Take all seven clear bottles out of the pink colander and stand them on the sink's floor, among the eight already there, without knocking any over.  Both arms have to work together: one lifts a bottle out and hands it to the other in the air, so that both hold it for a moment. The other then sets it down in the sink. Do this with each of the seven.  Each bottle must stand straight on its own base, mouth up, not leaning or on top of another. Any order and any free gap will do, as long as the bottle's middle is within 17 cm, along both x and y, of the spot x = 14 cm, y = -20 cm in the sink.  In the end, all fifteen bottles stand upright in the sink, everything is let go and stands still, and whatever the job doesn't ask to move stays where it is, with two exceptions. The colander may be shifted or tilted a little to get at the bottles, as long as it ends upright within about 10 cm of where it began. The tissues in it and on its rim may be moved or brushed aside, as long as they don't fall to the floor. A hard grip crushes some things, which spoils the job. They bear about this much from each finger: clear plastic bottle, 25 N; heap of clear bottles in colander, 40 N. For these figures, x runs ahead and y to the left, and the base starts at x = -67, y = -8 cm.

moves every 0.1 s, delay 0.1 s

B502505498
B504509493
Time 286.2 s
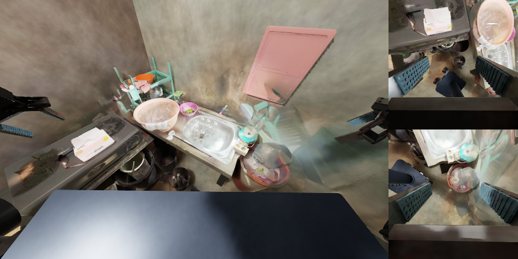C548 R627569309500596530577481561086 L379568312499594533575479563085 E500548

B506514489
B507516488
B508517486
B508517486
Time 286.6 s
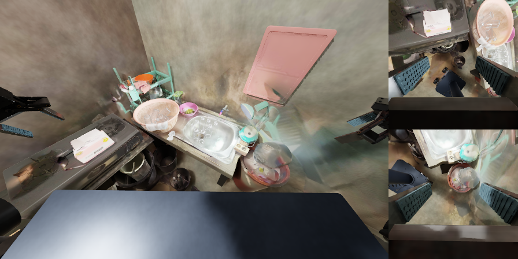C548 R623572308500596530578481560086 L376570314499594533575479562085 E500548

B508517485
B508517485
B508517485
B509517485
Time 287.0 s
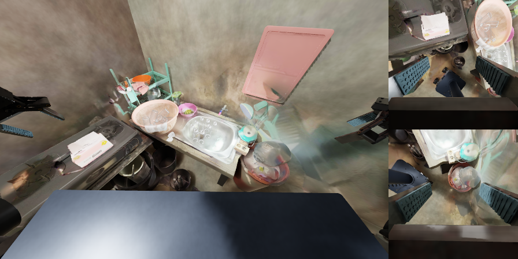C548 R624571309500596530578481560086 L377569314499594533575479562085 E500548

B509517485
B509517486
B508517486
B508517486
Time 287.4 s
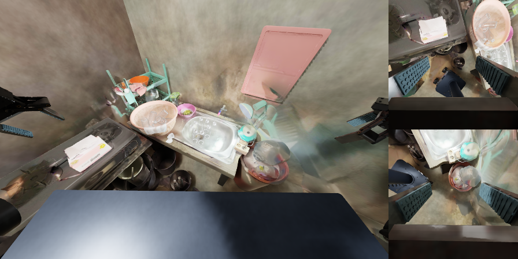C548 R621569315500596530578481559086 L374567322500594533576479562085 E500548

B508517485
B508517485
B508517485
B508517485
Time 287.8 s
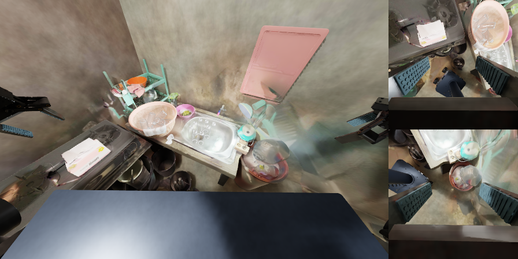C548 R625573307500596530578481560086 L378571313500594533576479562085 E500548

B508517485
B508518485
B508518485
B508518485
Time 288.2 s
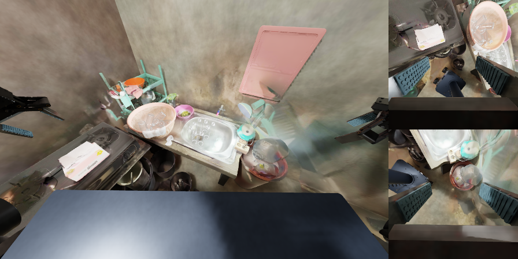C548 R621571309501596530579481559086 L374570318500594533576479561085 E500548

B508517486
B508517486
B508517486
B509517485
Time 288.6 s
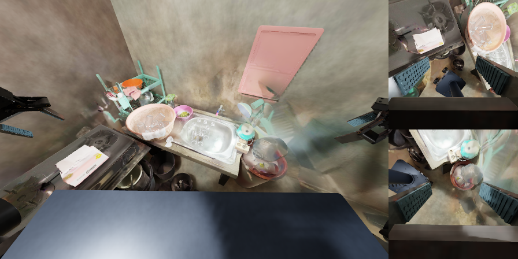C548 R624572315500596530577481561086 L377571317499594533575479563085 E500548

B509517485
B509517485
B508517485
B508517485
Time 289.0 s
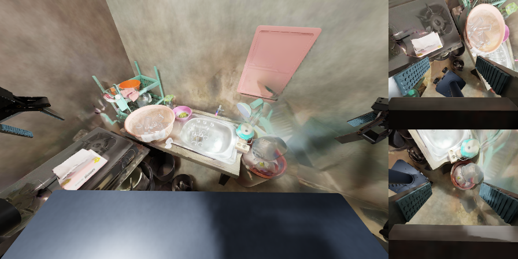C549 R626571302501596530578481559086 L379569310500594533576479561085 E500548

B508517485
B508517485
B508518485
B508518486
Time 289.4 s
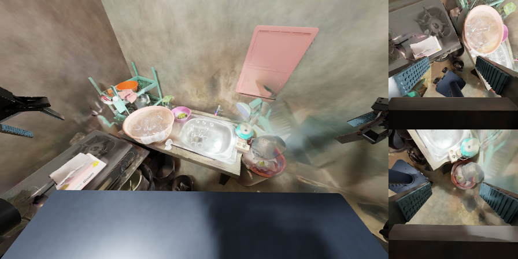C547 R625565311500596530578481560086 L378564317499594533575479562085 E500548

B508518486
B508517486
B508517485
B508517485
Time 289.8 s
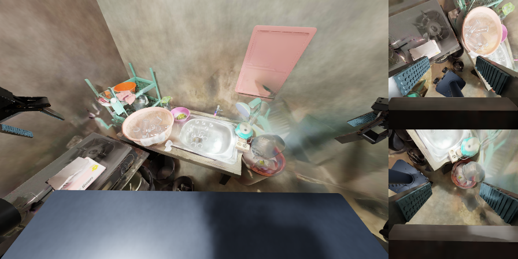C548 R625571310500596530578481560086 L378569316500594533576479562085 E500548

B508517485
B508517485
B508517485
B508517485
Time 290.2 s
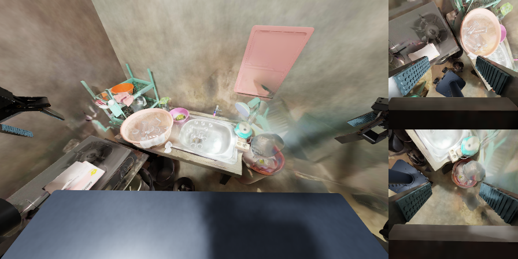C548 R623575310500596530578481560086 L376573316500594533576479562085 E500548

B508518485
B508518485
B508518485
B508517486
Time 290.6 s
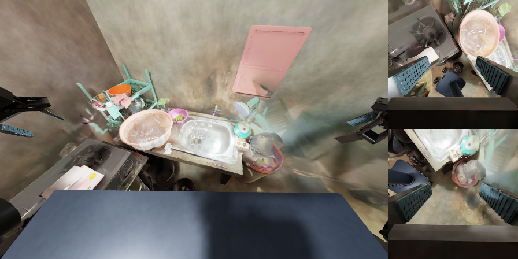C548 R624572309500596530577481561086 L376570312499594533575479563085 E500548

B508517486
B508517485
B508517485
B506513489
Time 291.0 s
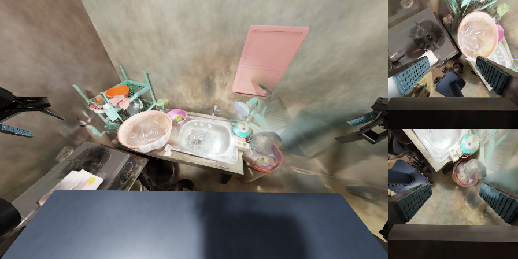C548 R626569307501596530578481559086 L379567315500594533576479561085 E500548

B504508493
hold
hold
hold
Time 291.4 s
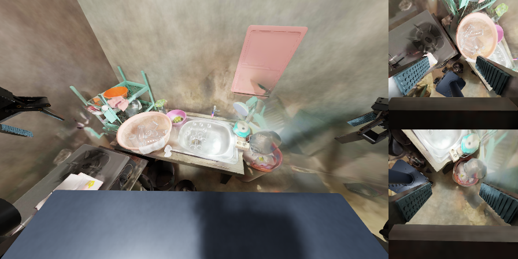C548 R626572310500596530577481561086 L379570312499594533575479563085 E500548

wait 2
L500500504500499500500
L500500516500496500500
L500501532499493499500
L501505547499490500500
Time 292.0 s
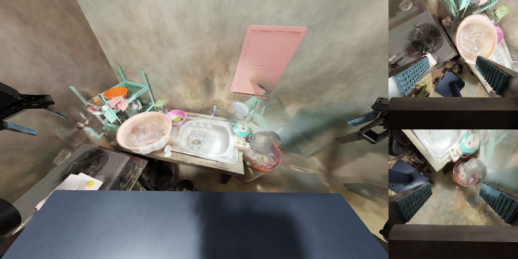C548 R626572311500596530577481561086 L379570319498595532571479567085 E500548

L503511560499488500500
L507519569499487500500
L511529574499486501500
L517541577499487502500
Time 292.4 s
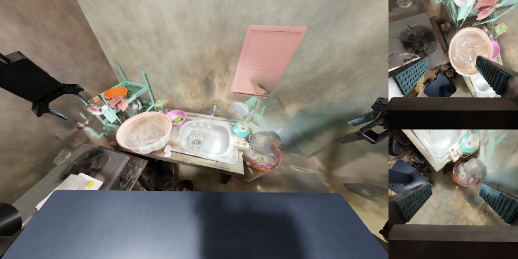C548 R626572311500596530577481561086 L381578348491595530555479581085 E500548

L523552574499489502500
L527560568499490501500
L530564558500491501500
L531563546500493501500
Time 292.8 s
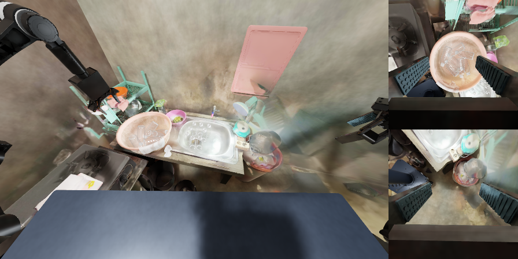C548 R626572310500596530577481561086 L391602377485595528540480589085 E500548

L528556534500495501500
L523544523500496501500
L514527511
L506510505
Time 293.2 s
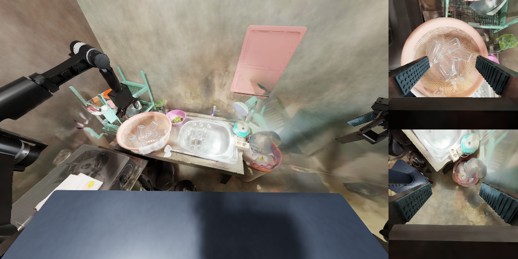C548 R626572310500596530577481561086 L401620387482595526536481591085 E500548

L501502501
hold
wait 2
R499499503
R494498513502502501500
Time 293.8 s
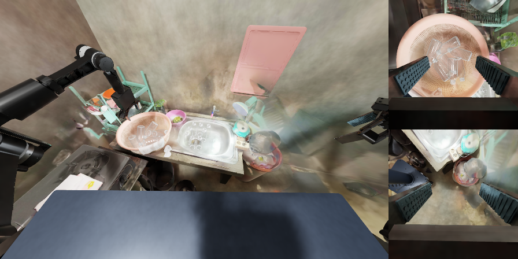C548 R626572311500595530577481561086 L400621387482595526535481592085 E500548

R488496526504505502500
R481495538505507503500
R474495549505507505500
R465496557506508506500
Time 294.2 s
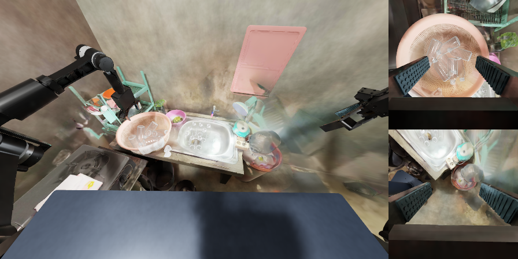C548 R618569326498593537583481552086 L400621387482595526535481592085 E500548

R455498564507509508500
R445501568507509510500
R434504569507509512500
R423508568507508515500
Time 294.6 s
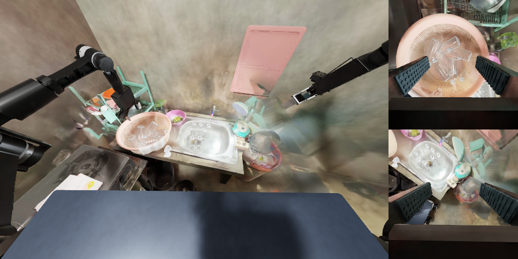C548 R595569355490587548593490536086 L400621387482595526535481592085 E500548

R415512564506507517500
R407516557504507519500
R401519548502506520500
R398521539500505521500
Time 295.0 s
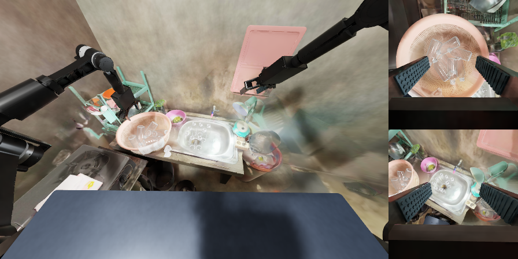C548 R557574381472578556596516525086 L400621387482595526535481592085 E500548

R397522529499504522500
R400521519498503521500
R407519509496502520500
R416517502495502519500
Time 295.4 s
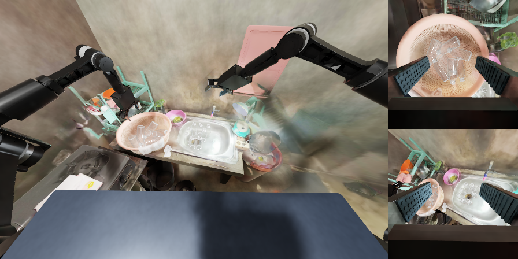C548 R516582390452568556587547518086 L400621387482595526535481592085 E500548

R427514498495502517500
R441510495496501514500
R457507495497500510500
R476504496498500505500
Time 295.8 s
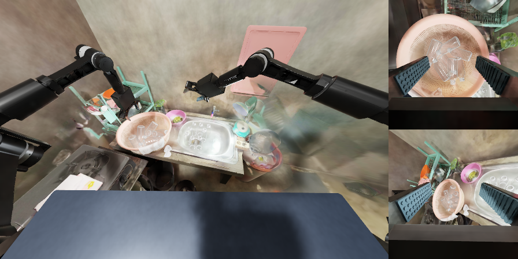C548 R491586389440559553575565513086 L400621387482595526535481592085 E500548

R491502498
hold
hold
hold
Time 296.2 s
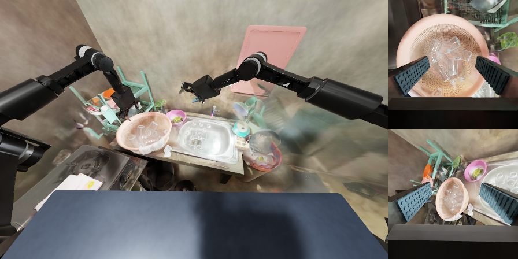C548 R488586389439559553574566512086 L400621387482595526535481592085 E500548

hold
L502507501500501499500
L508525504501502496500
L516546506502503492500
L523562504502504489500
L526569501502504487500
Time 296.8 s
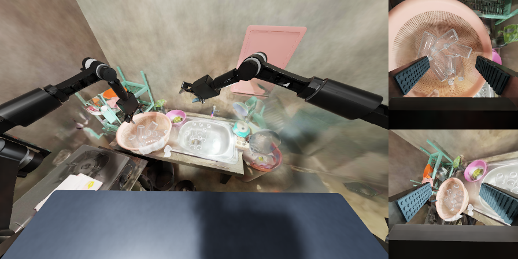C548 R488586389439559553574566512086 L406638390493595530537474589085 E500548

L525567497502503487500
L522558493502502488500
L517545492502501490500
L509528494501500494500
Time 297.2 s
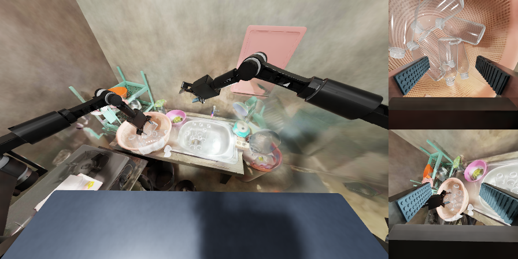C548 R488586389439559553574566512086 L416662388511594533534465587085 E500548

L503511497
L501502499
hold
hold
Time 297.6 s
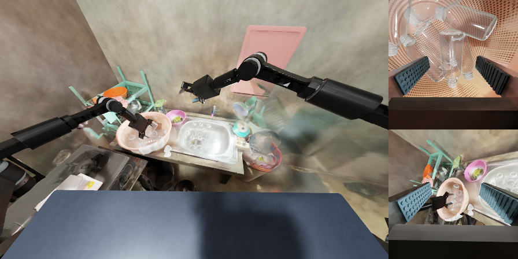C548 R488586389439559553574566512086 L417665388512593533533464587085 E500548

hold
L502514505
L507540512500500499500
L509546511
L505524504
L502505501
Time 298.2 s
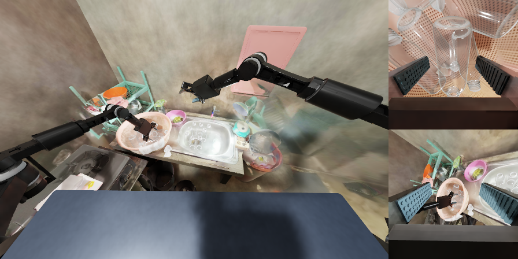C548 R488586389439559553574566512086 L420678391514593533533464587085 E500548

hold
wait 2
R500500500500500500462 L500500500500500500484
R500500500500500500462 L500501500500500500484
R500500500500500500471 L500501500500500500488
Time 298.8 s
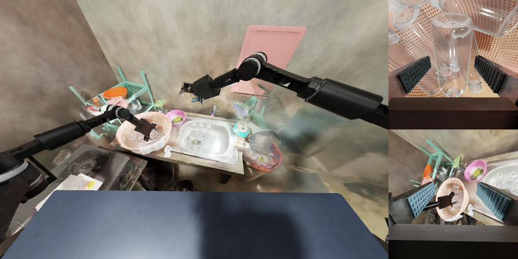C548 R488586389439559553574566512057 L420678391514593533533464587066 E500548

R500500500500500500491
R499500499500500500507 L500500500500500500505
hold
hold
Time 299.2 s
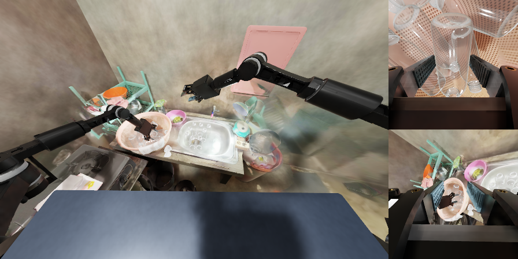C548 R488586389439559553574566512046 L419678391514593533533464587067 E500548

hold
L500500500500500500495
L500500500500500500495
L500500500500500500495
L500500500500500500495
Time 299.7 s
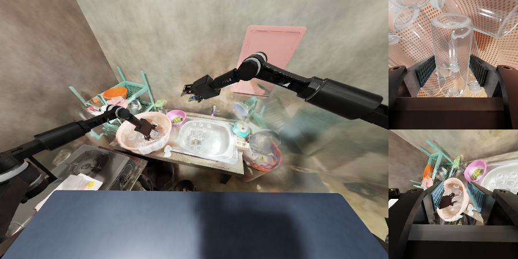C548 R488586389439559553574566512046 L419678391514593533533464587062 E500548

L500500500500500500495
L500500500500500500495
hold
hold
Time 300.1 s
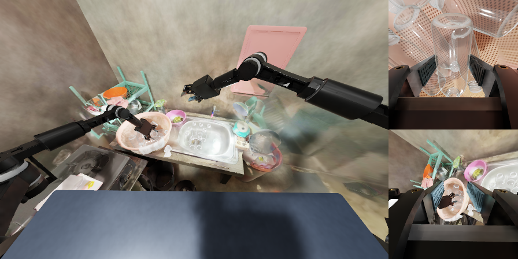C548 R488586389439559553574566512046 L419678391514593533533464587059 E500548

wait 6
L500492500
L500484500
L500478500
L499475500
L497474499
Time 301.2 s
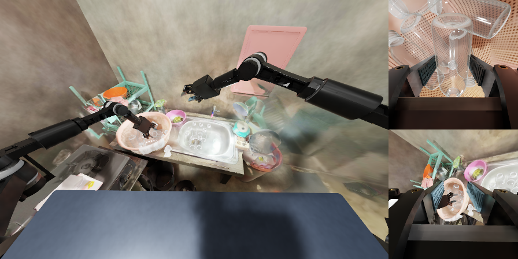C548 R488586389439559553574566512046 L419670391513593533533464587059 E500548

L496474499
L499469497498496494500
L502464496496493488500
L511467496496492487500
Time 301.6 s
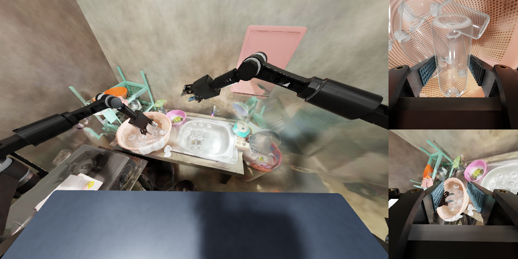C548 R488586389439559553574566512046 L419657390520593532526464590059 E500548

L522471495496492487500
L527474494495493487500
L529475494495493487500
L530476495495493487500
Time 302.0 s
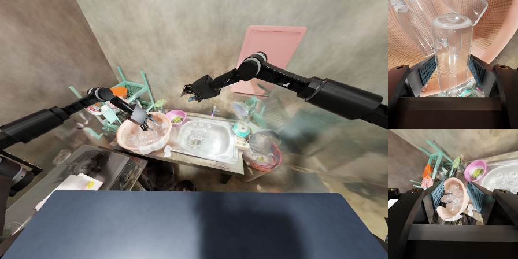C548 R488586389439559553574566512046 L430646388534590529508467594059 E500548

L530476495494494487500
L530476494494494487500
L530476495494493487500
L530476495494493487500
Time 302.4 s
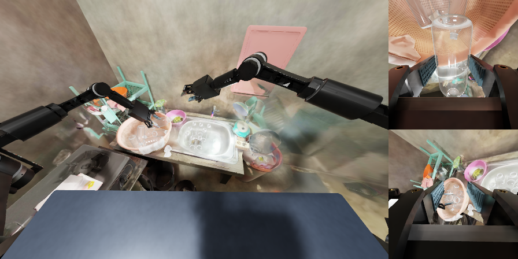C548 R488586389439559553574566512046 L442635386549584525492476597059 E500548

L530476494494494487500
L530476494493494487500
L530476495493494487500
L530476495493495487500
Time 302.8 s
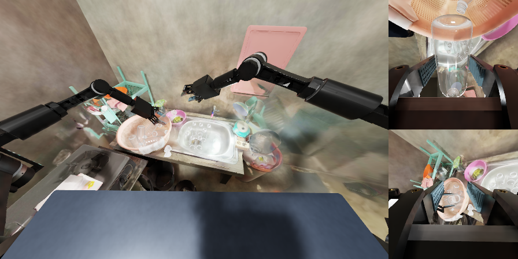C548 R488586389439559553574566512046 L455625384562575522479488597059 E500548

L529476494493495488500
L525480495494496490500
L519485497496497493500
L510492498497498496500
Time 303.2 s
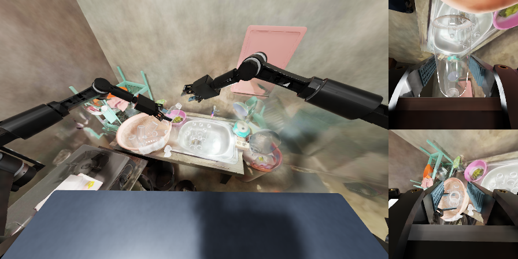C548 R488586389439559553574566512046 L465617382571567521472500596059 E500548

L503498499
hold
hold
hold
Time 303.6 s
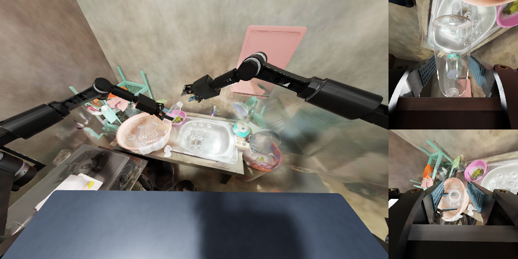C548 R488586389439559553574566512046 L466616382572567520472501596059 E500548

L504495501500500501500
L509489501
L517481502501501501500
L522475503
L519479502501501501500
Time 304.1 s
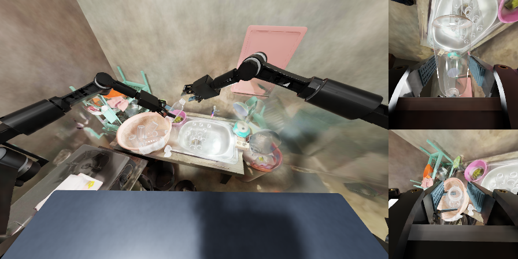C548 R488586389439559553574566512046 L473608383571567520472501596059 E500548

L513485501
L506493501
L502498500
hold
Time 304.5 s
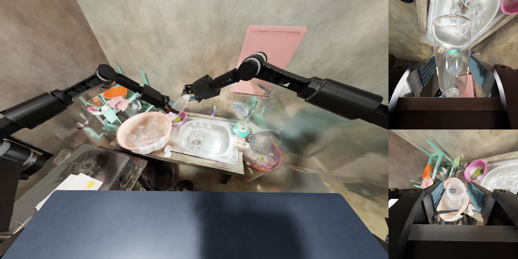C548 R488586389439559553574566512046 L476604383571567520473500596059 E500548

hold
R500500500500500500495
R500500501500500500495
R500501501500500500495
R500501500500500500495
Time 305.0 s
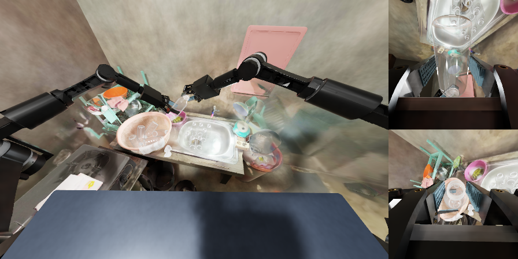C548 R488586389439559553574566512041 L476604383571567520473500596059 E500548

R500500500500500500495
R500500500500500500495
R500500500500500500495
R500500500500500500495
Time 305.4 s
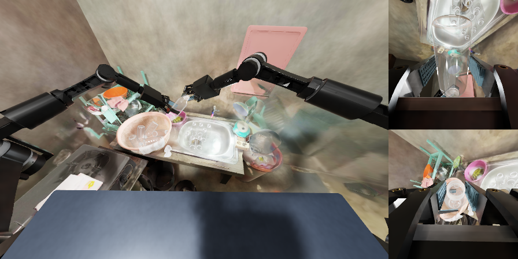C548 R488586389439559553574566512035 L476604383571567520473500596059 E500548

R500500500500500500495
R500500500500500500495
R500500500500500500495
R500500500500500500495
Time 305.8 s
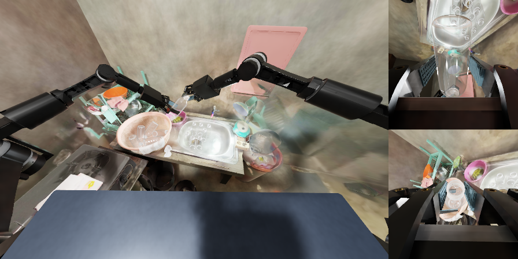C548 R488586389439559553574566512032 L476604383571567520473500596059 E500548

R500500500500500500508
hold
hold
hold
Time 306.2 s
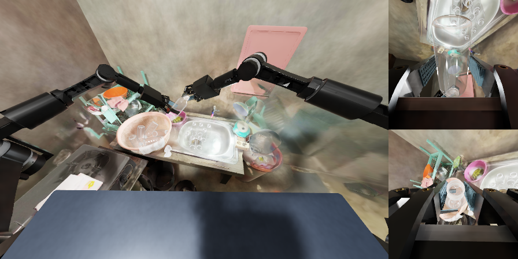C548 R488586389439559553574566512031 L476604383571568520473500596059 E500548

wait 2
L499499500500501500517
L498498500500501500517
L492492498500500500514
L485486496500500500505
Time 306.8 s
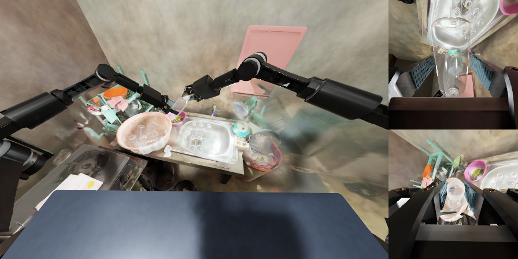C548 R488586389439559553574566512031 L475604383571568520473500596074 E500548

L479480495
L477477494
L486486497
L496496499
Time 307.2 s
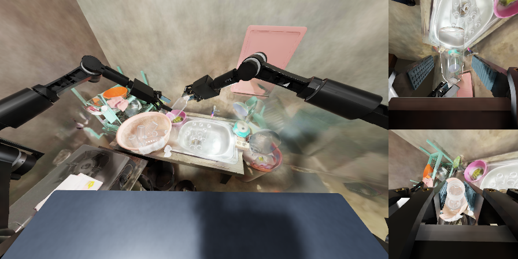C548 R488586389439559553574566512031 L466596381571568521473499596074 E500548

hold
hold
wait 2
R508508506501500498500
R530527520505500491500
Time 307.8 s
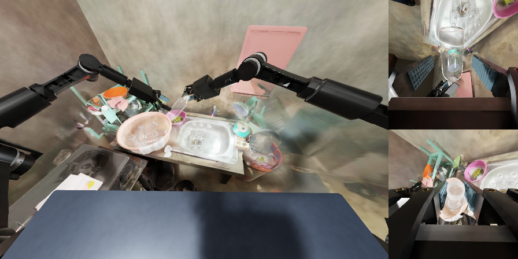C548 R489587389439559553575565513031 L467596381571568520473499596074 E500548

R558552535509500483500
R582573542510500476500
R599585540509500472500
R604587532508498470500
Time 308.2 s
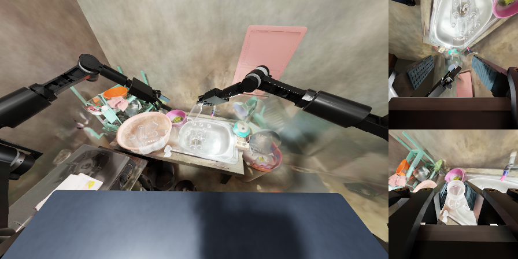C548 R521615406460568562591535521031 L467596381571568520473499596074 E500548

R600580522506497471500
R582563511503498476500
R552539504501499485500
R521515501500499494500
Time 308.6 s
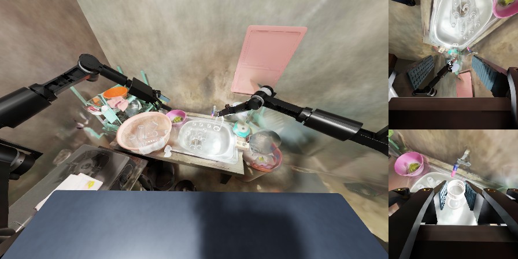C548 R555641412483574565597500525031 L467596381571568520473499596074 E500548

R504503500
hold
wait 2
R499504502
R498514507
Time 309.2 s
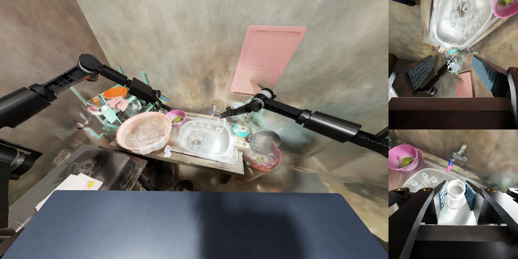C548 R556642412483574565597499526031 L467596381571568520473499596074 E500548

R496527513499499501500
R495540517498499502500
R496550518
R497556516
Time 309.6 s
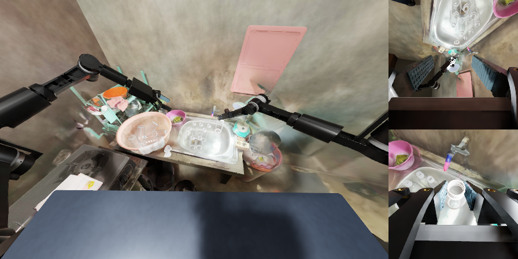C548 R555657420482575564596500527031 L467596381571568520473499596074 E500548

R500559513
R502558510
R504554506500501500500
R506546501501501500500
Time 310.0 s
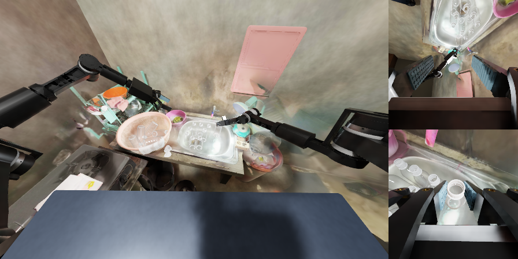C548 R557681425482575564596500527031 L467596381571568520473499596074 E500548

R505535499501501499500
R504521499
R499508499
hold
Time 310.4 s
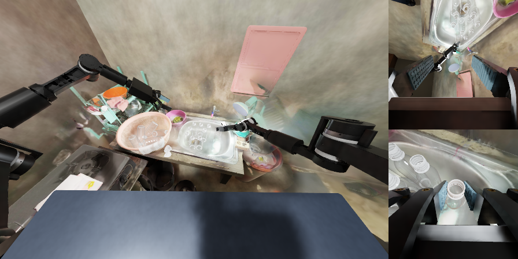C548 R558691424484574565597499526031 L467596381571568520473499596074 E500548

hold
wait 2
L498504500501501502500
L494516502502502505500
L488532503503505510500
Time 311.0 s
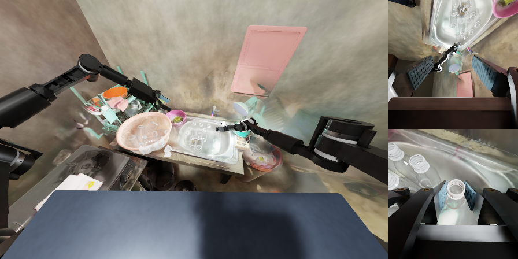C548 R558691424484574565597499526031 L466598381569570520475497597074 E500548

L481546502504508515500
L474557502505511519500
L467564502505513523500
L460568500504515525500
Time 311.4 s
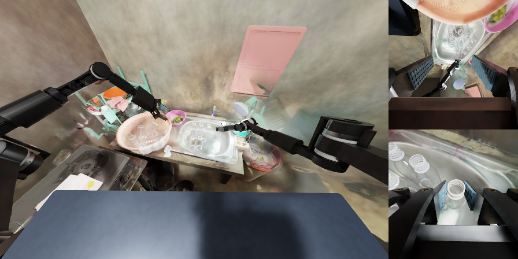C548 R558691424483574565597499526031 L455622382550585516493485599074 E500548

L454569497502518527500
L447567495500519528500
L444561494499520528500
L441553492498520528500
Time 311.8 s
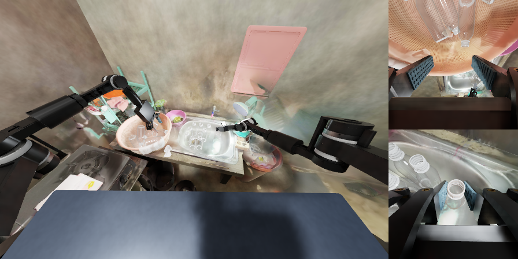C548 R558691424484574565597499526031 L432650380515599508528488595074 E500548

L441545490496520527500
L443536490494519526500
L447526490493517524500
L453518490493515521500
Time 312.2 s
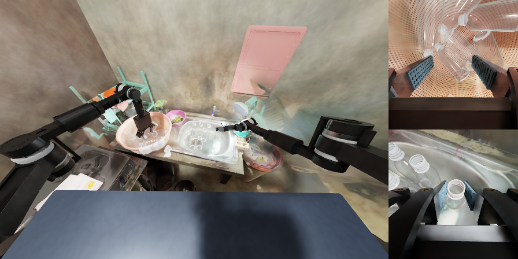C548 R558691424484574565597499526031 L408666376478598501555511583074 E500548

L460512491493513519500
L470507493493510515500
L479503495495508511500
L488501497497504506500
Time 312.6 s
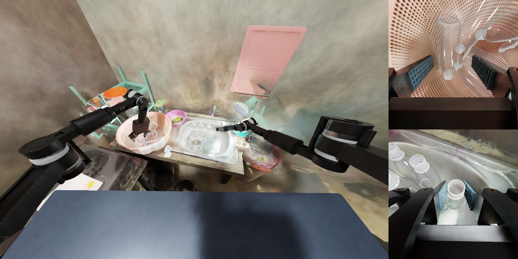C548 R558691424484574565597499526031 L394669373456590498562532572074 E500548

L495501499
hold
hold
hold
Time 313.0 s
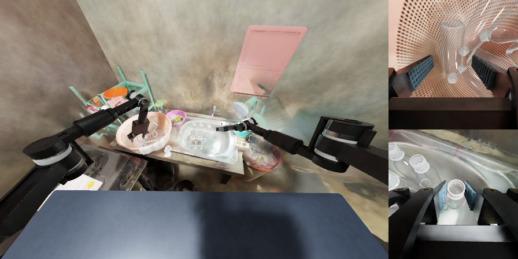C548 R558691424484574565597499526031 L393669373455589497562534571074 E500548

hold
L498504500502502502500
L494512499504504505500
L492514498504504505500
L496507499502502502500
L499502500
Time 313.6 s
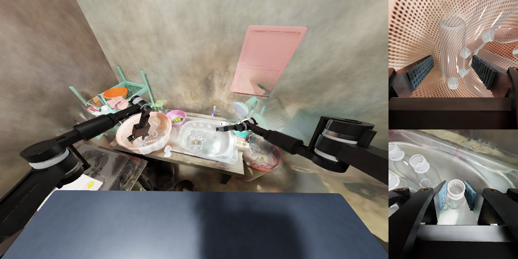C548 R558691424484574565597499526031 L390674372450586503564535569074 E500548

L500500500
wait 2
L494509501
L485526501
L483529500
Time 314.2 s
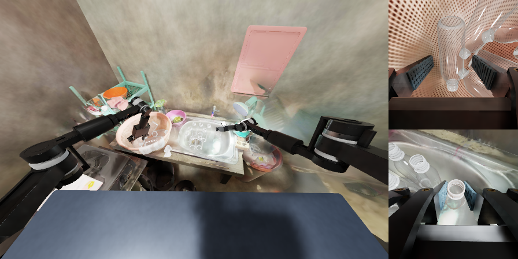C548 R558691424484574565597499526031 L388678373450587504564534569074 E500548

L491515499
L498504499
hold
hold
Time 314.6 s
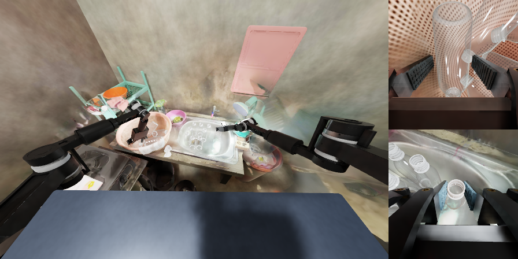C548 R558691424484574565597499526031 L385682372450587503563534569074 E500548

hold
R500500500500500500517 L500500500500500500495
R500500500500500500517 L499500500500500500495
R500500500500500500513 L500500500500500500495
L500500501500500500491
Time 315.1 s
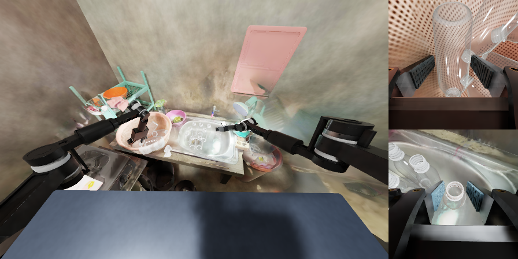C548 R558691424484574565597499526046 L385682372450586503563534569068 E500548

L500500500500500500491
L500500500500500500491
L500500500500500500492
L500500500500500500495
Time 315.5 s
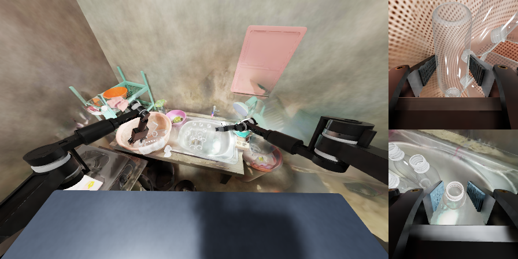C548 R558691424484574565597499526046 L385682372450587503563534569058 E500548

L500500500500500500494
R500486499 L500492500500500500495
R500472499 L500484500500500500495
R500461499500500502500 L500478501500500500495
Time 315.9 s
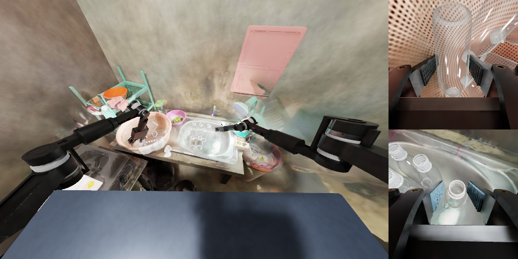C548 R558686423483575565597500526046 L385679372450586503563534569057 E500548

R497457496499500505500 L501475501500500500505
R491459493498501506500 L504474503
R485462490498501506500 L506475504
R477460488498500506500 L512473507503496494500
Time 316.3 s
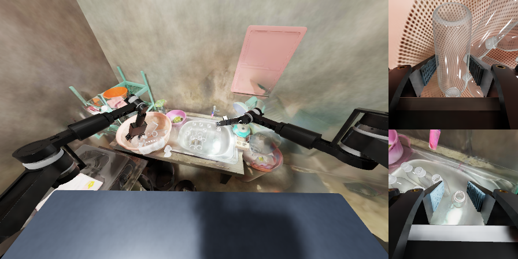C548 R553669420477574563596508525046 L386669373450586503563534570057 E500548

R473458487498501506500 L520471509506492488500
R473460487499501506500 L523472508506490487500
R474461488499500506500 L526473506505490487500
R477464489498500506500 L529474504504490486500
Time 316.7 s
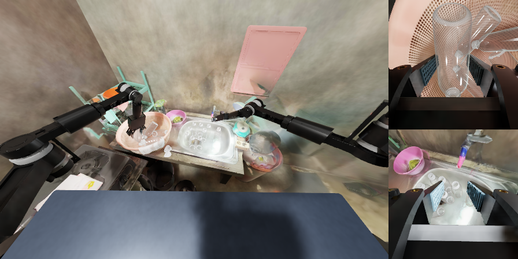C548 R541652415471574561596518524046 L396657377466594505558517580057 E500548

R477466489498501506500 L530476503504490486500
R477466489498501506500 L530477502504490486500
R477466489498500506500 L530477502504490486500
R477466489498501506500 L530476502503489486500
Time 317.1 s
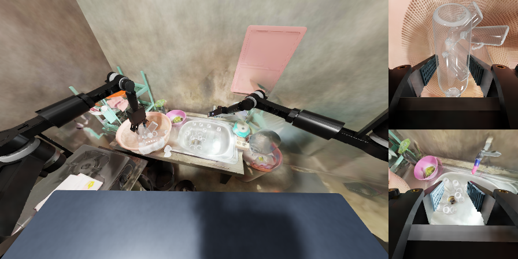C548 R531638410465573559594527522046 L410647378486599507546501589057 E500548

R477466489498501506500 L530476502503489486500
R477465489499500506500 L531477502502490486500
R477466489499500506500 L531477502502490486500
R476466488498501506500 L531476502501489486500
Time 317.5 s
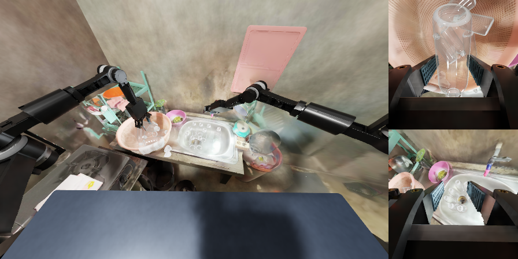C548 R522624405459571558591536520046 L423637379505599510530489595057 E500548

R476466489498501506500 L530476502500489486500
R475465488498500506500 L531476502500490486500
R477466488498500506500 L531476502500490486500
R477466488498501506500 L531476502499489485500
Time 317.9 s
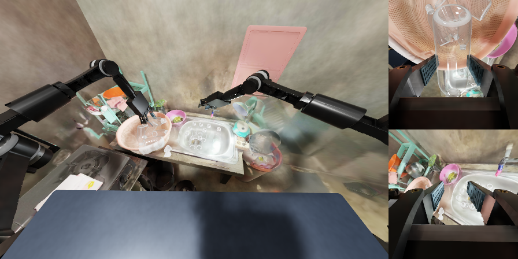C548 R512609400453569556587545517046 L436627379524596512512485598057 E500548

R476466489498501506500 L531476502499490485500
R476465489499500506500 L530476502498490486500
R476466488499500507500 L531476501498490486500
R477466488498501507500 L531476501497490486500
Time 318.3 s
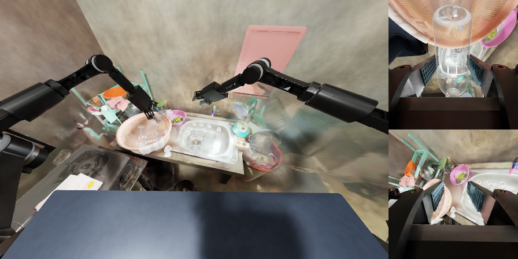C548 R502595396448565555583554515046 L450616380542590515493487599057 E500548

R476466488498501506500 L530476502497490485500
R476466488498500506500 L531476502496491485500
R476466488498500506500 L530476502495491486500
R480471490498501506500 L526480501496493489500
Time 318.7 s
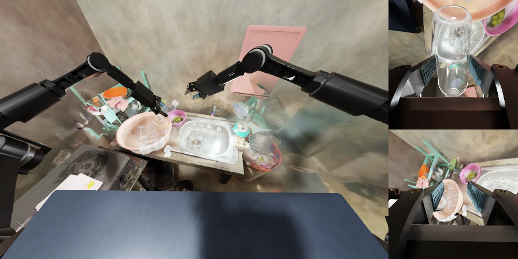C548 R492581390442562553577562512046 L463606381558580517476496597057 E500548

R484477492499501506500 L520484501498495491500
R492489497500500503500 L510492501499498496500
R498497499 L502498500
hold
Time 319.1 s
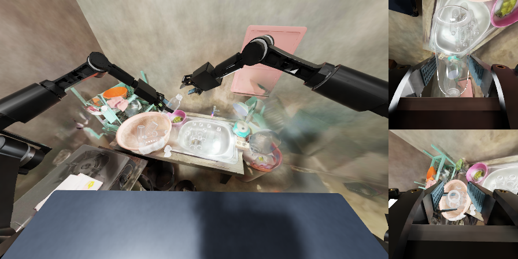C548 R488575389439559553574566511046 L468602381563575518473500596057 E500548

hold
hold
L508491502
L517481503
L521477503499500501500
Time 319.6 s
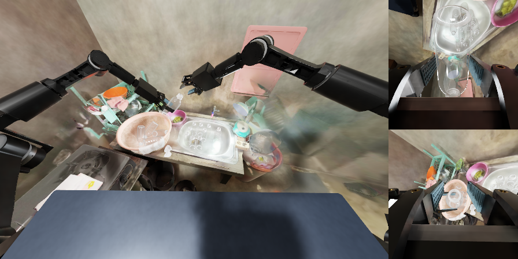C548 R488575389439559553574566511046 L471598382563576518472500596057 E500548

L520478504
L512487502
L504497500
hold
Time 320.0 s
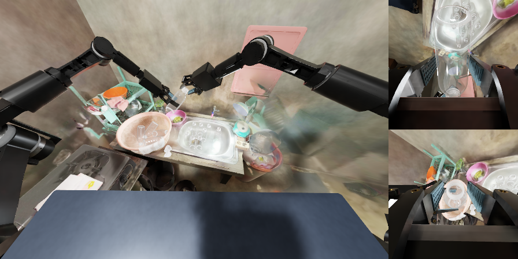C548 R488575389439559553574566511046 L477592383562576517473500596057 E500548

hold
R500500500500500500495
R499500500500500500495
R499501500500500500495
R500500501500500500491
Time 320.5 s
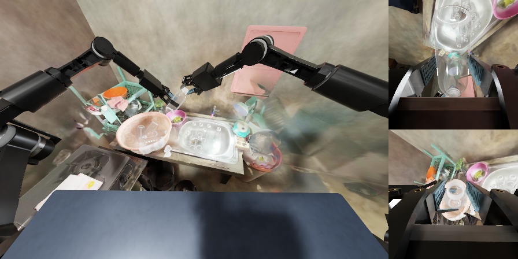C548 R488575389439559553574566511041 L476592383562576517473501596057 E500548

R500500500500500500491
R500500500500500500491
R500500500500500500491
R500500500499500500495
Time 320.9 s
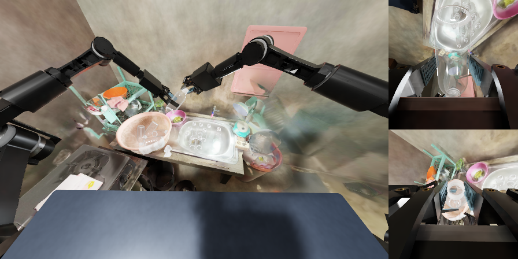C548 R488575389439559553574566511029 L476592383562576517473501596057 E500548

R500500500500500500494
R500500500500500500495
R501500501500500500495
R500500500500500500495
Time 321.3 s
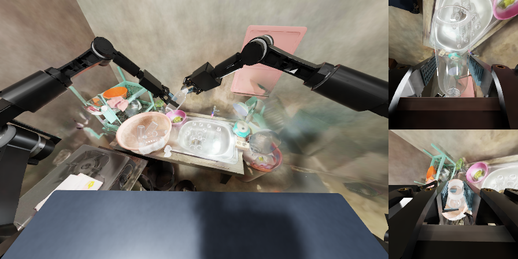C548 R488575388439559552574566511027 L476592383562576517473501596057 E500548

R500500500500500500506
L499499500500500500520
L498497499500500500520
L492490498500500500516
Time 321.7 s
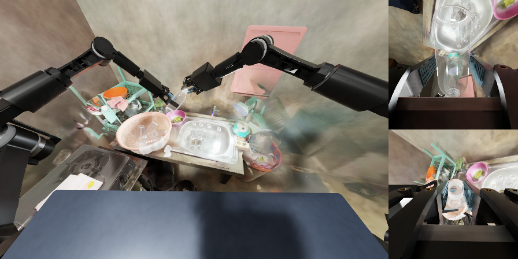C548 R488575388439559552574566512027 L476592383562576517472501596070 E500548

L487484497500500500506
L482478495
L479475494
L487484497
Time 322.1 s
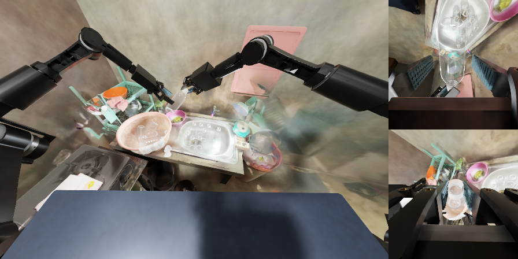C548 R488575388439559552574566512027 L469584381562576517472501596074 E500548

L497496500
hold
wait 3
R506507504501500498500
R522526514504499493500
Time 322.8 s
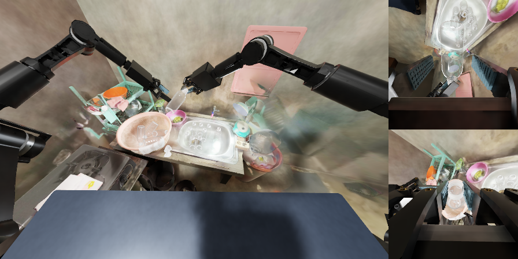C548 R488575389440559553575565512027 L468582381562576518472501596074 E500548

R544549525509497487500
R564572531511495481500
R577586529511494476500
R582593521510493474500
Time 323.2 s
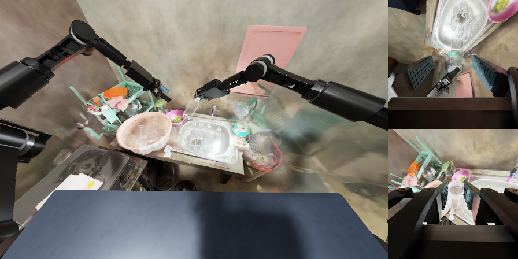C548 R513603401453566559588539527027 L468582381562576518472501596074 E500548

R581591511509492474500
R574582503506492476500
R559564498504492480500
R536539497502495488500
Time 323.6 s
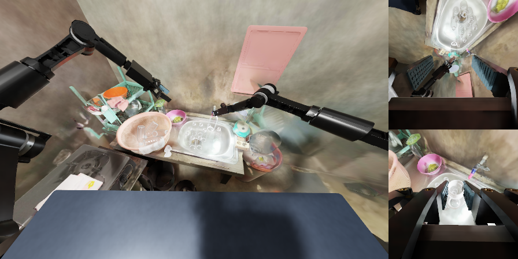C548 R543636403470573561591503541027 L468582381562576518472501596074 E500548

R513515497500499496500
R502503499
hold
hold
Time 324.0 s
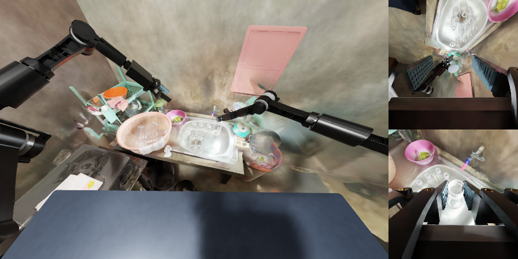C548 R547640403472574561591499542027 L468582381562576518472501596074 E500548

hold
R500505503
R497519510
R493537517499499501500
R490553520
R490565519499500502500
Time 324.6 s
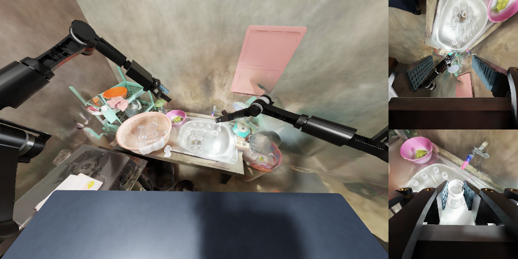C548 R545653410471574561590500543027 L468582381562576518472501596074 E500548

R491571514
R494571508500501500500
R495564502
R497551498500500499500
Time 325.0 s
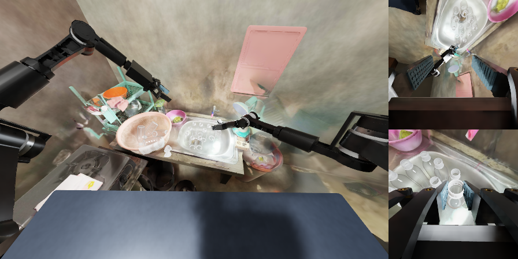C548 R543682415471573562591500542027 L468582381562576518472501596074 E500548

R498532497
R498512498
R499502499
hold
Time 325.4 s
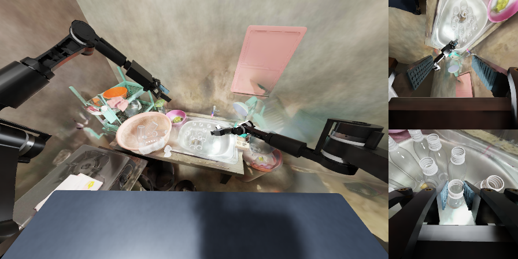C548 R543691413472574561591500542027 L468582381562576518472501596074 E500548

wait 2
L499502501500499501500
L495510503498496502500
L488520506496492503500
L482529508495489504500
L477537510494486505500
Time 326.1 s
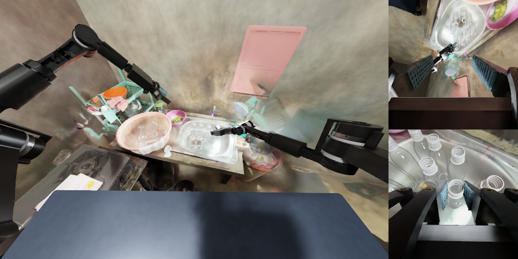C548 R543691413472574561591500542027 L464590383557580520462505592074 E500548

L472544511493484505500
L466550511492482506500
L461554511492479507500
L458556510493478508500
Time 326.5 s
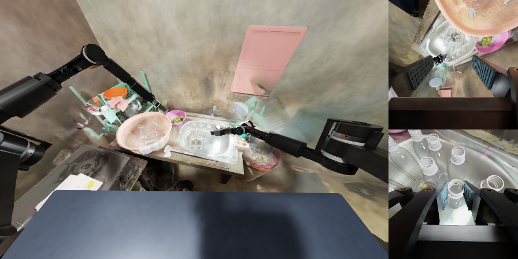C548 R543691413472574561591500542027 L450610388544587524437511577074 E500548

L455557508494477508500
L453557506495476508500
L451555504496476508500
L451553501497477507500
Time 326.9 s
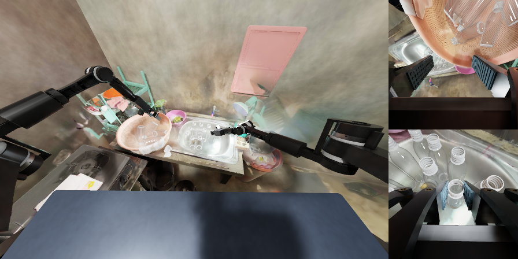C548 R543691413472574561591500542027 L430634391523593529413507548074 E500548

L451550499499478507500
L452546498500478507500
L455541497501480506500
L458537496502482506500
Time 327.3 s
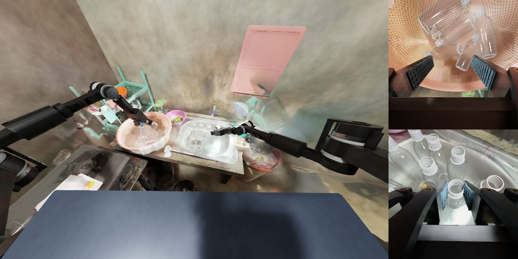C548 R543691413472574561591500542027 L410654390504594533401499517074 E500548

L461533496503483505500
L466528495503485504500
L470523495503488504500
L477518496503490503500
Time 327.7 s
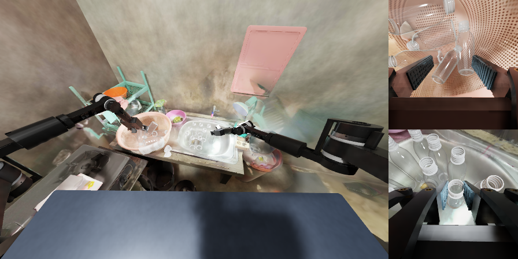C548 R543691413472574561591500542027 L395666388490593536401492494074 E500548

L481515496503492502500
L486510497502495502500
L492506498501497501500
L498502500
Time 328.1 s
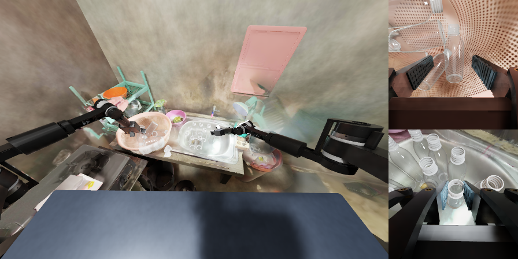C548 R543691413472574561591500542027 L389671387485591538402490485074 E500548

hold
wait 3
L499505502
L497518509
L495532514499499500500
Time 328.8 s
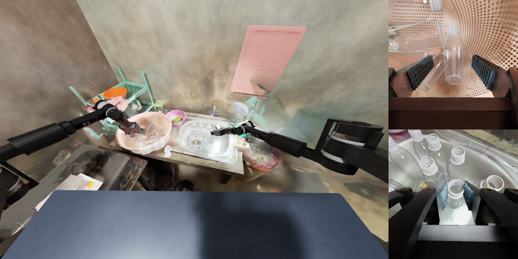C548 R543691413472574561591500542027 L388674388485591538402490484074 E500548

L495540514
L495537511
L497525506
L499511502
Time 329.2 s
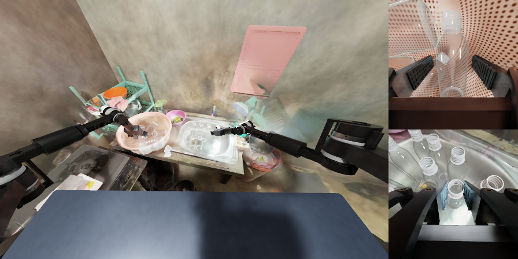C548 R543691413472574561591500542027 L385688393484592537402490483074 E500548

L501502501
hold
hold
hold
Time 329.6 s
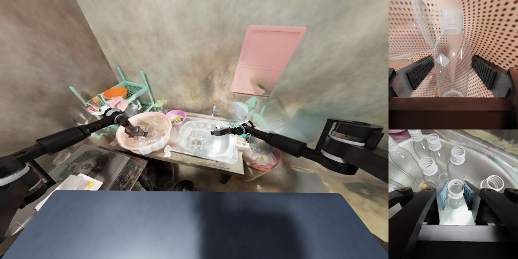C548 R543691413472574561591500542027 L386689393484592537402490483074 E500548

hold
R500500500500500499521 L500501500500499500495
R500500500500500499521 L500501500500499500495
R500500500500500500517 L500500500500500500495
R500500500500500500505 L500500500500500500491
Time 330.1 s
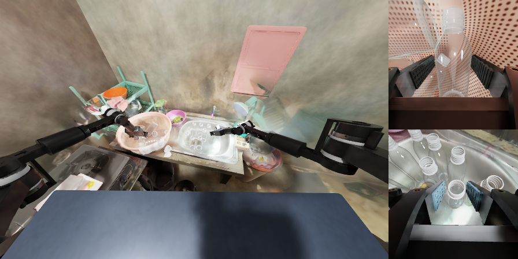C548 R543691413472574561591499542046 L386689394484592537402490483069 E500548

L500500500500500500491
L500500500500500500491
L500500500500500500492
L500500500500500500493
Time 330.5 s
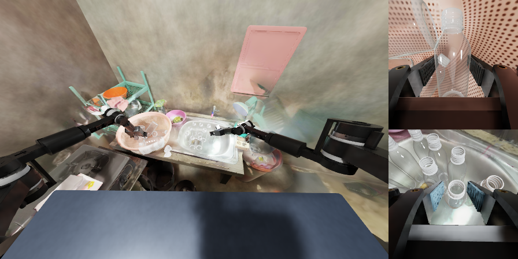C548 R543691413472574561591499542046 L386689393484592537402490483058 E500548

L500500500500500500494
hold
hold
R500489500 L500492500
R500478500 L500484500500500500506
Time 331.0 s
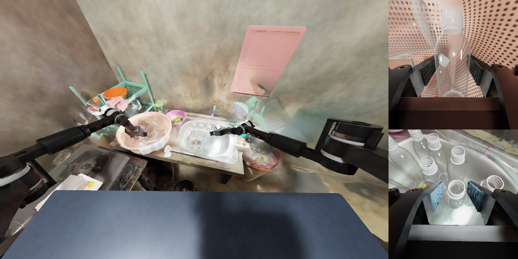C548 R542689413472575561591499542046 L386688393484592537402490483056 E500548

R501469500 L499478500
R501465498 L501475500
R497464497500501502500 L503473500
R493466495499501504500 L504473499
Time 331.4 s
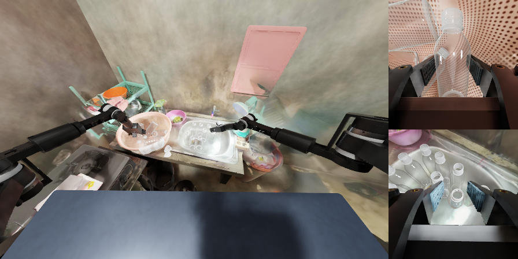C548 R541675412471574561591501542046 L387678393484592537402490483056 E500548

R488466493498501505500 L507473498500495494500
R484465492498502505500 L510471498499490489500
R482467492498502505500 L512472498499489487500
R481467492498502505500 L514472497499489487500
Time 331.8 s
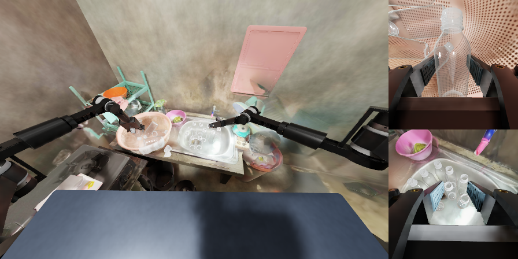C548 R535661409467574559591509539046 L391666392492593535404503472056 E500548

R482469493498502505500 L517475497498489487500
R483471494498501505500 L521477497498489487500
R485474494498501505500 L524479497498489487500
R486475494498502505500 L524481497498489487500
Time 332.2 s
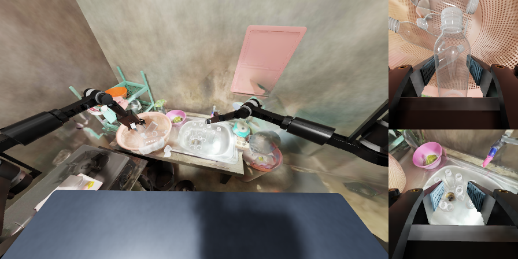C548 R527649406463573558591517537046 L399656391505595532412520456056 E500548

R486476494498502505500 L525482497497489487500
R486476494499502505500 L526482497497489487500
R486476494498502505500 L527482498497489488500
R486477494498501504500 L526482498496490488500
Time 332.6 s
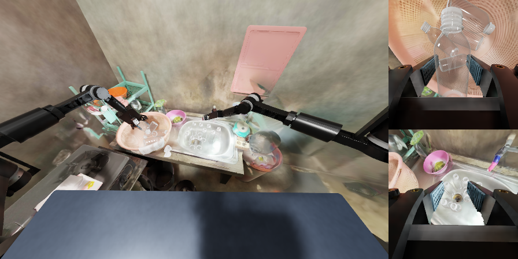C548 R522639403460572557591525533046 L410649390518594530427533441056 E500548

R486477494498501505500 L525483497496490488500
R486476494498502505500 L526483497496489487500
R486476494498502505500 L526482497495489487500
R486476494498501505500 L526482497494489488500
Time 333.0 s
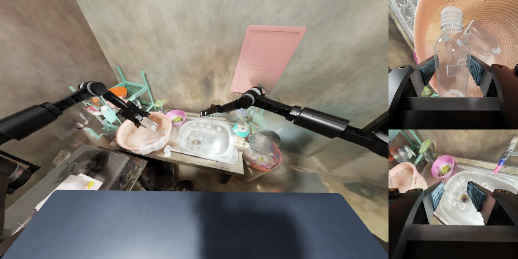C548 R516630401456570556590533529046 L422641389531591527445541427056 E500548

R486477494498502505500 L526482497495490488500
R486477494498502505500 L527482497495490488500
R486477494498501505500 L525483498494490488500
R486477494498502505500 L526482497493490488500
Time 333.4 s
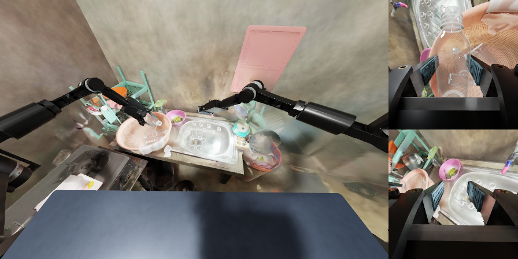C548 R510620398452569555588541526046 L433634387543587525465542416056 E500548

R486476494498502505500 L526482497493490488500
R485476494499501505500 L526482497493491488500
R486477494498501505500 L525483497493491488500
R486476493498502505500 L526482497493490488500
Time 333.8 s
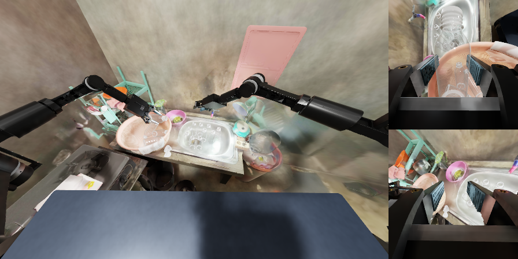C548 R504610395448566554585548523046 L444626386555580524485537408056 E500548

R486476494498502505500 L526482497492490488500
R486477494498501504500 L526483497492491488500
R485477494498501505500 L526482498492492489500
R485476494498502505500 L526481497492492489500
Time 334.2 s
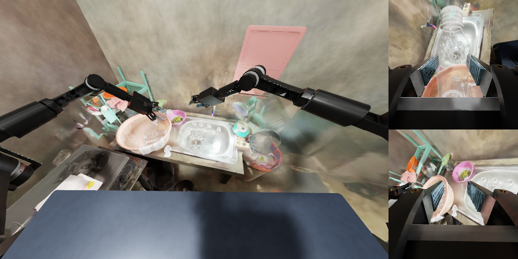C548 R498601393445564553581555519046 L455618385565573523505526404056 E500548

R486476494498502505500 L526482497491492488500
R486476493499501505500 L526483497491492488500
R486477494498502505500 L526483497490492488500
R486476494498502505500 L526482497490492488500
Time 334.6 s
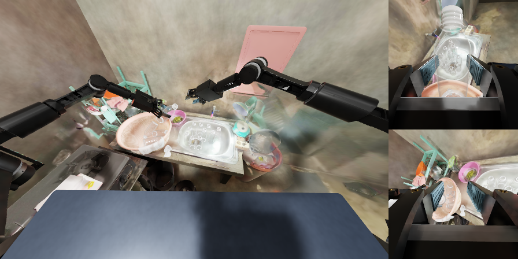C548 R492591390441561553577562514046 L466610384574563522520510403056 E500548

R487480494498501505500 L522485498492494491500
R491485496498502505500 L517488498495496494500
R495492498499501503500 L509494498498498497500
R499497500 L503499499
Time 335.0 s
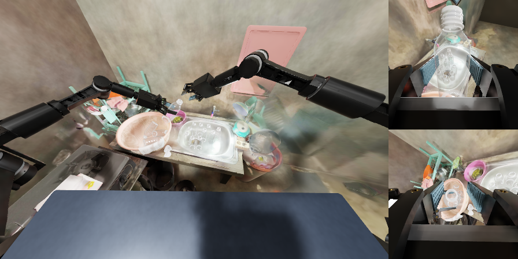C548 R489584389439559553574567511046 L473606383579558522527500404056 E500548

hold
hold
hold
L509491501
L518483503499500501500
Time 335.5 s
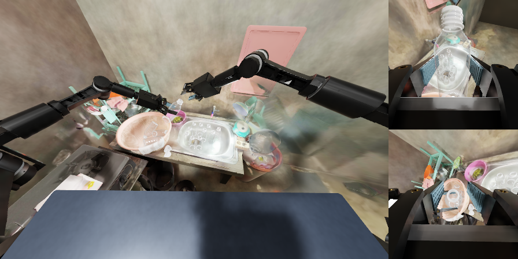C548 R488584389439559553574567511046 L474605384579558522528499404056 E500548

L522480503
L522480503499500501500
L513488501
L504497500
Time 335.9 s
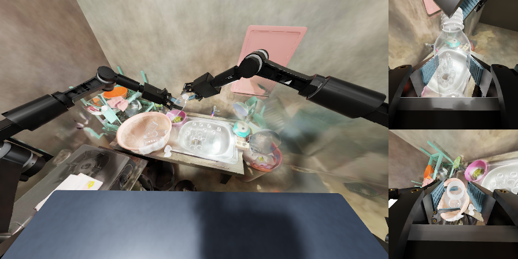C548 R489584389439559553574567511046 L483597384578559521527498404056 E500548

hold
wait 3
R500501500500500500495
R500501500500500500495
R500500500500500500495
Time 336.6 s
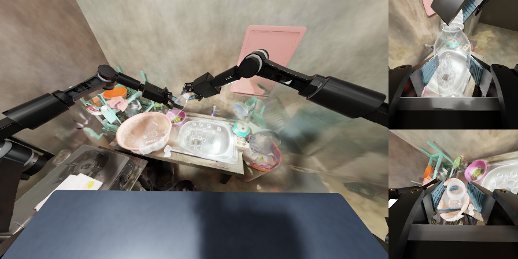C548 R488584389439559553574567511042 L483597385578559521528498404056 E500548

R500500500500500500491
R500500500500500500491
R500500500500500500491
R500500500500500500491
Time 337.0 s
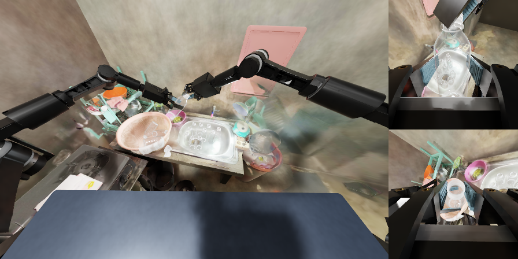C548 R488584389439559553574567511031 L483597385578559521528498404056 E500548

R500500500500500500495
R499500500500500500493
R500500500500500500494
R500500500500500500495
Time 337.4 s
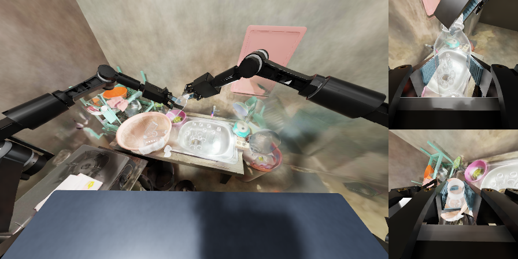C548 R488584389439559553574567511028 L482597385578559522528498404056 E500548

R500500500500500500495 L499499500500500500529
R500500500500500500505 L497498499500500500529
L490492497500500500523
L483487496500500500507
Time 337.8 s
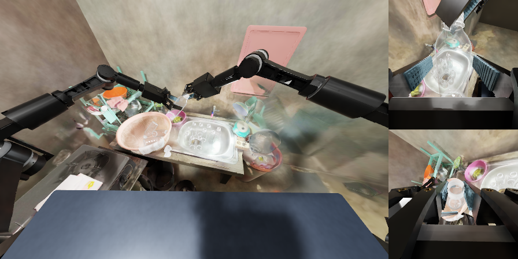C548 R488584389439559553574567511028 L480596384578559522528498404082 E500548

L478483495
L475481493
L484488496
L495497500
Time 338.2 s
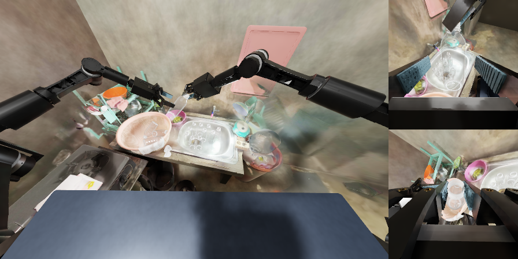C548 R488584389439559552574567511028 L471589382578559522528499404083 E500548

hold
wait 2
R508507503501500498500
R529523512505499493500
R557543521509497487500
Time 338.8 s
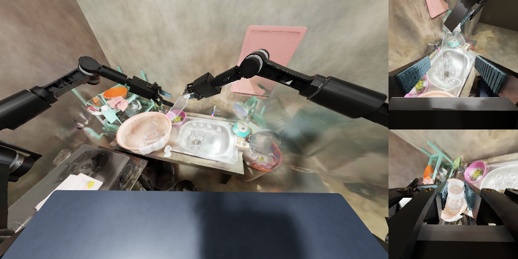C548 R493587391441559554576563515028 L472589382578559522528499404083 E500548

R582564524511496481500
R597578518512494477500
R603583508511493474500
R601581498509493474500
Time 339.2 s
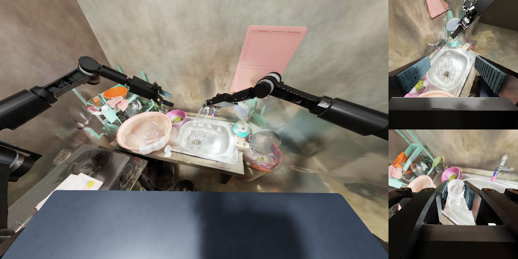C548 R531618398457567561590530532028 L472589382578559522528499404083 E500548

R589571489506492476500
R570554486504493480500
R542531490502496488500
R517513495500499496500
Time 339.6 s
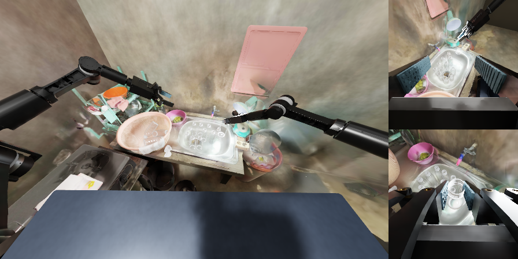C548 R561640393471573562591500542028 L472589382578559522528499404083 E500548

R503503499
hold
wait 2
R500505503
R499518510
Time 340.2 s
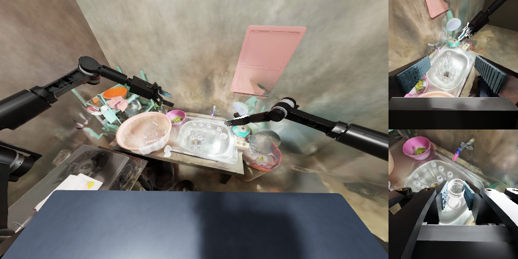C548 R561642394471573562591500542028 L472589382578559522528499404083 E500548

R498535517
R497552521500499501500
R496564520
R497571516
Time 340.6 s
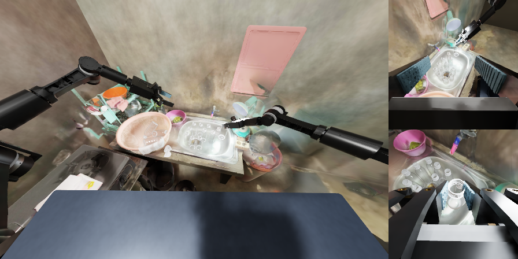C548 R561661403470573562590501543028 L472589382578559522528499404083 E500548

R497571509
R499565503
R499552499500501499500
R499532498
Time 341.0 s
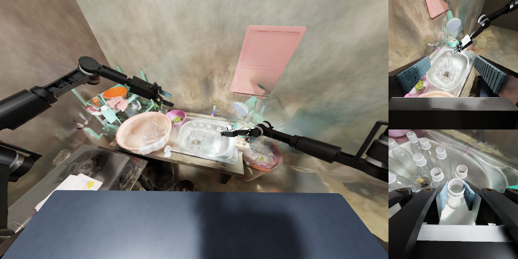C548 R562688406471573562591500542028 L472589382578559522528499404083 E500548

R497512498
R499502499
hold
hold
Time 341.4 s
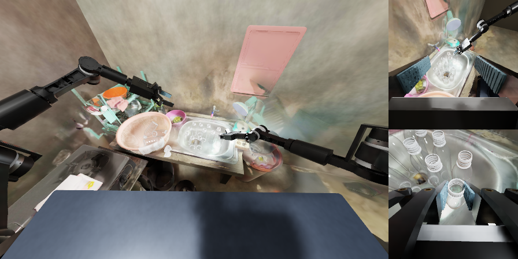C548 R561691405471573562591500542028 L472589382578559522528499404083 E500548

hold
L500501501501500501500
L498506502503501502500
L496512503505503504500
L494518506508504507500
L492523508510506510500
L489528510512508511500
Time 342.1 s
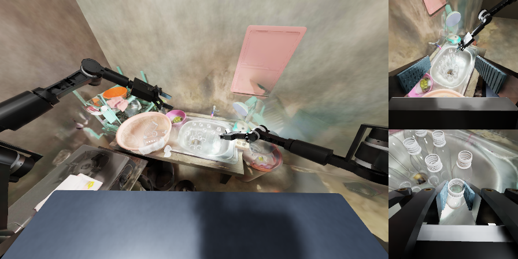C548 R561691405471573562591500542028 L470596384573564524521512403083 E500548

L488532510514510513500
L484536512515511515500
L482538513515513517500
L480539513516514518500
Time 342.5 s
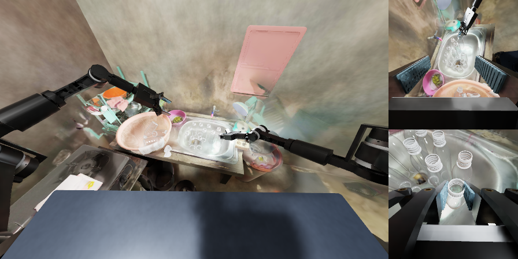C548 R561691405471573562591500542028 L463611389562573527498536407083 E500548

L479540513517516519500
L475541514517518521500
L474539514516519522500
L472539514515521522500
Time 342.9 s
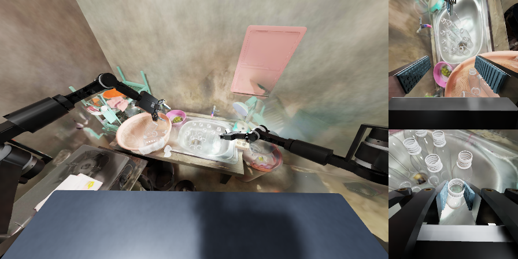C548 R561691405471573562591500542028 L453629394546583532461552424083 E500548

L472538514514522523500
L471536514514522524500
L471532514513523524500
L470531513511524524500
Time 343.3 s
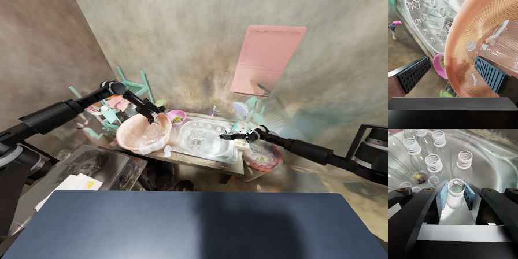C548 R561691405471573562591500542028 L440644400527589537421543456083 E500548

L471528513510524524500
L472525513509524524500
L474522512508524523500
L475519511506523522500
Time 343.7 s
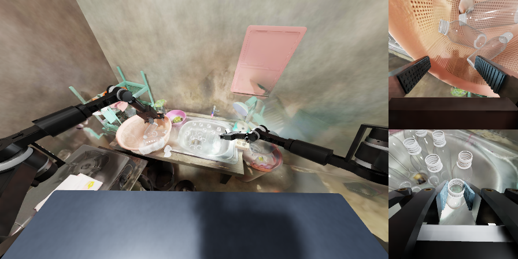C548 R561691405471573562591500542028 L428655405510590543401514494083 E500548

L476517511505521522500
L479514511505520520500
L482512509504519519500
L483509508503517517500
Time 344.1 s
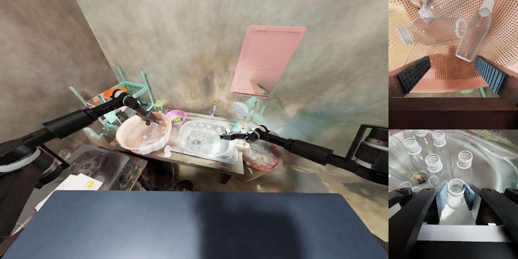C548 R561691405471573562591500542028 L418662410496588548405483524083 E500548

L487507507502515515500
L489506507501512513500
L492504506501510510500
L495502504501507507500
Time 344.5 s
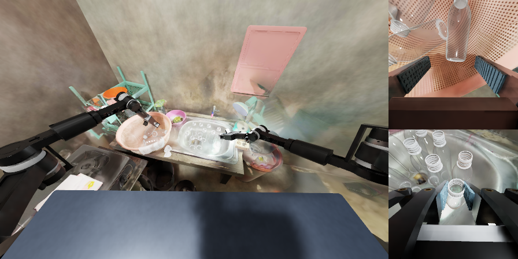C548 R561691405471573562591500542028 L413664412489585551416465542083 E500548

L496501502500503504500
hold
hold
hold
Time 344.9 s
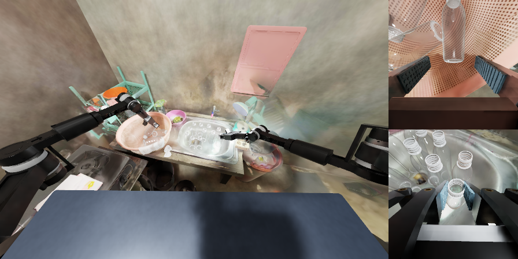C548 R561691405471573562591500542028 L412665413488585551419462544083 E500548

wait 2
L500503503
L499510508
L498518514
L498524516499499501500
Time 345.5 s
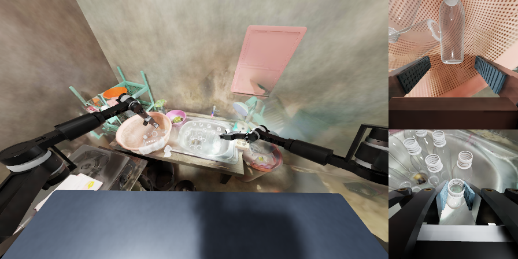C548 R561691405471573562591500542028 L411669416487585551419461544083 E500548

L498525513
L500521510499499501500
L500513505
L502506502
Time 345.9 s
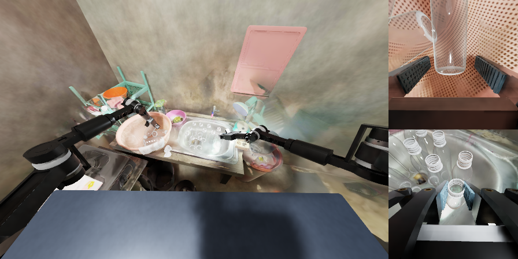C548 R561691405471573562591500542028 L410677421485585550419460543083 E500548

hold
hold
hold
hold
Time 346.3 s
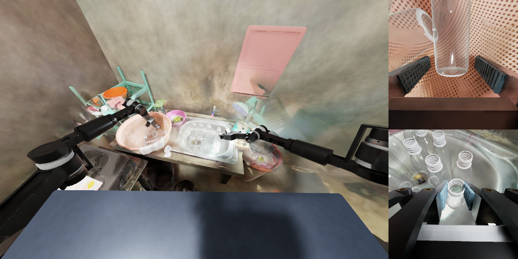C548 R561691405471573562591500542028 L410677421485585550419460543083 E500548

R499500500500500500521 L501500500500500500495
R500500500500500500521 L500500500500500500495
R500500500500500500516 L500500500500500500495
L500500500500500500491
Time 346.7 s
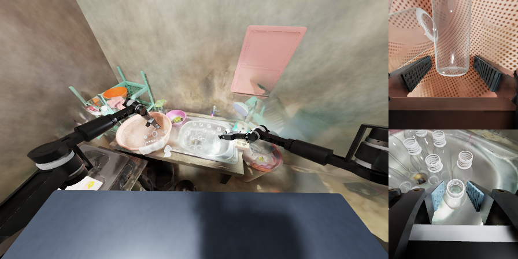C548 R561691405471573562591500542046 L410677421485585550419460543077 E500548

L500500500500500500491
L500500500500500500491
L500500500500500500491
L500500500500500500491
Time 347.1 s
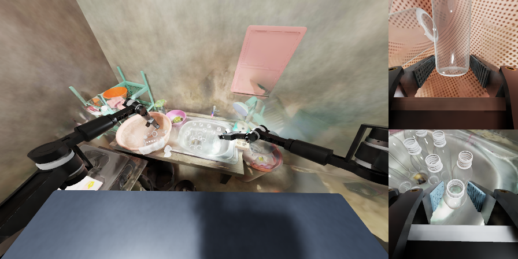C548 R561691405471573562591500542046 L410677421485585550419460543065 E500548

L500500500500500500491
L500500500500500500493
L500500500500500500495
L500500500500500500494
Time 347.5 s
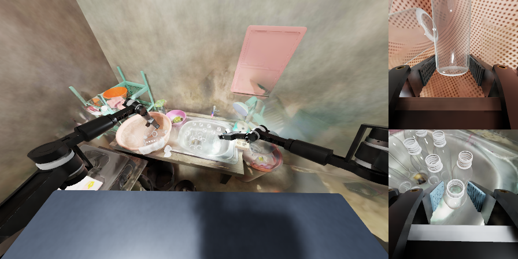C548 R561691405471573562591500542046 L410677421485585550419460543058 E500548

R500486500 L500492500500500500505
R500471500 L500484500
R501474501 L499486500
R502484500 L499491500
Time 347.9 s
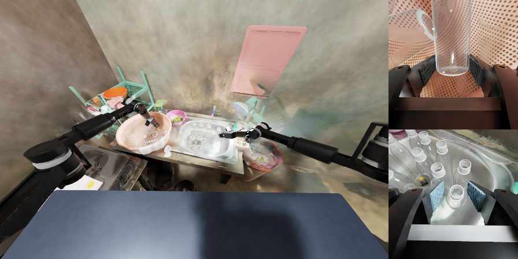C548 R560683405471573562591500542046 L410673421485585550419460543058 E500548

R501488500 L500493500
R500489499 L500493500
R499488499 L499494500
R499488499 L499494499
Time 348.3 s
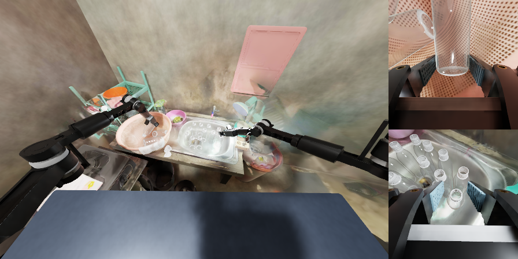C548 R560679404471573562591500542046 L410671421485585550419460543058 E500548

R498488499499500501500 L500493499
R497488499498501503500 L500493499
R497489499499501504500 L500493499
R497489498499501503500 L500494498
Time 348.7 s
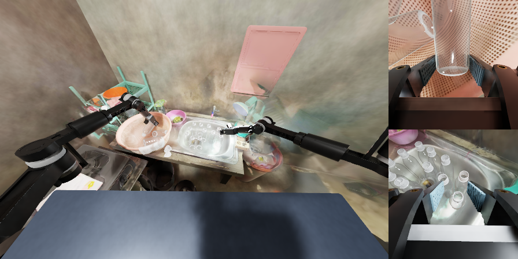C548 R559674403469573561591504541046 L410668420485585550419460544058 E500548

R496489498498501503500 L499494498
R495489499498501503500 L499494498
R495490499499502503500 L499494498
R495491499499501503500 L499494497
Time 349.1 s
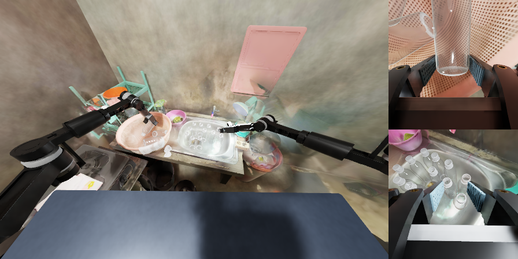C548 R556669403467573560592509539046 L410666419485586550419461544058 E500548

R495491499499501503500 L499494497
R495490500498502504500 L499494497
R491484498498501504500 L499490493499494494500
R487477497499501503500 L499485489499489488500
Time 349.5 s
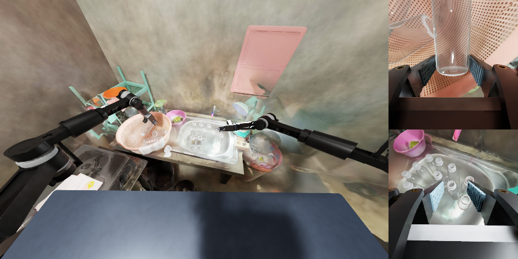C548 R554665402464573559592515537046 L410663417486586549416464541058 E500548

R485474498499501503500 L499483487498488487500
R485475498499501503500 L501484486498489487500
R485475498499501503500 L504484488498489487500
R485475497499501503500 L504485488497488487500
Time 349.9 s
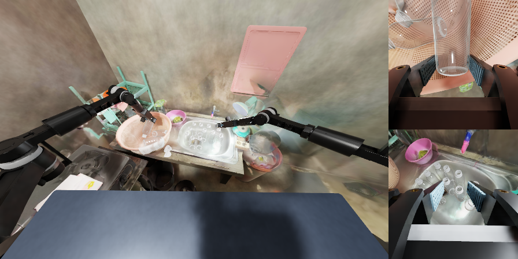C548 R548654401462572558591519535046 L411656411496589545405483525058 E500548

R485475497499501503500 L507484489497488487500
R485475497499501503500 L508484491497488488500
R485475498498501504500 L510484492496488488500
R486476498498501503500 L512485492496488488500
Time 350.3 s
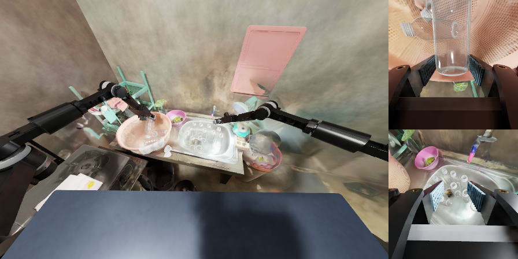C548 R542644400459571557591525533046 L415649407505591540400502508058 E500548

R486475498499501503500 L513485492496488487500
R485475497499501503500 L511485493496488487500
R485476497499501503500 L511484493496488488500
R485476497499501503500 L512485492496488488500
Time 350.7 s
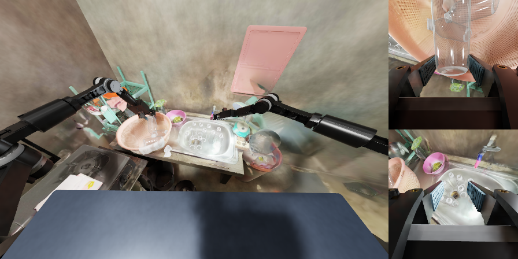C548 R535634399457571556590530531046 L420643404515592537403521488058 E500548

R492486499 L507491496498494493500
R497495500 L501497499
hold
hold
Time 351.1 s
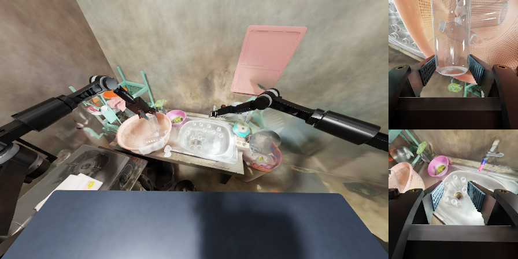C548 R533630398456570556590532530046 L422640403519591536405527483058 E500548

hold
R494490498500500502500 L505494497497495495500
R488480497499501504500 L510488494494490490500
R486476497499501504500 L512485493494488488500
R486476497499501503500 L512484492495488488500
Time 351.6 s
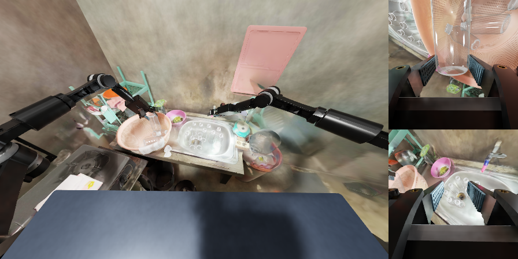C548 R529624397454569556589536528046 L426636401526591533412536469058 E500548

R485476497499501503500 L512484492494489489500
R485476497499501503500 L512485493494489489500
R486476497498501503500 L512485493494489488500
R486476497498501503500 L511485493493488488500
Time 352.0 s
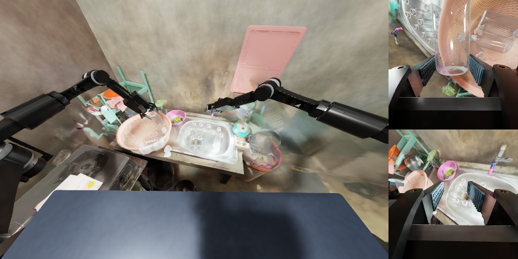C548 R523614395452568555587541526046 L431630398536588530426547452058 E500548

R485476497499501503500 L512485492493488488500
R485475497499501503500 L512484492493489488500
R485475497499501503500 L511485493493489489500
R485476498499501504500 L512485493492489489500
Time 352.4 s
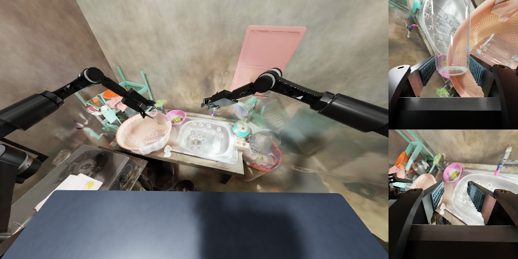C548 R517604394450567554586545524046 L436623395546584528445552434058 E500548

R485476497499501504500 L512485492492490488500
R486476497499501503500 L512484492492490488500
R485476497499500503500 L512484492492490489500
R485475497499501503500 L512485492492490489500
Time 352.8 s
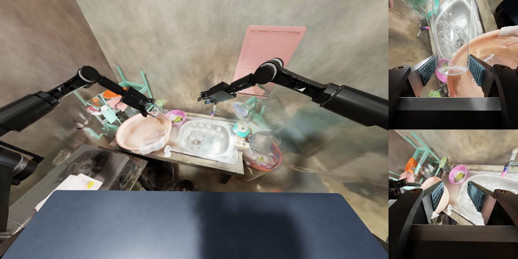C548 R511594393447565554584550522046 L441617391556579526466551421058 E500548

R486475497498501503500 L512485493491490488500
R485476497498501503500 L512484493491490488500
R485476497499501503500 L512484493491490489500
R485476497499501503500 L511485492490491489500
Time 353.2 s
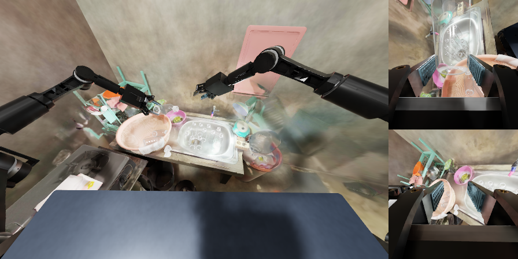C548 R504584392445564553582555519046 L447610388565571525487543411058 E500548

R485476497499501504500 L512485492490491488500
R485476497499501503500 L512485493490491488500
R486476497499501503500 L511485493490492489500
R485475496499501503500 L511484493490492489500
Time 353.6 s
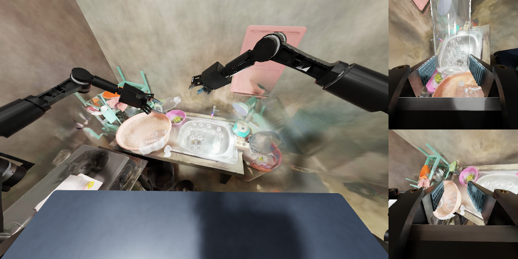C548 R498574391442562553579559516046 L452603385574563524506530405058 E500548

R485475497498501503500 L512484492490492488500
R485476497498501503500 L512485492489492488500
R485476496499501504500 L512485493489492488500
R485477496499501503500 L511485493489493489500
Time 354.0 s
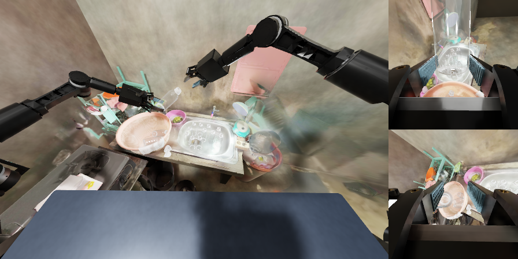C548 R492564389440561552576563513046 L457596382581553524521512403058 E500548

R488480497499501503500 L509487494491495491500
R490484497499501503500 L507490495494496493500
R495492499 L504495498497498497500
R498498500
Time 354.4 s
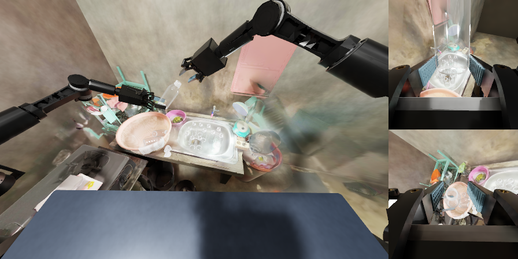C548 R488558389439559553574566511046 L460592380585547524527500404058 E500548

hold
hold
hold
L509491501
L518482502
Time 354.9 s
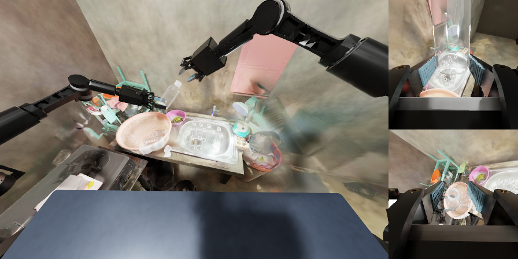C548 R488557389439559553574566511046 L461591380585547524528499404058 E500548

L521480502
L521480502
L512488501
L504496500
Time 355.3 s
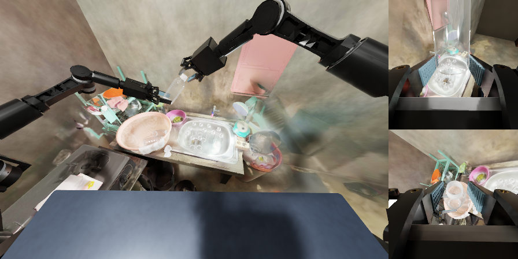C548 R488557389439559553574566511046 L470583380585547523527499404058 E500548

hold
hold
R500500500500500500495
R499500500500500500495
R500500500500500500495
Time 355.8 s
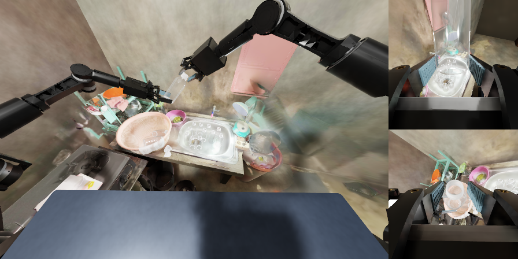C548 R488557389439559553574566511042 L470583380585547524527499404058 E500548

R500500500500500500491
R500500500500500500491
R500500500500500500491
R500500500500500500491
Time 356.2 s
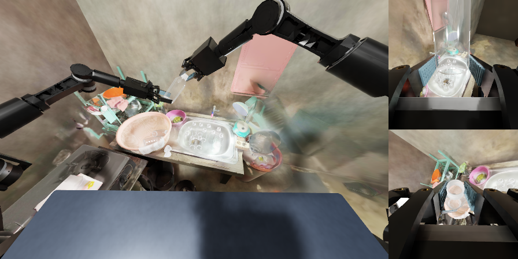C548 R488557389439559553574567511032 L469583380585547524527499404058 E500548

R500500500500500500495
R500500500500500500493
R500500500500500500494
R500500500500500500495
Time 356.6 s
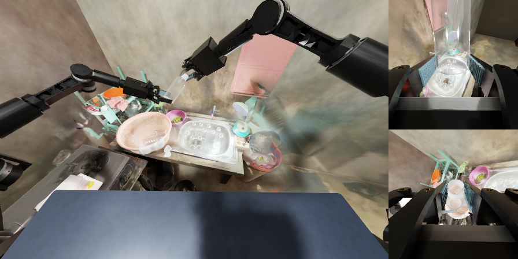C548 R488557389439559552574567511028 L469583380585547524527499404058 E500548

R500500500500500500495 L499499499500501501526
R500500500500500500505 L497499499500501501526
L489493498500500500522
L482488495500500500508
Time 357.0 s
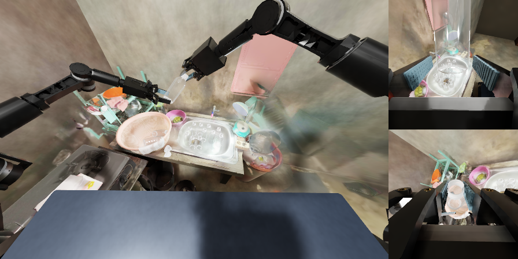C548 R488557389439559553574567511028 L468582380585548523526499404082 E500548

L476483494
L473481493
L483488496
L495497499
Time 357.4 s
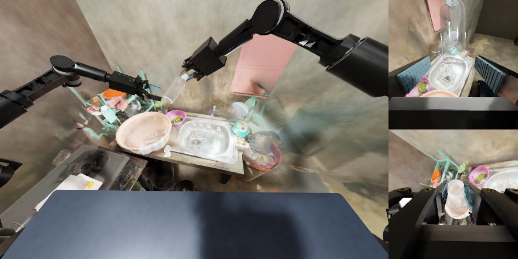C548 R488557389439559552574567511028 L458576378585548524527500404082 E500548

hold
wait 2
R503506502
R510521505501500496500
R521539509503499492500
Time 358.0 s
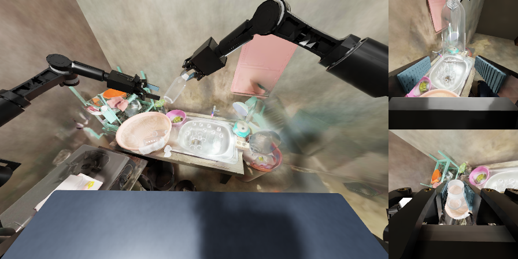C548 R490560390440560553575565512028 L458576378585548524527500404082 E500548

R529558511504498488500
R538571511505498486500
R542580507506497484500
R545584503506496482500
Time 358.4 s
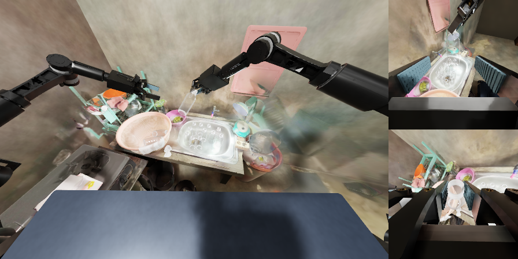C548 R505589394451567556586547519028 L458576378585548524527500404082 E500548

R545583497506495481500
R544579491507494482500
R540573486507492483500
R536564484506492485500
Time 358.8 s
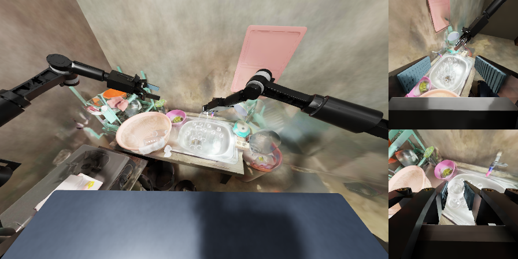C548 R523622391465572560593519532028 L458576378585548524527500404082 E500548

R530553482505493487500
R523541483504493489500
R516529486503494492500
R509517492502497495500
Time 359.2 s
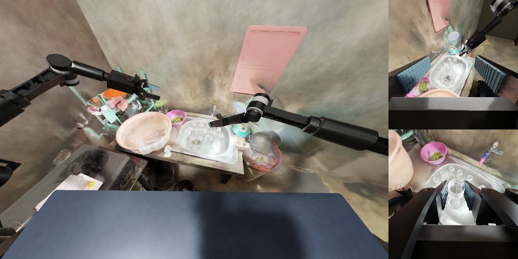C548 R533639384471574561591502542028 L458576378585548524527500404082 E500548

R504507497
hold
hold
hold
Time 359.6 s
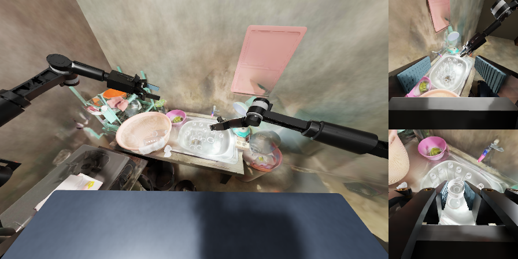C548 R534641383472574561591500542028 L458576378585548524527500404082 E500548

hold
R499505503
R498517513500500501500
R496534523500501502500
R495550528
R495562527
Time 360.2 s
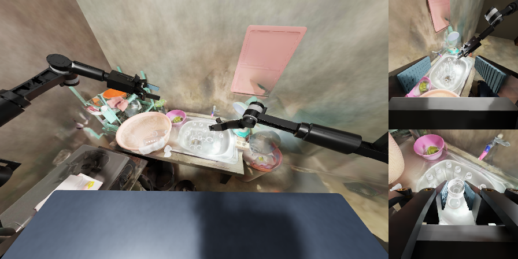C548 R533654392471573562591501541028 L458576378585548524527500404082 E500548

R497569522
R498571514
R499566507
R500551501500499499500
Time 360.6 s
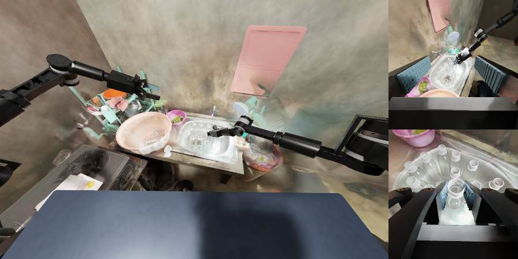C548 R533682400471573562591501541028 L458576378585548524527500404082 E500548

R499532498
R499513498
R499503499
hold
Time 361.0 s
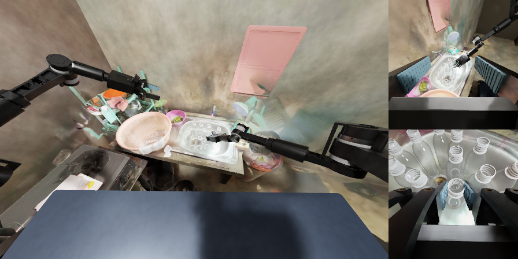C548 R533691399471573562591500542028 L458576378585548524527500404082 E500548

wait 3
L500500500501500500500
L499503501503501501500
L498506503506503503500
L498509505508504504500
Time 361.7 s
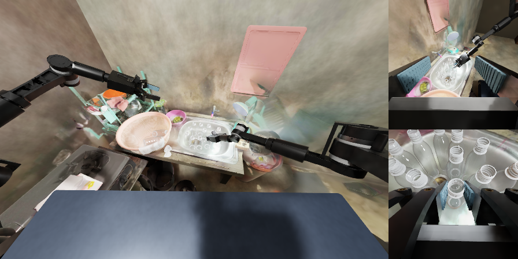C548 R533691399471573562591500542028 L458577378584548524524505403082 E500548

L498513506510505505500
L497516506512506507500
L497518507514507508500
L497519508515509509500
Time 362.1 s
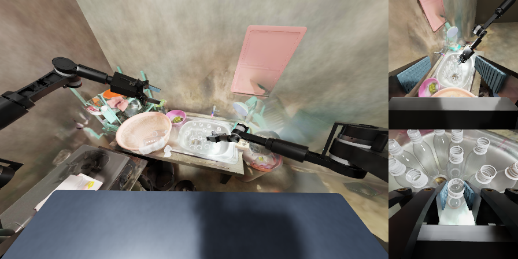C548 R533691399471573562591500542028 L457583381582552525514524404082 E500548

L496521508516510509500
L495523508517511510500
L495524509518512511500
L495525509518513511500
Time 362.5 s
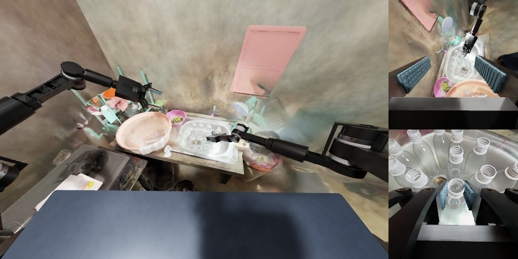C548 R533691399471573562591500542028 L455593384578558526492550414082 E500548

L494525509518513511500
L494526508518514512500
L494526507518514512500
L494526507518515512500
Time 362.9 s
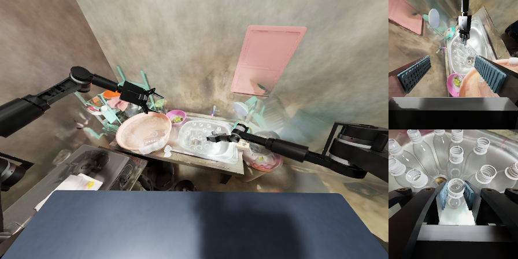C548 R533691399471573562591500542028 L452603388572564527465567435082 E500548

L493525508517515512500
L493524507516514511500
L494522505515514511500
L494521505513514511500
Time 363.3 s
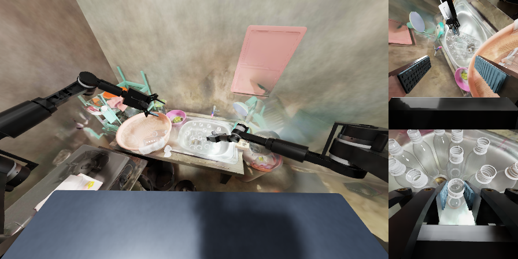C548 R533691399471573562591500542028 L449614390567569528441572464082 E500548

L495519505512513509500
L495518504511512508500
L495516503510511508500
L496513503508509507500
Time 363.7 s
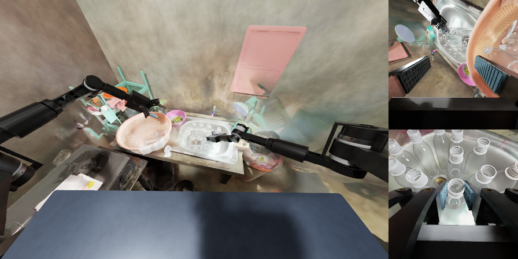C548 R533691399471573562591500542028 L447621392562573528427567489082 E500548

L497510502506507505500
L498508501505506504500
L499505501503503502500
hold
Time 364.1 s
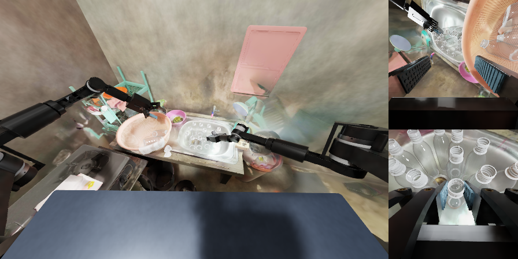C548 R533691399471573562591500542028 L446625393560575528423563499082 E500548

hold
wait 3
L499500500500501500500
L498503501502503502500
L498506501504504503500
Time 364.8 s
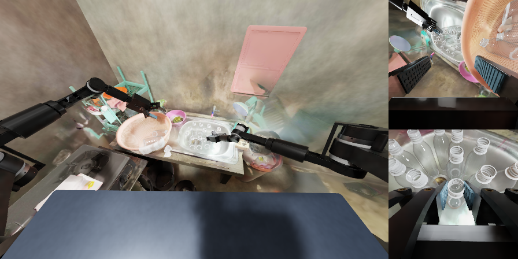C548 R533691399471573562591500542028 L445625393560575528422562501082 E500548

L498509501506507505500
L496512502507510506500
L495514503508511507500
L494516503509512508500
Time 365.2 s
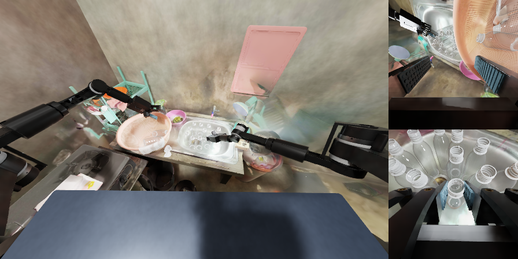C548 R533691399471573562591500542028 L444630394557577528418554519082 E500548

L494518502510515510500
L493520503511517511500
L493520503512517510500
L493521502512518511500
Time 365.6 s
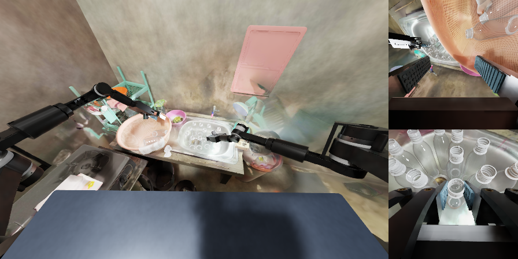C548 R533691399471573562591500542028 L441638395552580529419535547082 E500548

L492522502511520512500
L492523502511521512500
L492523502511521512500
L492523501511521513500
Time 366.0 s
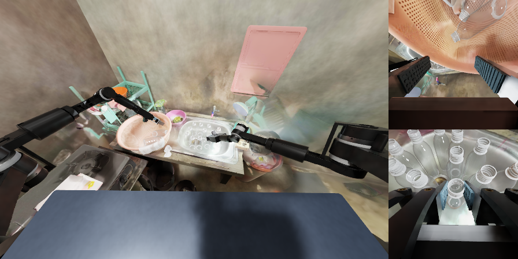C548 R533691399471573562591500542028 L438648396546585528435510575082 E500548

L492522501511521513500
L491521501510522512500
L491521501509521511500
L492520500508520511500
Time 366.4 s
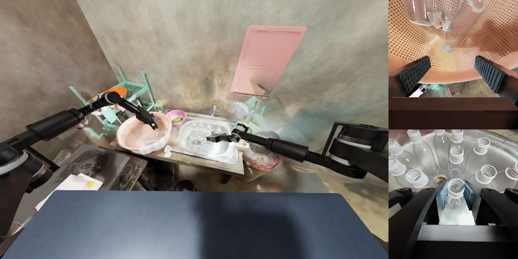C548 R533691399471573562591500542028 L434657397539588528463487592082 E500548

L493518500507519510500
L494516500507518509500
L494515500506516509500
L494513500505514508500
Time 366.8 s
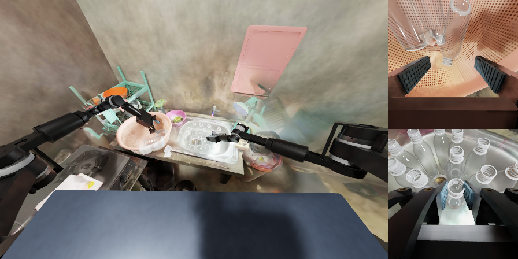C548 R533691399471573562591500542028 L431664397533590528492473596082 E500548

L496511499504513506500
L496509499503510505500
L497506500502507504500
L498504500501504502500
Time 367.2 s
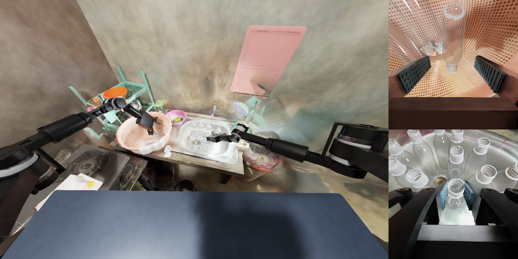C548 R533691399471573562591500542028 L429668397530591528509468594082 E500548

hold
hold
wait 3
L503508503
L510527509500501499500
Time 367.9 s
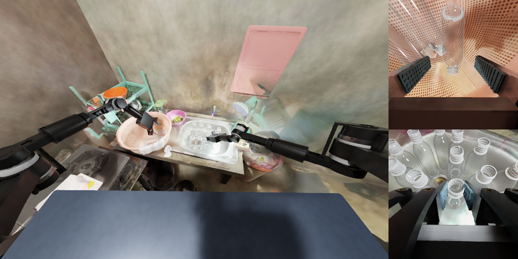C548 R533691399471573562591500542028 L429669397530591527511468594082 E500548

L516541511
L514533507
L507515502
L502504500
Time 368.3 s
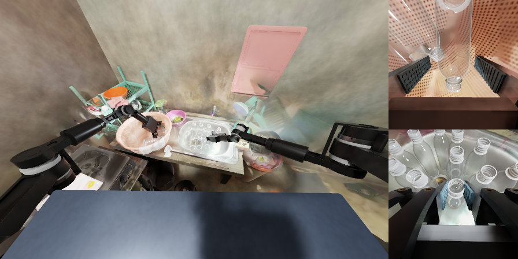C548 R533691399471573562591500542028 L434682400531591527511469594082 E500548

hold
hold
hold
hold
R500500500500500500521 L500500500500501500495
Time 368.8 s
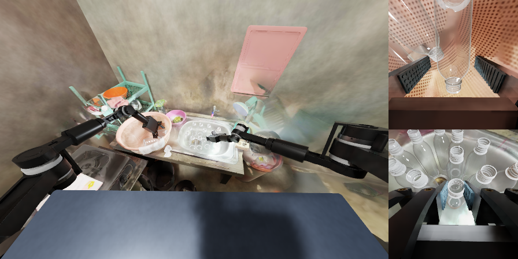C548 R533691399471573562591500542028 L434682400531591527511468594082 E500548

R500500500500500500521 L500500500500501500495
R500500500500500500516 L500500500500500500495
L500500500500500500491
L500500500500500500491
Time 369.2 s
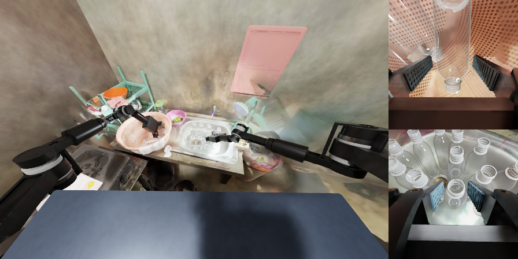C548 R533691399471573562591500542046 L433682401531591527512468594076 E500548

L500500500500500500491
L500500500500500500491
L500500500500500500491
L500500500500500500491
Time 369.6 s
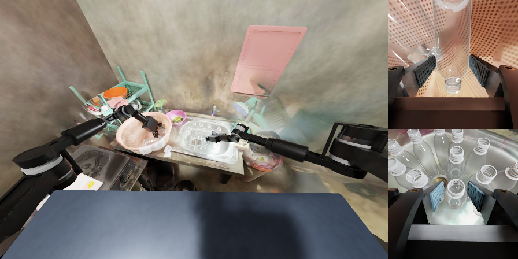C548 R533691399471573562591500542046 L433682401531591527512468594059 E500548

L500500500500500500493
L500500500500500500495
L500500500500500500495
R500487500 L500492500500500500505
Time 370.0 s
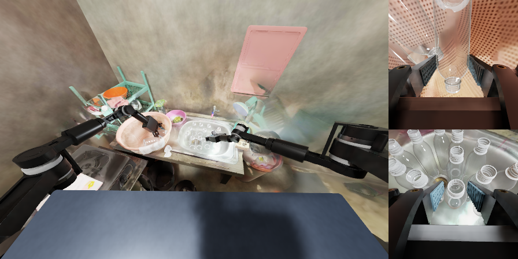C548 R533691399471573562591500542046 L433682401531591527512468594057 E500548

R500474500 L500484500
R499463499 L499478500
R499459497 L498475500
R493459496498501503500 L496474499
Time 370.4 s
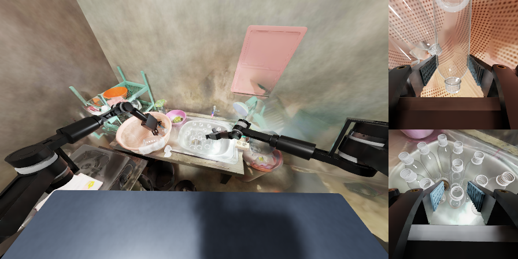C548 R532678398471573561590500543046 L434674401531591527511468594057 E500548

R488461495497503507500 L494475498
R481458495496504509500 L489470495498498497500
R477456496496503509500 L486465492497495495500
R474454497497503509500 L493463490497494494500
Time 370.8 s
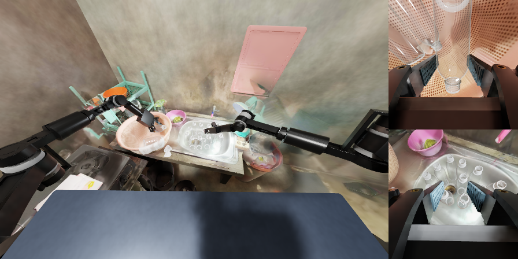C548 R524660395465573559592513538046 L430661398533591526507470595057 E500548

R475454496497503509500 L504463489497494494500
R476457496496503509500 L517468490497494494500
R478460496496503509500 L526472491496495494500
R478461496496503509500 L530474491496496494500
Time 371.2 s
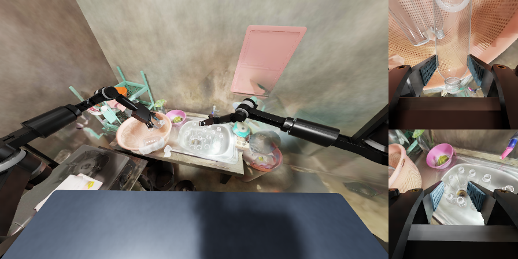C548 R514643394458571556591528532046 L435648394539589524495475597057 E500548

R478462497496503509500 L531474491496495494500
R478462497496503509500 L531475491496495495500
R479461496497503508500 L531475491496496495500
R479461496497503508500 L531474491495496495500
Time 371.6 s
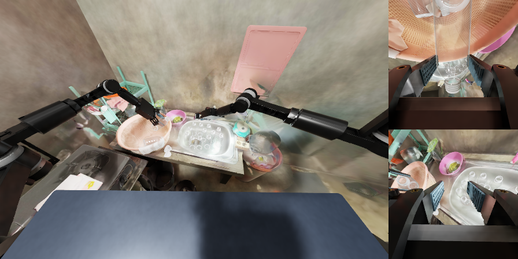C548 R505627392452569555587541526046 L448637390545587522486482597057 E500548

R478462496496503509500 L531474491495495495500
R478462496496503509500 L532474491495495495500
R478461496496503509500 L530474491495496495500
R478461496496503509500 L531474491494496495500
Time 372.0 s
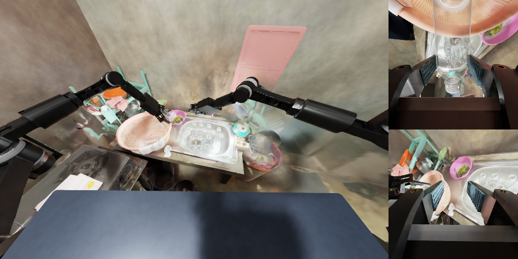C548 R496611390445565553582554519046 L462626386550584519478492597057 E500548

R479462496497503509500 L531475491494496495500
R483470497497503508500 L525480493496497497500
R486475498496503508500 L520484494497498498500
R493487499498502505500 L511491497
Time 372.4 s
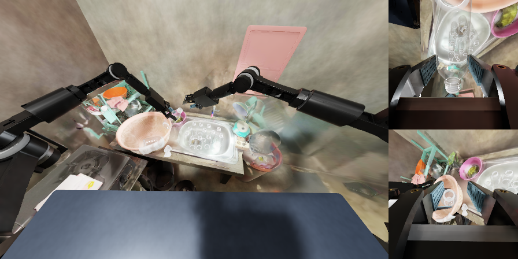C548 R489598389440561552575565511046 L473617383554583515473500596057 E500548

R498496500 L503497499
hold
hold
hold
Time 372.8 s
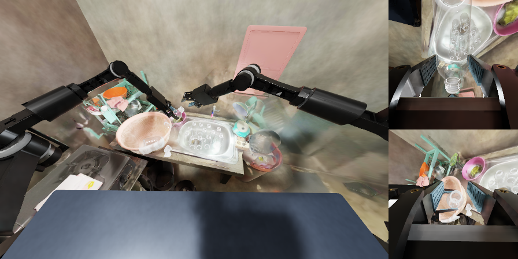C548 R488596389439560552574566511046 L474616383554583515473500596057 E500548

hold
L508490502499500499500
L516480504
L520476504500499499500
L520477504500499498500
L512487503
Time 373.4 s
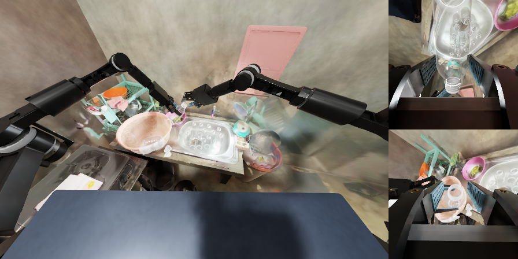C548 R488596389439560552574566511046 L480607385556582515472502596057 E500548

L504497500
hold
hold
hold
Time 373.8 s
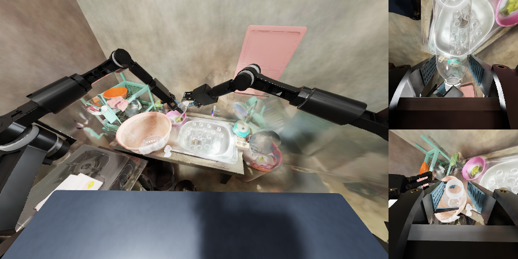C548 R488596389439560552574566511046 L481606386556581515472502596057 E500548

hold
R500500500500500500495
R500501500500500500495
R499500500500500500495
R500500500500500500491
R500500500500500500495
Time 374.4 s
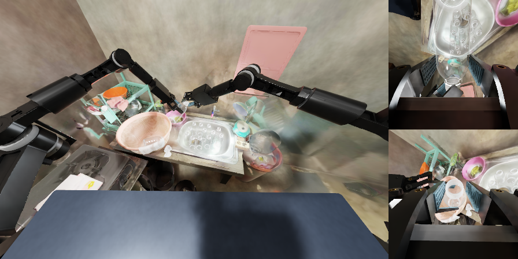C548 R488596389439560552574566511039 L481606386556581515472502596057 E500548

R500500500500500500491
R500501500500500500491
R500500500500500500495
R500500500500500500493
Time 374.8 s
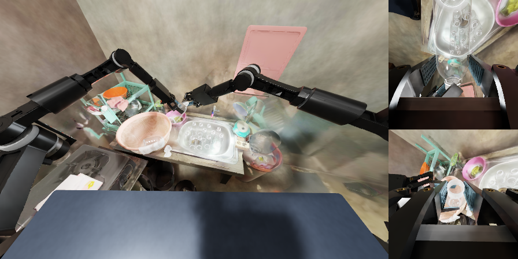C548 R488596389439559552574566511029 L481606385556581515472502596057 E500548

R500500500500500500495
R500500500500500500495
R500500500500500500505 L499498500500500500519
L498497500500500500519
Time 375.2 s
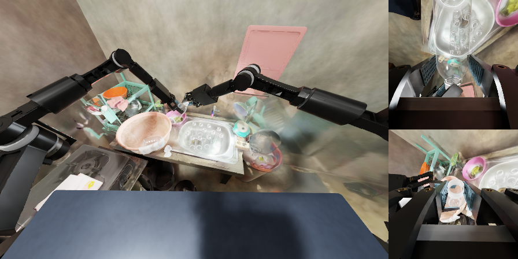C548 R488596389439559552574566511028 L481606385556581515472502596060 E500548

L493490498500500500516
L488483497500500500506
L484477496
L482473496
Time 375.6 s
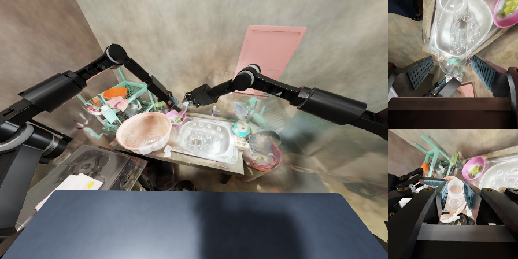C548 R488596389439560552574566511028 L477600384556582515472502596074 E500548

L489484498
L497496499
hold
hold
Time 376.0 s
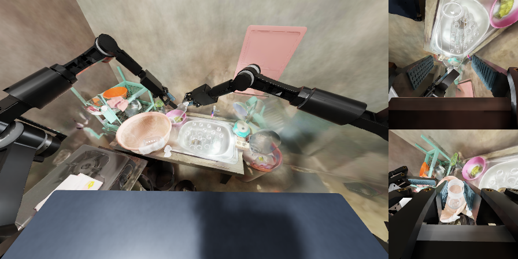C548 R488596389439560552574566511028 L474595383556581515472502596074 E500548

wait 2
R505505500501500499500
R520518499503499495500
R540533498505497489500
R558546495507496484500
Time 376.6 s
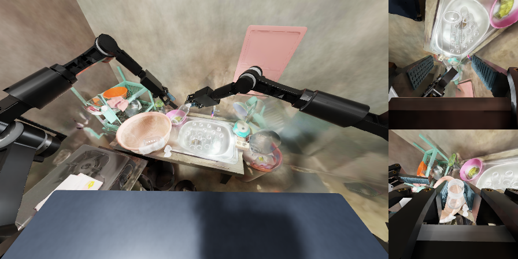C548 R496603389443562554579559516028 L474595383556581515472502596074 E500548

R569554490509495481500
R576557484509493479500
R577555478509493479500
R573550474509493479500
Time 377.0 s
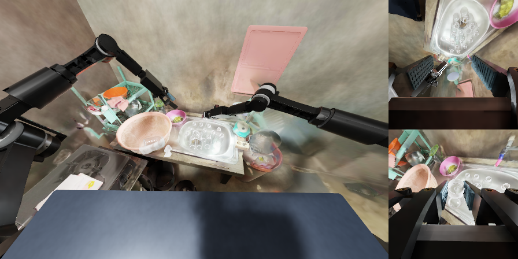C548 R526626382457569558590530531028 L474595383556581515472502596074 E500548

R565542472508493480500
R554532473506494483500
R540522478505495487500
R524512486503497492500
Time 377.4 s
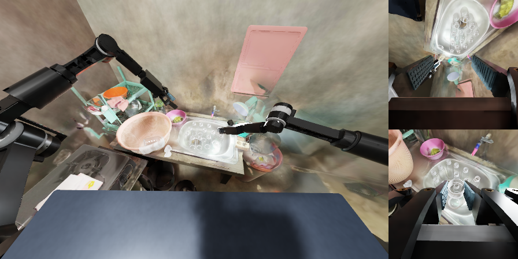C548 R549640371470572562591503542028 L474595383556581515472502596074 E500548

R510505494501499497500
R502501499
hold
hold
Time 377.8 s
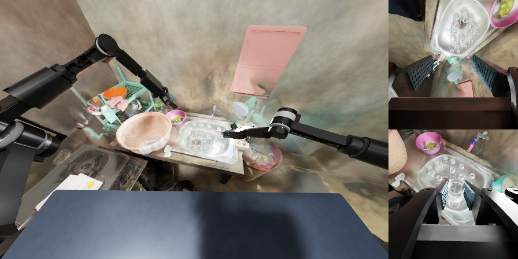C548 R551641370471573562591500542028 L474595383556581515472502596074 E500548

hold
R501504504
R502516514500501500500
R503532525500502501500
R504547530
R505561530
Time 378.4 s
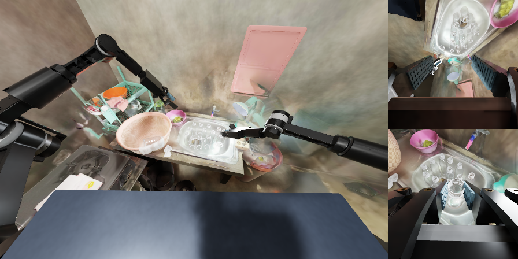C548 R553653379472572563591500541028 L474595383556581515472502596074 E500548

R505569524
R504571516500499499500
R504567507
R502554500
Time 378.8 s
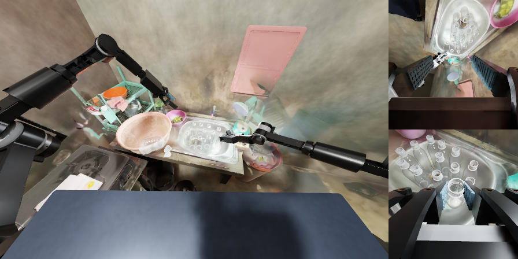C548 R555681388472572563591499542028 L474595383556581515472502596074 E500548

R501534498500499499500
R499513498
R499503499
hold
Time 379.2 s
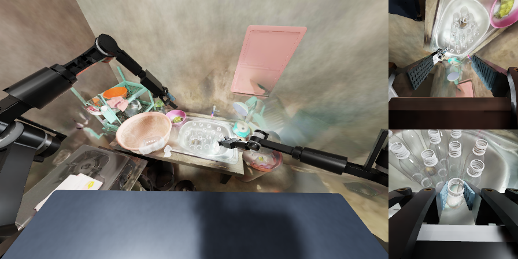C548 R556690387472572563591498542028 L474595383556581515472502596074 E500548

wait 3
L496507502
L483529506500501499500
L467556509500502498500
L452580506500502497500
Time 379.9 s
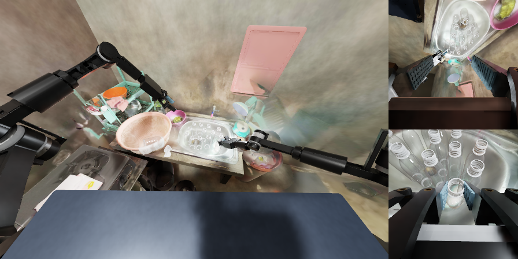C548 R556690387472572563591498542028 L468608385558581514474502597074 E500548

L439598499500502498500
L431607488
L430606478499500501500
L434594471500500503500
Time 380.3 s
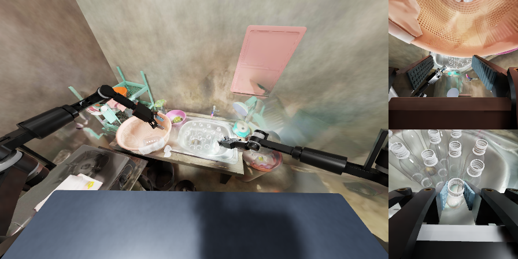C548 R556690387472572563591498542028 L440651382558580513477501597074 E500548

L446573471500500503500
L466544479
L487516491
L498502499
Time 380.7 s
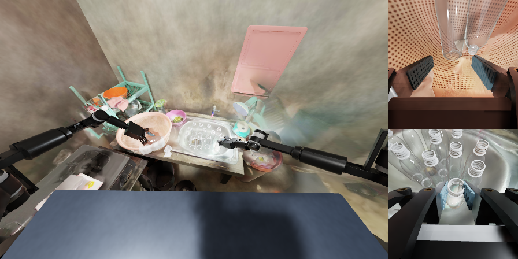C548 R555690387472572563591498542028 L424672373556582513477501597074 E500548

hold
hold
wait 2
L510515503
L530543508
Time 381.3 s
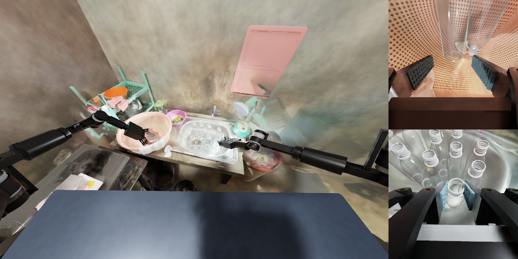C548 R556690387472572563591498542028 L426673374556582513477500597074 E500548

L535548507500499499500
L518524502
L505506500
hold
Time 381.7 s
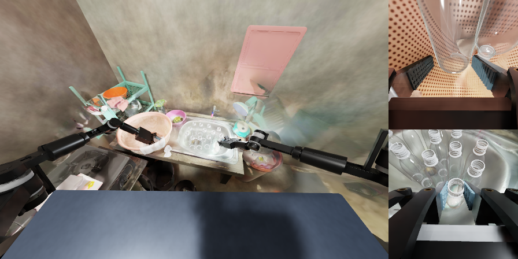C548 R556690387472572563591498542028 L435686375557581513476500597074 E500548

hold
hold
hold
R501500500500500500520 L500500500500500500495
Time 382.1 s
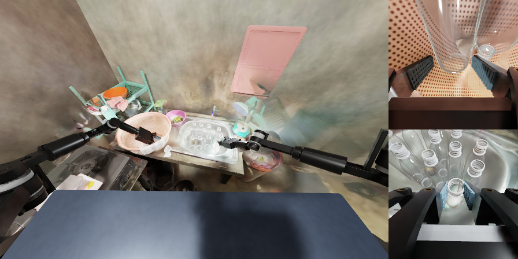C548 R556690387472572563591498542028 L435686375557581513476500597074 E500548

R500500500500500500520 L501500500500500500495
R499500500500500500516 L501500500500500500495
R500499500500500500505 L500500500500500500491
L500500500500500500491
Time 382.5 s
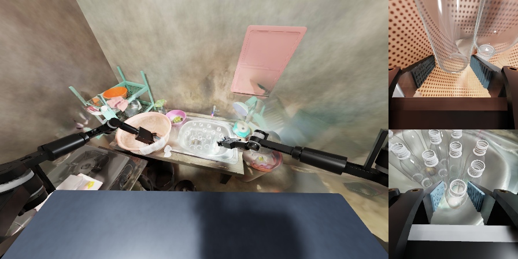C548 R555690387472572563591498542046 L435686375557581514476500597067 E500548

L500500500500500500491
L500500500500500500492
L500500500500500500495
L500500500500500500494
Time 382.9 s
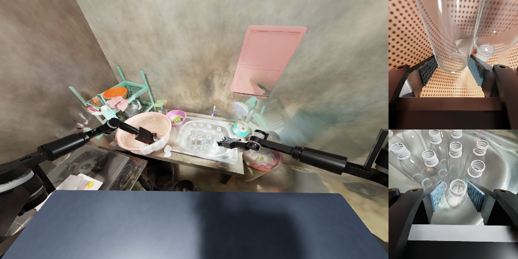C548 R555690387472572563591498542046 L435686375557581514476500597058 E500548

L500500500500500500495
L500500500500500500495
R500486500 L500492500500500500505
R500471500 L500484500
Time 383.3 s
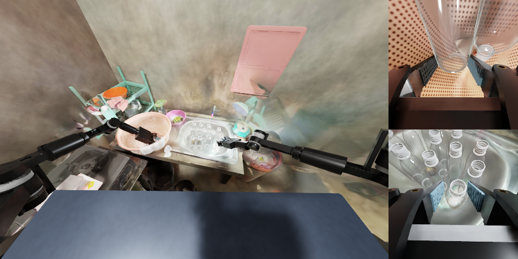C548 R556689386472573562591499542046 L435685375557581514476500597058 E500548

R495456498499501503500 L499476501
R490447496497502506500 L498470501
R481446499497502506500 L497468502
R474450501497502506500 L495468502
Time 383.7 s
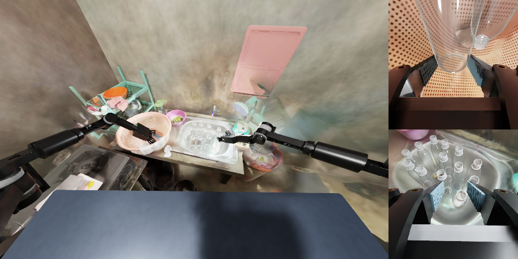C548 R552669385469573561591505540046 L435673376557581514476501597058 E500548

R469451502497502507500 L494469503
R468451503498503507500 L493469504
R467451502498502506500 L493468504
R467451502497501506500 L493468504
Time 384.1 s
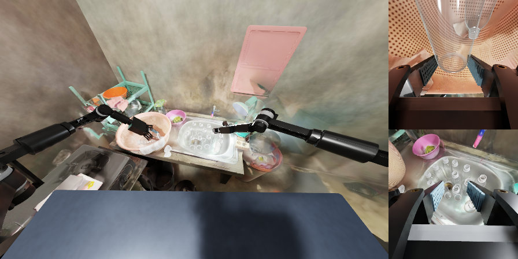C548 R538648386464572559592516536046 L433660377557581514476501597058 E500548

R467451502497502507500 L492469504
R468451503498503507500 L492469503
R467451502498502506500 L494469503
R467451502497502506500 L497468503
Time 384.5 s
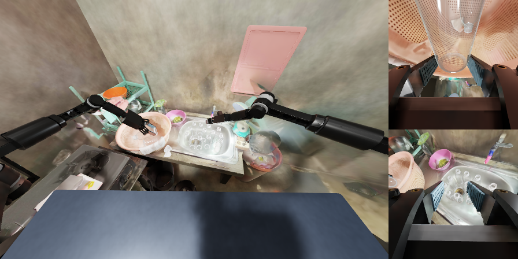C548 R524628387459571557591527532046 L430647378557581514476500597058 E500548

R481471502498501504500 L499481502489484498500
R494492501 L499495501477468495500
R500500500 L499500500475465494500
L500500501475464494500
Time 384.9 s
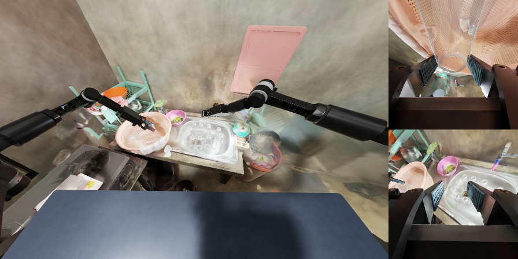C548 R519620387456570557590531531046 L430642379557581513443528577058 E500548

L500500500475464494500
L500500500475464494500
L500500500475464495500
L500500500474464495500
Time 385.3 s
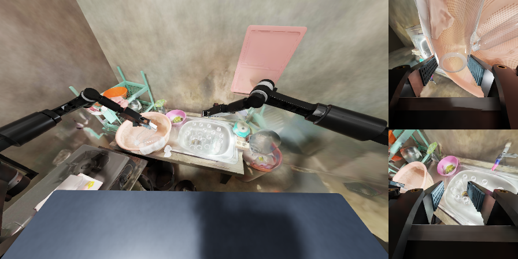C548 R519620387456570557590531531046 L430642378557581513418555518058 E500548

L500500500475464494500
L500500500475464494500
L499500501475464494500
L500499501475464494500
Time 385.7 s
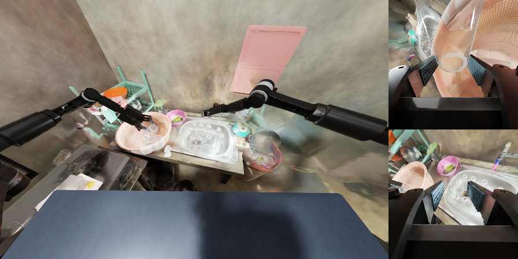C548 R519620387456570557590531531046 L430642378557581513433555451058 E500548

L500500500475464494500
L500500500475464494500
L500500500475464494500
L500500500475464495500
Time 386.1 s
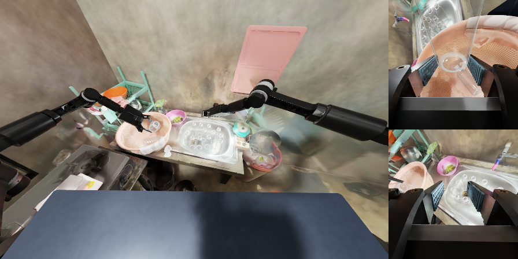C548 R519620387456570557590531531046 L429642379557581514479530407058 E500548

R490485500499501502500 L504489500484478498500
R479469501498502505500 L508479501494493500500
R476465501498502507500 L514478501496496501500
R479469501497502507500 L517481501495495501500
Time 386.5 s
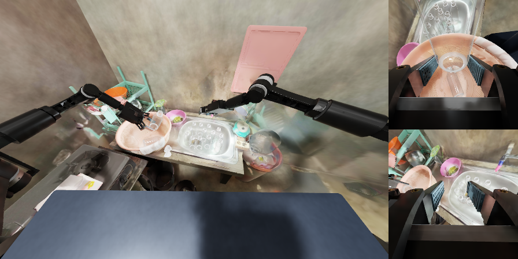C548 R513611387454569556589537528046 L433636379556582512502514401058 E500548

R481471501497502506500 L519481500496495502500
R481471501497502506500 L519481500496495502500
R481472501497502507500 L519482500497496502500
R481472501497502507500 L519482500497495502500
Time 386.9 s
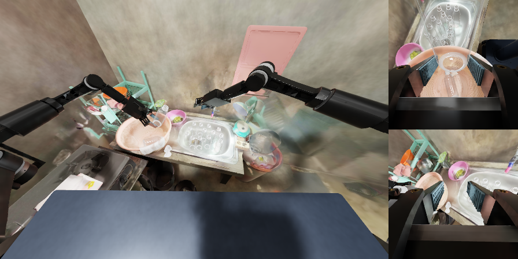C548 R505600388449567554585547523046 L441628379553584511509507401058 E500548

R481472501498502506500 L519482500497495502500
R480472501498502506500 L520482500497495502500
R481472501497502506500 L519482500497495503500
R481472501497503507500 L519482500497495503500
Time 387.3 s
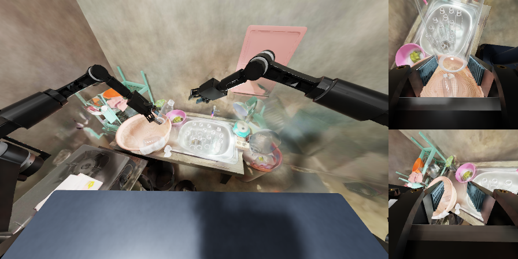C548 R497588389444564553581555518046 L449621378549587511518502402058 E500548

R481471501497503507500 L520482499498494503500
R481472501497502506500 L519482499498494503500
R484477500497502506500 L515485500499496502500
R488482500497502506500 L513488500499498501500
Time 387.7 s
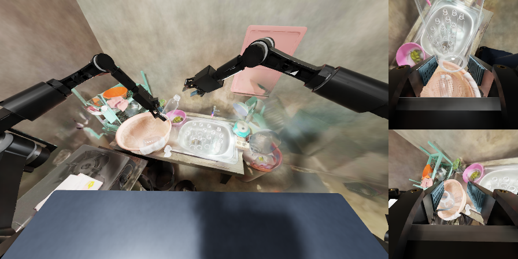C548 R490577389440561552576564512046 L457614378545589512525500403058 E500548

R494491500499501504500 L506494500
R498497500 L502499500
hold
hold
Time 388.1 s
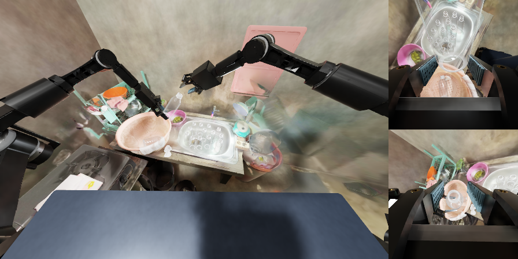C548 R488574389439559552574567511046 L458612378544589512526499404058 E500548

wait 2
L507490502500500502500
L513480504499500504500
L518476503499500505500
L517476503499500505500
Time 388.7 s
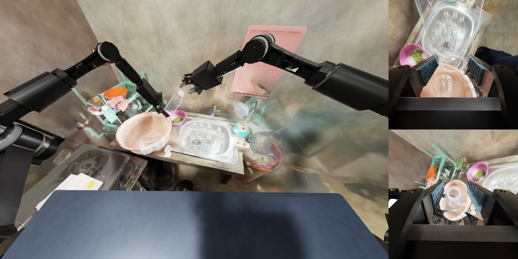C548 R488574389439559552574567511046 L462606380540591511527499404058 E500548

L510486502
L504496500
hold
hold
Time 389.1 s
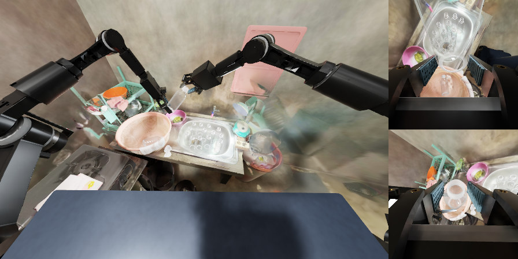C548 R488574389439559552574567511046 L465602380538592510526500404058 E500548

hold
R500500500500500500495
R500500500500500500495
R500500500500500500495
R500501500500500500491
R499501500500500500491
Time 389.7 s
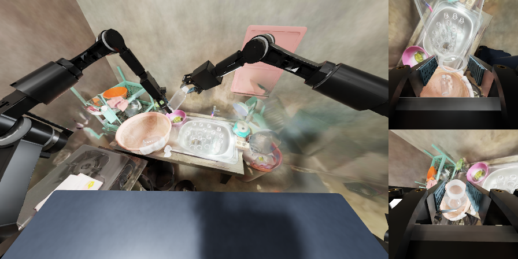C548 R488574389439559552574567511039 L465602380538592510526500404058 E500548

R500500501500500500491
R500500500500500500491
R500500500500500500495
R500500500500500500494
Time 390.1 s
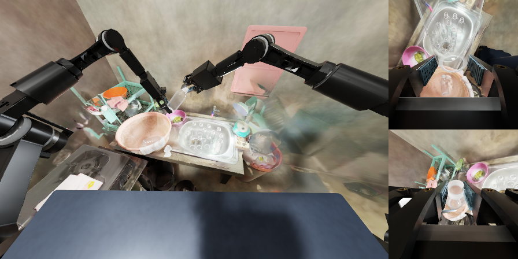C548 R488574389439559552574567511027 L465602380538592510527500404058 E500548

hold
hold
L499498500500500500527
R500500500500500500506 L499497500500500500527
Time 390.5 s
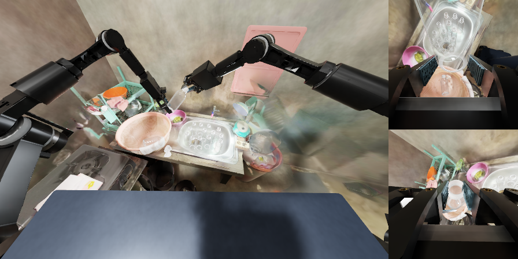C548 R488574389439559552574567511026 L465602380538592510527500404062 E500548

L496489499500500500522
L492481498500500500507
L489474497
L488470497
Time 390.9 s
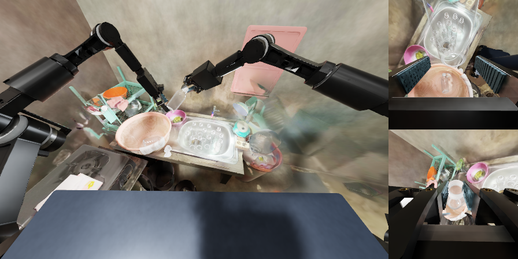C548 R488574389439559552574567511026 L462595379537592510527500404083 E500548

L493481499
L498495500
hold
hold
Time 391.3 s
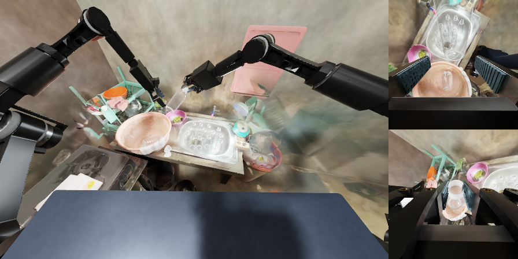C548 R488574389439559552574567511026 L459590379537592511527500404083 E500548

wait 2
R503506500500500498500
R513524500502499494500
R525546499504498489500
R536564497505497485500
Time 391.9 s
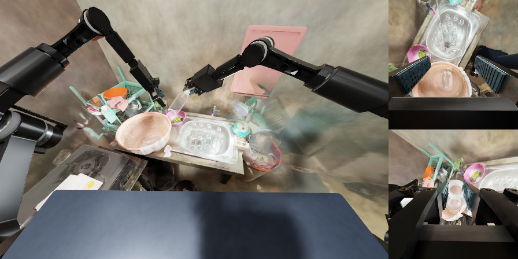C548 R493583389443562554579560514026 L459590379537592511527500404083 E500548

R544574494506495482500
R550579489507494480500
R551577484508493479500
R549571480508492479500
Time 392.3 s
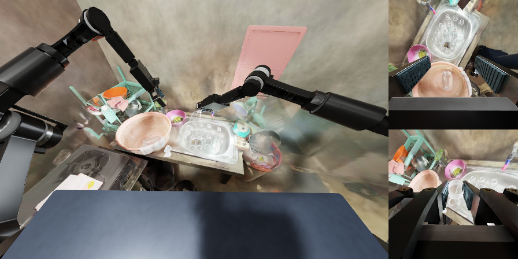C548 R513615385458571557591532527026 L459590379537592511527500404083 E500548

R545561478508492481500
R539550478508493484500
R532538480507493487500
R523526484505494490500
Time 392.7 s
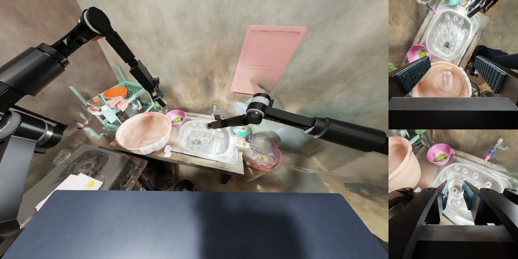C548 R529637376469573561592505540026 L460590379537592511527500404083 E500548

R513515490503497494500
R504505497
hold
hold
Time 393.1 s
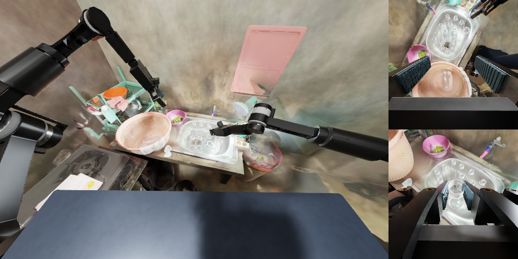C548 R532640373471573562590499543026 L460590379537592511527500404083 E500548

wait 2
R501509505
R505533516500502501500
R510564523501503502500
R514589518
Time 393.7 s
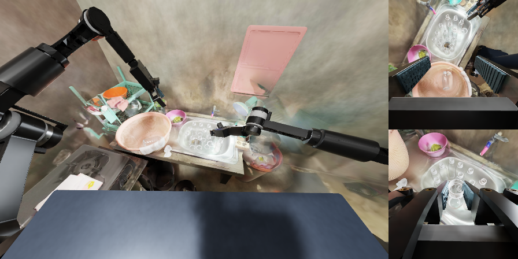C548 R535654380472572564592500540026 L460590379537592511527500404083 E500548

R514597503499499499500
R514591491498498498500
R508561487498497499500
R503525493
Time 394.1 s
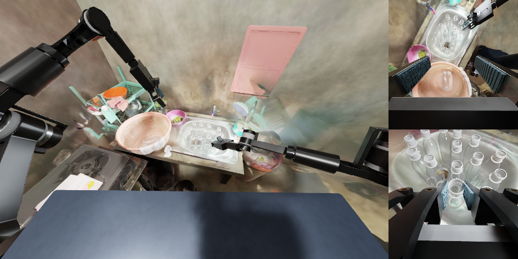C548 R541690379472574562591499542026 L460590379537592511527500404083 E500548

R500505498
hold
hold
hold
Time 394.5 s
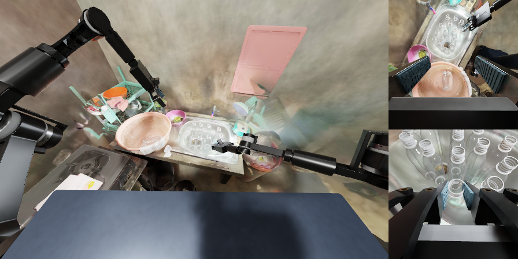C548 R541690378471574561590499543026 L460590379537592511527500404083 E500548

L495512505500499500500
L479544517500496503500
L458585527501494507500
L441615526501493510500
L428633516500494512500
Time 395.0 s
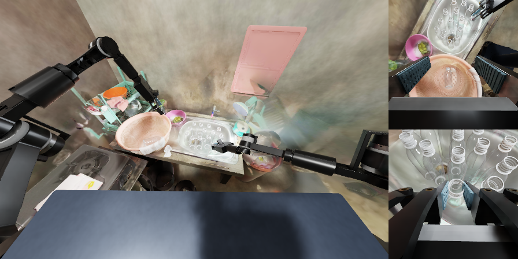C548 R541690378471574561590499543026 L444622388528595514534504406083 E500548

L424635501500496514500
L429622488501499514500
L442596482500501511500
L464558485500501507500
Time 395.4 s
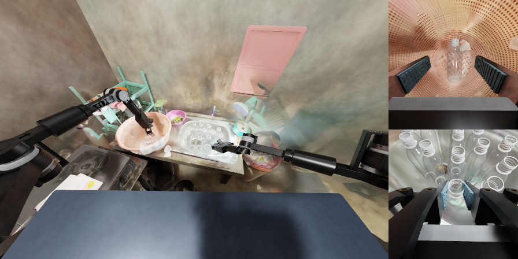C548 R541690378471574561590499543026 L415672385509598515535511407083 E500548

L486522494
L497504499
hold
hold
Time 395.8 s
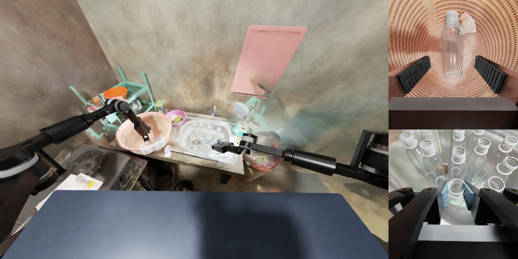C548 R541690378471574561590499543026 L411678384507599515534512407083 E500548

hold
L501510502
L501531506
L501547506499499499500
L502540503
L502518500
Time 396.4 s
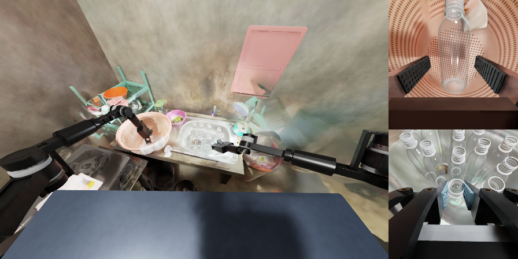C548 R541690378471574561590499543026 L411693386507599515535511407083 E500548

L502504499
hold
hold
hold
R500500500500500500522 L500500500500500501495
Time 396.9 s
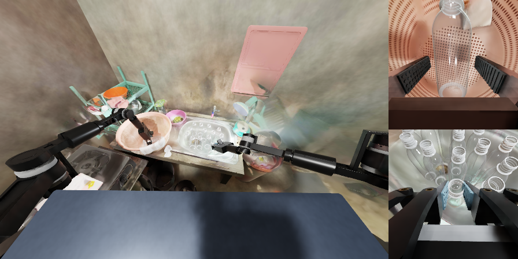C548 R541690378471574561590499543026 L412694386507599515535511407083 E500548

R500500500500500500522 L500500500500500501495
R500500500500500500517 L499500501500500500495
R500500500500500500505 L500501500500500500491
L501500500500500500491
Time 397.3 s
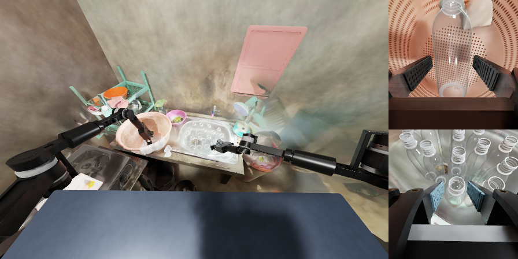C548 R541690378471574561590499543046 L412694386507599515535512407076 E500548

L500500500500500500491
L499500500500500500491
L500500500500500500491
L500500500500500500491
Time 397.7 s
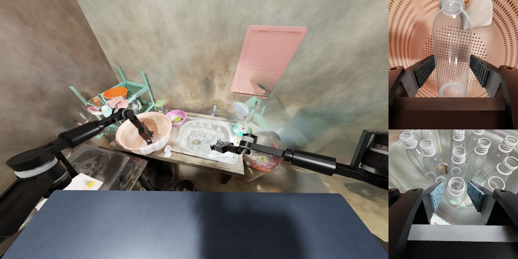C548 R541690378471574561590499543046 L412694386507599515535512407059 E500548

L500500500500500500493
L500500500500500500494
L500500500500500500495
hold
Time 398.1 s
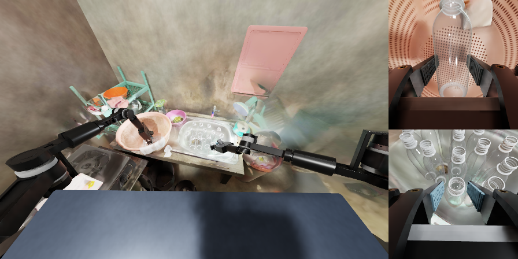C548 R541690378471574561590499543046 L412694386507599515535512407056 E500548

hold
R500487500 L500492500500500500506
R500474500 L500484500
R497461501499502503500 L499474501
R493453500498503506500 L499467500
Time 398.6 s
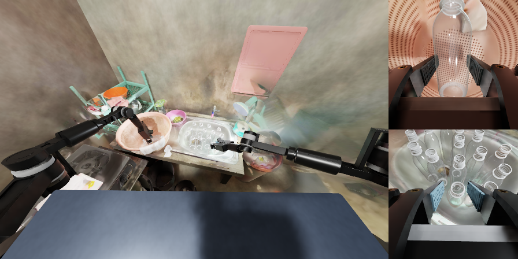C548 R540681378471574561591502542046 L412687386507599515535511407056 E500548

R485453503497503507500 L499464500
R479455505497503507500 L498464500
R475455506497502508500 L498462501501502495500
R473457506497502508500 L499461501501504490500
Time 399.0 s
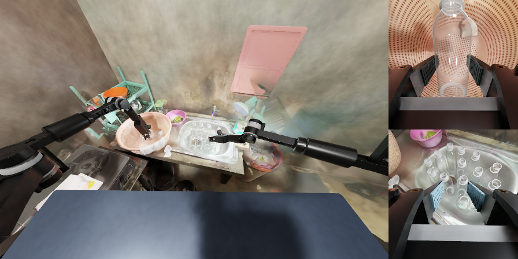C548 R532662379465573559592514537046 L412672386510598515533511406056 E500548

R472457506497503508500 L504461500501503489500
R472457506497503507500 L511462499501502489500
R475459506497502507500 L521468498502503488500
R476462505497502508500 L528473498502503488500
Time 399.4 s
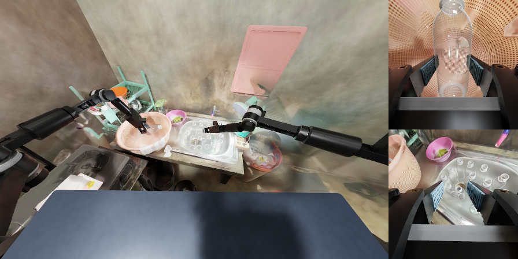C548 R520644381459572557591526533046 L417656386527595517531508405056 E500548

R478465505497503508500 L532476497501503488500
R479466505497503507500 L533477497502502488500
R479467505497503507500 L533477497502502488500
R478467504497502507500 L533477497502502488500
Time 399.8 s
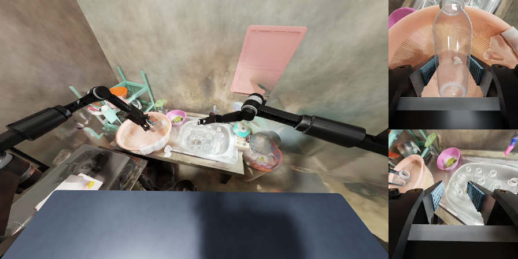C548 R511630384454569555589537527046 L431647384544588517528505404056 E500548

R478466504497502507500 L533477497502501488500
R479466505497503508500 L533477497502502488500
R479467505497503508500 L533477497502501488500
R479467504497503507500 L534477497501501488500
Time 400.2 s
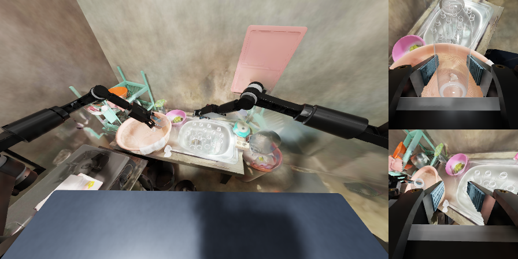C548 R503616385448567554585548521046 L445636384560578519527503404056 E500548

R478467504497502507500 L533477497501501488500
R478466504498502508500 L534477497502500488500
R479467504497503508500 L534477496502499488500
R478467504497502507500 L533477497502499488500
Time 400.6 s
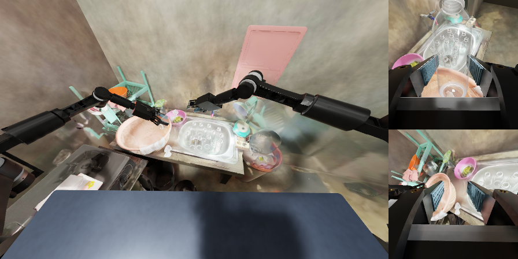C548 R494603387443563553580559516046 L460626382573565521527501404056 E500548

R482472504497502507500 L526481497501500491500
R486478503497503508500 L521486498501500493500
R493489501498502504500 L511493499501499496500
R498498500 L502499499
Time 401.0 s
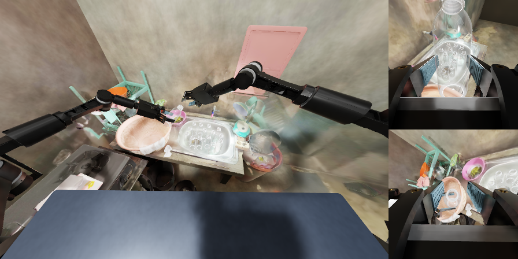C548 R488594389439559553574566511046 L469620381579557522527500404056 E500548

hold
hold
hold
L509491502
L517483504
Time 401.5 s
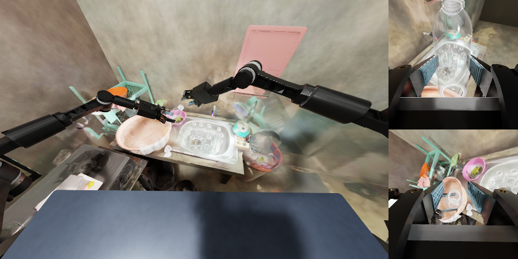C548 R488594389439560553574566511046 L469619382579557523528500404056 E500548

L520480505
L520480504
L512488502
L503497500
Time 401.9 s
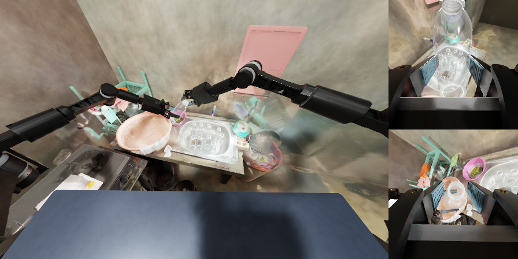C548 R488594389440560553574566510046 L478611383579557522527500404056 E500548

hold
hold
R500500500500500500495
R500500500500500500495
R500500500500500500495
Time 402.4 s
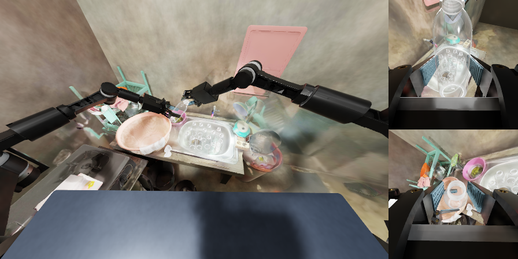C548 R488594389440560553574566510042 L477611383579557523527500404056 E500548

R500500500500500500491
R500500500500500500491
R500500500500500500491
R500500500500500500491
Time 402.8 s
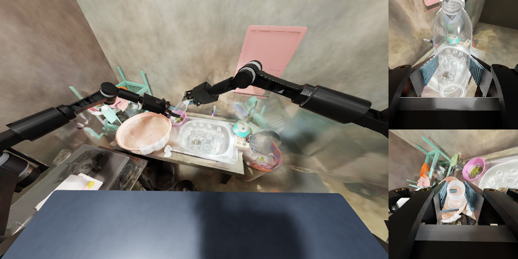C548 R488594389440560553574566510031 L477611383579557523527500404056 E500548

R500500500500500500495
R500500500500500500493
R500500500500500500495 L499499500499500499528
R500500500500500500495 L498498500499500499528
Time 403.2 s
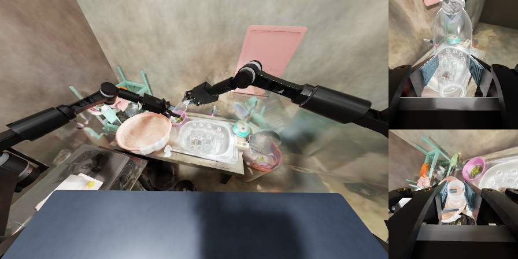C548 R488594389440560553574566510029 L477611383579557522527500404061 E500548

R500500500500500500505 L490493498500500500523
L483488495500500500508
L477484494
L474481493
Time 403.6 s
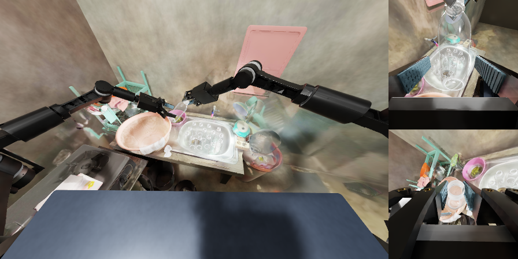C548 R488594389440560553574566510029 L470608382579557522528499404082 E500548

L484488497
L495496500
L500500500
hold
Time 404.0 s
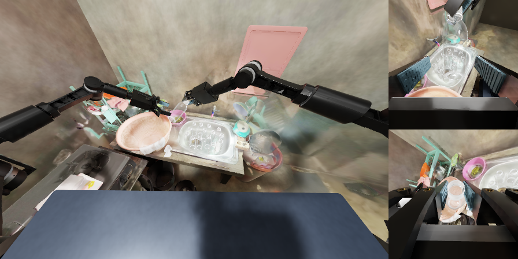C548 R488594389440560553574566510029 L466604381579557523528500404082 E500548

hold
R503506498501499499500
R510523492502498494500
R520543484503496487500
R528560476505493481500
R536566471506492478500
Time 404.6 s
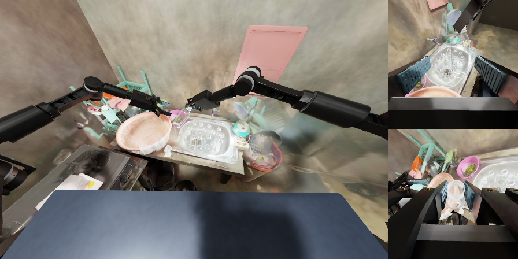C548 R495609382447567553584551519029 L466604381579556523528499404082 E500548

R541565469507492478500
R543558470509491478500
R541548472509491479500
R537537475509493481500
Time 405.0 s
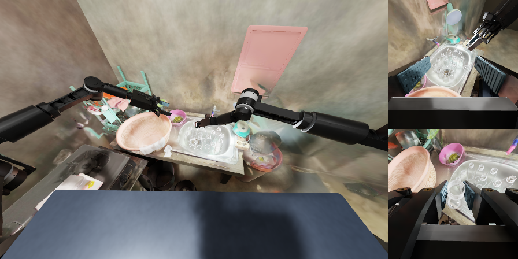C548 R512634370464575556592519535029 L466604381579556523528499404082 E500548

R530525480508494485500
R522516485507495490500
R513508492504498494500
R505504496502499497500
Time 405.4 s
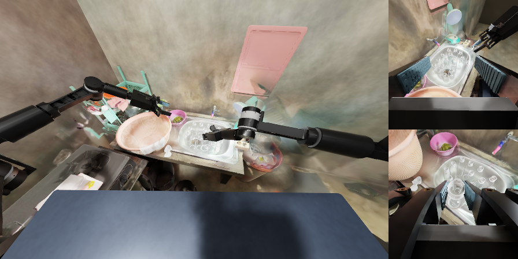C548 R522641363473574561591499542029 L467604381579556523528499404082 E500548

hold
hold
hold
hold
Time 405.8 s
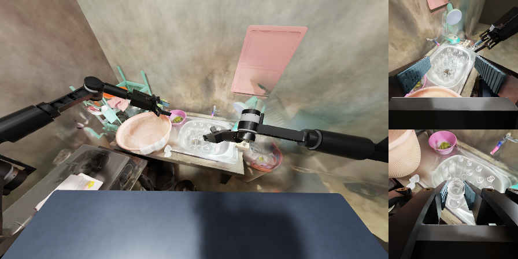C548 R522641363473574561591498542029 L466604381579556523528499404082 E500548

R500504504
R498515515500501501500
R497532527500501502500
R496547531
R498561530500501501500
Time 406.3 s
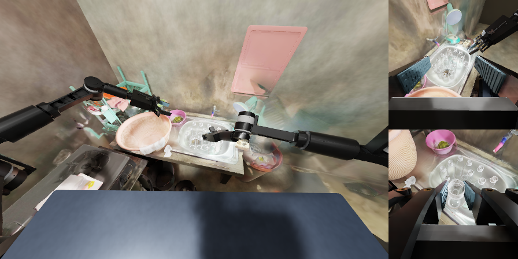C548 R521653373472573562591500542029 L466604381579556523528499404082 E500548

R500569525499501500500
R502572517499500498500
R504565508500499498500
R503555501499498498500
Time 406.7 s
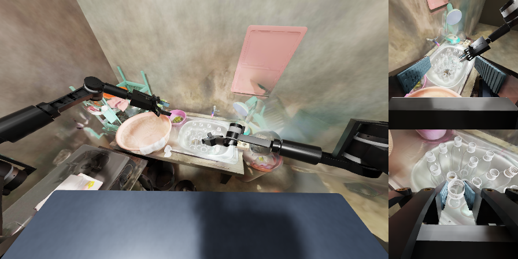C548 R522682382473574562591498541029 L466604381579556523528499404082 E500548

R502535498
R500513498
R500503499
hold
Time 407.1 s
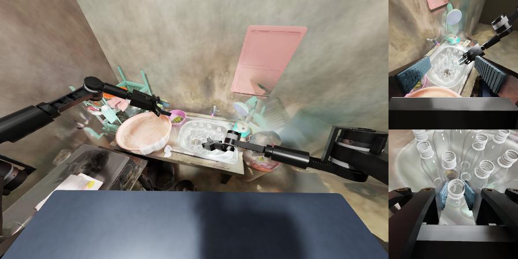C548 R524690382474575561591497542029 L466604381579556523528499404082 E500548

hold
hold
R500500500500500500520
R500499499500500500520
R500500499500500500516
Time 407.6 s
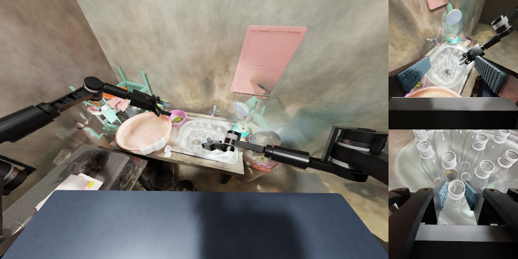C548 R523690382474575561591497542043 L466604381579556523528499404082 E500548

hold
hold
hold
R500487500
R500475500
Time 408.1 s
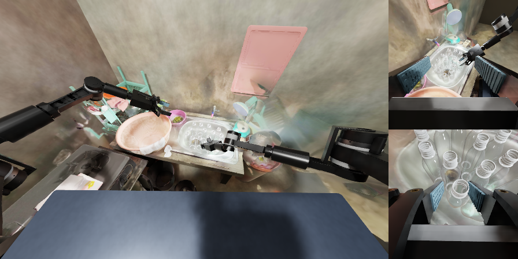C548 R523690380474575560591498542046 L466604381579556523528499404082 E500548

R501461499
R502452497
R503448502
R506449507
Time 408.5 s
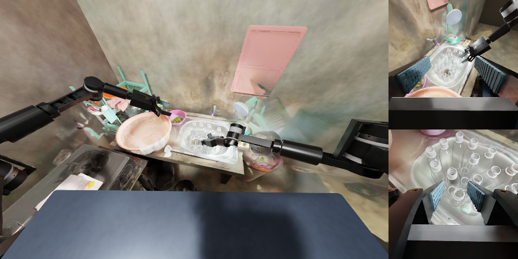C548 R523671380473575560591498542046 L466604381579556523528499404082 E500548

R507449509
R507451510
R507450511
R507449511
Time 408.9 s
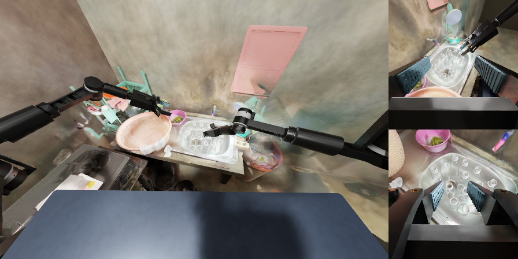C548 R526650384473575560591498542046 L466604381579556523528499404082 E500548

R507449511
R506449511
R506449511
R506449510
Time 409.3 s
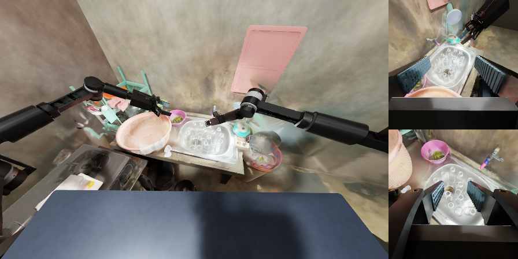C548 R528629387473575560590498543046 L466604381579556523528499404082 E500548

R507449511
R506449511
R506450511
R506450510
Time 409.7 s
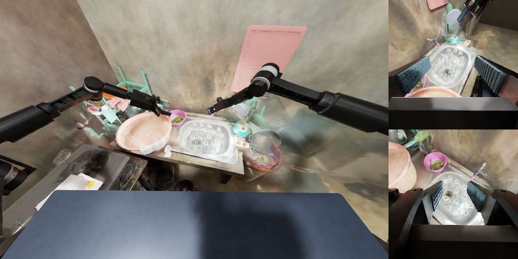C548 R531608392473575561591498542046 L466604381579556523528499404082 E500548

R505458508
R504467506
R502482503
R500494501
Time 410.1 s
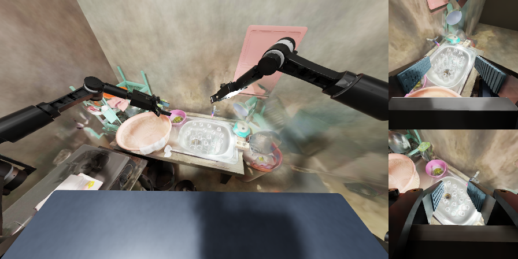C548 R533594395473574561591498542046 L466604381579556523528499404082 E500548

hold
hold
hold
hold
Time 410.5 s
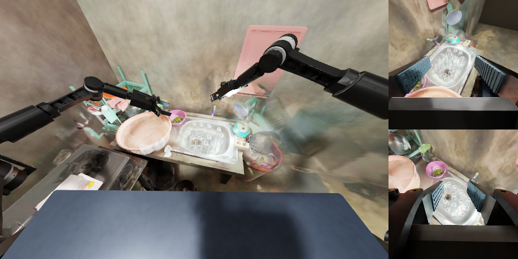C548 R533594395473574561591498542046 L466604381579556523528499404082 E500548

hold
hold
hold
hold
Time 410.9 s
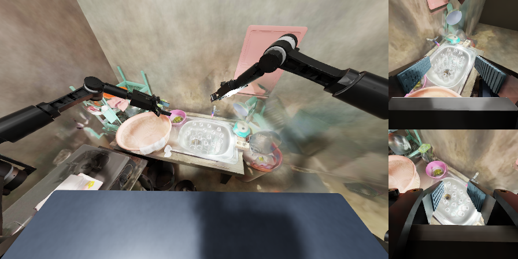C548 R533594395473575561591498542046 L466604381579556523528499404082 E500548

hold
hold
hold
hold
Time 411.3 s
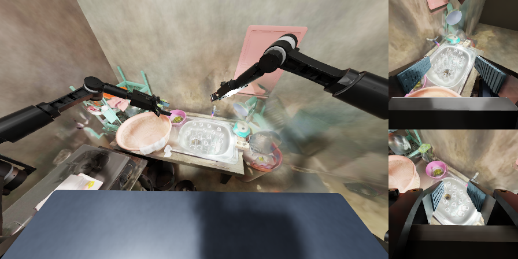C548 R533594395473575561591498542046 L466604381579556523528499404082 E500548

done
